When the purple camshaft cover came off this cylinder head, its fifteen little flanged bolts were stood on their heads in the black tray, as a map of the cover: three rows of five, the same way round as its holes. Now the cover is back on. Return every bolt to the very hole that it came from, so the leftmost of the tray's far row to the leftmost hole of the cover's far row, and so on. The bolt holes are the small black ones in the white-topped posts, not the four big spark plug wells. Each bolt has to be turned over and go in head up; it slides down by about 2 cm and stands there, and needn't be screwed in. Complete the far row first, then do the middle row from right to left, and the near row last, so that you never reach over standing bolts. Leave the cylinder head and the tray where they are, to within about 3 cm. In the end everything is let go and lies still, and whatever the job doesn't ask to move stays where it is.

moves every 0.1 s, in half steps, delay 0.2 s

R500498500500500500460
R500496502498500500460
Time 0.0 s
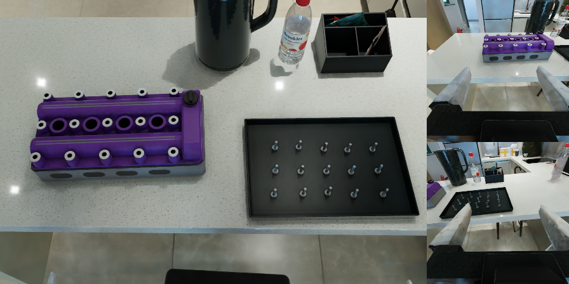C561 R587669278508506600600505492098 L423672285505508600600500495098

R498486506494498500460
R495476512490494501478
R492456527486490501490
R488446539480488499500
R482442563474486500500
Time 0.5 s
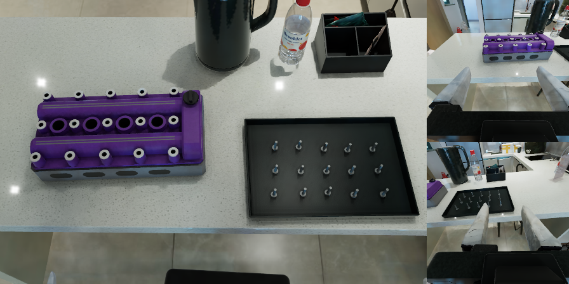C561 R586663281503514599600505497044 L423672285505508600600500495098

R479440579472484498500
R474452598470484496500
R466458608472484496500
R449480619472480496500
R446492628472482496500
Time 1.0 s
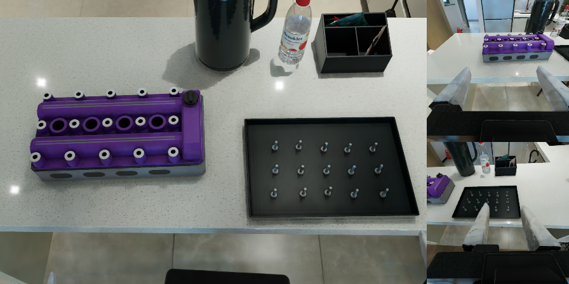C561 R579651302489536593599504510044 L423672285505508600600500495098

R434516632470482494500
R426530637471482492500
R414558633471482492500
R408574630471482490500
R399598618471480490500
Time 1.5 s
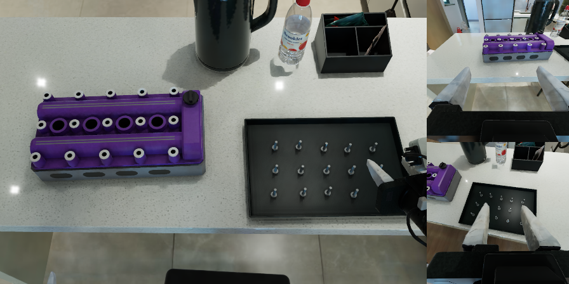C561 R561657333479557579597503524044 L423672285505508600600500495098

R393612613473480490500
R397624590475482487500
R404626574477484487500
R429608548483488491500
R448590537490492495500
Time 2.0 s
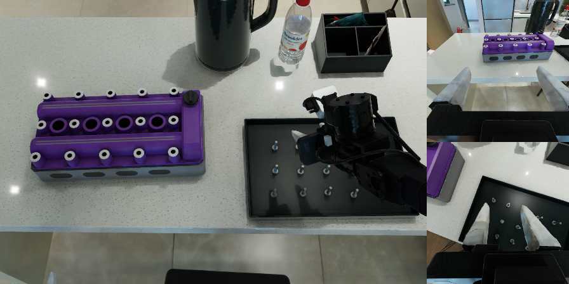C561 R539681354474573563593501536044 L423672285505508600600500495098

R473562524494494496500
R489544519
R503532510
R504522508
R506514504
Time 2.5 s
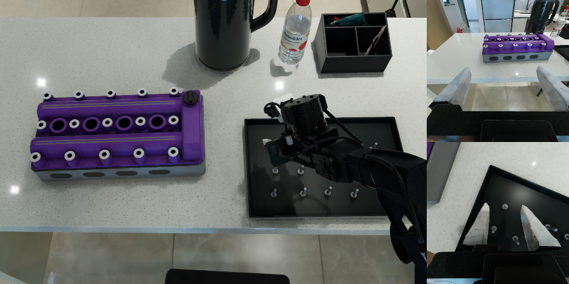C561 R531696359474577559591500541044 L423672285505508600600500495098

R506508504
R506504504
R504502504
R506502502
R506502502
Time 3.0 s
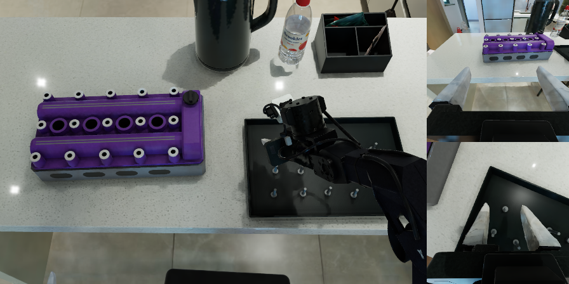C561 R532697360474577559591500541044 L423672285505508600600500495098

R504500502
hold
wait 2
R500502500500500500483
R500504502500500500483
R502512502500500500490
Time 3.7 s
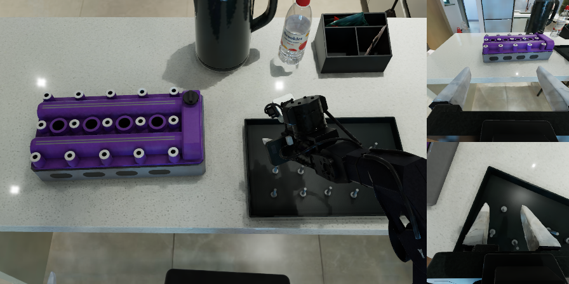C561 R532697360473576559591500541033 L423672285505508600600500495098

R502520504
R502530502
R502534502
R502532500
R502528500
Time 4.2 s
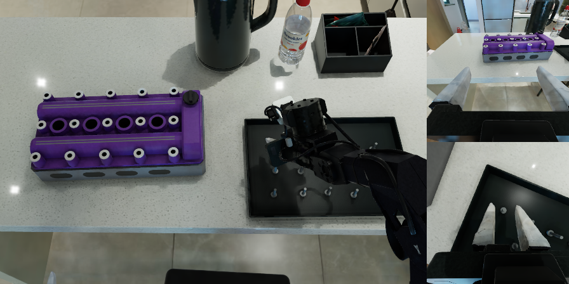C561 R532702361473576559591500541028 L423672285505508600600500495098

R500516500
R500508500
R500502500500500500472
R500502500500500500472
R500502500500500500485
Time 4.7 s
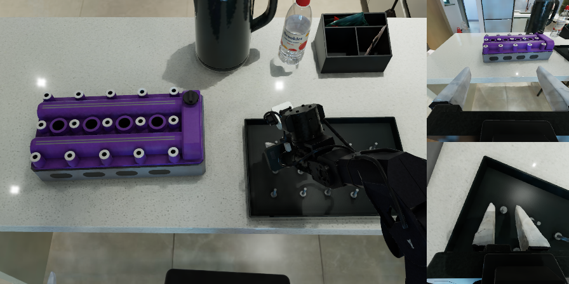C561 R533705361473576559591500541015 L423672285505508600600500495098

hold
hold
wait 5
L500498500500500498460
R500500500 L502494502500500496460
R500484500 L506482506497504488460
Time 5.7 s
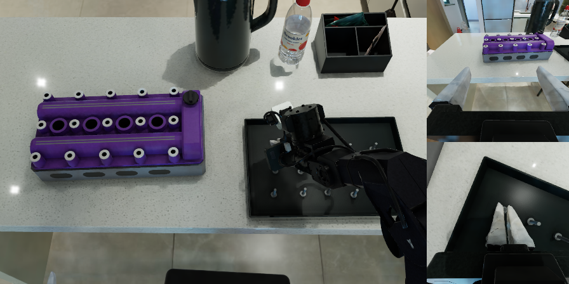C561 R532705361473576559591500541004 L423671285505508599600500495076

R500470500 L507468512495506480461
R500452498 L517446523492510468473
R496438502500502502496 L526432534489514459489
R488438503499506512496 L531424554483514453500
R482448501495510522496 L538422568481516447500
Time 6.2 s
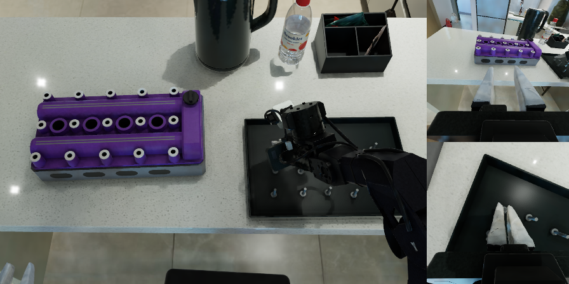C561 R533699360474578557592502540004 L426661290515511598595473488028

R476456497486516537496 L549430583477516445500
R468456496481522547496 L558436593475516445500
R464448496479526555496 L582454599471524448500
R462446496478526559496 L575464610469516450500
R462446496478528559496 L589484613467516450500
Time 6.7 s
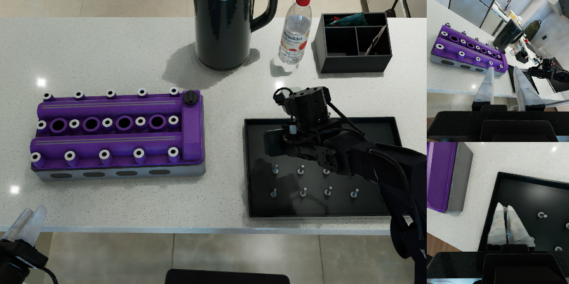C561 R526691359457575551590536522004 L437646308533517593572432487028

R462446496478528559496 L595496614465512450500
R462444494480526559496 L611518612461514454500
R461446492478526559496 L619530609461514454500
R459450490478526559496 L628552600459512456500
R457448491478526559496 L634566594457510458500
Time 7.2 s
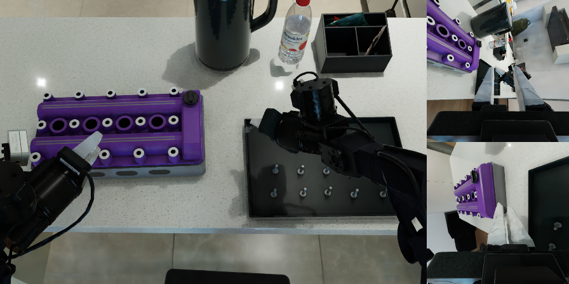C561 R517678358434554551555582484004 L464646337554525581529405510028

R459450488477524557496 L631578576460510464500
R459450488479524555496 L622582563462510470500
R467458490485520547496 L599570542471508478500
R473466492488514537496 L578554531479506483500
R486480495493508520496 L555532517489502491500
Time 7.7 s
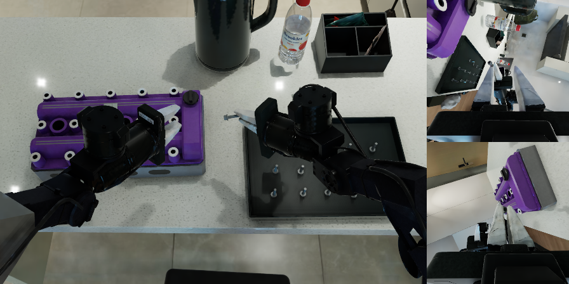C561 R509669357425533558510591461004 L489662353565531569505407537028

R490486497499504510496 L543514511496502494500
R496490496 L528502504
R496492496 L518498505
R498492498 L510498501
R498492498 L506500500
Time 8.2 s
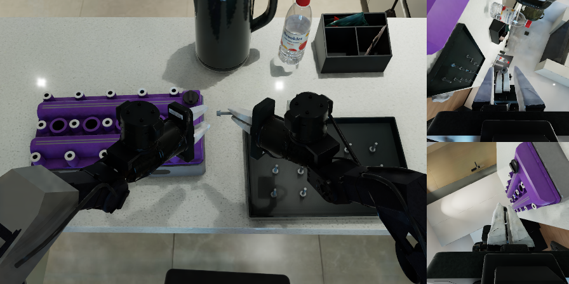C561 R507667356425528560500590457004 L498666355568531566501409542028

R498492498
R498492498
R498492498
R498494500
hold
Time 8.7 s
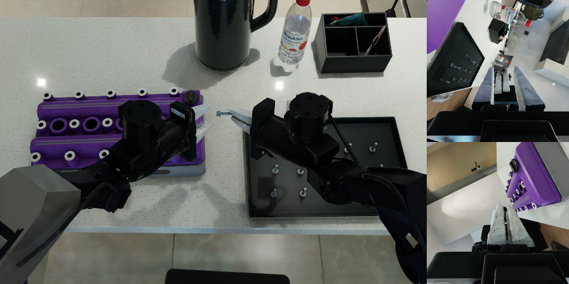C561 R507667356425528560500590457004 L498666355568531566501409542028

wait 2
L502500504
L504502506
L512504507
L519504511
L524502507
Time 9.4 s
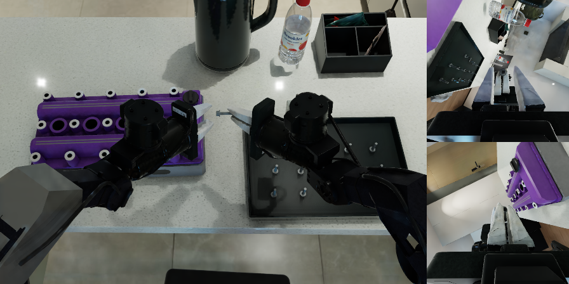C561 R507667356425528560500590457004 L500666356568531566501409542028

L524502503
L518500499
L510500499
L502500500500500500472
L500500500500500500472
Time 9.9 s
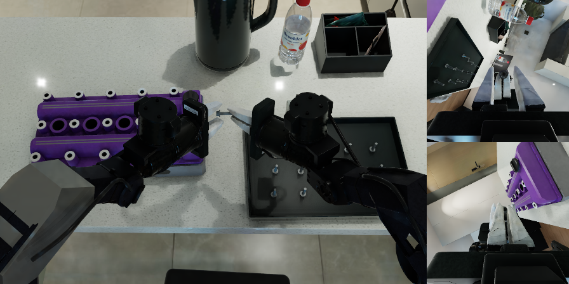C561 R507667356425528560500590457004 L504666357568531566501409542028

L500502500500500500486
L500502500500500500489
L500502500500500502489
L500502500500500502489
R500500500500500500524
R500500500500500500524
R500500500500500500518
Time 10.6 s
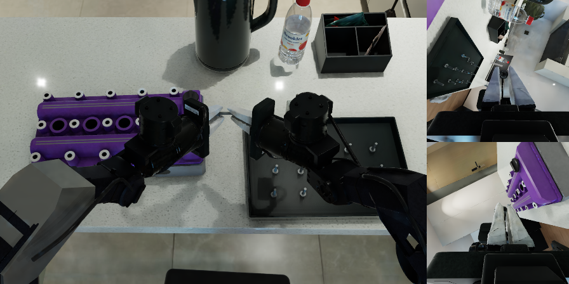C561 R507667356425528560500590457016 L504667357568531566501409542012

hold
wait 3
R502502500500498498500 L494498500
R504502500502498496500 L490500503500500504490
R516512501507494484500 L461506512503502520490
R524518501510488471500 L433506520506504532490
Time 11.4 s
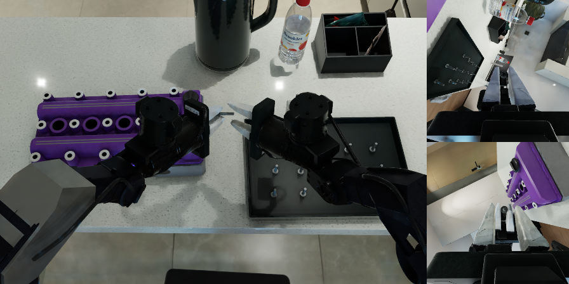C561 R507667356425529559501590457027 L504667357568532566502409542012

R540528506515484457500 L392502537509504544490
R551530507519480449500 L368504544511506553490
R557536507521478445500 L351506549512504559490
R558536506521478443500 L347508549512504561490
R559538508520478441500 L347508547512506561490
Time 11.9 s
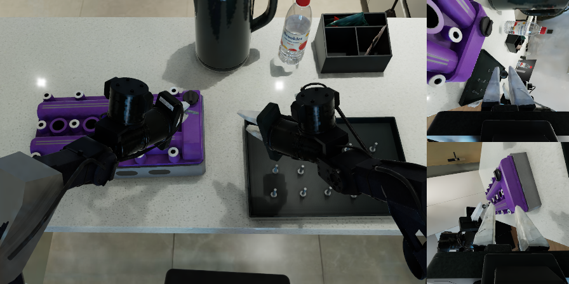C561 R517676356432551552547585478027 L477671365552556564549419531012

R559538508522478441500 L347508547512504561490
R559538508522478441500 L347510547512504563490
R558542506520478441500 L349514547510504564490
R558544506520478441500 L347516547510504564490
R556544505520478441500 L346516545510504562490
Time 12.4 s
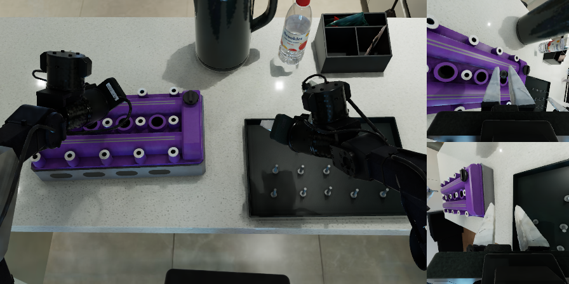C561 R531685358454571554586550509027 L442673375521570569589457516012

R554542505519478443500 L358518541509504556490
R552544503517480447500 L372518536509502550490
R544542503514486459500 L406522528506502536490
R532540504508490471500 L431528518505500522490
R520538505505494484500 L459530511503500510490
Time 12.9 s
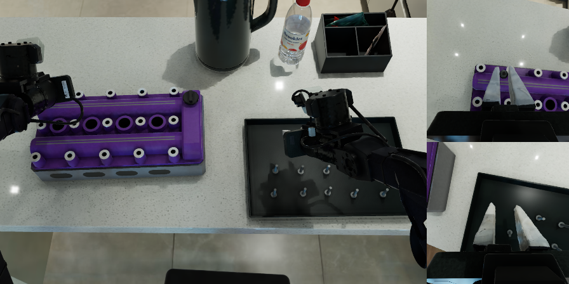C561 R542693359477576561595506529027 L414677384495567574600497509012

R514536505502498492500 L474534502
R510528503 L486526499
R508522504 L490518499
R506512502 L492510498
R504506500 L494506498
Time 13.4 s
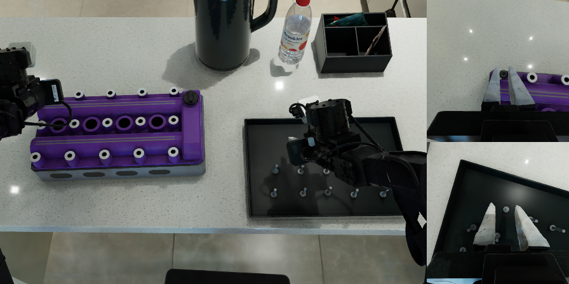C561 R545699360480576561595500531027 L410681386493566575600500510012

R504502500 L494506498
L494504498
L494504498
L494504498
L496504498
L498504498
hold
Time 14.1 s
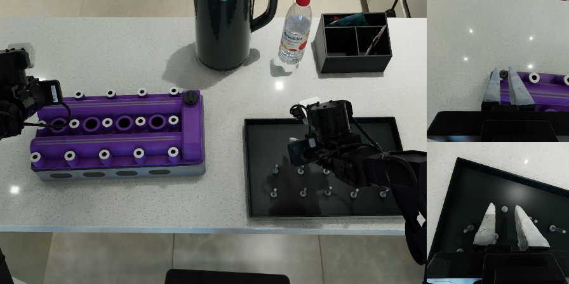C561 R545700360481577561595499531027 L409682386493566575600500510012

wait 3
R500502502 L496500502
R500504502 L492500504
R502512504 L492504502
R502520504 L496506502
R502526502 L500508502
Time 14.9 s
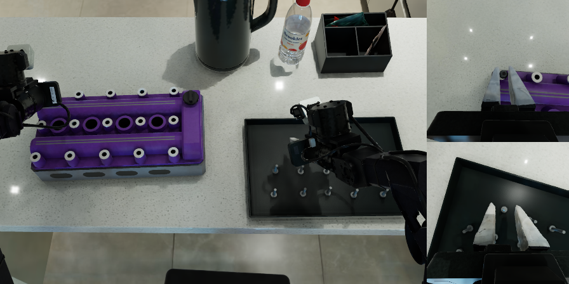C561 R545700361481576562595499531027 L408683386493567574600500510012

R502528498 L500510500
R500518498 L500514500
R500512498 L502514500
R498504500500498502472 L502512500
R500502500500498502472 L502512500
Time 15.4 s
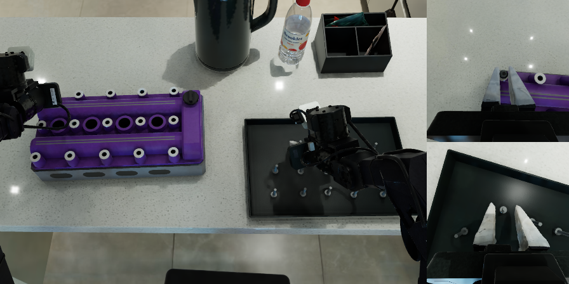C561 R546705361481576562595499531027 L408685386493566575600500510012

R500502500500500500485 L502508500
L502506500
hold
hold
hold
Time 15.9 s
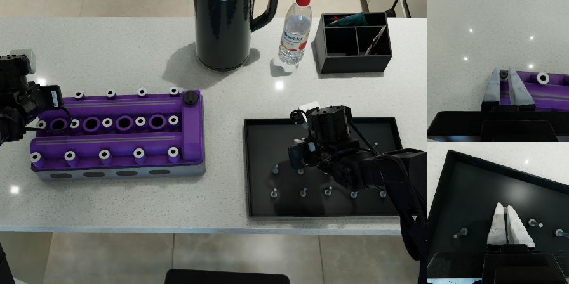C561 R546705361480576562595500531004 L408687386493566574600500510012

hold
R500500500 L502502500
L502506500
R500486500 L500508500
R500470500 L500508500
R500454498 L500504500500498500514
R500438502 L500502500500498500511
R492442502500504508496 L500500500500500500508
R486456501497506514496
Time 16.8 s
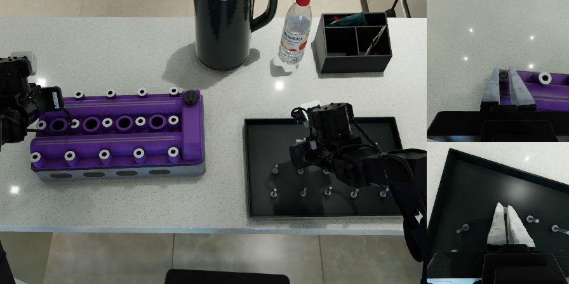C561 R546700360481578560595500531004 L408688386492566574599500510021

R474466498491508525496 L500486500
R466468498490512535496 L500474500
R458464497487516543496 L512462497500500496500
R454458495485518547496 L522452497501498490500
R450454495483518549496 L555458485498496474506
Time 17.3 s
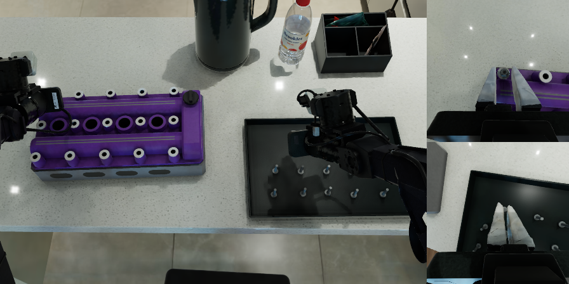C561 R539692360466576555594530517004 L408685385493568573599498511021

R450452495483518551496 L589468475495494458506
R449454493483518551496 L622472463493494446500
R449454493485520551496 L638470456490494438500
R447454493485520551496 L645472449490496434500
R449452493485518551496 L645472447490494434500
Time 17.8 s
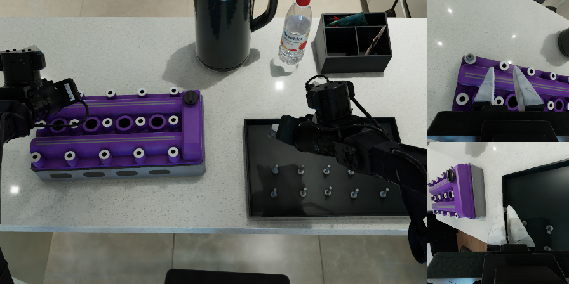C561 R528683359446566552575566494004 L429679379514570570590462520027

R449458491483518551496 L645472447490494436500
R449458491483518551496 L647472447490494436500
R449456491485516551496 L649472447490494434500
R451456491485518549496 L649474445490496434500
R455460491487516545496 L643476445490496436500
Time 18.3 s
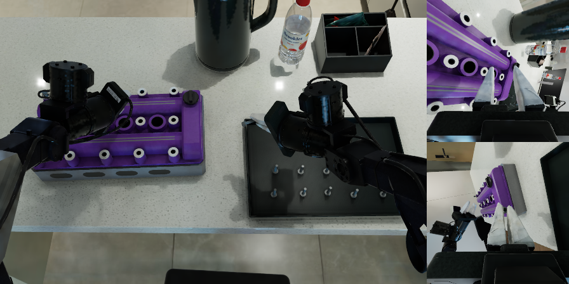C561 R516674358430546554535589470004 L463673367547558567551421534027

R457464491488514541496 L639478446490496438500
R467472492490510531496 L619482455493498450500
R476480493493506522496 L602486464496500460500
R488488497497504512496 L569498480497500478500
R494494498500502506496 L550502491499500490500
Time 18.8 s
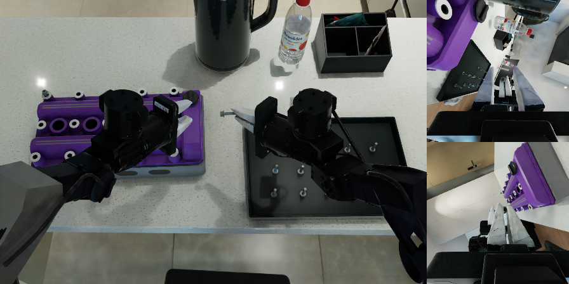C561 R508666356424528559501591458004 L495666357567533567504409541027

R498496498 L528500500
R498496498 L518496501
R498496498 L508494502
R498496498 L506494502
L504494500
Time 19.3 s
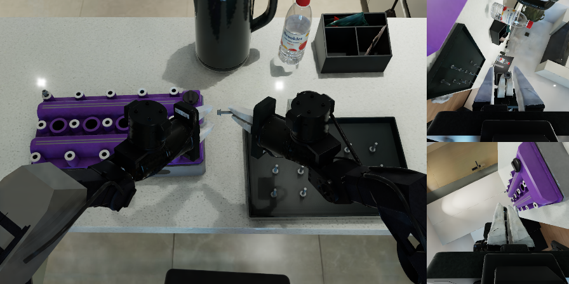C561 R507666356424527559500591458004 L499667356567532567501409542027

L504494500
L504494500
L502496500
hold
hold
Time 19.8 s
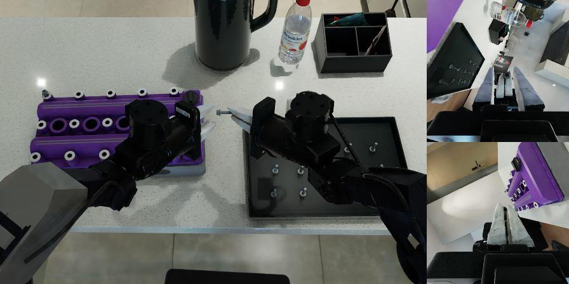C561 R507666356424527559499591458004 L500667356567531567501409542027

hold
L502498500
L504496502
L510492503
L514492505
L518494503
L518500501
L514502499
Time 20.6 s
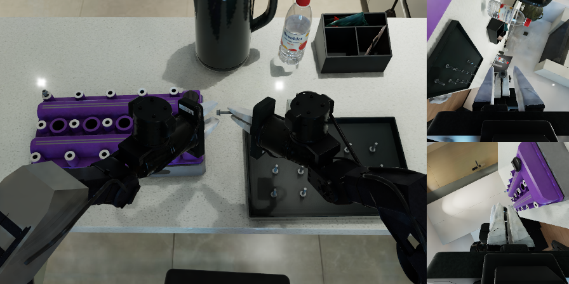C561 R507666356424527559499591458004 L502665357567531567500409541027

L508502500
L504502502498500502473
L502502502498500500473
L502502500500500500486
L500500500500500500489
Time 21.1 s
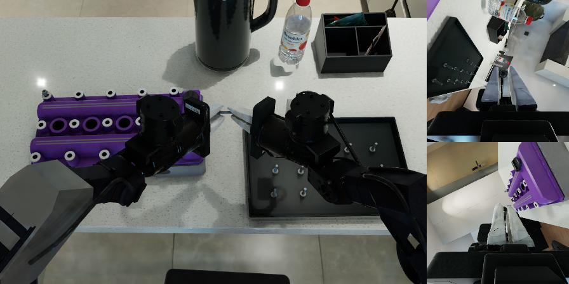C561 R507666356424527560499591458004 L504665357567532567501409542012

L500500500500500500489
L500500500500500500489
R500500500500500500524
R500500500500500500524
R500500500500500500518
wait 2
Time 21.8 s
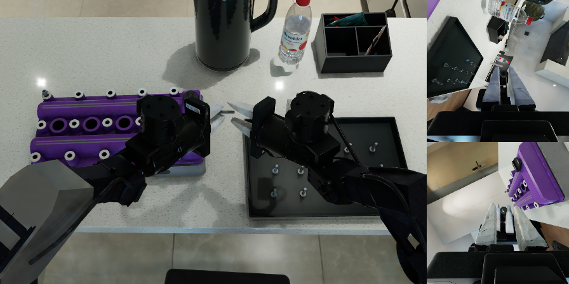C561 R507666356424527560499591458026 L504665357567532567501409542012

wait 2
R504502500500500498500 L496502502500502502490
R506504500502498494500 L490502505502502506490
R522514501505494482500 L465506514505504520490
R534518502508490471500 L441508522508506532490
R558526506513488457500 L406508538513508545490
R571530508519484447500 L389506545515510557490
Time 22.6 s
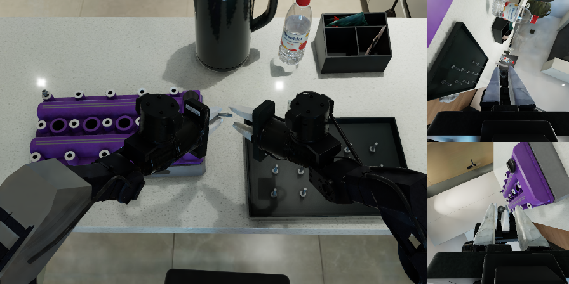C561 R510670355425535557513591460027 L500668358566539564515410540012

R579534507518482441500 L373508552516510561490
R581538507518482441500 L373508552516510563490
R581538507518482439500 L369510552516510563490
R583540507518482439500 L371512550516510563490
R580538505518482439500 L371516550516510563490
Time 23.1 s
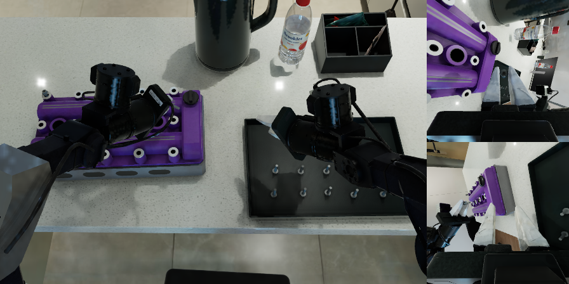C561 R529681356443563553568572486027 L470671369544562565570431519012

R582538505518482439500 L371518548514510565490
R580540505518480439500 L371518548514510565490
R580540505518480439500 L373516548516510563490
R576542501517484443500 L386518541513508553490
R570540502515486449500 L398520536511506547490
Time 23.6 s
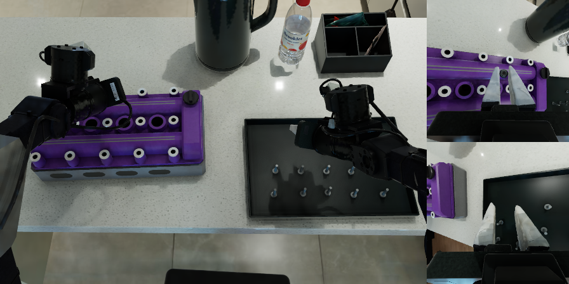C561 R547689358469576557595531511027 L443675379516569570597476502012

R552538503512490463500 L427524526508504532490
R540538504507494476500 L451530517505502518490
R524536505503496488500 L470532508500500508490
R516534505 L480532503
R508524504 L488520501
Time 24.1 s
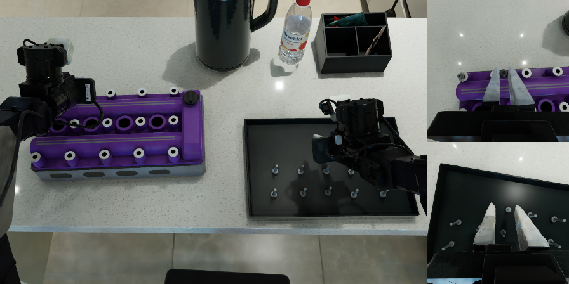C561 R558697359486576563598501521027 L428681386502566575600500497012

R506516502 L492514498
R504508502 L492506498
R504504502 L492504498
L494504498
L494504498
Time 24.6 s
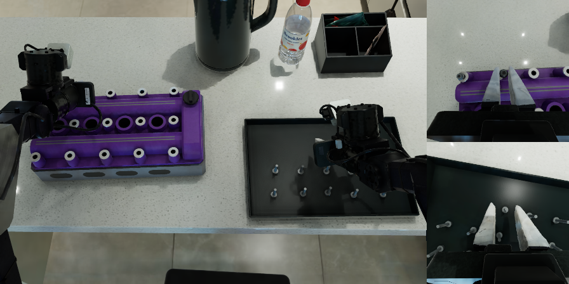C561 R559700359486576563598500520027 L427682386502566575600500498012

L494502498
L494502498
hold
hold
hold
hold
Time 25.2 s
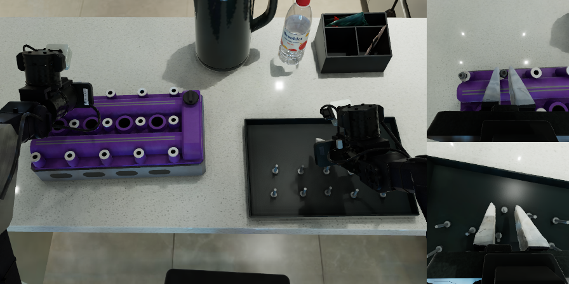C561 R559700359486576563598500521027 L426683386501567574600501498012

L498500502
R502504500 L494502504
R502512502 L496506504
R504518502 L498510502
R502522500 L500510502
R502522498 L500512500
R500516498 L500514500
R500510498 L500514500
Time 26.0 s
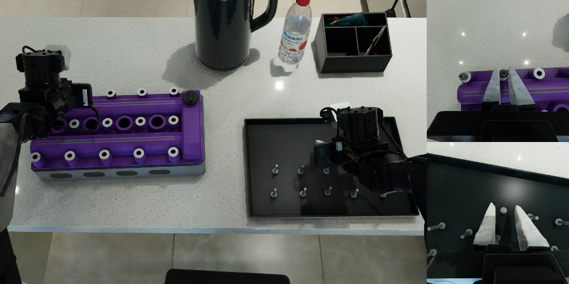C561 R560704360486576563598500521027 L426685386501567575600501498012

R500504500500500500473 L500510500
R500500500500500500473 L500508500
R500500500500500500485
hold
hold
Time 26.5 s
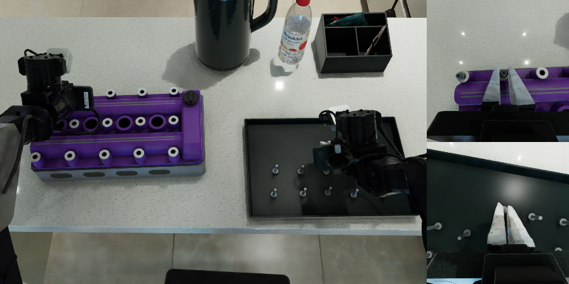C561 R560705359486576563598500521004 L426687386501567575600501498012

hold
L500504500
R500498500 L500508500
R500484500 L500510500
R500470500 L500510500
R500454500 L500506500500500500514
R498438504 L500502500500500500511
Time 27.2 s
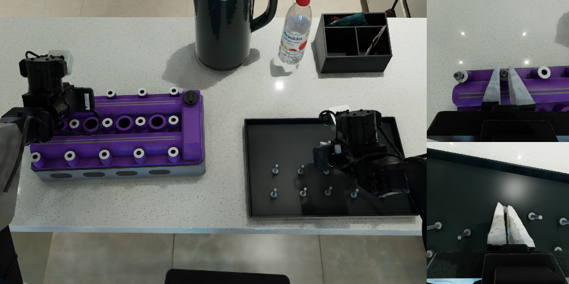C561 R560704358487578561598500521004 L426688386501567575600500498013

R490446505500502508496 L500500500500500500508
R482460503499504514496 L500498500
R468470500493510524496 L502486500
R456472497490512533496 L500474500
R442468498488512541496 L510462497500500494500
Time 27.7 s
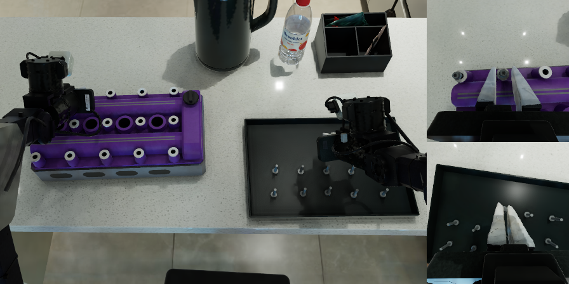C561 R558695359482578560598510516004 L426689386501567574600501498022

R436462498487514547496 L518452497501498490500
R432458498485516549496 L545458485496494474505
R432458496485516551496 L569468474494490460505
R432458496485516551496 L598470462489490447500
R432458496485516551496 L611468455486490439500
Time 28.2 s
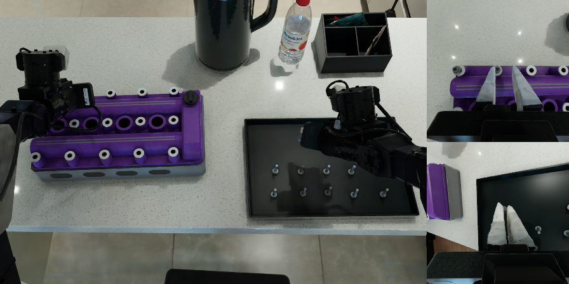C561 R543687358459573554587550498004 L432682383509570571599484504026

R430456498487516551496 L619470449486490437500
R430456496487516551496 L619472447486488437500
R432458494487516551496 L619472445486490437500
R432458494487516551496 L619470445486490435500
R431462492487514549496 L619472445486490435500
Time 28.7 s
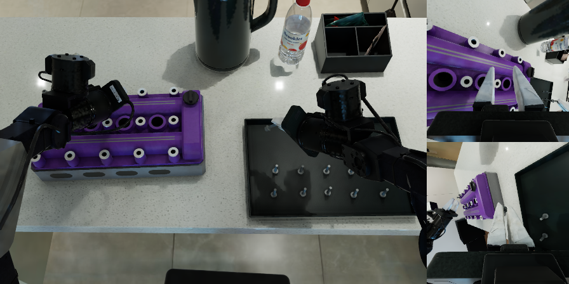C561 R525676358436554554549583475004 L461675371542562566568430523026

R431462492487514549496 L619472445486490437500
R435466492487514547496 L617474445486490437500
R442472494487512543496 L615474443486490437500
R454482495490510533496 L599480452489492449500
R466486496493506522496 L586484461492496460500
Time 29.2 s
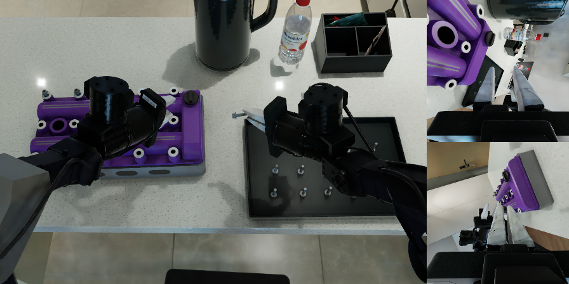C561 R512667357426534558511591461004 L485668361562542566520410538026

R480492495497504512496 L563490478495498476500
R490494499498502506496 L547500489497500488500
R494498498 L530500496
R496500498 L522498499
L512494501
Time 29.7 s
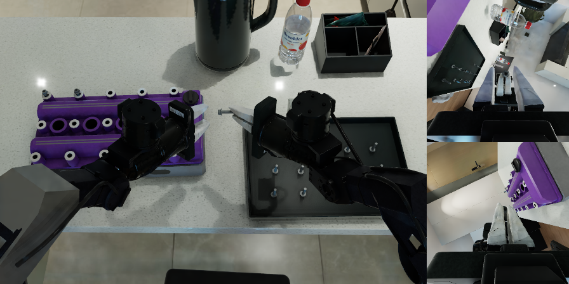C561 R508666356425528560500591458004 L498667356567532567501409542026

R496498498 L508494500
L506496500
L506496500
L506496498
L506496498
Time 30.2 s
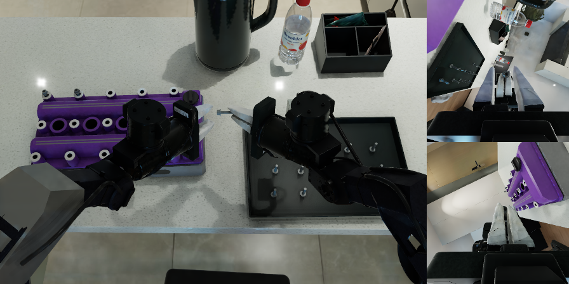C561 R507666356424527559500591458004 L499666356568532566501409542026

L504496500
L502496500
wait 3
L502500502
L504500502
L510498505
L514500507
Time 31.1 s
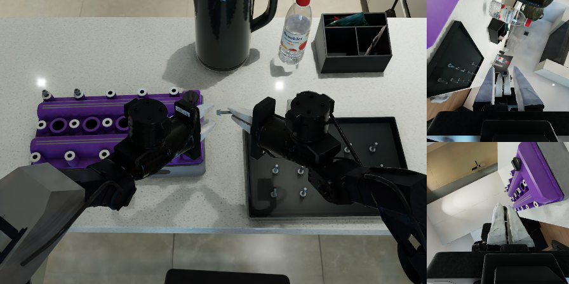C561 R507666356424528559500591458004 L500665356568531567500409542026

L518500505
L518500501
L514502499
L508502500
L504502502500500502474
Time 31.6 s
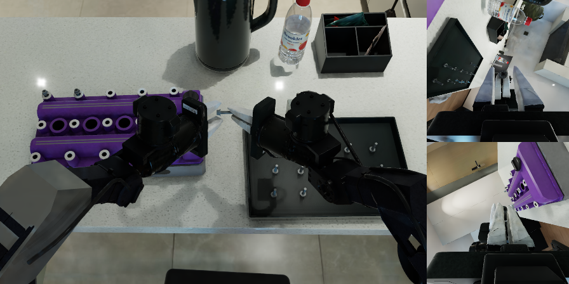C561 R507666356424528559500591458004 L504665357568531567500409542026

L502500502500500502474
L502500500500502500487
L500500500500500500489
L500500500500500500489
L500502500500500500489
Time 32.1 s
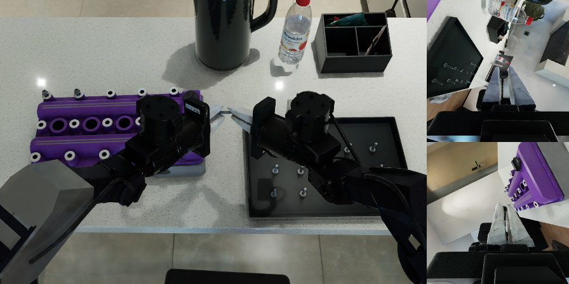C561 R507666356424527559499591457006 L504665357568532567501409542012

R500500500500500500524
R500500500500500500524
R500500500500500500518
hold
hold
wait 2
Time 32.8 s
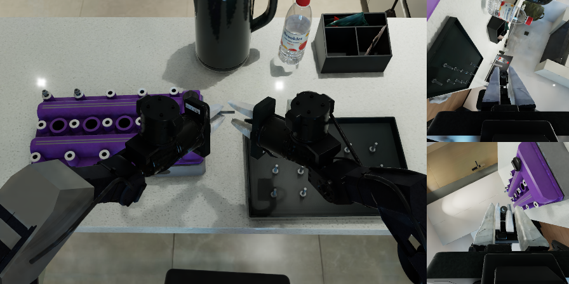C561 R507666356424527559499591457027 L504665357568531567501409542012

R504502500502500498500 L498500502500502502490
R508504500502498496500 L494500502502502506490
R528512500505494482500 L473506514505506520490
R546520501508492469500 L457506521510508529490
R574528506511490455500 L430508538515510543490
R588532505515486445500 L416508543519514553490
R601536506514486439500 L405508550520514559490
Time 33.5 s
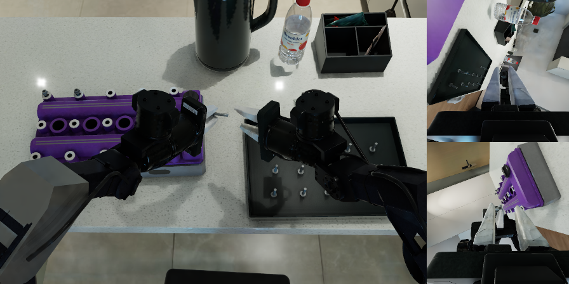C561 R517673355429544555528590465027 L496669360564544563530410533012

R602536504516486437500 L403508550520514561490
R602536504516486437500 L403510550520516561490
R602538504516484437500 L403514550518516561490
R602538504514484437500 L401518550518514561490
R602540504514486437500 L401516550520514561490
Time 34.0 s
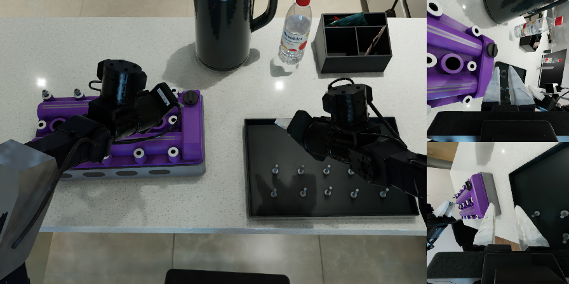C561 R541683356453569554577562488027 L474672371545563564577437508012

R602538502516486439500 L401516548520514561490
R602540502516484439500 L403516546520514561490
R594542498513486443500 L410518541517512555490
R582538501513490451500 L418518539515510549490
R560538500510494467500 L440522532510508533490
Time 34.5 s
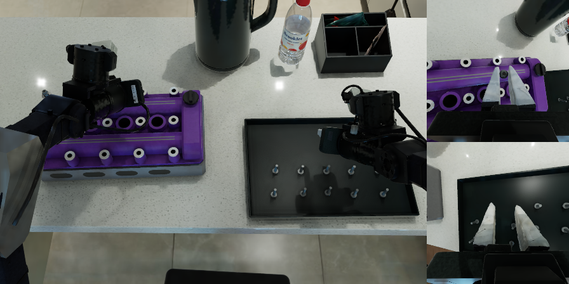C561 R564692357484577561599514507027 L453677381519568571598486487012

R542538501505496480500 L455526523505504522490
R526536500501498490500 L473528514503500510490
R516530501 L480530507
R508520502 L488524503
R506512502 L490516501
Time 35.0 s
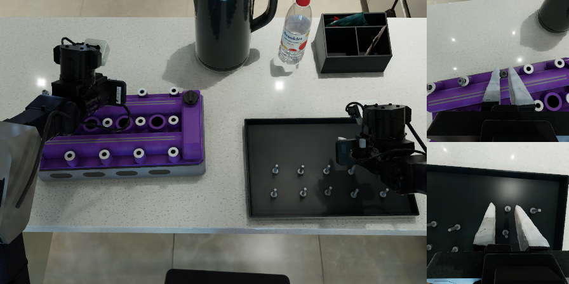C561 R571699358493576564599501510027 L445682386512566574599500484012

R504506502 L492508500
L494504500
L494504500
L494502498
L494502498
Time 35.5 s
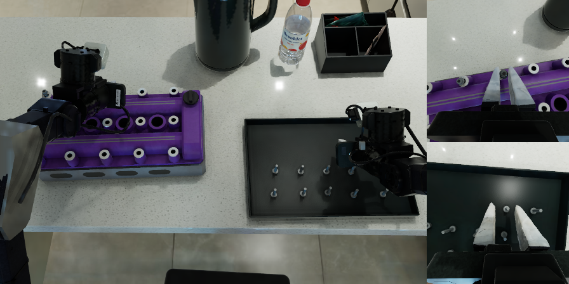C561 R571700358493576564599501510027 L445683386512567574599500485012

L494502498
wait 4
R502502500 L498500504
R504502502 L496502508
R506510502 L496504506
R506518504 L498506504
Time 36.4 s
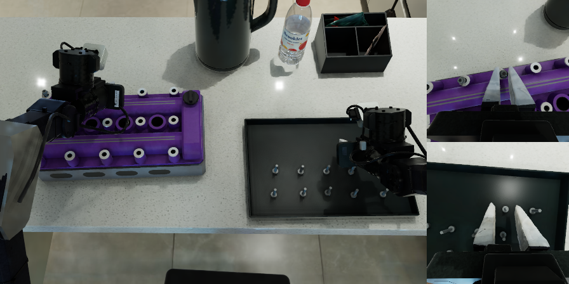C561 R572700358493576564599500510027 L444684386512567573599500485012

R504522502 L500508502
R502524500 L500508502
R500516500 L500512500
R502510500 L500512500
R500502500500500498472 L500508500
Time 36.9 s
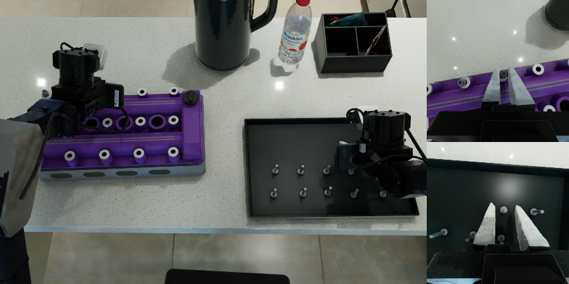C561 R573705359493576564599500510027 L444685387512566574599500485012

R500500500500500498472 L500508500
R498500500500500500485 L500506500
hold
hold
hold
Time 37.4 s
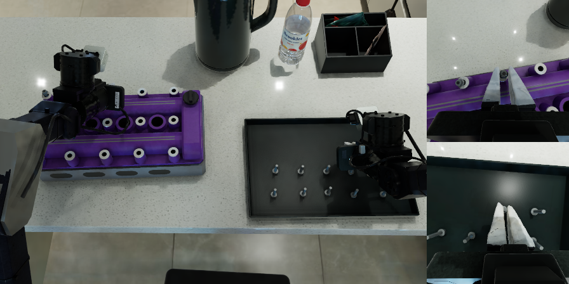C561 R573705359493576564599500510004 L444686387512567574599500485012

R500500500 L500506500
R500498500 L500510500
R500484500 L500512500
R500470500 L500512500
R500456498 L500508500500502502514
R498440502 L500504500500502502511
R490446505500502508496 L500500500500500500508
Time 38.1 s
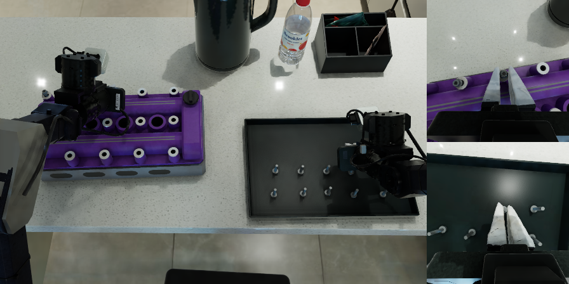C561 R573703358493578562599500510004 L444688387512567574599500484013

R480460503499504514496
R462470500495506522496 L500486500
R448472497492508531496 L500474500
R432466498490510541496 L506464498500498494500
R424460499491512547496 L512454495499496490500
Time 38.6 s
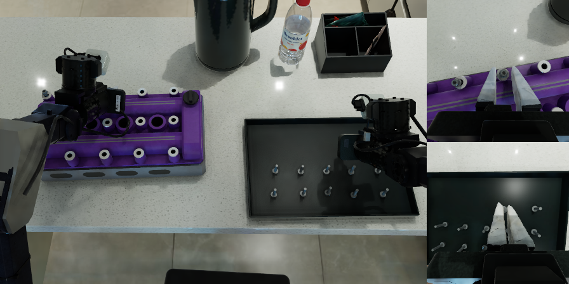C561 R567694358485579560599515504004 L444688387511568572599501484022

R420458499489512549496 L533460484494492474505
R418460497489512551496 L550468473492488460505
R418460499489512551496 L572472460487488449500
R418460497489512551496 L583470451483486443500
R416458499489514551496 L589472447480484439500
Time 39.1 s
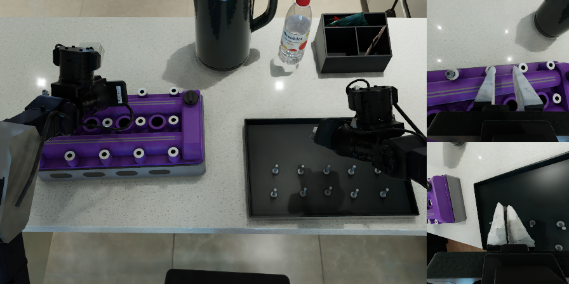C561 R546685357456572555579559486004 L453680381526568569595468497026

R416460497489512551496 L589472447480484439500
R416460497489512551496 L589472445482486439500
R418462497489512549496 L589472445482486437500
R418462495489512549496 L589472445482484437500
R417466493489512551496 L587474445480484439500
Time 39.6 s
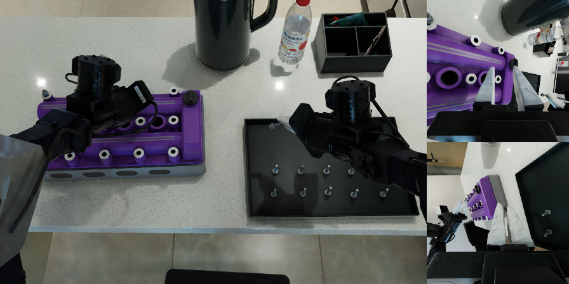C561 R528674357437554556546584471004 L471674371549559565565426518026

R421470493491510547496 L587474443482486439500
R426472494491508543496 L587474443482486439500
R442480496492508535496 L577478449485490449500
R456484497494506526496 L570482458487492457500
R474490496497504516496 L555488475492494472500
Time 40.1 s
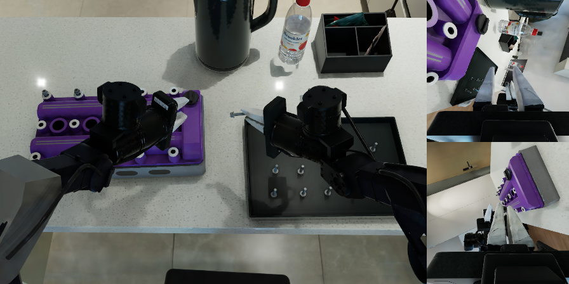C561 R511667356426532559507591459004 L490668359565538565515409538026

R484494499498502508496 L545496485497498486500
R494498498 L530500494498500494500
L524500499
L514496501
L510496499
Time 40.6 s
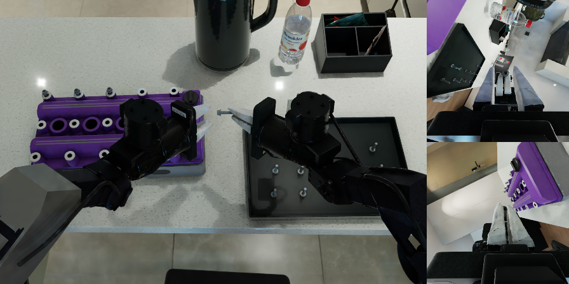C561 R507666356425528559500590457004 L499666356568532566502409542026

L506498498
L506498498
L506496498
L504498498
hold
hold
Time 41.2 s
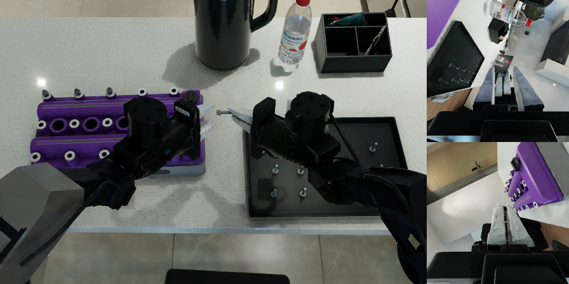C561 R507666356425528560499590457004 L500666356568532566501409542026

hold
L500500502
L502500504
L508500508
L515500509
L518502505
L520502503
L514502499
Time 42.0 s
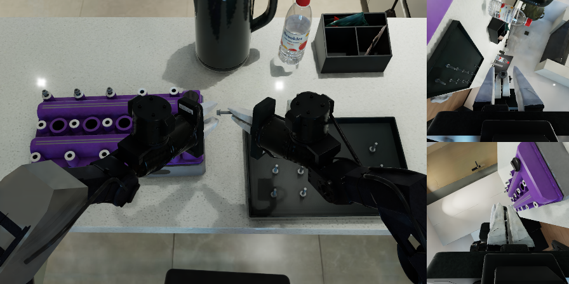C561 R507666356425528560499590457004 L503666357568531566501409542026

L508500500
L504500500500500500474
L502500500500500500474
L502500500500500500487
L502500500500500500489
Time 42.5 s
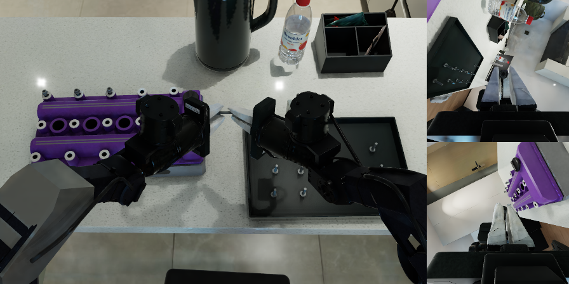C561 R507666356425528560499590457004 L504666357568532566501409542012

L500500500500500500489
L500500500500500500489
R500500500500500500524
R500500500500500500524
R500500500500500500518
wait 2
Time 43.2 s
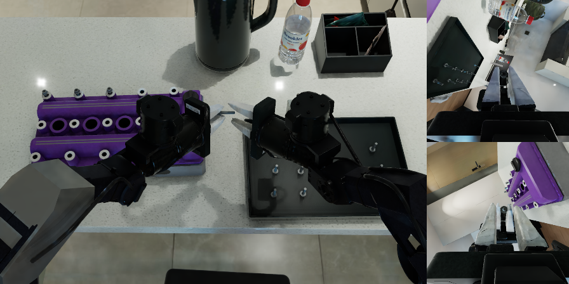C561 R507666356425528560499590457026 L504666357568532566501409542012

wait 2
R504502500500498496500 L498500502502500502490
R508504500502498494500 L496502504502502504490
R534514502505496480500 L483506511507506518490
R558522502506494468500 L471508520512510529490
R594530504509492453500 L452512533517514543490
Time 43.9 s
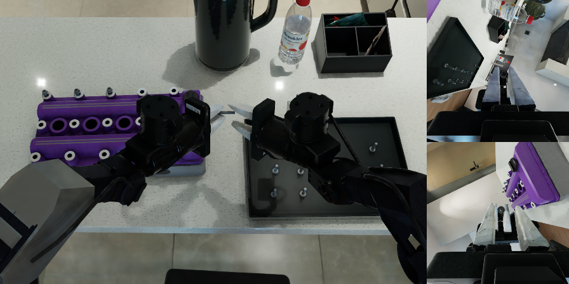C561 R510669355426534558510591459027 L503667357568535565510408539012

R612536503512488441500 L440512542521518551490
R625538506510490437500 L433512548521518557490
R627538506510490435500 L433516550522518559490
R627540506512488435500 L433516548524518559490
R626540504512488435500 L433518548524518559490
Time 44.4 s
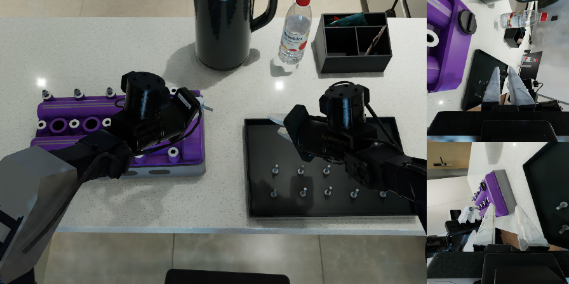C561 R537679356445563555560575474027 L490670366558553562558420515012

R626542504512490435500 L431518548522518561490
R626542502512490435500 L431518548522518561490
R624542500510488435500 L433518548524520559490
R626546498508488435500 L433518548524520559490
R610544499509490443500 L435520544519518557490
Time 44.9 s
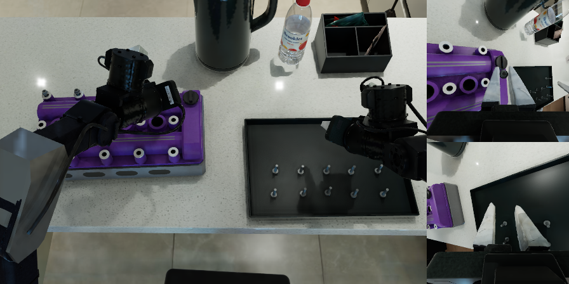C561 R567688358480577560595531492027 L475674377537565566592462485012

R596542500509494451500 L438520540519516553490
R566542500504496470500 L452522533514510537490
R544542499501498482500 L462526526510506525490
R524536501500498492500 L473530516505504514490
R514530499 L481534509
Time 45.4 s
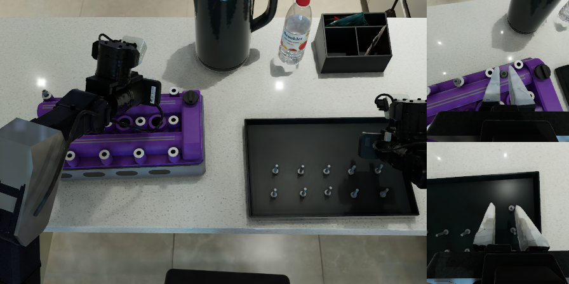C561 R584696358500576564600501498027 L465678385523566572596498472012

R508520500 L486530505
R504512500 L490524503
R502506500 L492514502
R502504500 L494508500
L494504500
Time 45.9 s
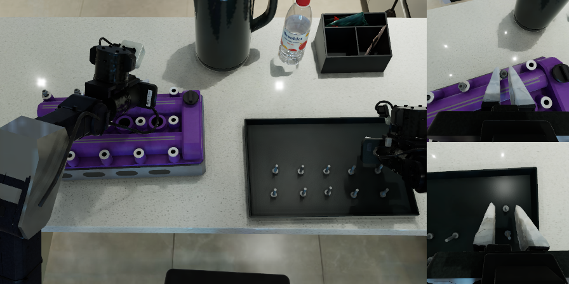C561 R586700359501577564600500498027 L463683387521566572596499472012

L496504500
L496504500
L496504500
L496504500
L496502498
L498502498
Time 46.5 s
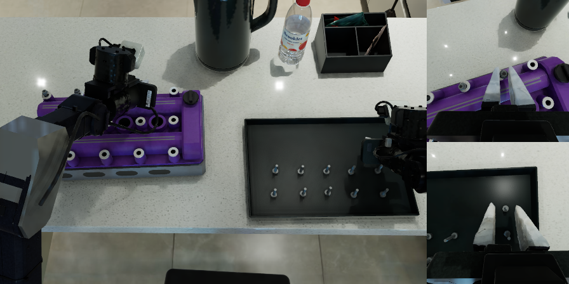C561 R586700359501577564600500498027 L462683387521566572596500472012

hold
hold
hold
R502502502 L496500504
R504504502 L494502508
R506510504 L494504506
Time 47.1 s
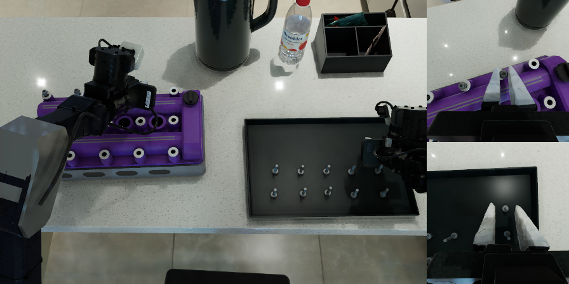C561 R586700359501577564600500498027 L462683387521566572596500472012

R506516504 L498508504
R504522502 L500508502
R502524500 L500510500
R500516498 L500512500
R500510498 L500514500
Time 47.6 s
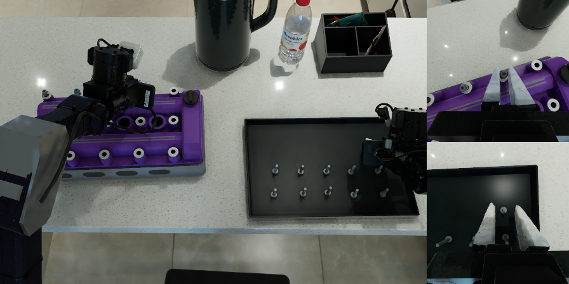C561 R587704359501577564600500498027 L461684388521566572596500472012

R500502500502500500472 L500510500
R500500500502500500472 L500506498
R500500500500500500485
hold
hold
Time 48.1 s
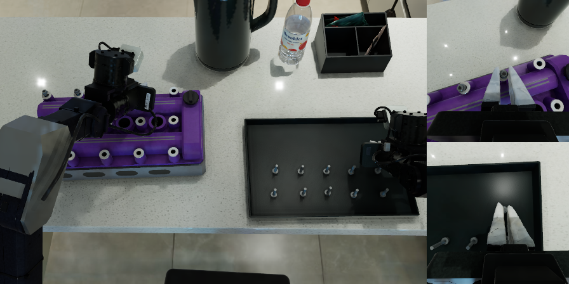C561 R587705359501576565600500498004 L461686387521566572596500472012

hold
L500504500
L500508500
R500486498 L500510500
R500472498 L500512500
R498454500 L500508500498500502514
R498438506 L500506500498500502511
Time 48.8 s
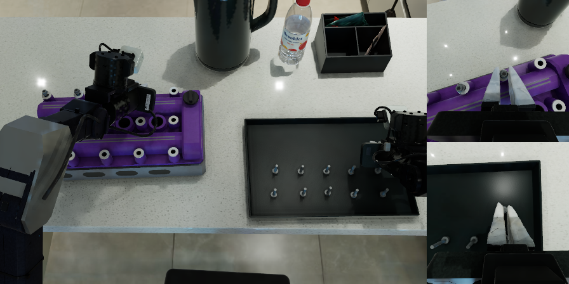C561 R587704358501578562600500498004 L461688387521566572596500472013

R488444507504502506496 L500502500500500500508
R478460503501504512496 L500498500
R456470501497506522496 L500484500
R438472502496506530496 L500474500
R420466501494508540496 L504462500500498496500
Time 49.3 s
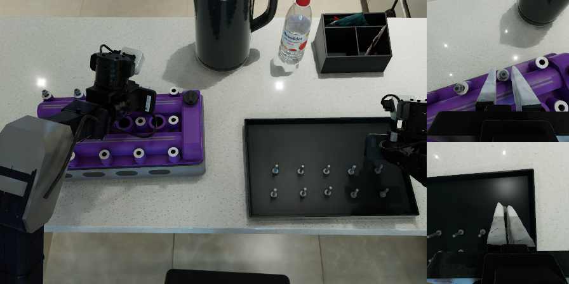C561 R584695358497579561599508494004 L461689387521567571596500472022

R410460501495510546496 L510454497499496490500
R404458500493508549496 L523462485493492476505
R402458500493508549496 L534470474488488465505
R402458500493510549496 L546472461483484451500
R400458498493510551496 L557472452481482443500
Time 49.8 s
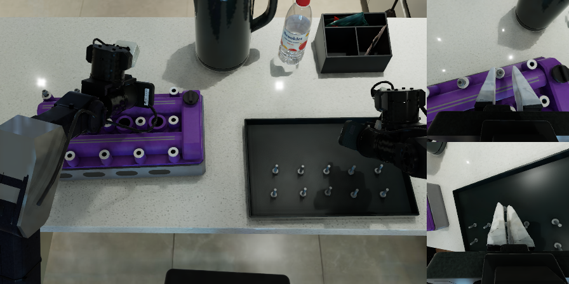C561 R563688357471577557587546483004 L463682385526568569597485479026

R400458498495508550496 L559472446478480441500
R400458500495510550496 L561474446478480441500
R400458498493510551496 L559472444478482439500
R400458496493508551496 L559474444478482439500
R400460496495508550496 L557474444478482441500
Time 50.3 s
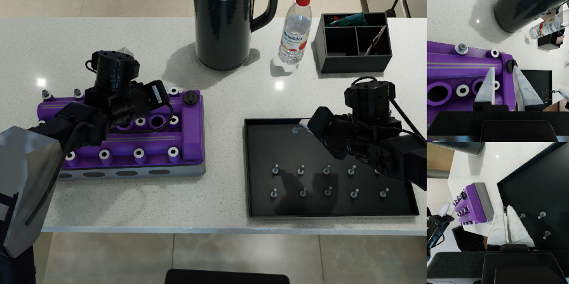C561 R537677357443560556552579469004 L477675373550559564572431508026

R399464494493508551496 L559474444476482441500
R403470494493508549496 L559474444476482439500
R407470494493508547496 L559474444478482439500
R424474495494506536496 L555480449481484447500
R438478496496504528496 L549482453483486455500
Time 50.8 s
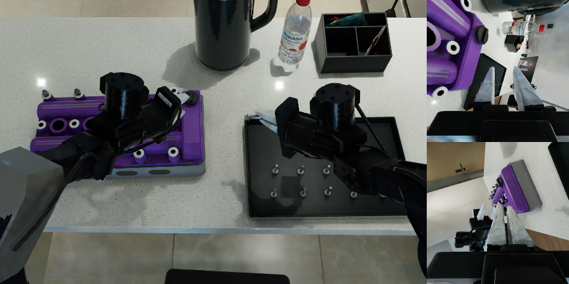C561 R516669357428537558514590460004 L489669362564542564527409533026

R460484498497504520496 L544488467490492471500
R474490498501502512496 L539492480495496482500
R488494499500502506496 L532496492495498490500
R494496500 L526500496
L516500501
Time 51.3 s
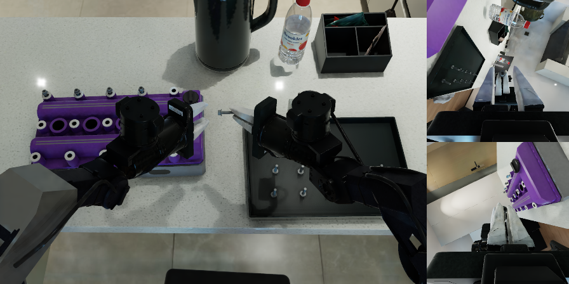C561 R507666356425528560500591458004 L498665356568532567502409542026

L510496499
L506498500
L506498498
L506498498
L506498498
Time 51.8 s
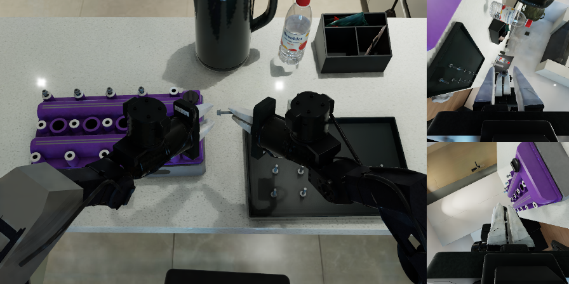C561 R507666356425528560500590457004 L499666356568532566502409542026

hold
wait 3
L502500502
L502500504
L508500508
L515500509
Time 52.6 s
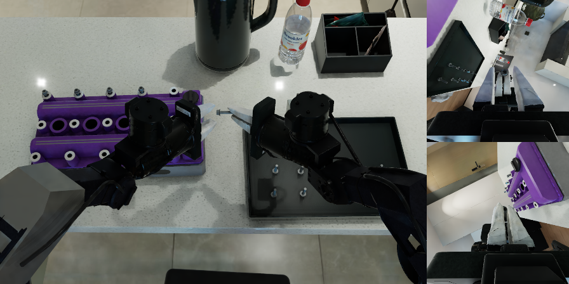C561 R507666356425528560499590457004 L500666356568532566501409542026

L518500505
L518502503
L512500499
L508502500
L502500500500500500474
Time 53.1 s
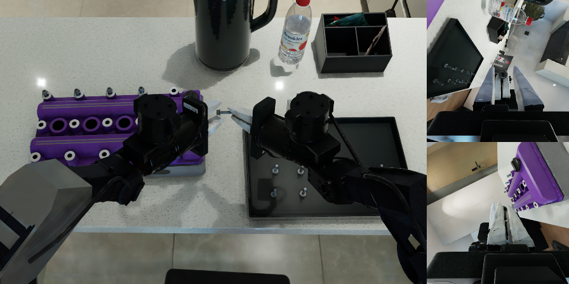C561 R507666356425528560499590457004 L504666357568532566501409542026

L500500500500500500474
L500500500500500500487
L500500500500500500489
L500500500500500500489
L500500500500500500489
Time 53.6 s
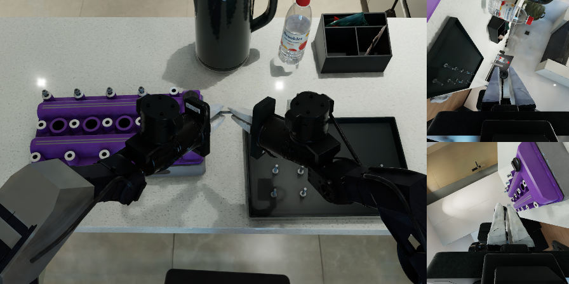C561 R507666356425528560499590457004 L504666357568532566501409542012

R500500498500498500524
R500500498500500500524
R500500500500500500518
hold
hold
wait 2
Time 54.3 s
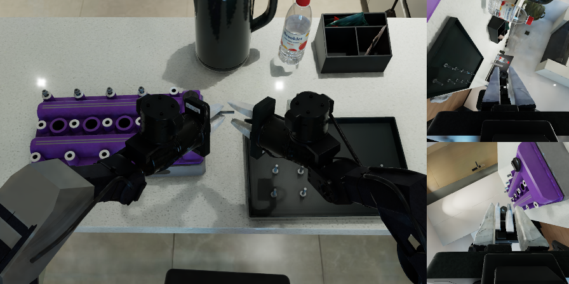C561 R507666356425528560499590457027 L504666357568532566501409542012

R506502500502500498500 L498502502502502502490
R510504499502498494500 L498502502502502504490
R536514494505496480500 L491506511507506516490
R560522492506494468500 L483508519512512527490
R593528488509492453500 L474510532518516539490
R611536485510488441500 L464512542523518549490
R625542482510490435500 L461514546525522555490
R627540482510490435500 L461514546525524557490
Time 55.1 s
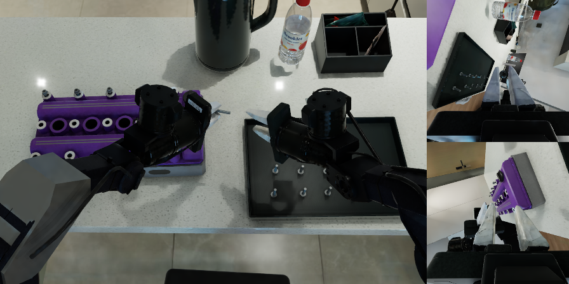C561 R523673354433548557534588466027 L501668361566542562532409528012

R627542482510488435500 L459514549525522557490
R627542482510488435500 L459514549525522557490
R627544480510490435500 L459516549525522557490
R627544480510490433500 L459516549525522557490
R627544478510490435500 L459516549525522557490
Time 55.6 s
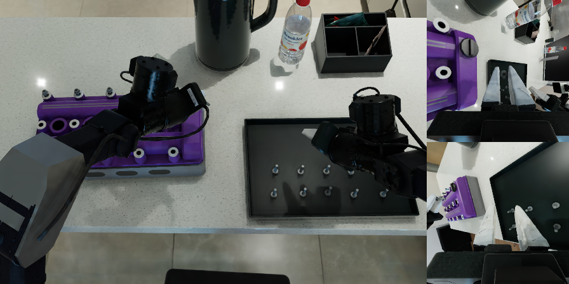C561 R556684349466574558585551485027 L492673372552560561580440492012

R625546478510490435500 L459516549525524557490
R611542481511492443500 L461516544525522555490
R595540484509492453500 L462516542525520551490
R566538490504494470500 L470520536518516539490
R544538493501498484500 L474522530512512529490
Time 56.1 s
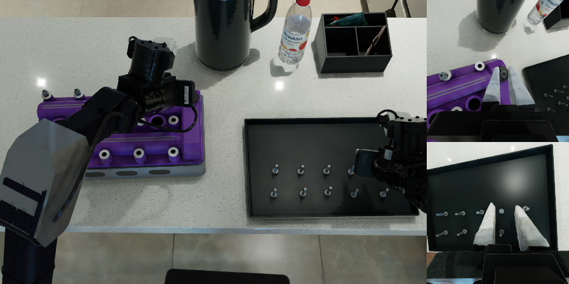C561 R582694346498577564600505496027 L484676382534566567593488465012

R522534499500500492500 L479528521507506518490
R512530499 L483530517504500508490
R506518500 L487526511
R504510500 L488526505
R502504500 L490516503
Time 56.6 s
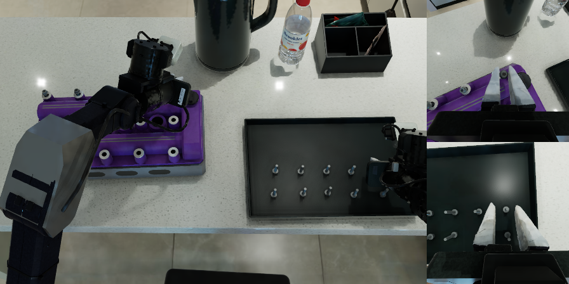C561 R586700346502577564600500497027 L481681386530566569592499461012

L492508502
L494504502
L494504502
L494502502
L494502502
L494502502
hold
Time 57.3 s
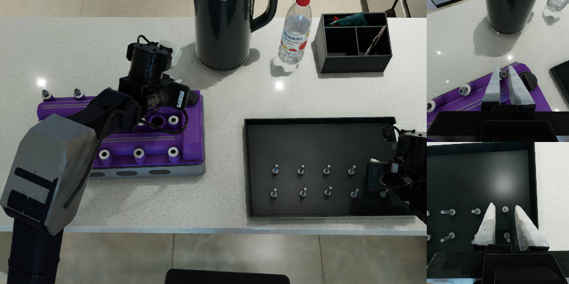C561 R587700346502577564600500497027 L480683387529566569592500461012

hold
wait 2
R502502500 L498502504
R504504502 L496502508
R506510502 L496506506
R506516502 L500506504
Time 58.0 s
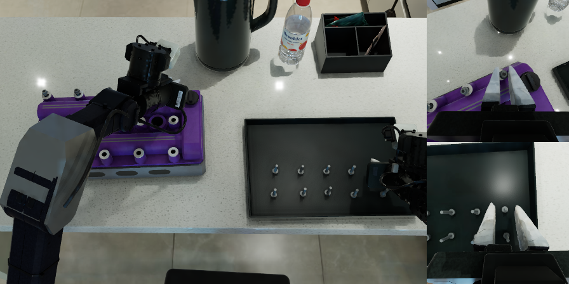C561 R587701346502577564600500497027 L479684387529566569592500461012

R504520500 L502508500
R502520500 L502512500
R500514500 L500514498
R500508500 L500514500
R498502500500500500473 L500508500
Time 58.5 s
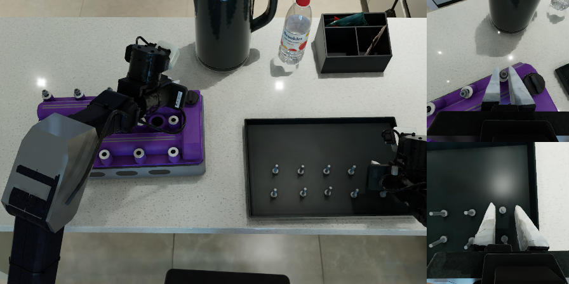C561 R588705346503577564600499496027 L479686388529566569592500462012

R498500500502500500473 L500506500
R498500500502500502485
hold
hold
hold
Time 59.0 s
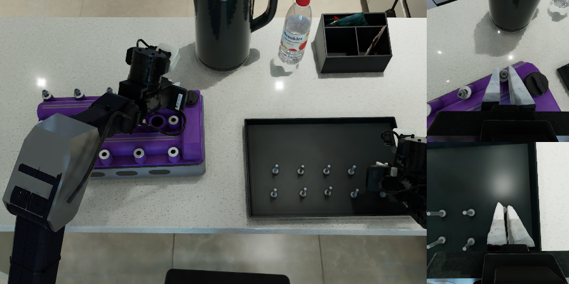C561 R588705346502576565600500497004 L479687388529566569592500461012

hold
R500498500 L500502500
L500506500
R500484500 L500508500
R500470500 L500510500
R500454498 L500506500498500500514
R498438504 L500502500500500500511
R488446507502502506496 L500498500500500500508
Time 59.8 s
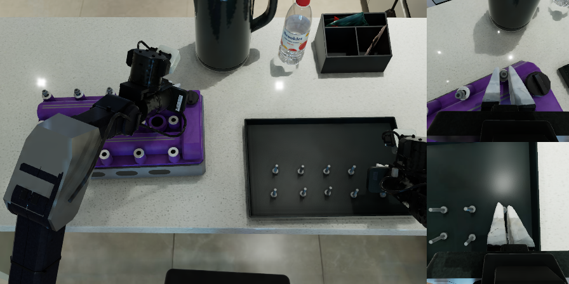C561 R588702345502578563600500497004 L479689388529566569592500461013

R480462507501502510496 L500496500
R458472507497502520496 L500484500
R442474507494504530496 L500474500
R425470511492506539496 L502462498500498496500
R415464513493508543496 L506454496500496492500
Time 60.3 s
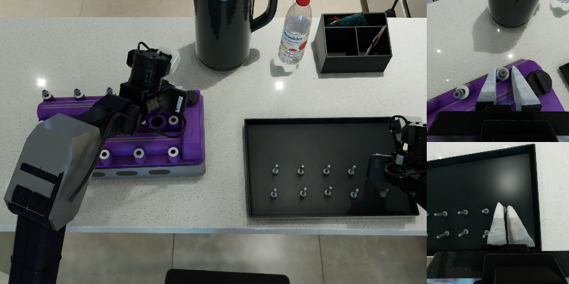C561 R579693346491579560598518491004 L479688387529568568592500461022

R405462514493508547496 L511460485493492476505
R403462514493508549496 L519470475486486465505
R403464514493508549496 L522474461479480455500
R403466514493508547496 L525478452475478449500
R403464512493506547496 L531474448477478445500
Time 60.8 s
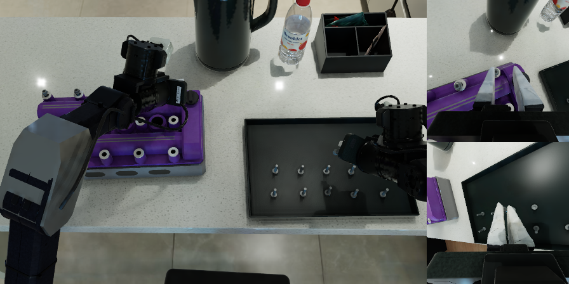C561 R557684349464574557580556479004 L481680383538566565592470476026

R401462514493506549496 L533472446477478443500
R403462514493508549496 L531472444474478441500
R403464514493508549496 L531474444474478441500
R403466512493508549496 L531474444475476443500
R403466512495508548496 L531476442475478443500
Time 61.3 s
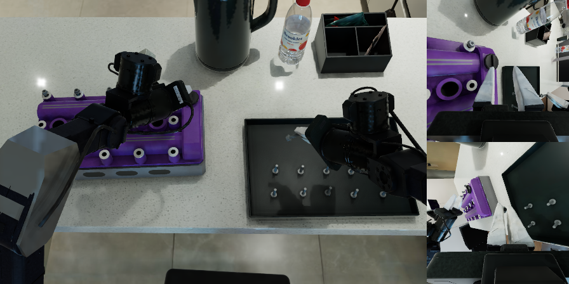C561 R536677352442559556550580467004 L487674372555556562569428504026

R404466510495508546496 L531474442475478443500
R406468510493506547496 L531476444475478443500
R420474507494506538496 L531476448477480447500
R432478508496506532496 L527480450479482453500
R454482505499504522496 L526486464486488465500
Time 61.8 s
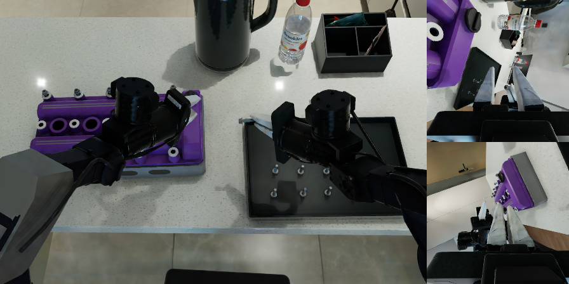C561 R513668355427535558509590457004 L494668360566538564517408536026

R468486504501502514496 L528490474491492477500
R484492501500500506496 L527494488495496488500
R492494500 L528498494
R498496500 L518500499
L514498499
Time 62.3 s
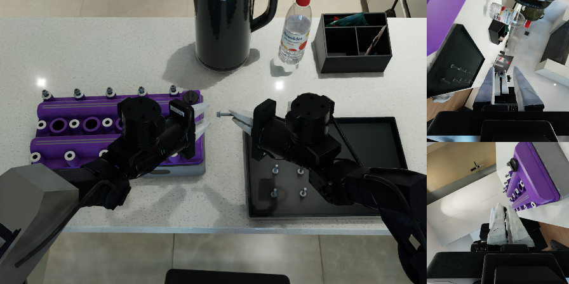C561 R507667355425529559500590457004 L499666356568532566502409542026

L508496500
L506498498
L506500498
L504500498
L504498498
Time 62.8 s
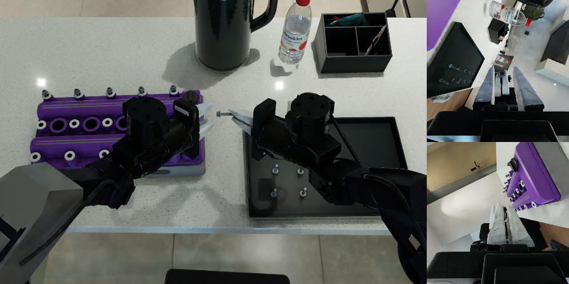C561 R507667355425529559500590457004 L499666356568532566502409542026

hold
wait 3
L502500502
L502502502
L508504504
L514506505
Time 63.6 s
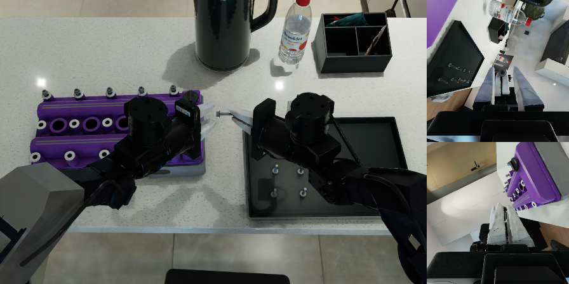C561 R507666355425528559500590457004 L500665356568531566502409542026

L518504503
L518502501
L514502501
L508502502
L502502500498500500474
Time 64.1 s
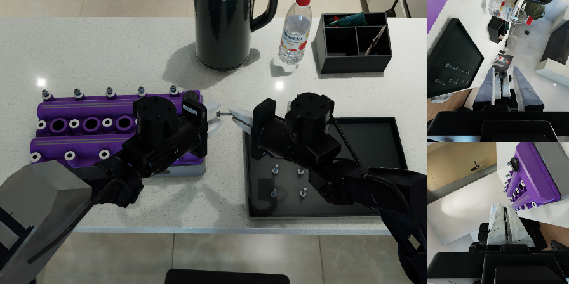C561 R507666355425528559500590457004 L504666357568531566501409542026

L500502500498500500474
L500500500500500500487
L500500500500500500489
L500500500500500500489
L500500500500500500489
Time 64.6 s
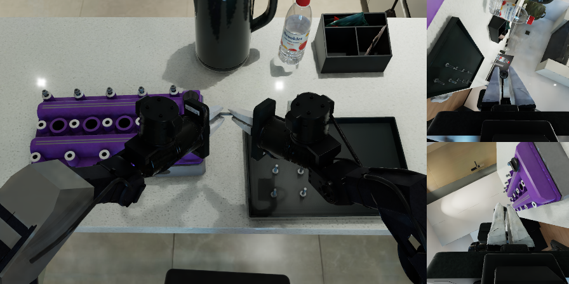C561 R507666356425528559500590457004 L504666357568532566502409542012

R500500500500500502524
R500500500500500502524
R500500500500500500518
hold
hold
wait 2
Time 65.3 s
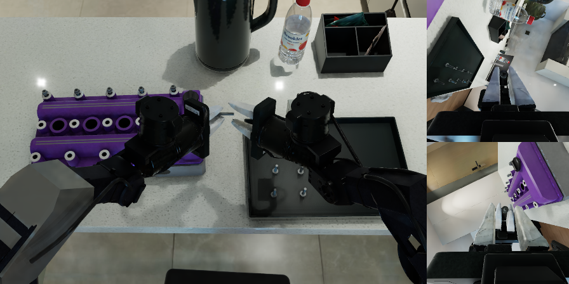C561 R507666356424527560500591458027 L504666357568532566502409542012

R504502500500500498500 L500502500502500502490
R508504500500500496500 L498502500502502504490
R528514496505496482500 L492506502507508516490
R546522491508490467500 L484508507512512525490
R574528490511488453500 L477508513520518537490
R589534485515486445500 L467510518525520547490
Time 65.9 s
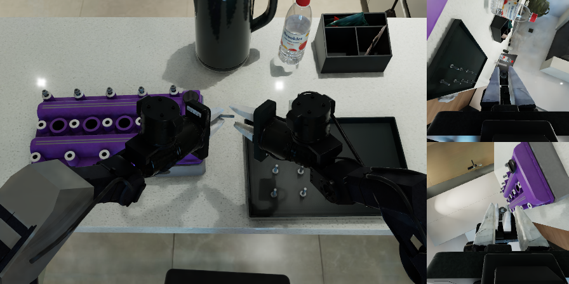C561 R513670354427537557518591463027 L503668356568537563517408536012

R601536484516486441500 L461512518527522552490
R603540482516484437500 L461512518527524554490
R605542482514484435500 L459510521527524554490
R603542480514486437500 L461510520527524556490
R603542482514486437500 L461512520527524556490
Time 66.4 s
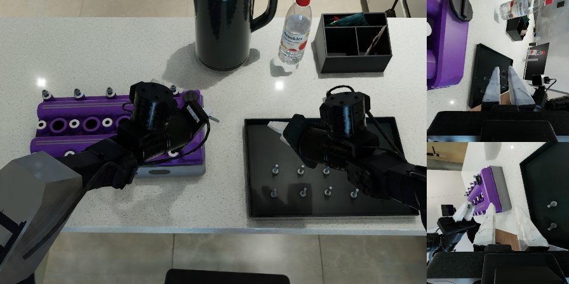C561 R536680350446564555569571484027 L495672359561553559564423504012

R603542480514484437500 L461514520527526556490
R603542480516484437500 L459518521527526556490
R603544478516484437500 L459516519527524556490
R593542480515486443500 L461516518527522554490
R585540483513490449500 L463514518525522553490
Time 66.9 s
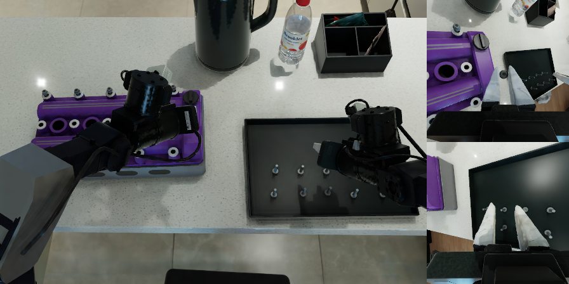C561 R561690346478577560597523505027 L487675363545565562590467470012

R561536488508494465500 L469518516519518541490
R542536493505496480500 L473520514514514531490
R524532501503498490500 L479528513509508519490
R516532501 L483534511505502510490
R508522500 L486534507
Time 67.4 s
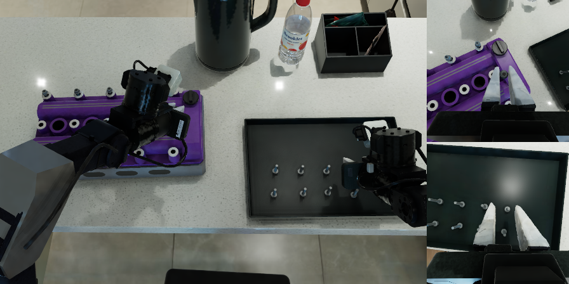C561 R572698345492576565599501511027 L482678367535566567589498455012

R506514502 L488530505
R504506502 L490518505
R502504500 L492512504
L492506502
L494504502
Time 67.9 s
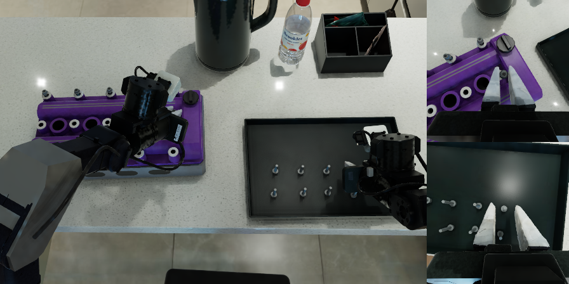C561 R573700345493576564599500510027 L481683368534566567590499456012

L494502500
L494502500
L494502500
hold
hold
hold
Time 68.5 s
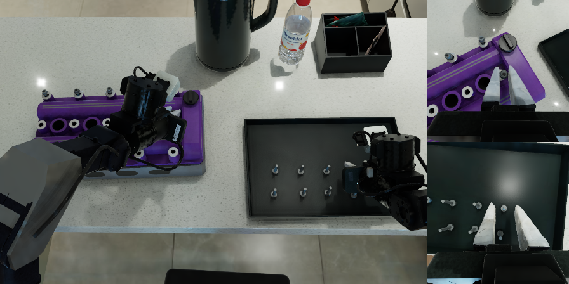C561 R573700345493576564599500511027 L480683368533566567590500456012

hold
R500502502 L498502504
R502502502 L496502508
R502510504 L498506506
R504514506 L500508504
R504522504 L502508502
R502522502 L502510500
R500516500 L500514500
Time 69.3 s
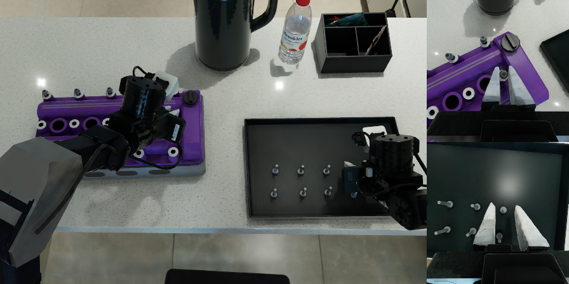C561 R573702346493576565599500510027 L479684369533566567590500456012

R500508498 L500514500
R500502500500500500473 L500510500
R500500500500500500473 L500506500
R500500500500500500485
hold
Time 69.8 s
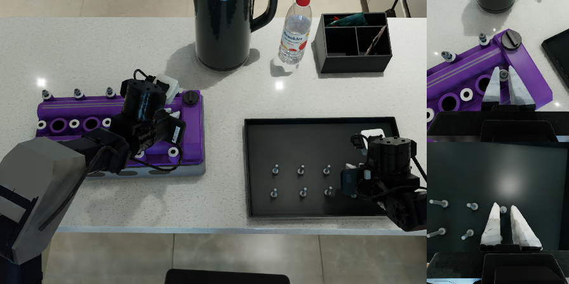C561 R573705346493576564599500510004 L479686369533566567590500456012

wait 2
L500506500
R500498500 L502508500
R500484500 L500510500
R500470500 L500510500
R500454500 L500506500500500500514
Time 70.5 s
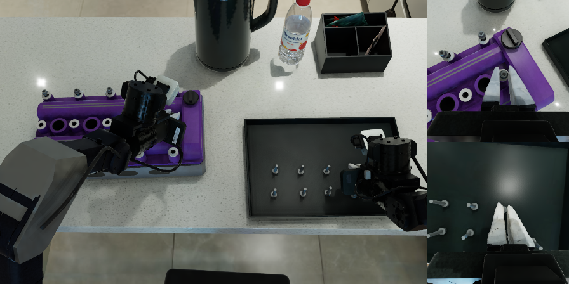C561 R573705345493577564599500510004 L479688369533566567590500456012

R498440504 L500502500500500500511
R490448507500502506496 L500500500500500500508
R482462507499504512496 L502498500
R466472508495506522496 L500486500
R454476507494508530496 L500474500
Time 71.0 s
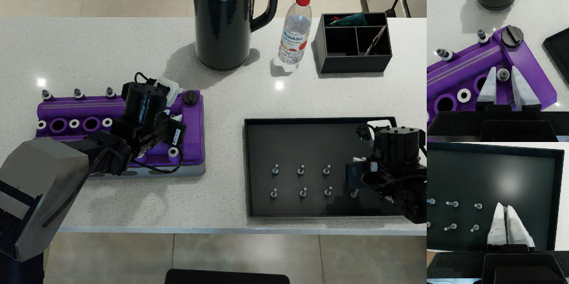C561 R571694345491578562600506508004 L479689369533567567590500456022

R438472510492510539496 L504462500498498496500
R429468512489510543496 L506454502500496492500
R423464515489512545496 L514460495493490478505
R423464515489512547496 L517472489486486467505
R421466513489512549496 L521474485479482455500
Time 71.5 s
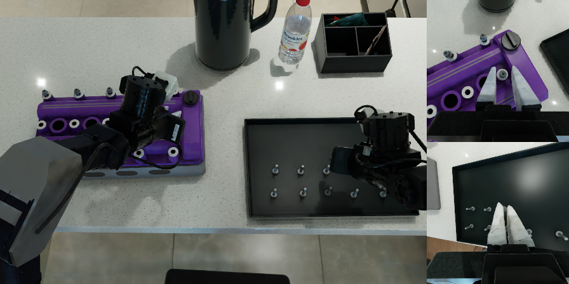C561 R558688348471576558593537497004 L480683368535567565591493459023

R423466513487512549496 L525472482477476449500
R421466513487512547497 L525472478475474445500
R421464515489512547497 L527472478475474443500
R419464515489512549497 L527474476473474444500
R421466513489512549497 L530474474473476444500
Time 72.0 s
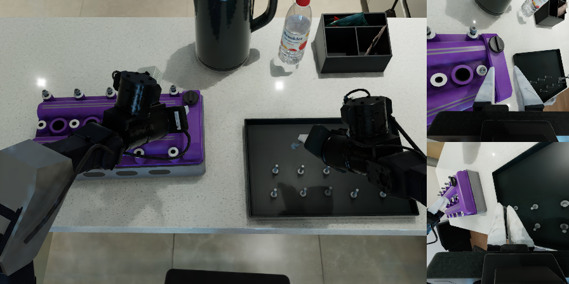C561 R539680350448565554567571480004 L485677365551561561583445486026

R421466513489512549497 L530474474475476443500
R421466511489512549497 L528474474475476445500
R421466511489512547497 L528474472473476446500
R423468511491512547497 L530474472473476444500
R432472510492510541497 L528476474477478447500
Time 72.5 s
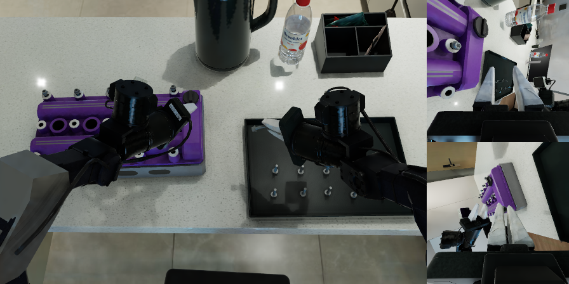C561 R520672354431545556528589464004 L490671360563547562544413521026

R442476507492508533497 L526480474479480451500
R460484504493506522497 L527484482484484465500
R470486504497504516497 L527488486488490475500
R484492503499502510497 L530492494493496486500
R492496500 L526498498498500494500
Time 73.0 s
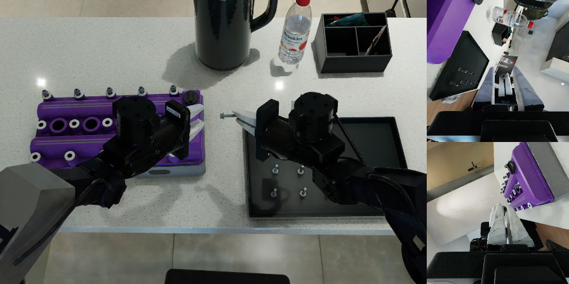C561 R508667355425529559501590457004 L497666356568532566503409541026

L522500499
L516498499
L510494499
L506496500
L506496500
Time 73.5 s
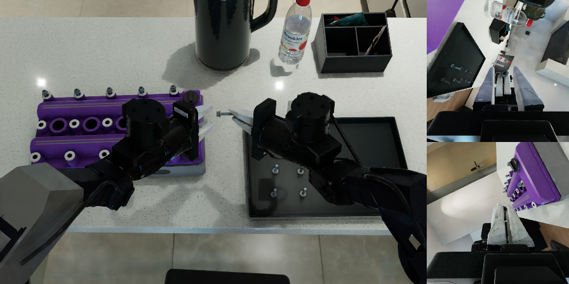C561 R508666356425528559500590457004 L499666356568532566502409542026

L506498500
L506496500
L504498498
hold
hold
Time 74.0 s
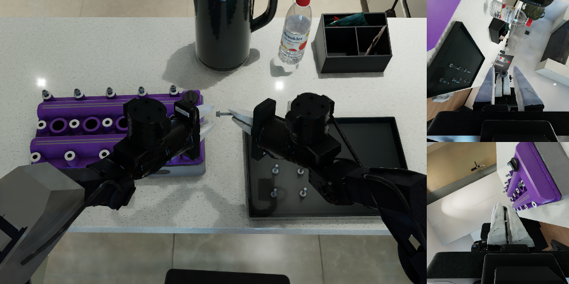C561 R507666355425528559500590457004 L500666356568531566502409542026

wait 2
L502500500
L502502502
L508500506
L514502507
L518502505
L518502501
L512500499
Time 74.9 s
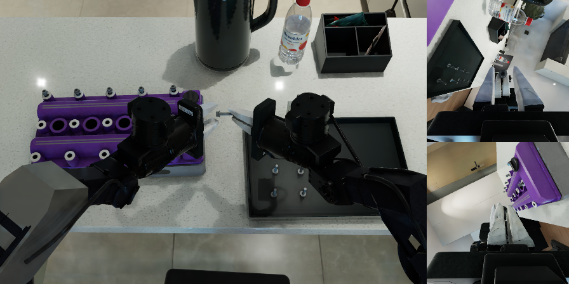C561 R507666355425528559500590457004 L502666356568531566501409542026

L508500500
L504502502498500500474
L502500502498500500474
L500500502500500500487
L500500500500500500489
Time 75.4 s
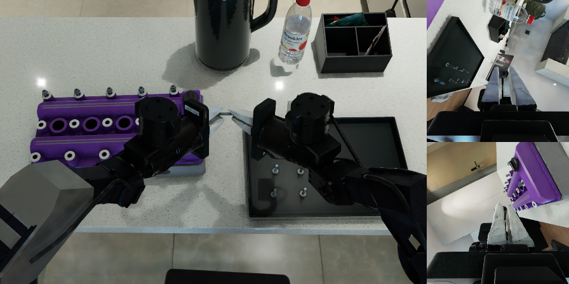C561 R507666355425528559500590457004 L504666356568532566502409542012

L500500500500500500489
L500502500500500500489
R500500500500500500525
R500500500500500500525
R500500500500500500518
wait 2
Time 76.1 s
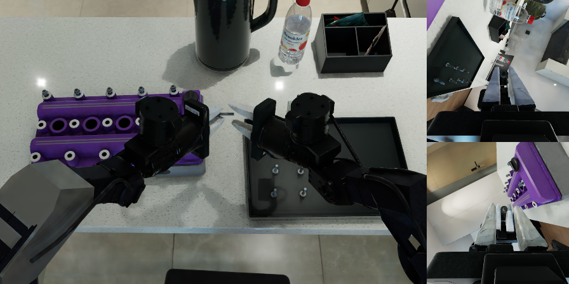C561 R507666356425528559500590457027 L504666356568532566502409542012

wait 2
R502502500502498498500 L498500502502500502490
R506504500502498496500 L496500502502500504490
R522514495505494482500 L484504505507506518490
R536522492510490469500 L472508506512510529490
R557530489513486457500 L457508513517516541490
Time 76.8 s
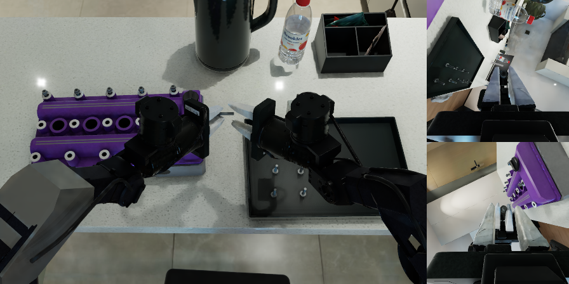C561 R508668355424531558506591459027 L504668356568534565507409540012

R569534486517482447500 L443506517523520549490
R579540483516482441500 L435506522525520555490
R581542481516482439500 L433510520525520557490
R583542481518480439500 L433508520524520559490
R583542481518480439500 L433510520524520559490
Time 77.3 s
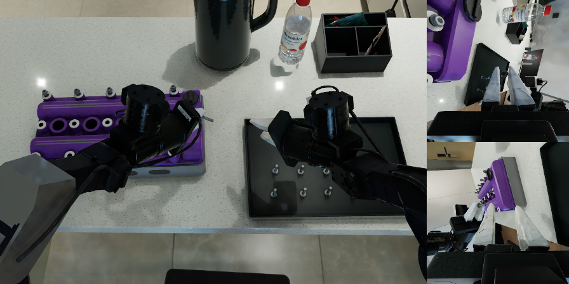C561 R523676351435555553553582480027 L492672359561551561553417517012

R583542481518482439500 L433508520526520559490
R581544479516480439500 L433510520526522559490
R581544479518480439500 L433512518526522559490
R583546479518480439500 L433512518525520557490
R577544477517482443500 L437512516521518555490
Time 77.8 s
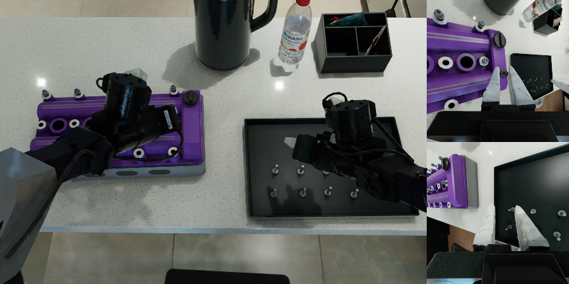C561 R545687347464574556592537510027 L476675363540565564591461482012

R571540480515484447500 L439516514519518553490
R553538487512488461500 L451520513514514539490
R542538491507492476500 L461524510512508527490
R526536496503496488500 L473528510505504516490
R518536499500500494500 L480532507500502506490
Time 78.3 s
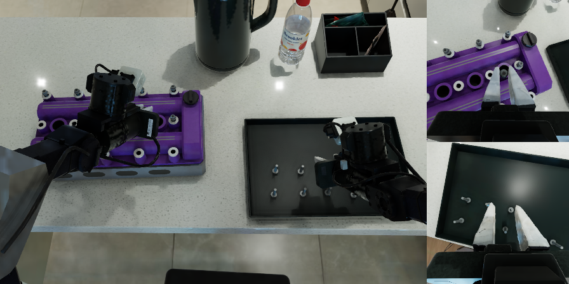C561 R557695345483576563597502524027 L465678367526566570594498467012

R510528499 L486528505
R508520500 L490524503
R506512500 L494512502
R504508498 L494508500
R502504498 L494504500
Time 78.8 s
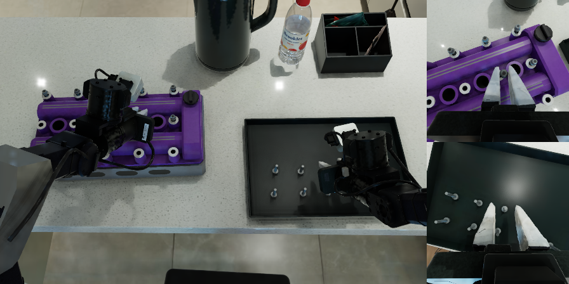C561 R559699345484576563597501524027 L463683368525566570594500467012

R502504498 L494504500
R502504498 L494502500
R502504498 L496502500
R502502500
hold
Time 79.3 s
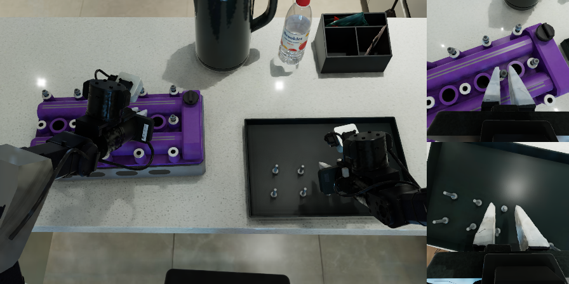C561 R559700345484576563597500524027 L463683368525567570594500467012

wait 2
R502502500 L496502500
R502504502 L494502502
R500512504 L494506502
R500518506 L498508502
R500524504 L500512500
R502524502 L500512500
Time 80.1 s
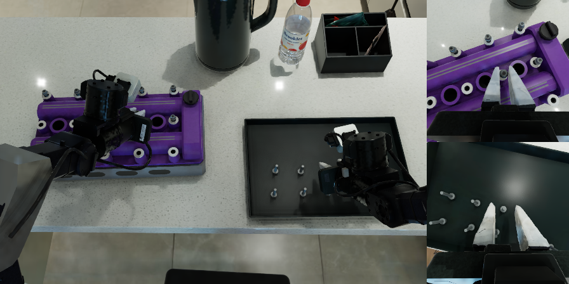C561 R560702346485576563597500524027 L462684368525567570594500467012

R500516500 L500512500
R500510498 L500510500
R500502500500500500472 L500508500
R500500500500500500472 L500506500
R498500500500500500485
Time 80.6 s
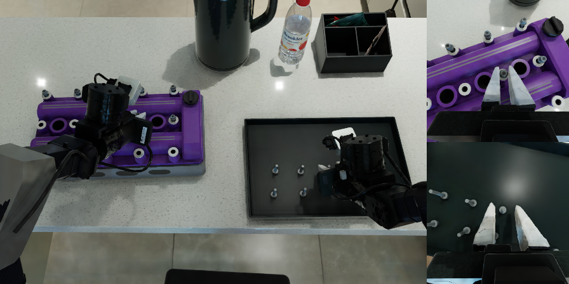C561 R560705346485576563597500523010 L462687368525567570594500467012

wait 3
L500502500
R500498500 L500506500
R500484500 L500508500
R500470500 L500508500
R500456498 L500504500500500500514
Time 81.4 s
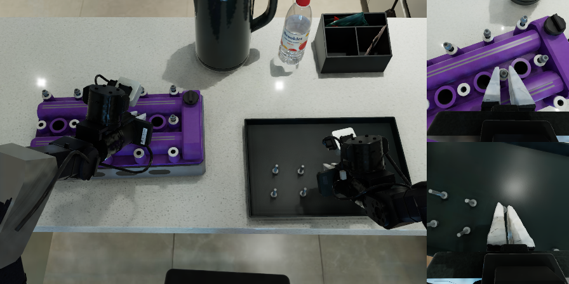C561 R560705346485577562597500523004 L462688368525567570594500467012

R498440504 L500502500500500500511
R492446504500502508496 L500500500500498500508
R484460505499504514496
R470472506493508522496 L502486500
R460474508492510529496 L502474500
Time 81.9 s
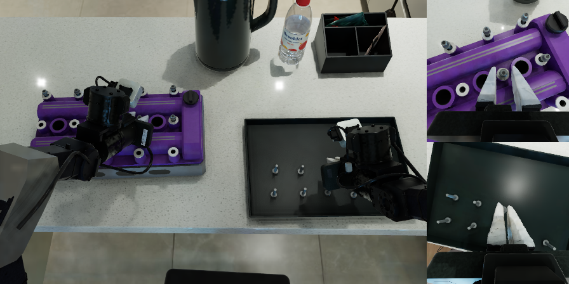C561 R558695346482578560598507520004 L462689368525567570594500467022

R449468511488512539496 L504462500500498496500
R443466511487514545496 L508452502500496492500
R437464514485516547496 L522460497495490476505
R435464514485516547496 L532470492490486465505
R435464514485516547496 L545474483483484453500
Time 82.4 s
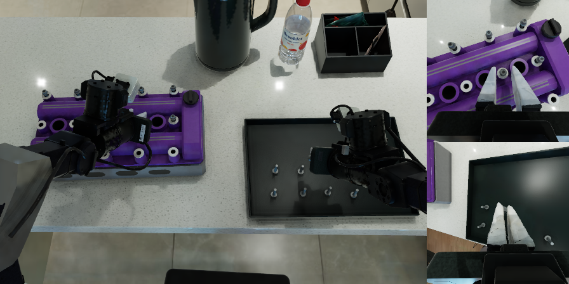C561 R547688348464575556592540506004 L462683368526568569596492471023

R437464512485516547496 L553472481479480445500
R435464514485516549496 L557468481478478441500
R435464514487516549496 L557468481478478441500
R435464514487516549496 L557468479478480441500
R435464512487514549496 L557470477478480441500
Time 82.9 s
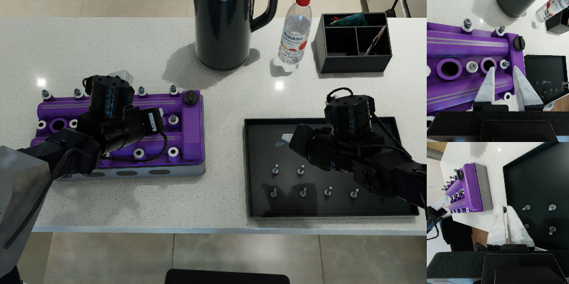C561 R530679351441561553562576481004 L475677363547562563580440499026

R435464512487514547496 L557474477476478441500
R435464512487516547496 L557476475476478441500
R437464512487514547496 L557474475476480441500
R438466510487514545496 L557474475476480441500
R448474509490512537496 L553476477481482447500
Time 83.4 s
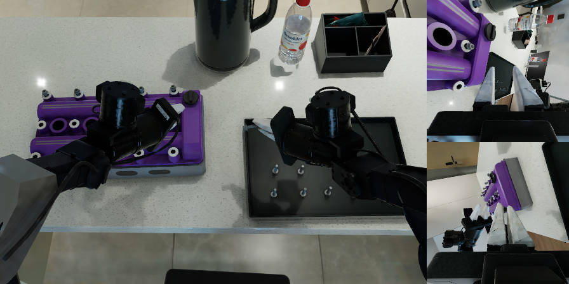C561 R517671354429542556525590465004 L486671359562547563540412526026

R456476507494508530496 L549480477483484453500
R472484506495506520496 L541488485488488469500
R482490503497504512496 L538492492493494480500
R490492501498502506496 L532498496495498490500
R496494500 L526498500
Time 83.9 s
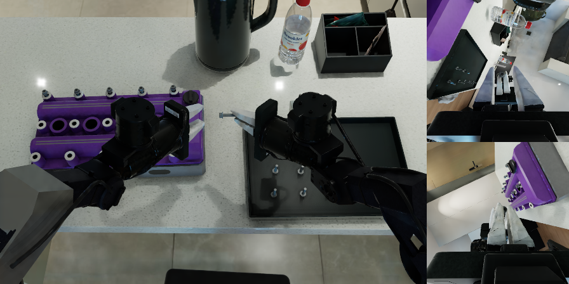C561 R508667356425529559501590457004 L496666355567533566503409541026

R498496500 L518496503
L512496501
L508498500
L506496500
L504496500
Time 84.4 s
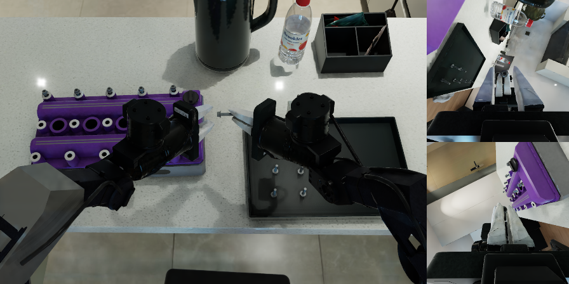C561 R507667356425529559500590456004 L499667356568532566502409542026

L504496498
L504496498
L504496498
hold
hold
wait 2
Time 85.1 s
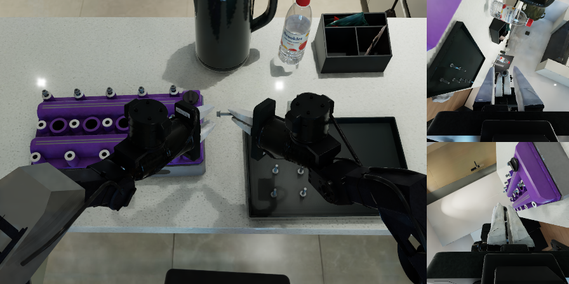C561 R507667356425528559500590457004 L500666356568532566502409542026

L502500502
L502500504
L510500505
L516502507
L520504505
L520502503
L514502501
L508502500
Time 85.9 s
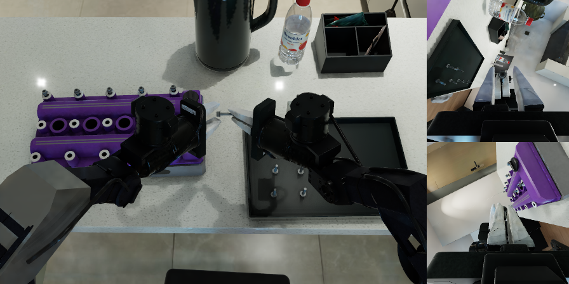C561 R507667356425528559500590457004 L503666357568532566502409542026

L502502500500500500474
L502502500500500500474
L500502500500500500487
L500502500500500500489
L500502500500500500489
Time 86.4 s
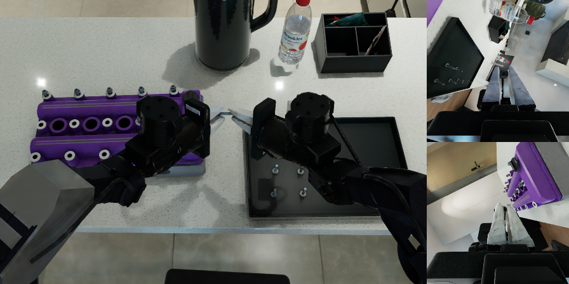C561 R507666356425528559500590457004 L504666357568532566502409542012

L500502500500500500489
R500500500500500500524
R500500500500500500524
R500500500500500500518
hold
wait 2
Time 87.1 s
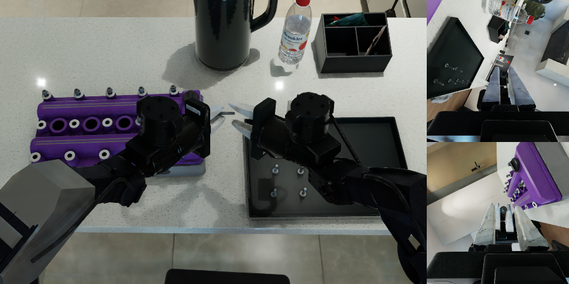C561 R507666356425528559500590457027 L504666357568532566502409542012

hold
R502502500502498498500 L496500500500500502490
R504504500502498496500 L494500500500502504490
R516512495507494484500 L476504503505506518490
R526520492510488473500 L458508509510510529490
R539528490516484459500 L433506516517512543490
R551532487521480449500 L415506519521514553490
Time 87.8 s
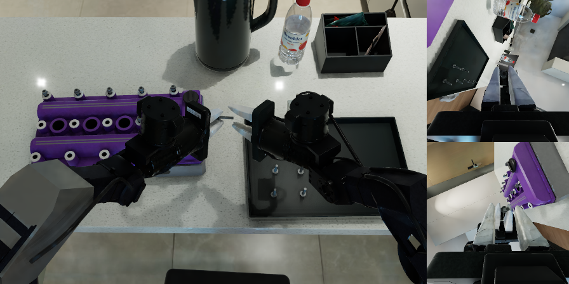C561 R509669354425533557511592461027 L501669356567538563515409539012

R555536483521476445500 L407508520520516559490
R559536484523476443500 L405508520520516561490
R559538484523478443500 L405506520522516561490
R559540482523478443500 L403508520522516561490
R559540482522476441500 L403510520522516561490
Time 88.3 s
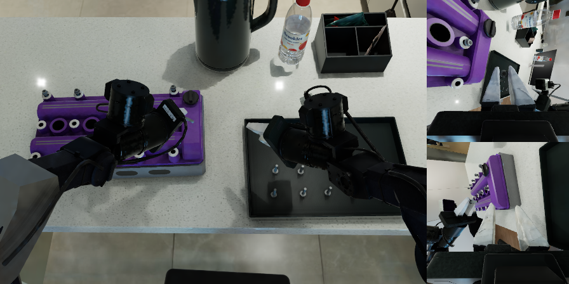C561 R522679350437559551565576492027 L479673360550560562570429513012

R559540480520476441500 L403510520520516559490
R559542480520476441500 L403512518520516561490
R559542480522476441500 L403512518522516561490
R557542481521478445500 L411512515519514555490
R555542479519478447500 L417518511515512549490
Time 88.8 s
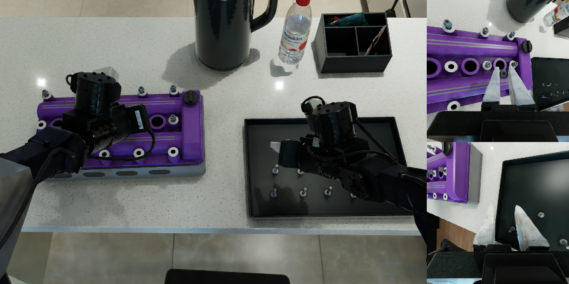C561 R536688346462575555592531522027 L457676365526568569596476488012

R543538485516482459500 L436522510510508535490
R535536490512488469500 L454526509507504522490
R524534497507494482500 L472528506503502510490
R516534501502498492500 L480532505
R510530503 L486526503
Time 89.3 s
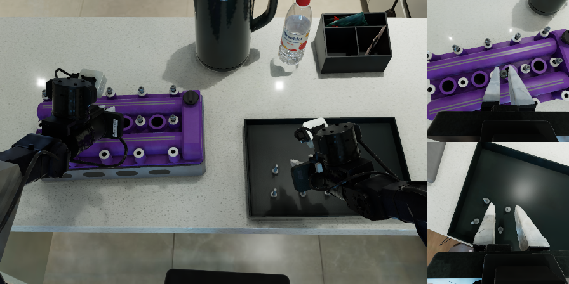C561 R544696344476576560593501536027 L446680367515566573598500481012

R508524504 L490518503
R506514500 L494508500
R504508500 L496504500
R504504500 L496502498
R504504500 L496502498
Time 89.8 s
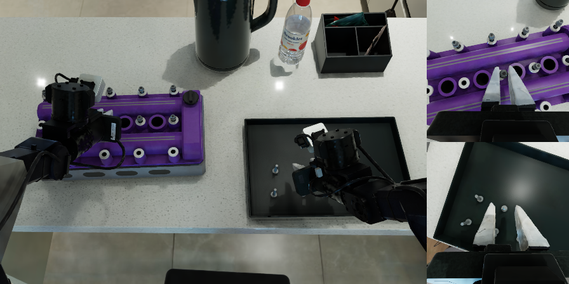C561 R545700345477577560594500535027 L445683367514567573598500481012

R504502500 L496502500
hold
hold
hold
hold
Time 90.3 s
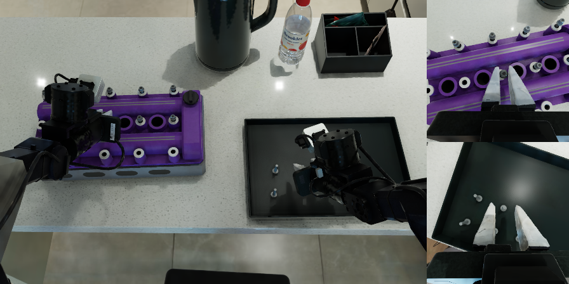C561 R546700345477577560594500535027 L445683367514567573598500481012

R500504502 L496502502
R498504504 L494502504
R498512504 L494506504
R498518506 L498508502
R498522504 L500510502
R500524500 L500514500
R500516500 L500514498
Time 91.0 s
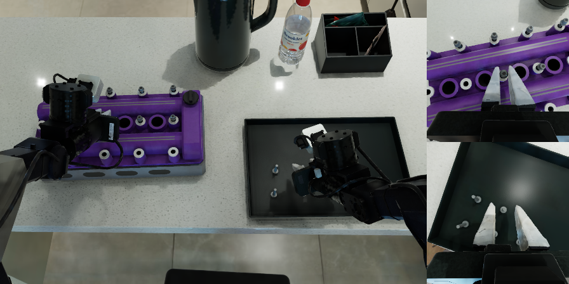C561 R545703346477577560594500535027 L444684368514567573598500481012

R500510500 L500512498
R500504502500500500472 L500508500
R500500502500500500472 L500506500
R500498500502500500485
hold
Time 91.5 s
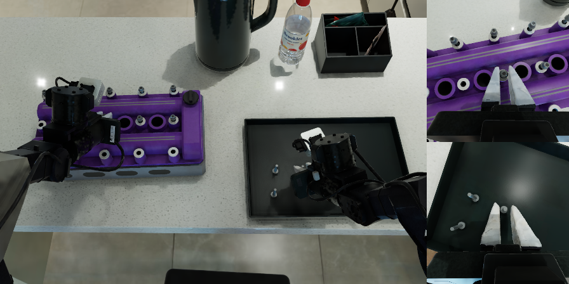C561 R545706346477577560594500535004 L444687368514567573598500481012

hold
hold
hold
L500504500
L500506500
R500484500 L500510500
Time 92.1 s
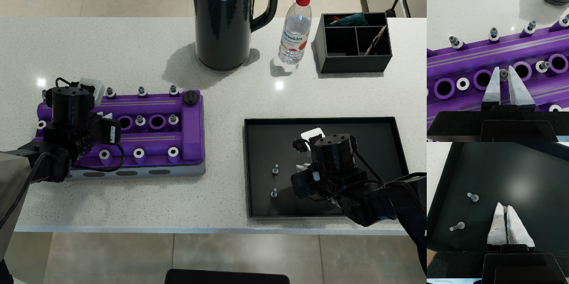C561 R545706346477577560594500535004 L444687368514567573598500481012

R500470500 L500510500
R498452502 L500506500500500502514
R496440506 L500502498500500502511
R492448506498502508496 L502498498500500500508
R488462505497506514496
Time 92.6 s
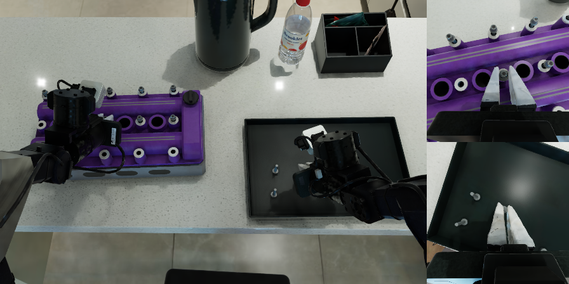C561 R546698345477578559594500535004 L444689368514567573598500481022

R478472507491510523496 L502486500
R470474508488514531496 L502474500
R461468512484518539496 L506460502500498494500
R457466513483520545496 L512454501501496490500
R453464515483520549496 L532462496497492476505
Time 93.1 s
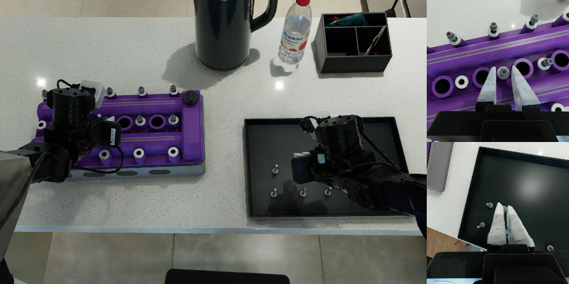C561 R540691347466576555594524524004 L444686367514569571598500481022

R453466513481520549496 L549470489490490463505
R451464513481520547496 L571472484485488449500
R451464513481520547496 L581470481482484441500
R451464515481520549496 L587468481482484439500
R451464515481520549496 L587468479482484439500
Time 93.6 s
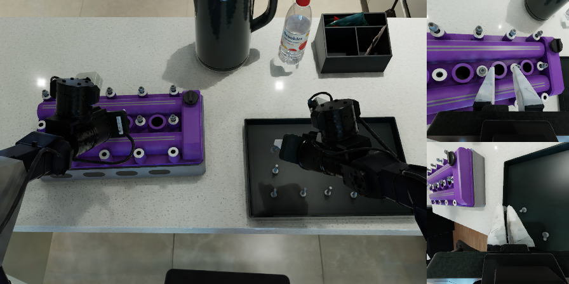C561 R528682350444565551574567496004 L457679364532568566591458499026

R451464515483520549496 L587470479482484439500
R451462513483520549496 L587470479482484439500
R451464511481520549496 L587472477480484439500
R451466511481518549496 L587474475480484439500
R453468511483518545496 L585474475482484439500
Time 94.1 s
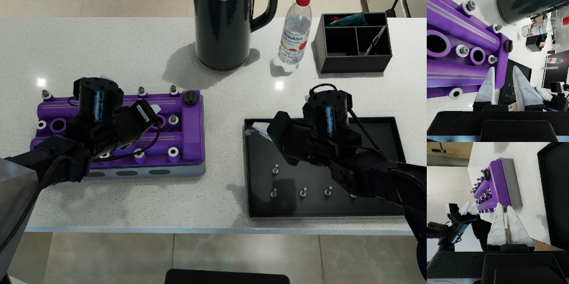C561 R518673353430547554539588474004 L475673361553556564557421521026

R457470511485518543496 L585476473480484439500
R464478506488514535496 L577482475483486447500
R472484506490510527496 L569488480487490457500
R484492503493506516496 L555496487490494473500
R490496503496502508496 L544498493495498484500
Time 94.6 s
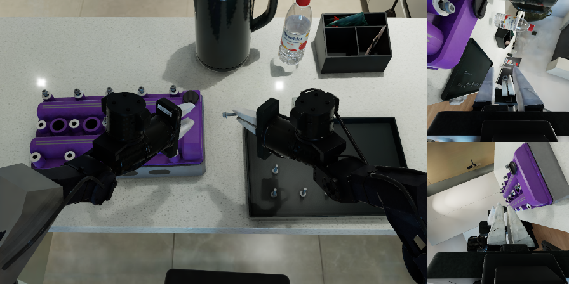C561 R508666356425529559503591459004 L493666356566534566508408539026

R496498500 L532498498498500494500
L524496501
L514496501
L508498500
L506498500
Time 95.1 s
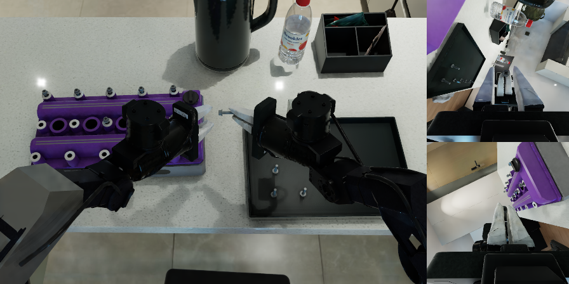C561 R508666356424528559500591458004 L499667356568532566502409542026

L504496500
L504496500
L504498498
hold
hold
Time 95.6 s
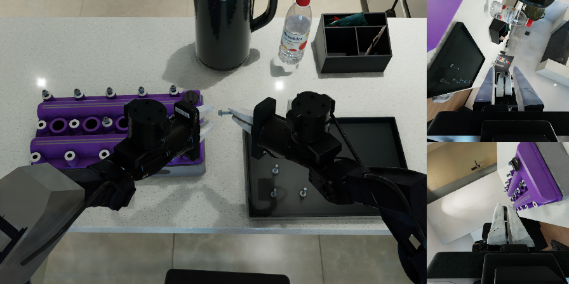C561 R507666356424528559500590457004 L500666355568532566502409542026

hold
hold
L500498504
L502498506
L510498507
L517500509
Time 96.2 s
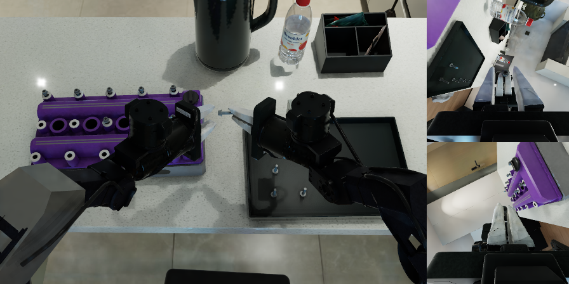C561 R507666356424528559500590457004 L500666356568532566502409542026

L522500507
L522502503
L516502499
L510502499
L504502500500500500474
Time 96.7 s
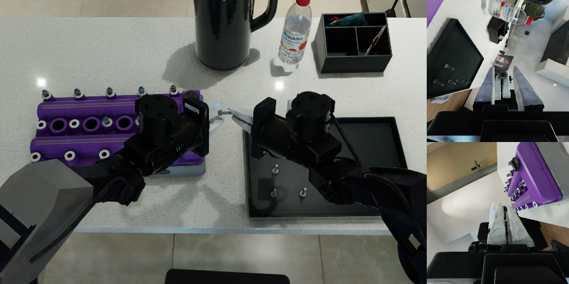C561 R507666356424528559500590457004 L504666357568532566502409542026

L502500500500500500474
L500500500500500500487
L500500500500500500489
L500500500500500500489
L500500500500500500489
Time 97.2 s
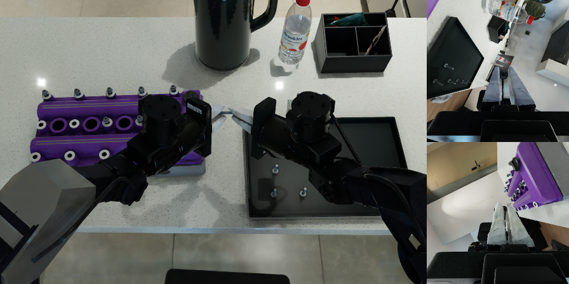C561 R507666356424528559500590457004 L505666357568532566502409542012

R500500500500500500524
R500500500500500500524
R500500500500500500518
hold
hold
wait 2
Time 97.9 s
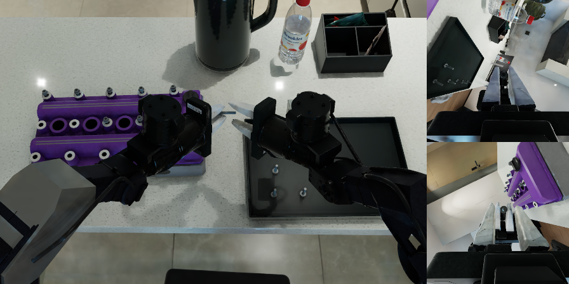C561 R507666356424528559500591458027 L505666357568532566502409542012

R500502500502500498500 L496502500500500502490
R502502500502498496500 L492502500500502504490
R508510496507492486500 L464506504505504520490
R514518493513488475500 L442510507510508533490
R523526489518482461500 L407508514513508545490
R531532486521478453500 L387510515513510555490
R537532486525474448500 L375510518516510561490
R537534484527472446500 L373508520518512563490
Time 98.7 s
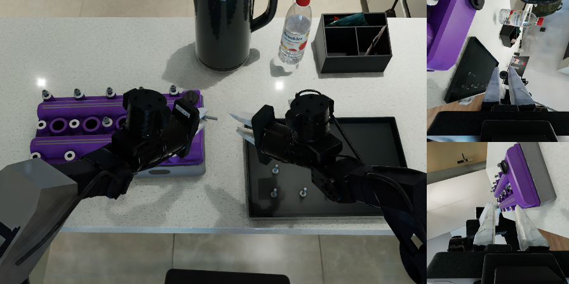C561 R511674353427543552535590474027 L488671358558551563541414531012

R537536484525474444500 L373512520516512563490
R537536484525474444500 L371512520516510563490
R537536484527472444500 L371512518516510563490
R537536486527472444500 L371512516518512563490
R537538484527474442500 L373514516518510563490
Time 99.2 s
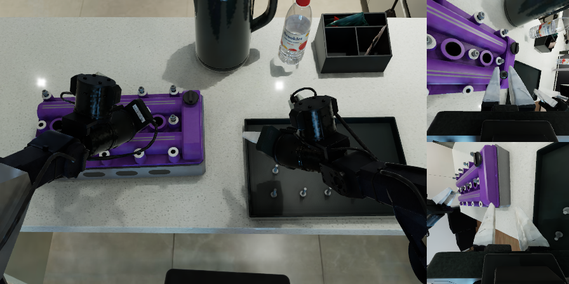C561 R520683349441564549577564509027 L458674362533567566585449510012

R537538482527474442500 L373518514516510563490
R535538478523472445500 L386522511511508555490
R531538478523472447500 L396522508511506547490
R527536484519478457500 L426526506508504532490
R521534487516482465500 L450532503503500518490
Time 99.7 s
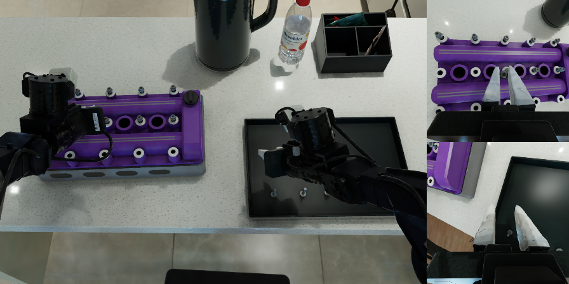C561 R528691346462576554591519537027 L434677366508567573600492496012

R516532495511488477500 L472532502500500508490
R510532497505494488500 L482534501
R508530502 L488522501
R506528502 L492514498
R504516504 L494508498
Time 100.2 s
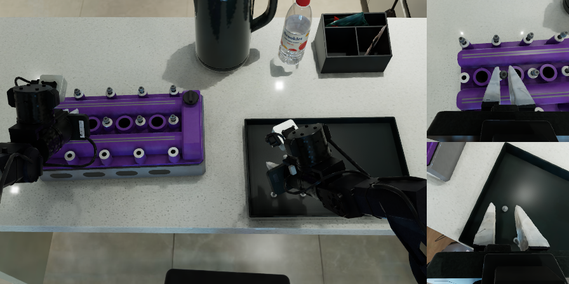C561 R531698345471576557589500545027 L428683367503566575600500496012

R504510502 L496504498
R504502502 L496504498
L496504498
L496504498
L496504498
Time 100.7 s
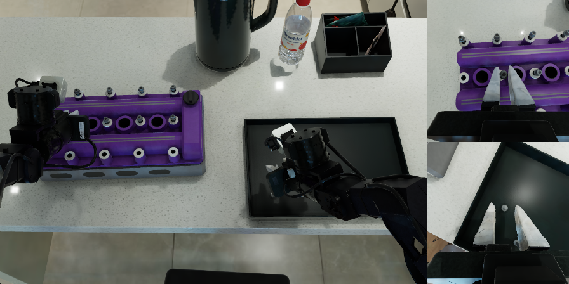C561 R531700345471576558589500545027 L427683367503566575600500496012

L498502498
hold
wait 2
R500502500 L496500504
R500504502 L492502506
R498512504 L494506506
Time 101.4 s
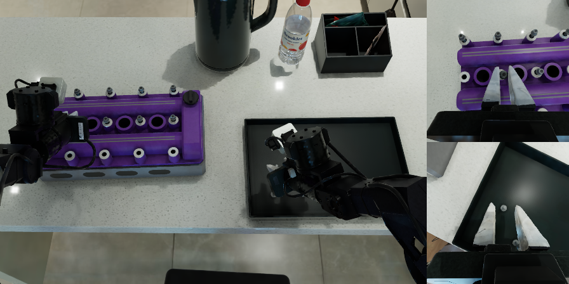C561 R532700345471577558589499546027 L427683367503566575600500496012

R498520506 L498506504
R498524504 L500506502
R500524502 L500508502
R500516500 L500512500
R500510500 L500514500
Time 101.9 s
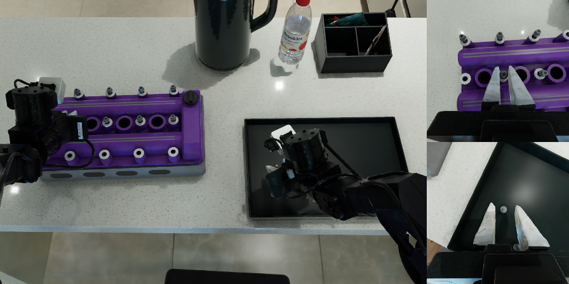C561 R532704346471576558589499546027 L426685368503566575600500496012

R500504502500500502472 L500510500
R500502502500500502472 L500506500
R500502500500500500485
hold
hold
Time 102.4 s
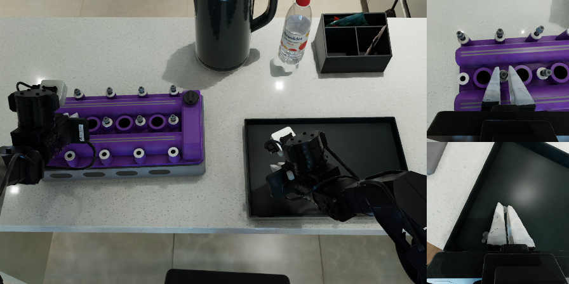C561 R532705346471576558589500546004 L426687368503566575600500496012

hold
R500500500 L500504500
L500508500
R500484500 L500510498
R500470500 L500510498
R500456498 L500506500500500500514
R496438504 L500504500500500500511
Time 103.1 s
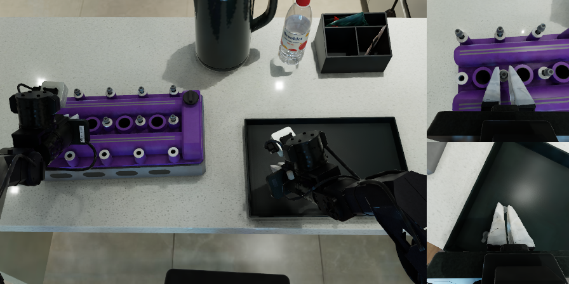C561 R532705345472578556589500546004 L426688368503566575600500496012

R492442506501504510496 L500500500500500500508
R490456507497506514496
R484468507489512525496 L500486500
R481468509486516533496 L500474500
R477464513482520541496 L508462502500498496500
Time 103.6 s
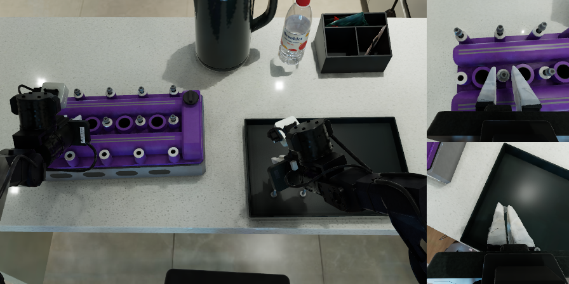C561 R529694346465577554591513540004 L426689367503568574600500496022

R475462514479524545496 L516452503501498490500
R471458516479524547496 L546460497496494474505
R471458516479524549496 L570468490492492460505
R471458516479526549496 L597470484489492449500
R473460516479526547496 L609468483488488441500
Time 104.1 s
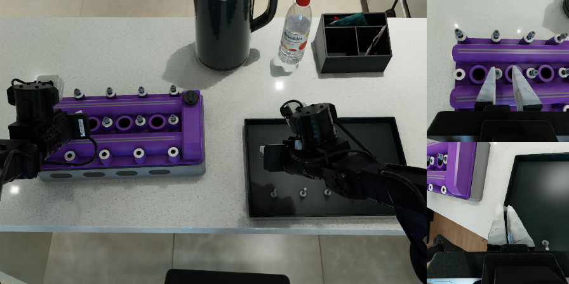C561 R522686348445569548582555514004 L434682366513570570598478504026

R471458516479524549496 L617466481486488437500
R469458516479524549496 L619468481486490435500
R471460516479524549496 L619468481486490435500
R469460514479524549496 L619468479488488437500
R469460514479524549496 L619470477486488437500
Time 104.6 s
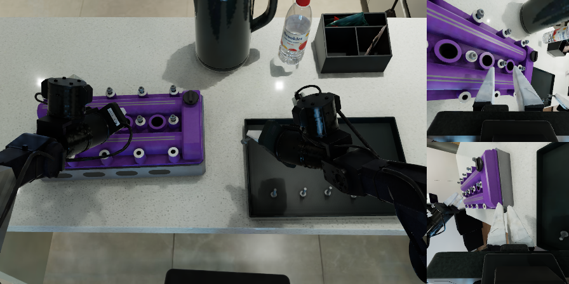C561 R516676353430551551550585483004 L461675362542562566568430523026

R467462510479522547496 L619472473486490435500
R471466510481520543496 L617474475486490437500
R473468510482520541496 L615480473484490439500
R478474507488516533496 L601486478487494451500
R484482503491510523496 L585490481492496460500
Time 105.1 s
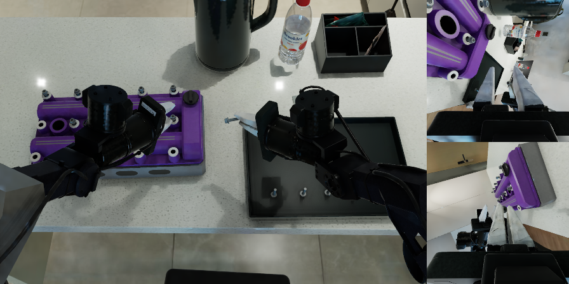C561 R509667356425532557509592461004 L488667357564540566517409538026

R492488500495506512496 L562494490495496476500
R494492500498502506496 L548500493497500488500
R496494500 L532500500
L522494501
L512494501
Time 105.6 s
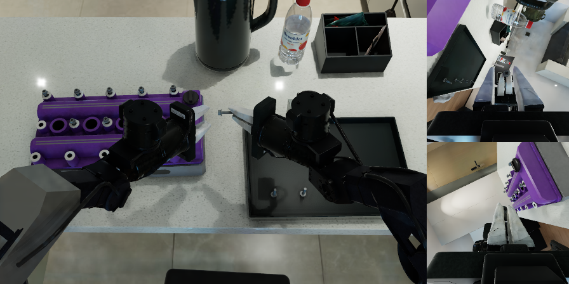C561 R507666356424528559500591458004 L499667356568532566502409542026

L508494500
L506496500
L504498498
L504498498
L504498498
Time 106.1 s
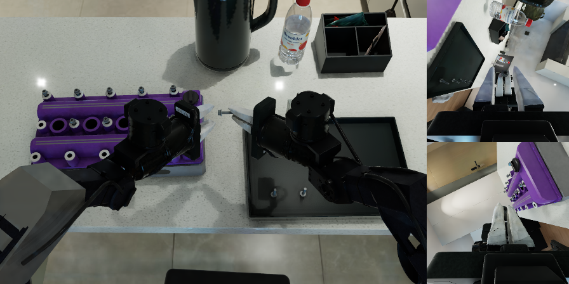C561 R507666356424528559500590457004 L500666356568532566502409542026

hold
hold
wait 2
L502498502
L502498504
L508500508
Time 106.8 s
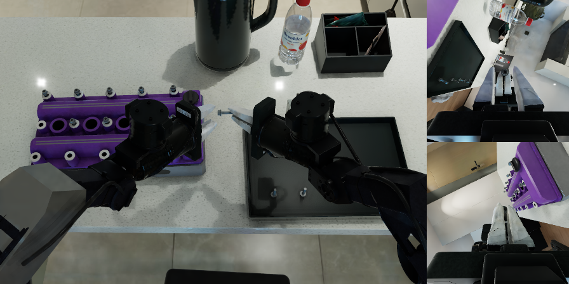C561 R507666356424528559500590457004 L500666356568531566501409542026

L515502509
L520502507
L520502503
L514502501
L508502500
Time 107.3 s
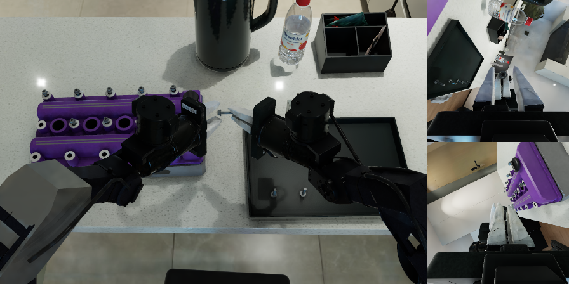C561 R507666356424528559500590457004 L504666357568531566501409541026

L504502500498500500474
L502500500498500500474
L500500500500500500487
L500500500500500500489
L500500500500500500489
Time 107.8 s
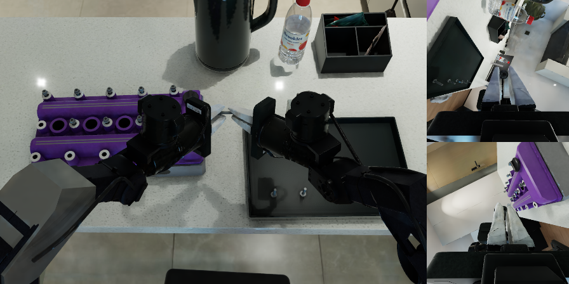C561 R507666356424528559500590457004 L505666357568532566501409542012

L500500500500500500489
R500502500500500500524
R500500500500500500524
R500500500500500500518
hold
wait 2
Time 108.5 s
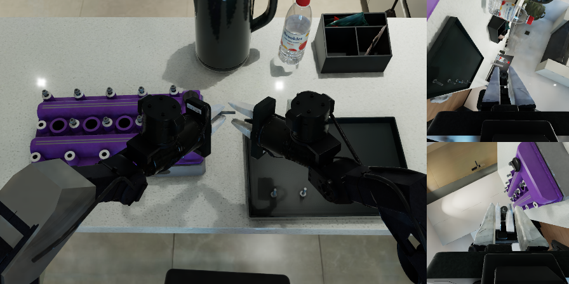C561 R507666356424528559500590457027 L505666357568532566501409542012

hold
R502502498 L494502500500500504490
R502502498502498496500 L488502501500500506490
R508510492507492486500 L456506505503502520490
R513518485513488477500 L428506508508506534490
R523524477518482465500 L385506515511506547490
R528534470521476455500 L361510516511506557490
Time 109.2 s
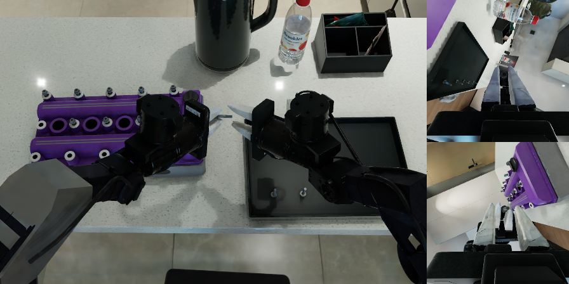C561 R507668354424531557510592463027 L499668357565539564515410540012

R532538468525474448500 L345510519510504564490
R534540466527472446500 L343512518510504566490
R536540464525472446500 L343508520512504565490
R536540464525472446500 L341510520512506565490
R536540464527472446500 L341510518512506565490
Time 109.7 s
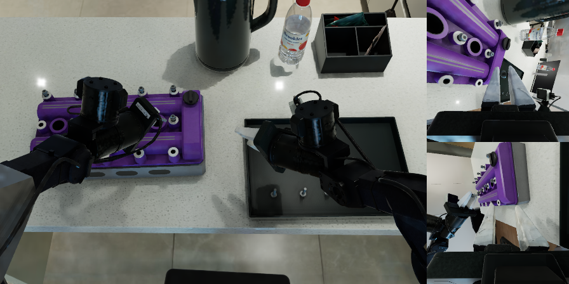C561 R514677346430552549556582494027 L465673360541564565566430527012

R534540464527472446500 L341512518514504565490
R534540462527472444500 L343512516512504563490
R532540460527470444500 L344518511510504564490
R530540460525470446500 L360520510509502556490
R530542462525472448500 L380524507509502546490
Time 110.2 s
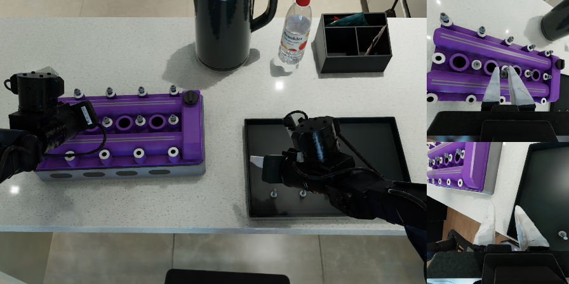C561 R524687338450571550587538533027 L425675365504569572597482513012

R526538466521476455500 L418530503504500530490
R522534473518480463500 L444534501499498516490
R517532485513486477500 L470532500498500506490
R511532491507492486500 L480528501
R510530499502498492500 L490520499
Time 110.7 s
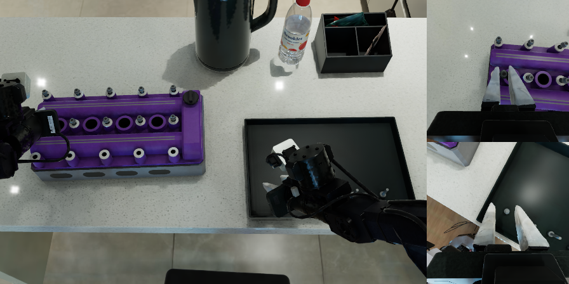C561 R529696332465576554585503552027 L410681367491566575599500511012

R506532502 L492512498
R504522504 L494506498
R504514502 L496502498
R502504502 L496502496
R502502502 L496502496
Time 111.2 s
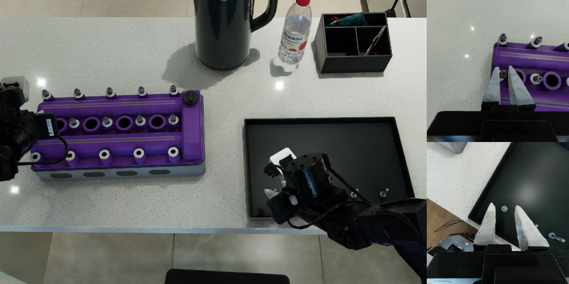C561 R530700332466577554585500552027 L410683367491566575599500512012

L496502498
L496502498
hold
hold
hold
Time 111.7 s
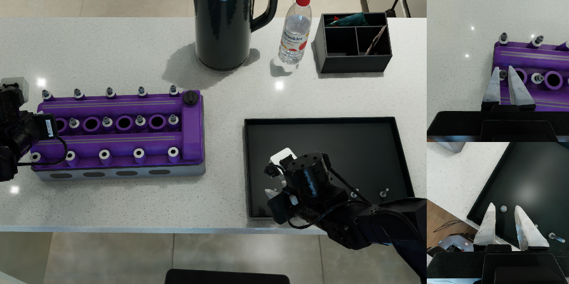C561 R530700332466577554585500552027 L409683367491566574599500512012

hold
R500502500 L498502502
R500504502 L496502504
R500512502 L496506502
R500518502 L498508502
R500522500 L498510502
R502522500 L500514500
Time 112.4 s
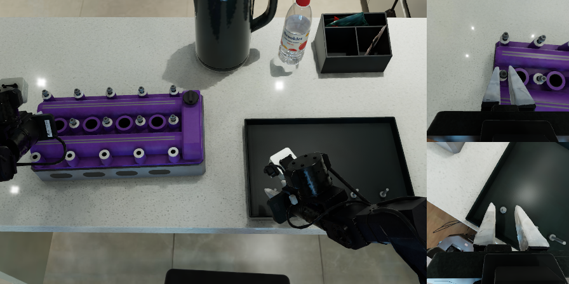C561 R530702333466577555585500552027 L409684367491566574599500511012

R502516500 L500514500
R502508498 L500514500
R500502498500500500473 L500510500
R500500500500500500473 L500508498
R500500500500500500485
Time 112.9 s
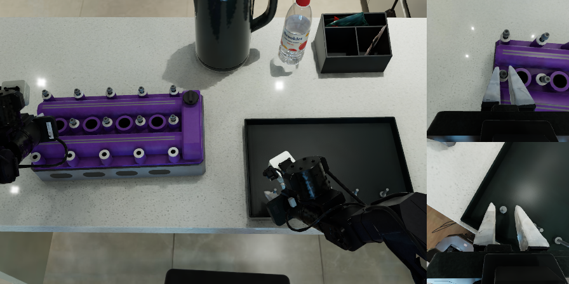C561 R530705332467577554585500552009 L409687367491566574599500511012

hold
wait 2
L500506500
R498498500 L500510500
R498484500 L500512500
R500470500 L500510500
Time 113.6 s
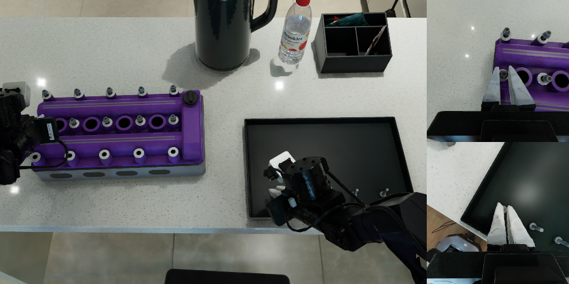C561 R530705332466577554585500552004 L409687367491566574599500512012

R502456500 L500506500500500500514
R498440504502502504496 L500504500500500500511
R494448506501504510496 L500500500500500500508
R491460509495508514496
R487470515487514523496 L500486500
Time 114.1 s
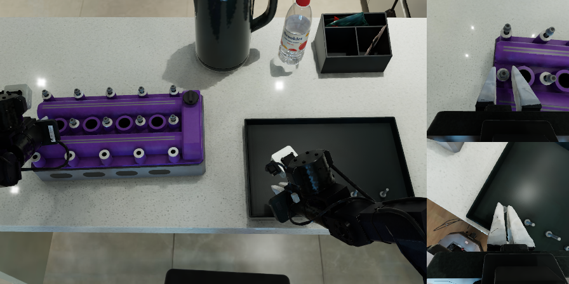C561 R530696332465577553586504551004 L408689367491566574599500512022

R481472521484518531496 L500472502
R478466529480524541496 L512462501502500496500
R476466530477526545496 L522452503503498490500
R476464532477526547496 L558460496498496472505
R474464532475528548496 L590466493495494458505
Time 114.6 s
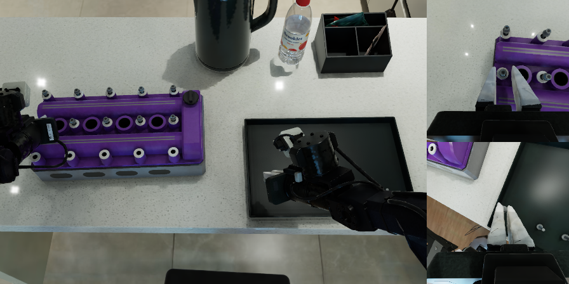C561 R524689336451573548587536534004 L409685366492568573599498513022

R474464534475528548496 L622468489493496446500
R472460534477526549496 L639468486492494438500
R472460534477528549496 L649466483492494434500
R472462534477528547496 L651466481490496432500
R472462534477526547496 L649466481490496434500
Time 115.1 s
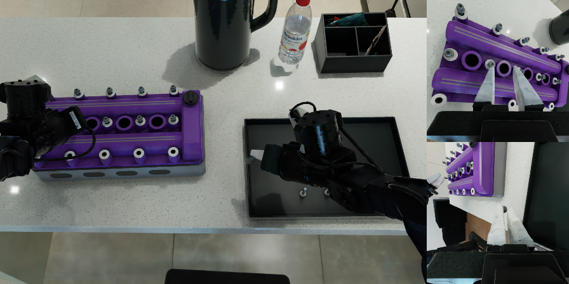C561 R518680343434559547567574501004 L436679363520570568585452524026

R472462532477526549496 L647466483492494434500
R474462532477526549496 L651466481494494434500
R472464530477526547496 L649472475492496434500
R474466528479522543496 L647474473490496434500
R473470524482520539496 L641480475488496437500
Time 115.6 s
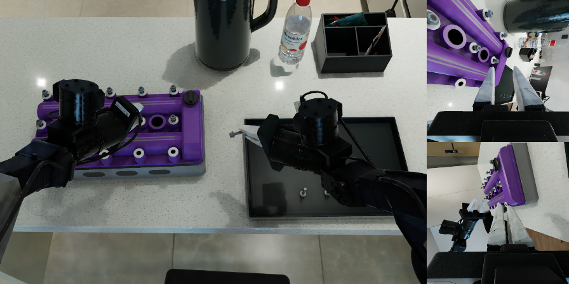C561 R512671351425539553526592469004 L471670359553552567540415535026

R481476519488516529496 L621486479491498450500
R485484513491510521496 L601490484494500464500
R492490506495506510496 L570496492497500480500
R496494504498504504496 L550498497499500490500
R496496500 L528494502
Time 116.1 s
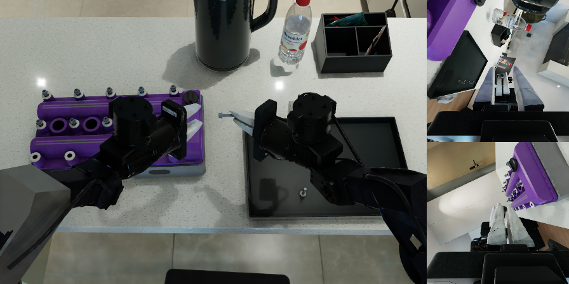C561 R508667355424528559501591458004 L496667355567534566504409542026

R498496500 L520494501
L510494499
L508496500
L506496500
L506494500
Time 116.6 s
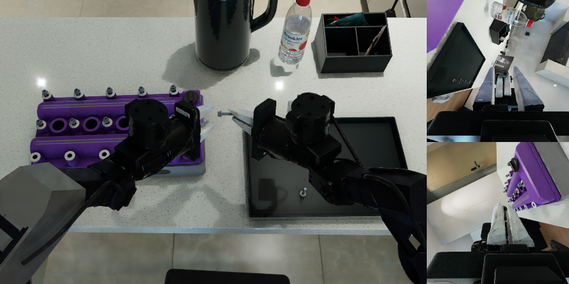C561 R508666356425528559500590457004 L500667356567532566502409542026

L506496500
L506494498
L504496498
hold
hold
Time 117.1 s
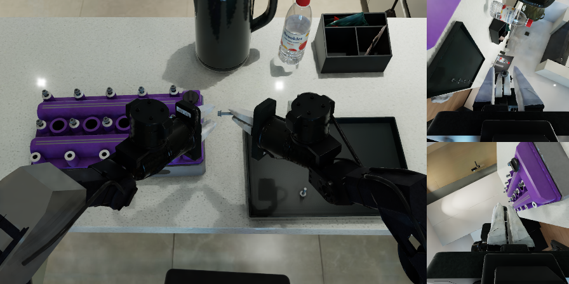C561 R507666356425528559500590457004 L500666356568532566501409542026

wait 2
L502500502
L502502504
L508502506
L514504507
L520504505
L520504501
L514502499
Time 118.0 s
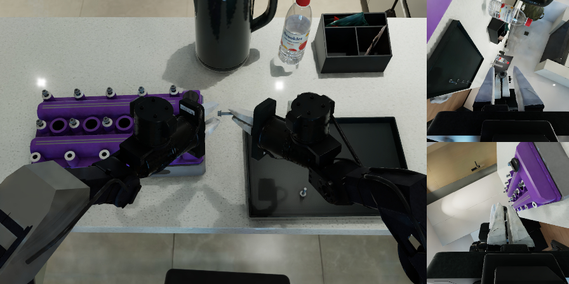C561 R507666356425528559500590457004 L503666357568531567501409542026

L508502500
L502502500500500500474
L500502500500500500474
L500502500500500500487
L500502500500500500489
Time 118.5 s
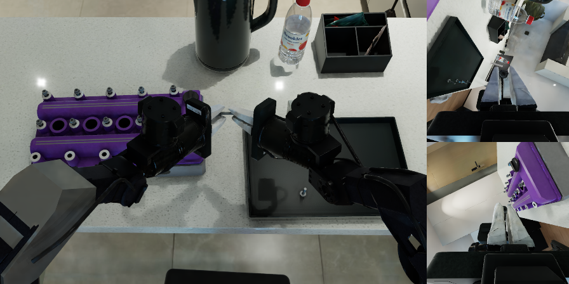C561 R507666356425528560500590457004 L505666357568532566501409542012

L500502500500500500489
L500502500500500500489
R500502500500500500524
R500500500500500500524
R500500500500498500518
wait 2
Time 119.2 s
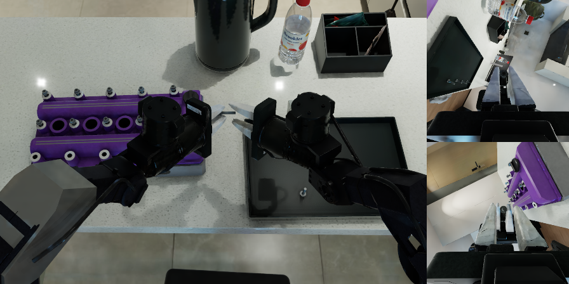C561 R507666356424528559500590457027 L505666357568531567501409542012

hold
hold
R502502498 L494502500500502504490
R502504498502498496500 L488502499500502506490
R513512491507494484500 L456504497503502520490
R523518485510488473500 L427506492506504534490
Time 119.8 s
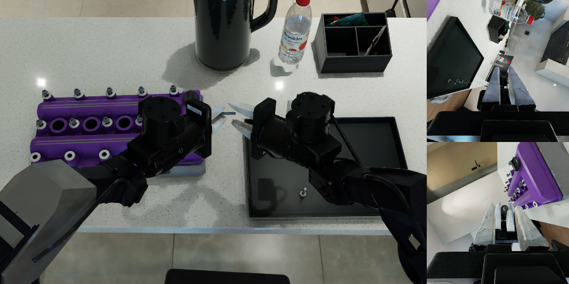C561 R507666355424529559503591459027 L504667356568534565505409542012

R539528476516482461500 L385508491509504550490
R546534469521478453500 L363510490510506560490
R554540465521478447500 L347512487510506564490
R556542463523476443500 L343510487510506564490
R558540460523474443500 L343512485510504566490
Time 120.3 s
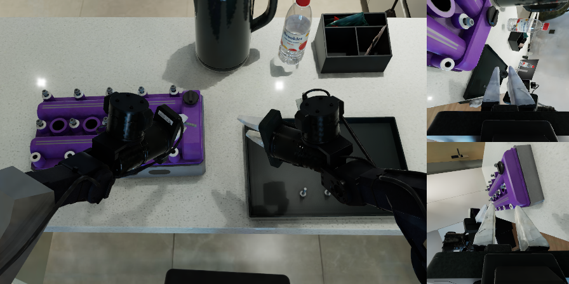C561 R517674349429548552545587481027 L476671353550558565551420531012

R558542462523476443500 L343512485512504565490
R558542462523476443500 L345514483510506566490
R556542461523476443500 L341516484510504566490
R556542461523476443500 L343516483510504566490
R556542461525474442500 L345516481510502566490
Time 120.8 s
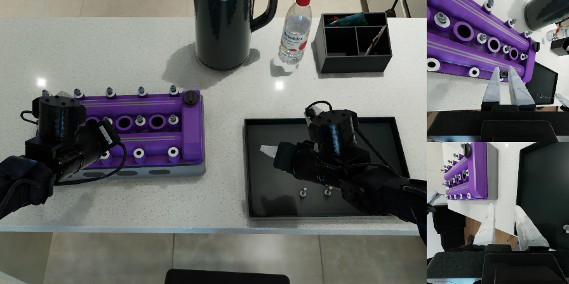C561 R529683341446567551581558511027 L443674350520570569588456519012

R554542461523474445500 L365518484509502556490
R552542461521476447500 L383520485509502546490
R542538469517482457500 L419526491506498528490
R532536474514486467500 L447530493503496514490
R521534487507492480500 L474528498500500506490
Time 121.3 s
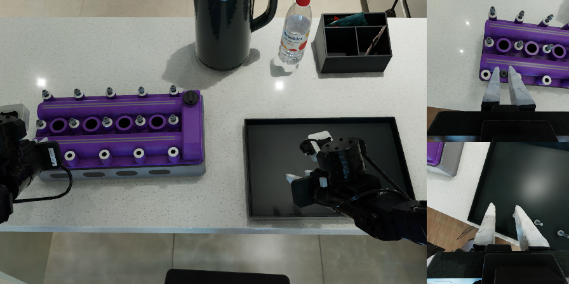C561 R542694333470576557592508538027 L413679348491566575599498513012

R514532495503496490500 L484528499
R508528502 L490516501
R508528500 L494510498
R506518500 L496504498
R504508500 L496502498
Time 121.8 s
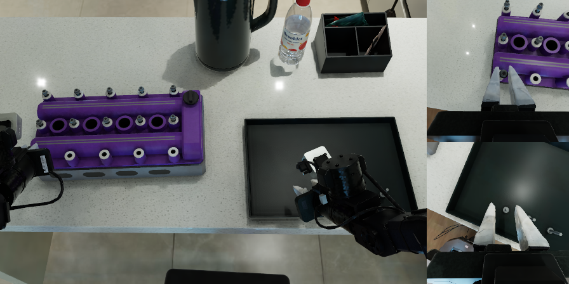C561 R544700332473576559591500541027 L410683348490566575599500513012

L496502498
L496502500
hold
hold
hold
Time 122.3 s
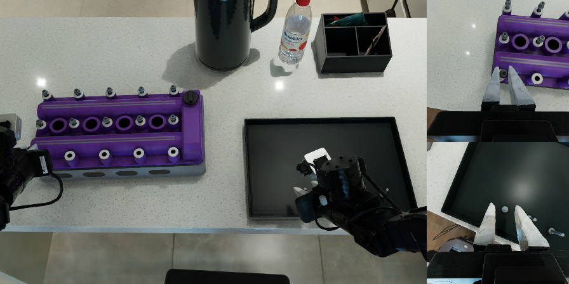C561 R545700332474576559591500541027 L410684348490566574599500513012

hold
R502502500 L498500500
R502504502 L494500502
R502512504 L496504502
R502518504 L498508502
R502522502 L500510500
R502522500 L500514498
R500514500 L500514498
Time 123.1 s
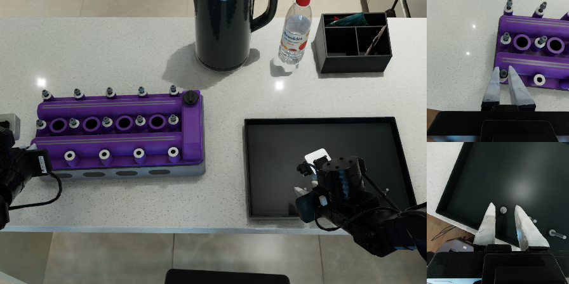C561 R545703333474576559591500540027 L409685348490566575599500513012

R500508498 L500512500
R500502500500498500472 L500508500
R500502500500498500472 L500506500
R500500500500500500485
hold
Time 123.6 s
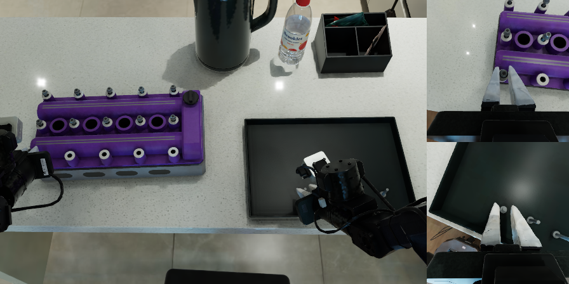C561 R546705333474576559591500541004 L409687348490566575599500513012

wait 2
L500504498
L500508498
R500484500 L500512500
R500470500 L500512500
R500454500500500502496 L500508500498500500514
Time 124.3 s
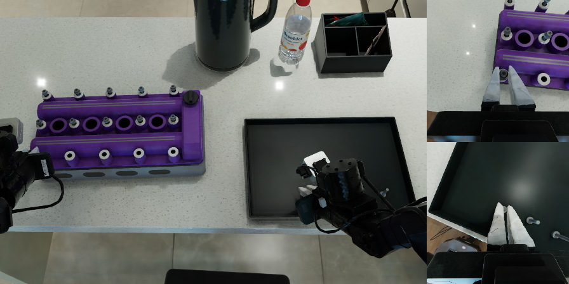C561 R546705333474577559591500541004 L409688348490566575599500513012

R496438506 L500504500498500500511
R491446509499504510496 L500500500500500500508
R487460511495508514496
R477470515491512525496 L500486500
R467472520488514533496 L502474500
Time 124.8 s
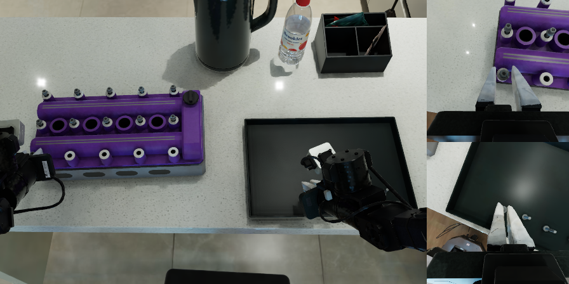C561 R544694333471577557592508537004 L409689348490567574599500513022

R460466526482518541496 L510460503502498496500
R456466531479522545496 L522452507501498490500
R454462533479522547496 L557462509498496472505
R452462533479522549496 L589468513497496458505
R452462533479524549496 L621470515495496446500
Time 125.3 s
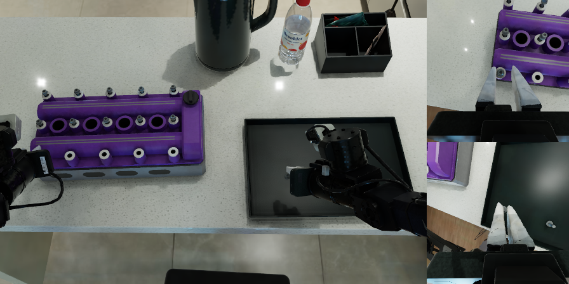C561 R533686339451571550586548516004 L415683348496570571598487518025

R452464533481524549496 L639468514492496438500
R452462533481522549496 L649466515492496434500
R450462531481522549496 L649468513492496434500
R450462531481522549496 L649472513490496434500
R448462531481520551496 L649472513490496432500
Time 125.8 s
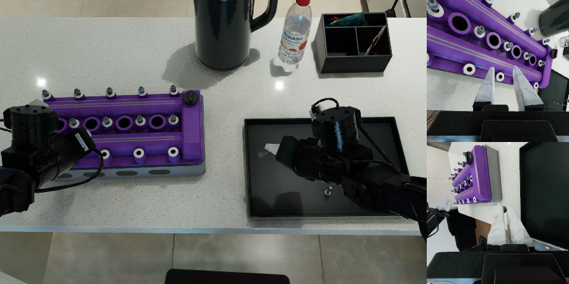C561 R523678346434556551557581485004 L447676351530567567573438529026

R450462531481522551496 L649470513492496432500
R450464529481522549496 L649472509492496434500
R453466525483518543496 L645472507492496436500
R457470525486516539496 L643474507492498436500
R469476520490512529496 L621480507495498448500
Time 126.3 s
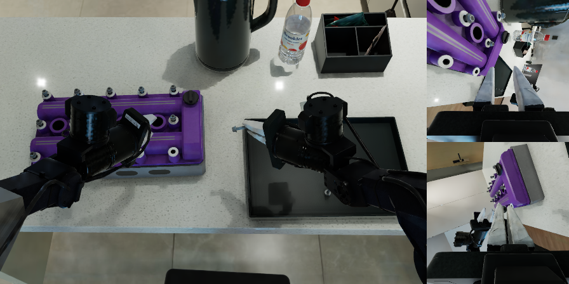C561 R512670352425537555517591463004 L478670354557548567529413539026

R477484511493508520496 L601486506496498462500
R486490507497506512496 L568492504497500480500
R492494504 L548492503501502490500
R496496502 L526496504
R498496502 L518494501
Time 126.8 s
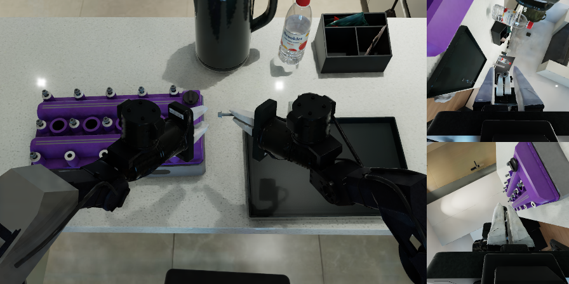C561 R508667355424528559500590457004 L498667356567533566502409542026

L510496499
L508494500
L506496500
L506496500
L506498498
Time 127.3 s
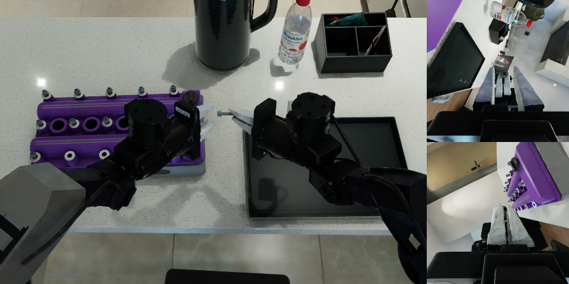C561 R507666356424528559500590457004 L500666356568532567502409542026

L506496498
L504498498
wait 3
L502498502
L502498504
L508500506
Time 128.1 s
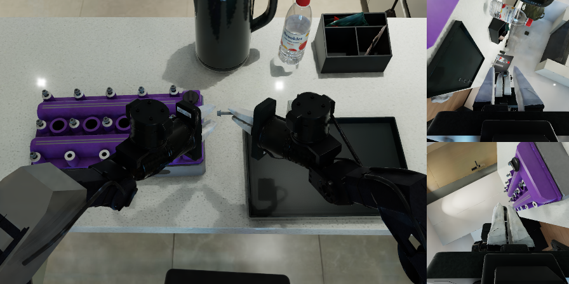C561 R507666356424528559500590457004 L500666356568531566501409542026

L514500507
L518502505
L518502501
L514502499
L508502500
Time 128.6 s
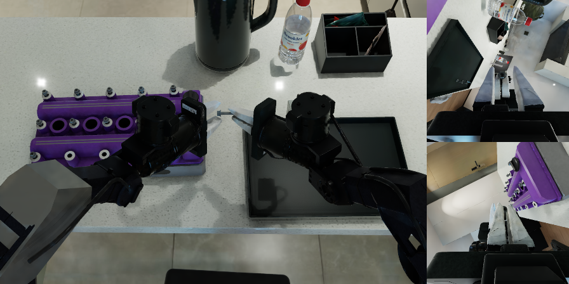C561 R507666356424528559500590457004 L504666357568531567501409541026

L504500500498500500474
L500500500498500500474
L500500500500500500487
L500500500500500500489
L500500500500500500489
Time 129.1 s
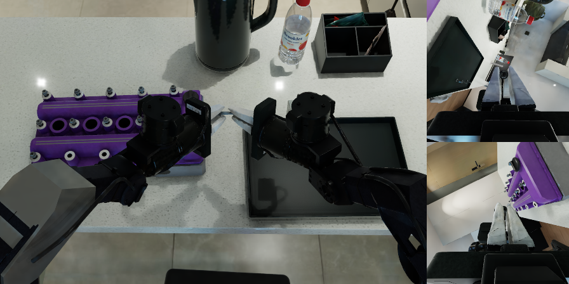C561 R507666356424528559499590457004 L504666357568532566501409542012

L500500500500500500489
R500500500500500500524
R500500500500500500524
R500500498500500500518
hold
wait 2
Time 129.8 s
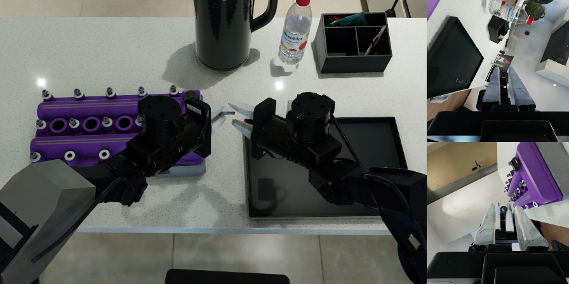C561 R507666356424528559499590457027 L504666357568532566501409542012

hold
R504502500500498498500 L496502500500500504490
R506504498502498496500 L492502498502502506490
R519512491507494482500 L466504496505504520490
R533520484510490471500 L443508493510508531490
R555528475514484459500 L409510489513510545490
R568536470517480449500 L387516489513510557490
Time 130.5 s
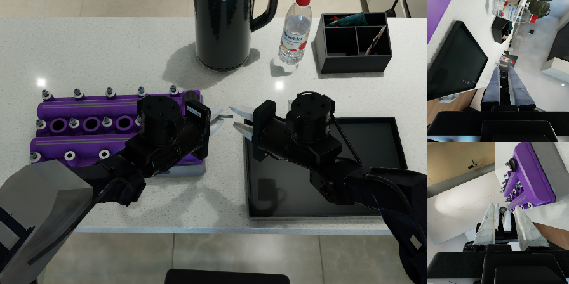C561 R510668354425533557511592462027 L501667356566538565515409538012

R576540465519480443500 L375516488514510563490
R578540463520480441500 L375514486516512563490
R580540461520480439500 L373516486516512563490
R580542461518480439500 L371518484516510563490
R578542461518478441500 L373518484516510563490
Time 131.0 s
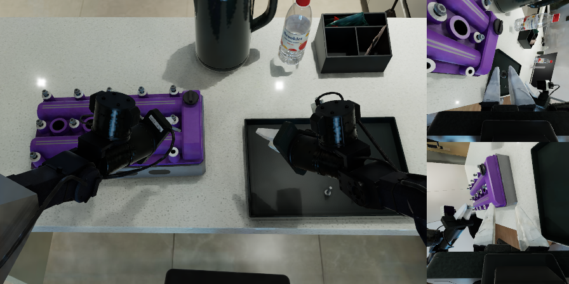C561 R527678346438558553562578487027 L474671352548560564566427519012

R578542461520478441500 L373518482516510565490
R580544461520480441500 L375518484516510563490
R578544459518480439500 L375520482516510563490
R574542461519480443500 L385522483513508555490
R568538466519480449500 L399522484511506547490
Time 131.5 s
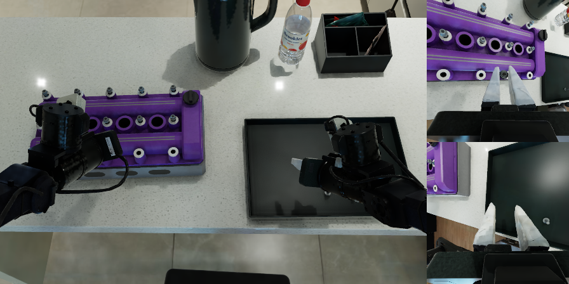C561 R546689337465575556593533514027 L444676349518568571597475499012

R555538475514486461500 L427526490506504532490
R541538481508492473500 L450530495503500518490
R526534492503496486500 L470530500502500508490
R516532499500498494500 L482532499
R510526501 L488524499
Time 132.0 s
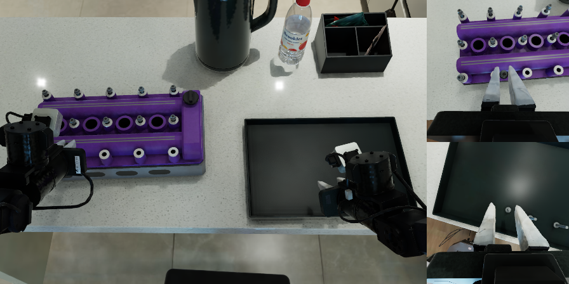C561 R557696332481576562596502528027 L429680348505565576600500494012

R506520502 L492514498
R504512502 L494506498
R502506500 L496506498
L496504498
L496504498
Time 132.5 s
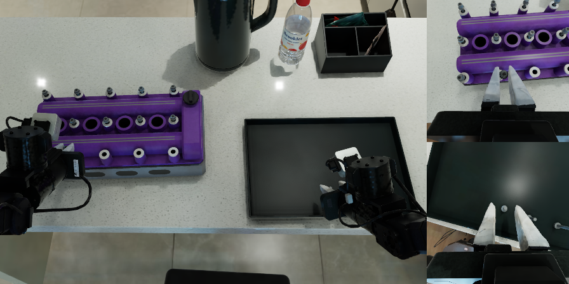C561 R558700333482577561596500528027 L428683348504565575600500494012

L496504498
L498504498
L498504498
hold
hold
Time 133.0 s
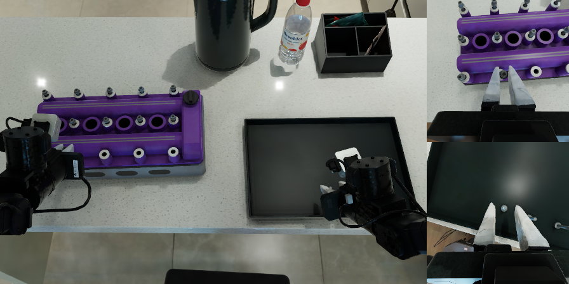C561 R558700333482577561596500528027 L428683348504566575600500494012

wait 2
R500502502 L496500504
R500502504 L494502508
R502510504 L494504506
R502516506 L498506504
R502522504 L500508502
R500522500 L500512500
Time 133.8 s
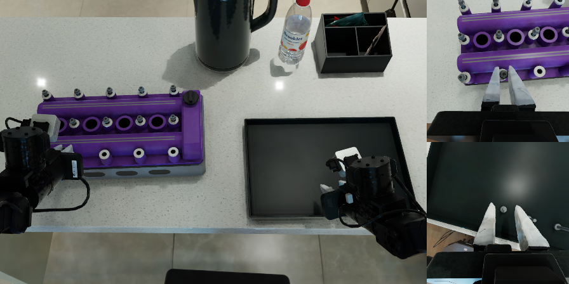C561 R559701333482576562596500528027 L427684348504566575600500494012

R500516498 L500514500
R500510498 L500510500
R500504500500500500472 L500508500
R500502500500500500472 L500504500
R500502500500500500485
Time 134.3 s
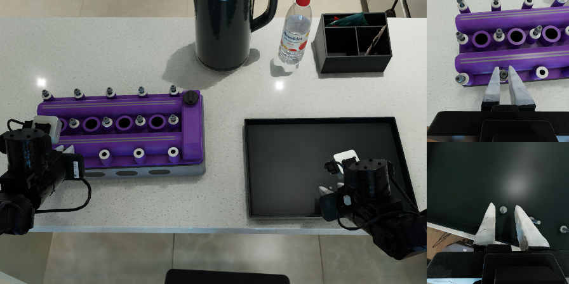C561 R559705334482577562596500528015 L427687349504566575600500494012

hold
hold
hold
L500504500
R500500500 L500508500
R500486500 L500510498
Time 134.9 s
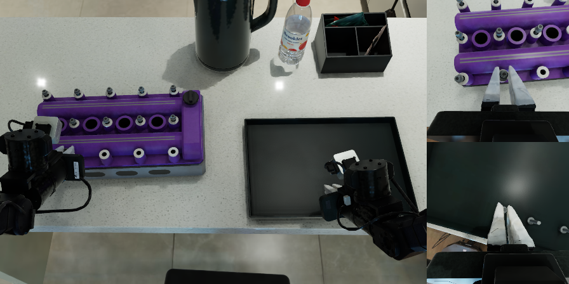C561 R559704334482576562596500528004 L427687349504566575600500494012

R500470500 L500512498
R500454498 L500506500498500500514
R496438504 L500504500498500500511
R489444511502504508497 L500500500500500500508
R483458511499506514496
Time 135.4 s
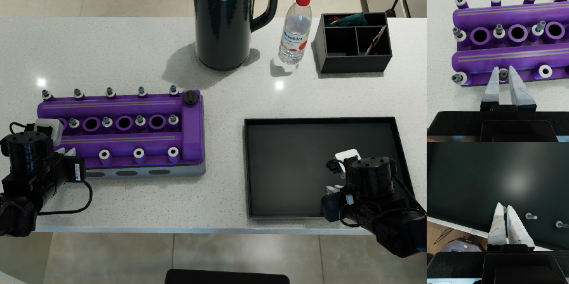C561 R559698333482578560596501527004 L427689348504566575600500494022

R469466516493508524497 L500486502
R459470519490512533496 L500474502
R445464525488516541497 L508462504500498496500
R438464528485518545496 L516454505501498490500
R434462530485518549496 L545460507496494474505
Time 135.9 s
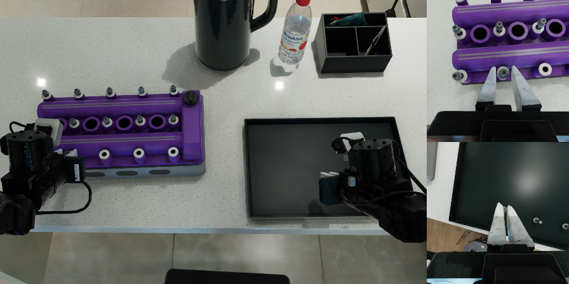C561 R550690337468576556595529515004 L427686348504568573600499495022

R434460530485518551496 L569468510492492460505
R434460530483518549496 L597470512489490449500
R434460530483518549496 L609470511486488441500
R432460530485518551497 L619472511486490437500
R434460530485518551497 L617472511486490435500
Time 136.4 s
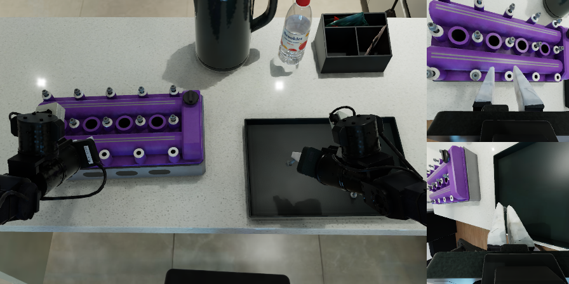C561 R535682343445566552573568491004 L445678350525568569590457510026

R432460530485518551497 L617472511484490435500
R434460530485518551497 L617470511484488437500
R432460528485516549497 L619470511486488437500
R433460526485516549497 L621470509486488435500
R435462524487516547496 L617474509486490437500
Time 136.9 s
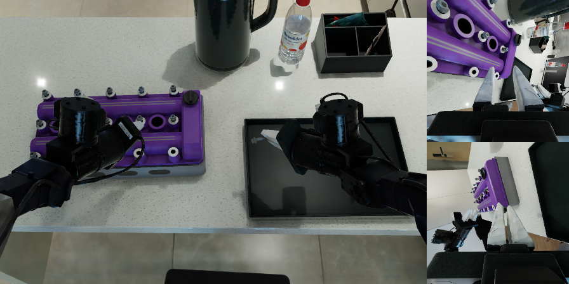C561 R519673351430546554533589468004 L472672353552555565549418530026

R441466522489514543497 L615474507486490439500
R453472517492510533497 L601480506489492449500
R465478514493508524497 L588484505491494458500
R481484509497506514497 L564490504494496474500
R488488505500502508497 L550494503499500488500
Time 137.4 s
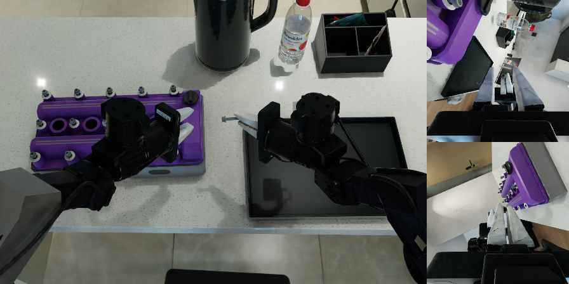C561 R508668355425530558503590457004 L495667355566534566505409542026

R494490500 L532494504
R496492498 L522494503
R496494498 L512496501
R496494498 L508496498
R496494500 L506498498
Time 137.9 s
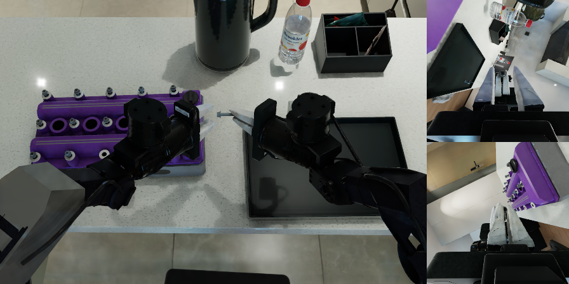C561 R508667356424528559500590457004 L500666356568532567502409541026

R498496500 L506498498
L506496498
L506498498
L504498498
hold
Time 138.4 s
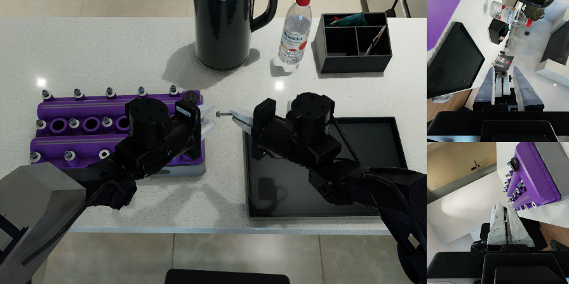C561 R507667356424528559500590457004 L500666356568532566502409542026

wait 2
L502498502
L504500502
L508502504
L512504505
L514504503
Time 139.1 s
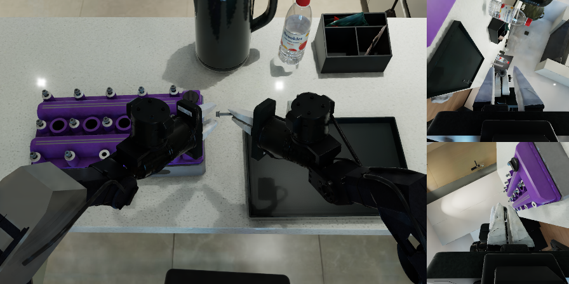C561 R507667356424528559500590457004 L501666356568531567501409541026

L516502501
L512502499
L506502500
L502502500498500500474
L500500500498500500474
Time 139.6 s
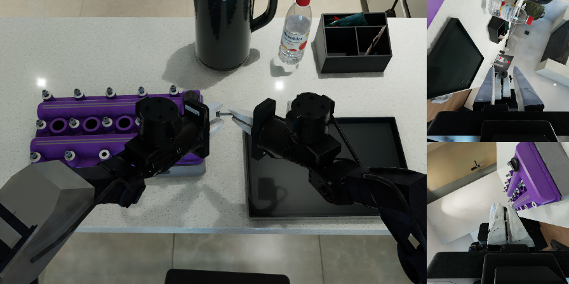C561 R507667356424528559500590457004 L504666357568531566502409542026

L500500500500500500487
L500500500500500500489
L500500500500500500489
L500500500500500500489
R500500500500500500525
R500500500500500500525
R500500500500500500518
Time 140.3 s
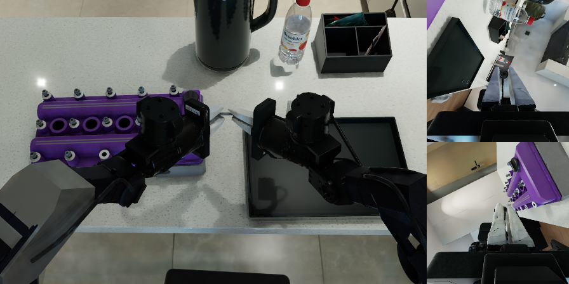C561 R507667356424528559500590457017 L504666357568532566502409542012

hold
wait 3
R504502498500500498500 L496502500500500502490
R508502496502500494500 L494502498502502504490
R527514488505494482500 L476506495507506518490
R545520483508492469500 L460508494510510529490
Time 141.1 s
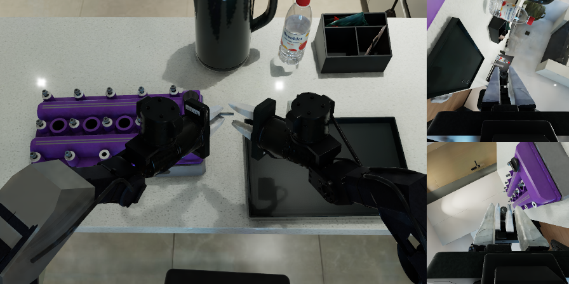C561 R508667355424529559503591459027 L504667356568533566505409541012

R573532474511488455500 L433510492515512543490
R588540467513484443500 L417510491519516553490
R600544462512484439500 L407514488520518559490
R600542460514484439500 L405514488522518561490
R602546458516484437500 L403516486522518561490
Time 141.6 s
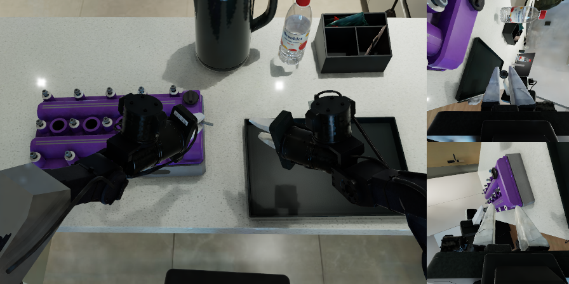C561 R525675348435553554548584476027 L488670353559551562549416522012

R602546458514484435500 L403516486522516561490
R602546458514484437500 L403516486522516561490
R602546458514484437500 L405516486520518561490
R602546456514484437500 L405518486520518561490
R601548454514484437500 L405518486522516561490
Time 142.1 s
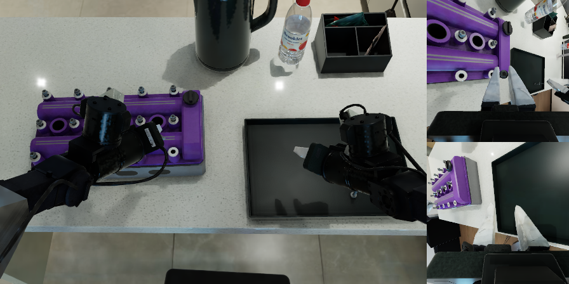C561 R550685339463573557589545499027 L467674350539565565588454494012

R592544458515486443500 L411518483519514555490
R584542463513488449500 L419518485517514551490
R561540474508492465500 L437520492512510537490
R545540483505496478500 L452526497507504524490
R526536492501498490500 L468530500505502512490
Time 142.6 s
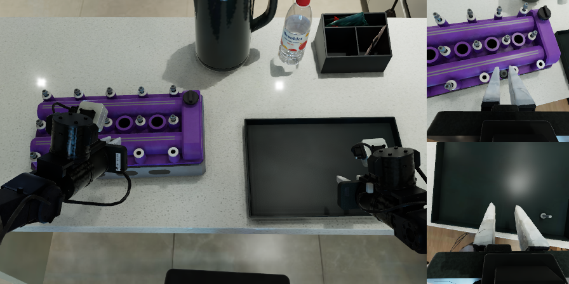C561 R568694332488576564599503514027 L449678348520566572597496477012

R516536495 L478530501
R508526500 L486526501
R506516500 L490520503
R504508498 L494510500
R504506498 L496506500
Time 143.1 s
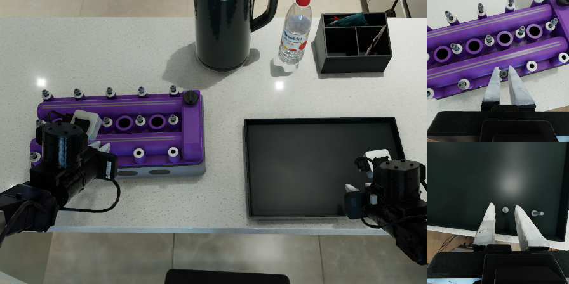C561 R571700332491576564599500514027 L446683348518566573597500476012

R502504498 L496504498
R502504498 L496502500
R502504498 L496502500
R502504498 L496502498
L496502500
hold
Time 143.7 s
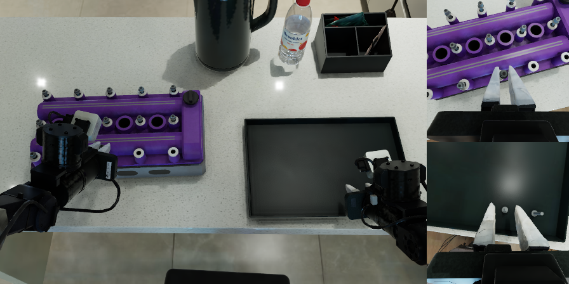C561 R571700332491576564599500514027 L446683348518566573597500477012

hold
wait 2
L496502502
R502502500 L494502504
R504510502 L494506504
R506518502 L498508504
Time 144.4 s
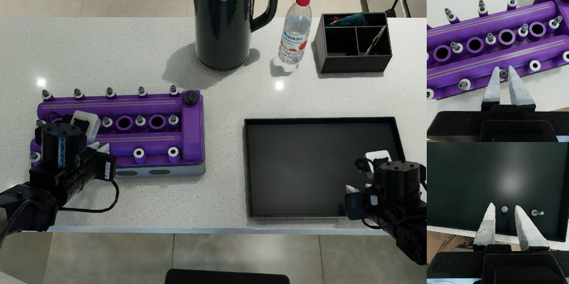C561 R571700332491576564599500514027 L445684348518566573597500476012

R504522500 L500512502
R502520500 L500512500
R500514500 L500512500
R500508500 L500510500
R500504500500500500472 L500508500
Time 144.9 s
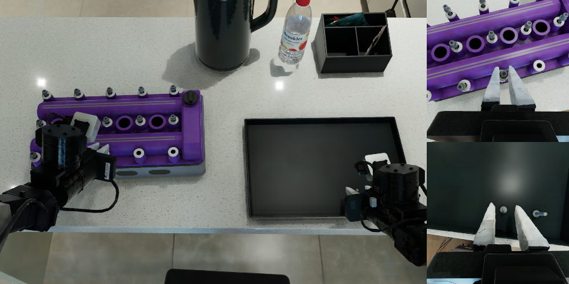C561 R572704332491576564599500514027 L445686349517566573597500477012

R500500500500500500472 L500504500
R500500500500500500485
hold
hold
hold
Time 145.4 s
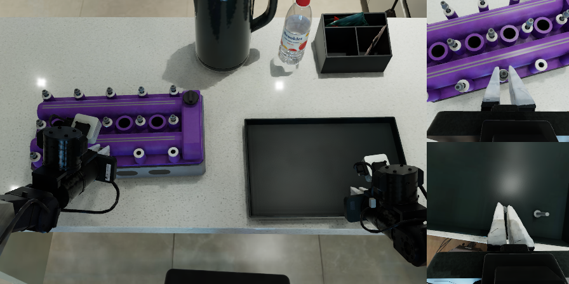C561 R572705332491576564599500514004 L445687349517566573597500477012

L500504500
L500508500
R500484500 L500510500
R500470500 L500510500
R500454500 L500506500500500500514
R498440504 L500502498500500500511
R489448509500502506496 L500498500500500500508
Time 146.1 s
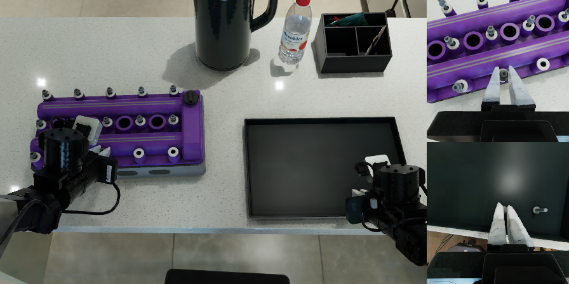C561 R572700331491578562599500514004 L445689349517566573597500477018

R481462511499504512496
R463472516495506522496 L500484500
R451474517492508531496 L500472500
R435468526490512541496 L506460504500498496500
R426468529489514547496 L512454507499496490500
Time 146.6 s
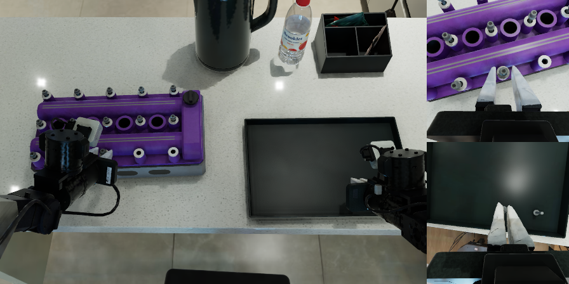C561 R567692333483578560598515509004 L444689348517568572597500477022

R420466531487512547496 L533462508495492476505
R420466531487512549496 L549468509490488463505
R418464533487514549496 L569472508485486451500
R420466531487514549496 L579472509483482443500
R418464531487514549496 L585472511480482441500
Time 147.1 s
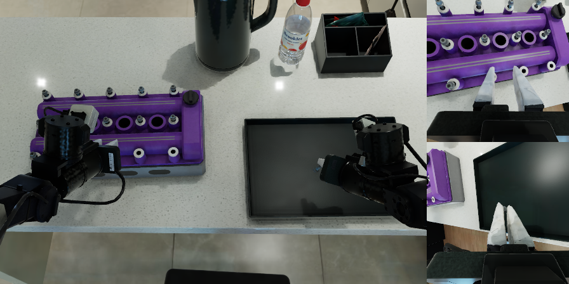C561 R546684341456571555580559489004 L453680350529567568594469490026

R418464531487514549496 L587472511478482439500
R418464531489514551496 L587472509480482439500
R418464531489514551496 L587472509480484439500
R418466529487512549496 L587472509480484439500
R418464529487512549496 L585472511480482439500
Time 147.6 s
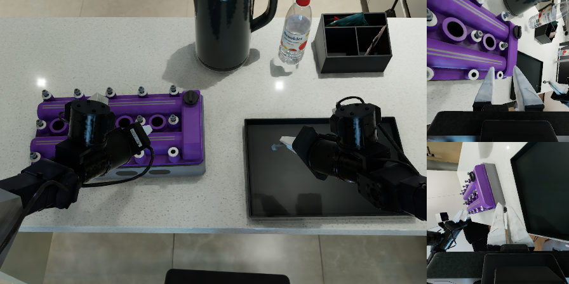C561 R527675348435553555544585470004 L473674352552557563563424517026

R422466529489512547496 L587472509480482439500
R425468527491512545496 L587474507480482439500
R439476520492510537496 L578476505483486447500
R451480515494508528496 L570480504487488455500
R469486512495504518496 L556486505492492470500
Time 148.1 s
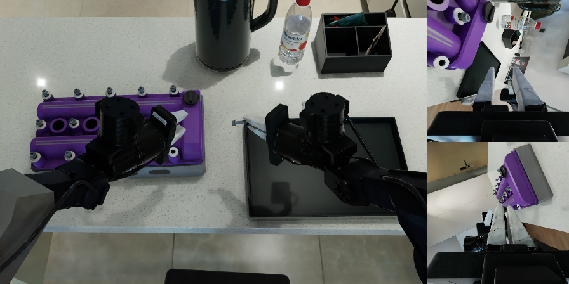C561 R511668354425533558507591458004 L491668355566538565513409539026

R478490507499502510496 L548492505495496482500
R490494505 L536494506498498492500
R494498500 L528494502
L516494501
L510496499
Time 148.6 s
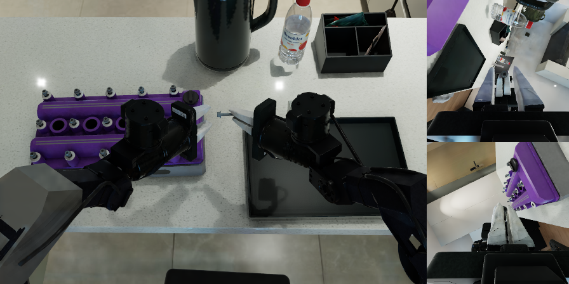C561 R508667356424529559501590457004 L499667356567532567502409542026

L506496500
L506496498
L506498498
L506498498
L504498500
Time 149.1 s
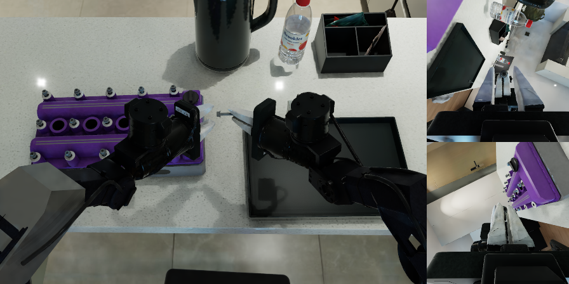C561 R507667356424529559500590457004 L500666356567532567502409542026

hold
hold
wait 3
L502500502
L508502504
L514502505
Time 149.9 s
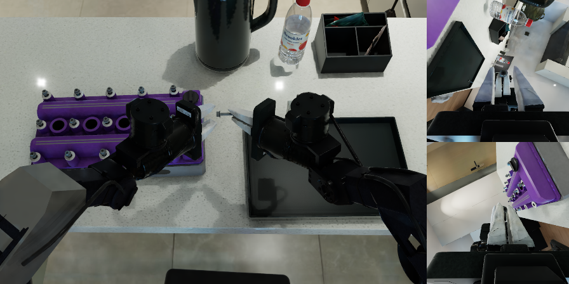C561 R507667356424529559500590457004 L500666356567532567502409542026

L516502503
L516500501
L512500499
L508500500
L504500500500500498474
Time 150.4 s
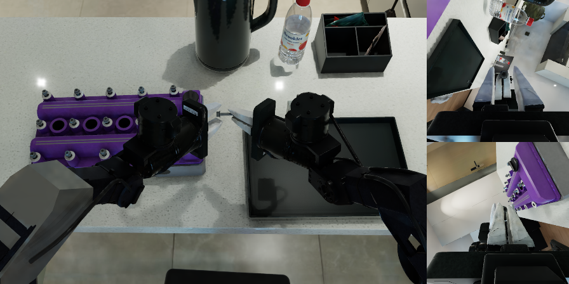C561 R507667356424529559500590457004 L504666357567532567502409542026

L500500502500500498474
L500500500500500500486
L500500500500500500489
L500500500500502500489
L500500500500500500489
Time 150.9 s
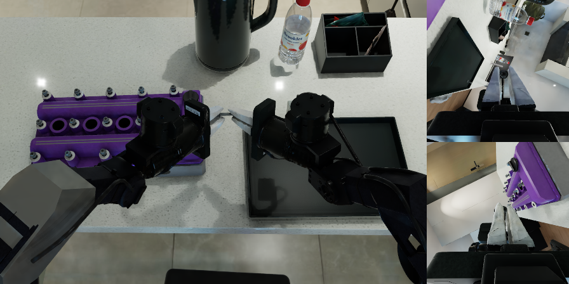C561 R507667356425529559500590457004 L504667357568532567501409542012

R500498500500500502524
R500498500500500502524
R500498500500500500518
hold
hold
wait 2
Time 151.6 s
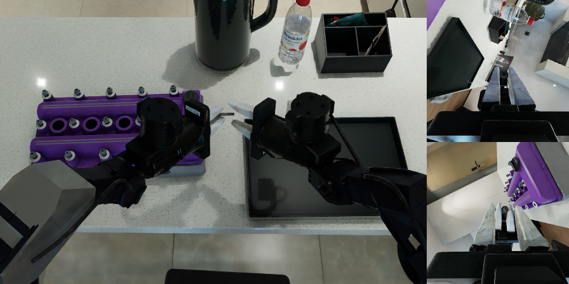C561 R507666356424528559500590457027 L504667357568532567501409542012

R506502498502500498500 L498500500502502502490
R510504497502498494500 L496500498502502504490
R535514490505496480500 L484506497507506516490
R559520482506494468500 L474508494512512527490
R592530472509492453500 L457508491518518539490
R612536465510490441500 L443510489523520549490
R626542460508490435500 L435514488523522555490
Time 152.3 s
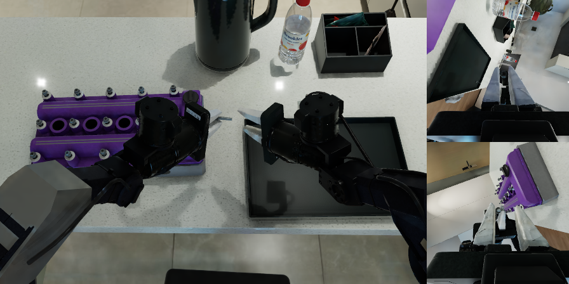C561 R520672351430544557528589465027 L500669355567540563526408530012

R628542460510490435500 L435516488523522557490
R628542460510490435500 L435514488525522557490
R628544460510490435500 L435516486526524559490
R626544458510488435500 L433516486526522559490
R626544458510488435500 L433516486525522557490
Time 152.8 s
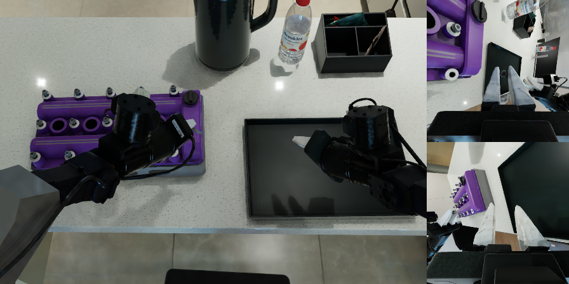C561 R550682342459571557578560481027 L485673351555557561573432498012

R626546458510490435500 L435516486525522557490
R626546458512490435500 L435516486526522559490
R610542461511492443500 L437516486523522555490
R596540466507494453500 L439516486521522553490
R567538478504496470500 L449520489517516541490
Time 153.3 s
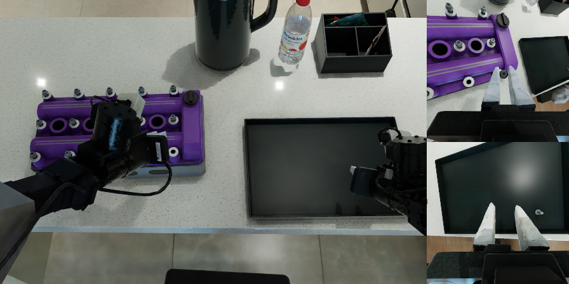C561 R578693334494578562599511496027 L471676348537566565593479468012

R545538487503500484500 L459522492512510529490
R522532497502500492500 L472526500507506518490
R514530497 L480530503502502508490
R506518500 L488526505
R506510500 L490526503
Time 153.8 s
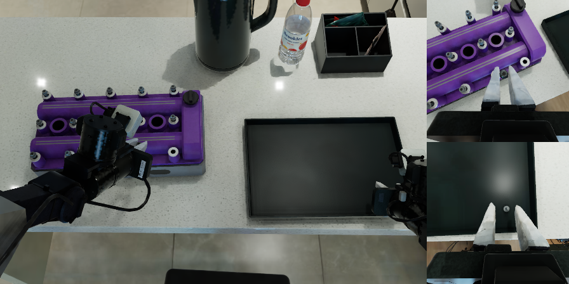C561 R586699332502576565600500497027 L464680348530566569592500461012

R502504500 L494516502
L494508500
L496504500
L496502500
L496502500
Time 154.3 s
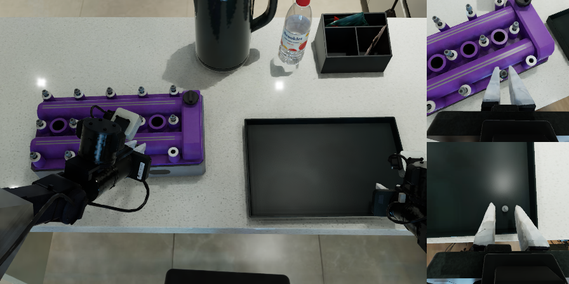C561 R587700332502576564600500497027 L463683348529567569592500461012

L496502500
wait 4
R502502502 L498502504
R504504502 L494502506
R506512502 L496506506
R506516504 L498508504
R504522502 L500510502
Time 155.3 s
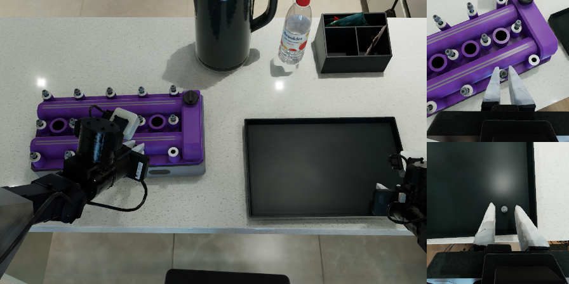C561 R587701332503576565600499497027 L462684349529567569592500461012

R502522500 L500512500
R502516498 L500512500
R500510498 L500512498
R500502500500500502472 L500508498
R500500500500500502472 L500506500
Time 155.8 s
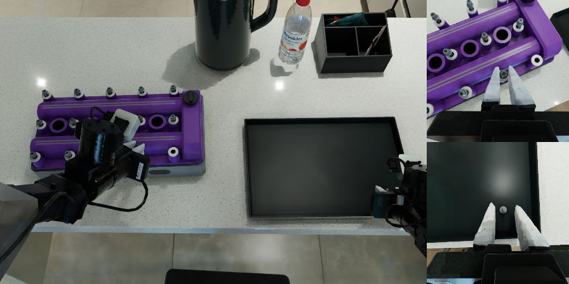C561 R588705332502576564600499497021 L462687349529567569592500461012

R500500500500500500485
hold
hold
hold
L500502500
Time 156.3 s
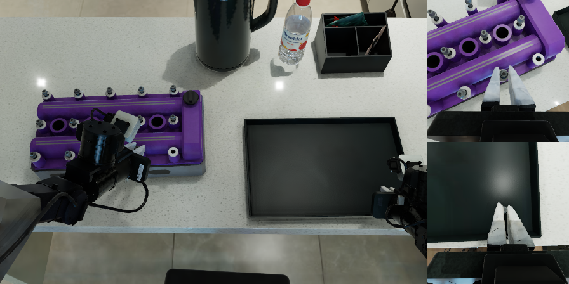C561 R588705332502576564600500497004 L463687349529567569592500461012

R500498500 L500504500
R500484500 L500508500
R500470500 L500508500
R500454500 L500506500500500500514
R498440506 L500502500500500500511
R489448509502502506496 L500500500500500500508
R479462511501504512496 L500498500
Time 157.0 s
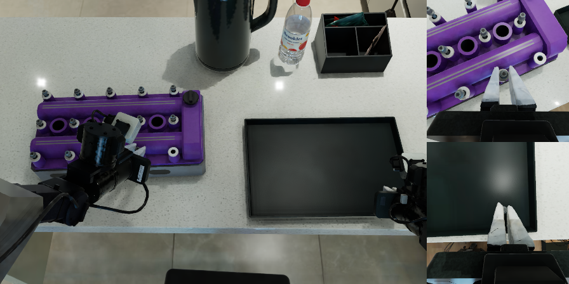C561 R588699331502578563600500497004 L463688349529567569592500461021

R459472515497504522496 L500486500
R443474517496506530496 L500474500
R425470525494506538496 L504460502502498496500
R413466527493508545496 L508454506499496490500
R406464530491508547496 L520464505493490476505
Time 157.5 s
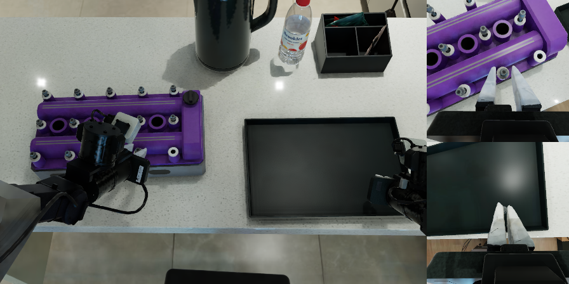C561 R575691335486579560596525489004 L462685349529568567592499461022

R402464530491508549496 L530472506488486467505
R402464532493508549496 L543476507481480455500
R402464530493508549496 L551474507477478447500
R402466530491508549496 L557474507477478443500
R402464530491508551496 L555474509477476443500
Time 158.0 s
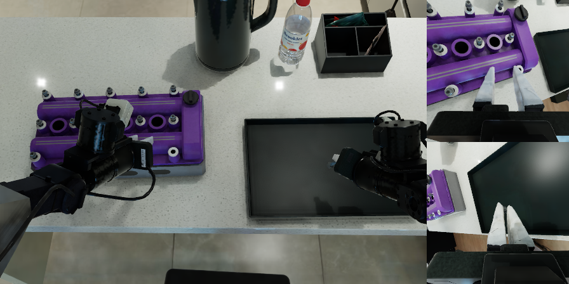C561 R552683342459572556575562476004 L470679351542565563590460482026

R402464532493508551496 L557474509477478443500
R404464530493508549496 L557474509476478441500
R402464528493508549496 L557474507474478441500
R402464528493508549496 L557474507475478443500
R404466528493508549496 L557472507477476443500
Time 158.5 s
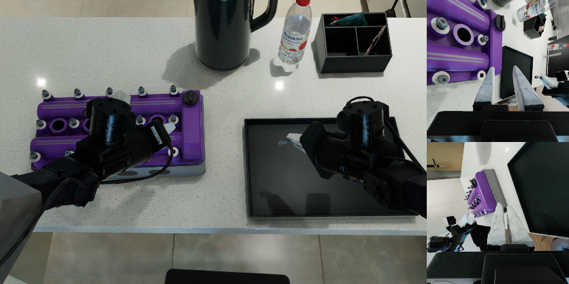C561 R529674349436553557538585464004 L482673353559552561557419514026

R407468526493508547496 L558474506476476441500
R419472521494506540496 L554478505479480447500
R431476518496504532496 L548484503479482453500
R455484515499504522496 L542490501484486465500
R469488510499502516496 L540494502491492477500
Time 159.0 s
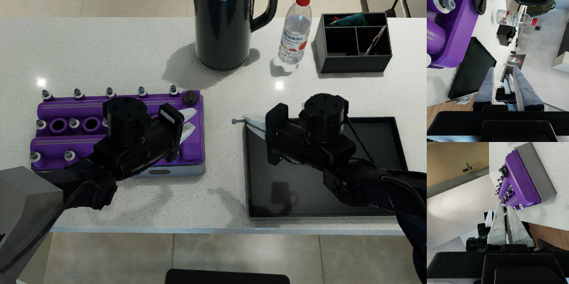C561 R510668355425532559505590457004 L494667355567534566509408539026

R484492505498502508496 L534496502495498488500
R492496502 L530498502
R498496500 L520494503
L514496499
L508498500
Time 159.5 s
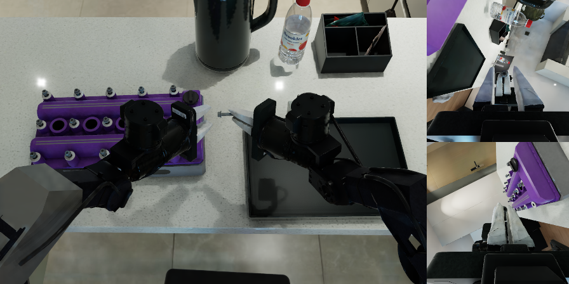C561 R508667355425528559500590457004 L499667356568532566502409541026

L508498498
L506498498
L506496498
L506496498
L506496498
L504496500
hold
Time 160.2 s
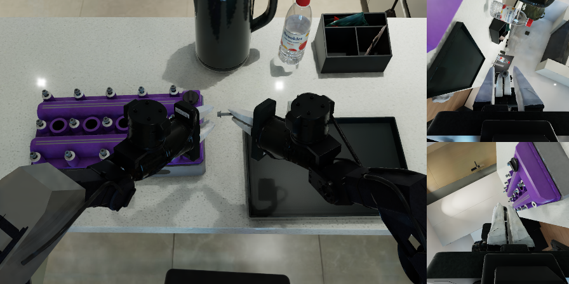C561 R507667355425528559500590457004 L500667356568532566502409542026

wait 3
L502500500
L502502502
L510502505
L516502507
L518502505
L518502501
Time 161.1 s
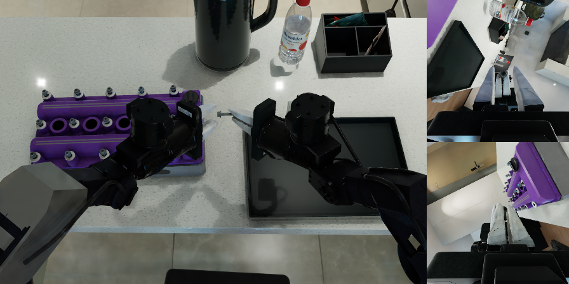C561 R507667355425528559500590457004 L502666356568531566501409542026

L514502499
L510500499
L504500500500498500474
L500500500500498500474
L502500500500500500487
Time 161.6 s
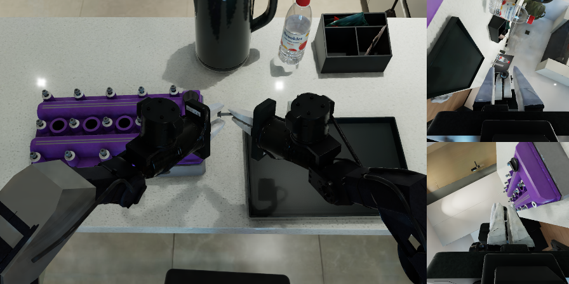C561 R507667355425528559500590457004 L504666357568531567501409542013

L500500500500500500489
L502500500500500500489
L502500500500502500489
R500500500500500500524
R500500500500500500524
R498500500500500500518
hold
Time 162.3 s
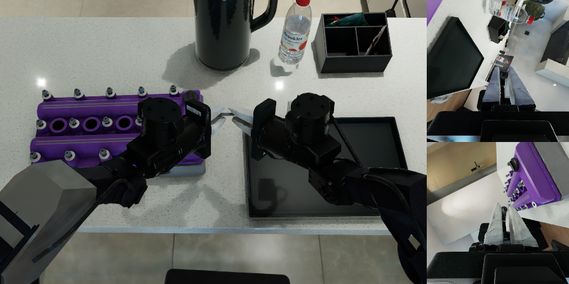C561 R507667356425528559500590457025 L504667357568532566501409542012

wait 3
R504500500502500498500 L496500500
R506500498502498496500 L496500498502500504490
R518502493509494483500 L490504497507506516490
R527504488514492473500 L486508493511512523490
R545500481522490461500 L477508491520518535490
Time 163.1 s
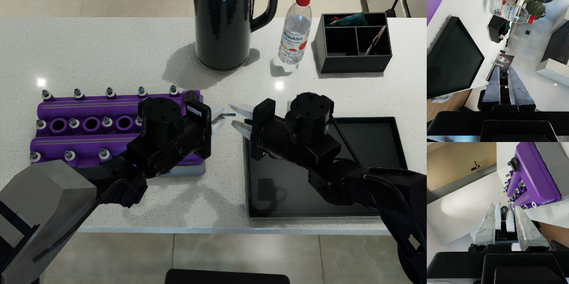C561 R508667355425531559508592461027 L504668356568535565510408539012

R557500475527488450500 L469510492527522544490
R564504470529486444500 L463514490527526550490
R566504470529484444500 L461514488527526552490
R568504468529484442500 L461512488527526554490
R570504468531486442500 L461510488529526554490
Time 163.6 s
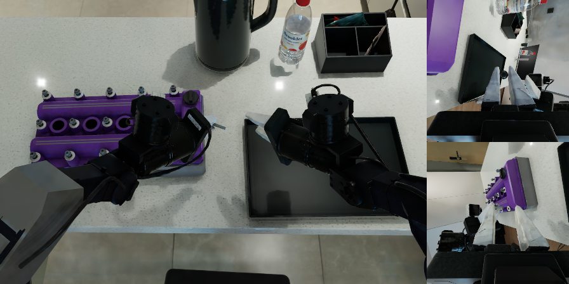C561 R520667349433546559548587487027 L499671353566547559550414513012

R568502468531486442500 L463510490529526552490
R568506468531486442500 L461512490529526552490
R566506468531484442540 L461514488529526554490
R568506466529484442540 L461512488529526554490
R566506468529486444540 L463516486527526552490
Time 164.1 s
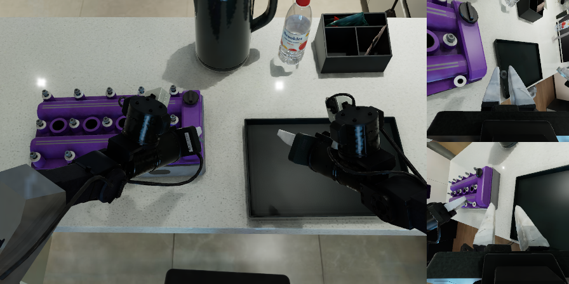C561 R536668343452557567585550518040 L490674350554560559583450475012

R564504468529486446530 L463516486527526552490
R551504475523490457518 L469518488523520543490
R541502479518492467507 L473520490518516535490
R523504489509496481500 L482526495511510521490
R514504493504498492500 L486528501505506512490
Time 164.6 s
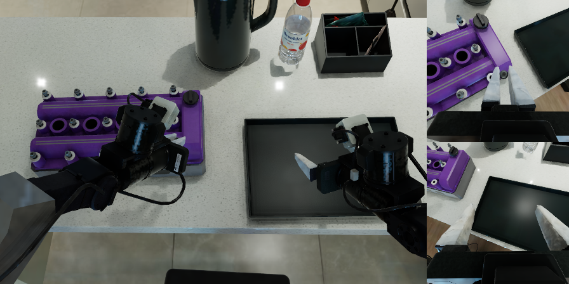C561 R549669336469558575594505535089 L483678348540566564587495451012

R506500498 L490528505502502506490
R504500498 L490530507
L492524502
L492514500
L494506500
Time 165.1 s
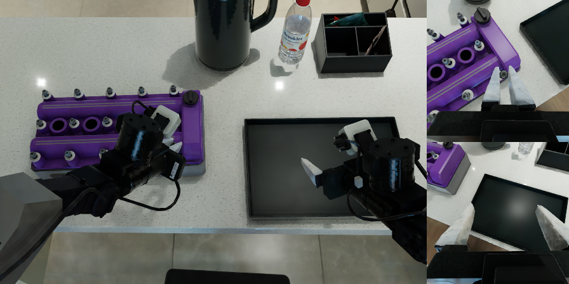C561 R550669335471558576594501535089 L481683348539566565586500448012

L496504500
L496504500
L496504500
L496502500
hold
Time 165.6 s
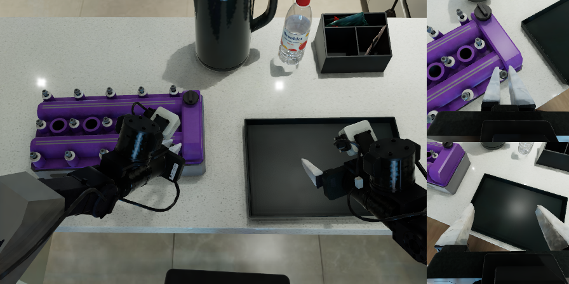C561 R551669335471558576594500535089 L481683349538566565586500449012

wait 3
L498500506
L497502510
L498506508
L500506506
L502506504
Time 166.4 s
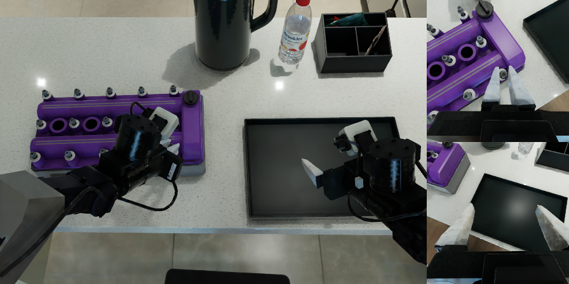C561 R551669335471558576594500535089 L480685349538566564586501449012

L500508502
L500510500
L500512498
L500508500
L500506500
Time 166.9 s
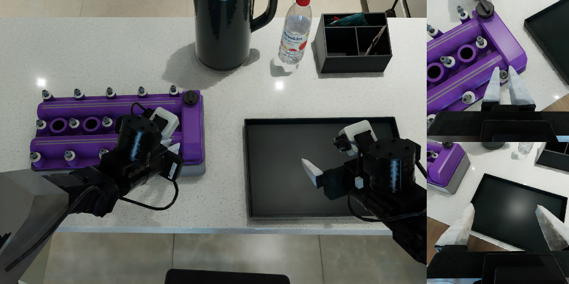C561 R551669335471558576594500535089 L480686350538566565586500449012

hold
hold
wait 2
L500504500
L500508500
L500510500
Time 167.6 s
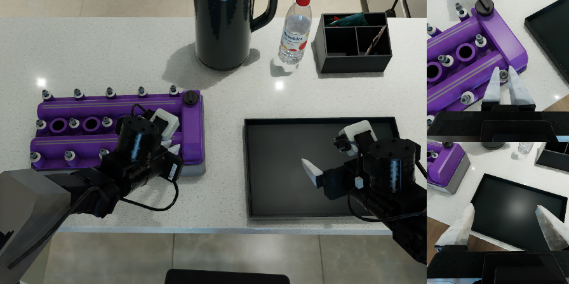C561 R551669335471558576594500535089 L480687350538566565586500449012

L500510500
L500506500500500500514
L500504500498500500511
L500500500500500500508
hold
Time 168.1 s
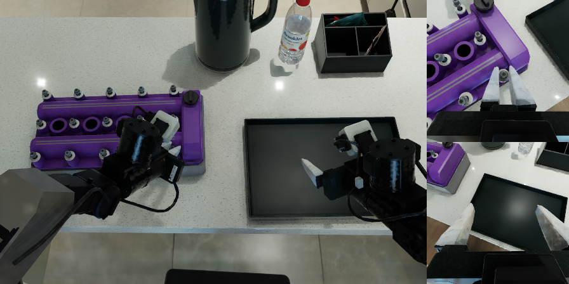C561 R551669335471558576594500535089 L480689350538566564586500449022

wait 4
L500486500
L500474500
L477450483502488500500
L454428471506478498500
L423420447512466495540
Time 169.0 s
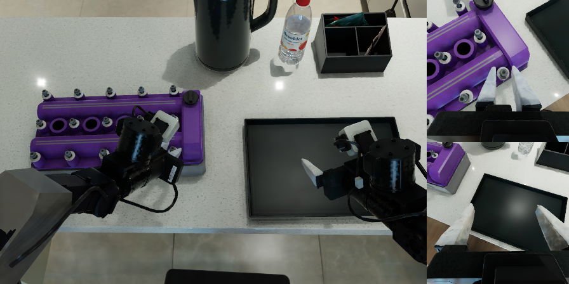C561 R551669335471558576594500535089 L478686349535568565587501451022

L401426428512456495540
L393432414510452495540
L395430416512452495536
L410440429510462497524
L426452440508470498510
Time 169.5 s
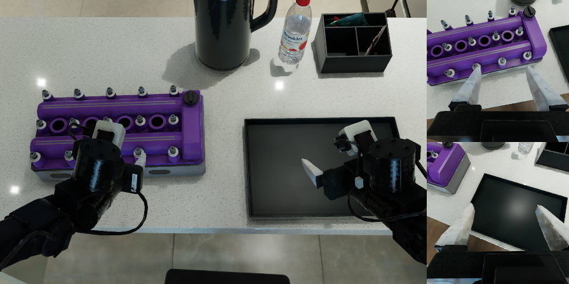C561 R551669335471558576594500535089 L452667332505559580600501492084

L460472466504482498500
L489490485
hold
hold
hold
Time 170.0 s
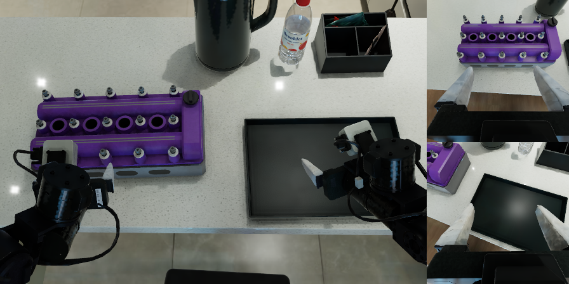C561 R551669335471558576594500535089 L444662326497558582600501503090

hold
hold
hold
hold
hold
hold
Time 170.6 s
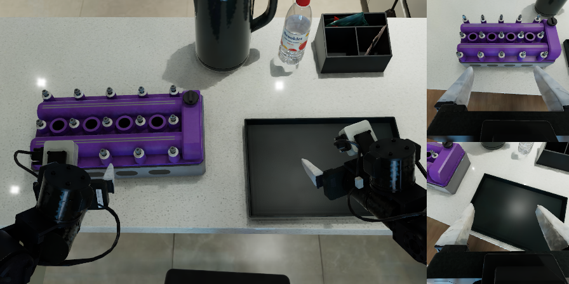C561 R551669335471558576594500535089 L444662326497558582600501503090

hold
hold
hold
hold
hold
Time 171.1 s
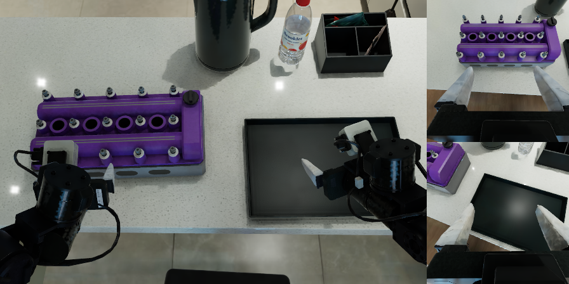C561 R551669335471558576594500535089 L444662326497558582600501503090

hold
hold
hold
hold
hold
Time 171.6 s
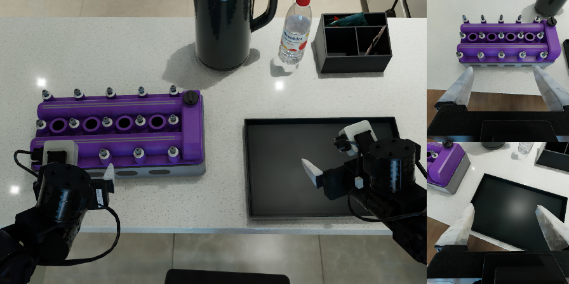C561 R551669335471558576594500535089 L444662326497558582600501503090

done
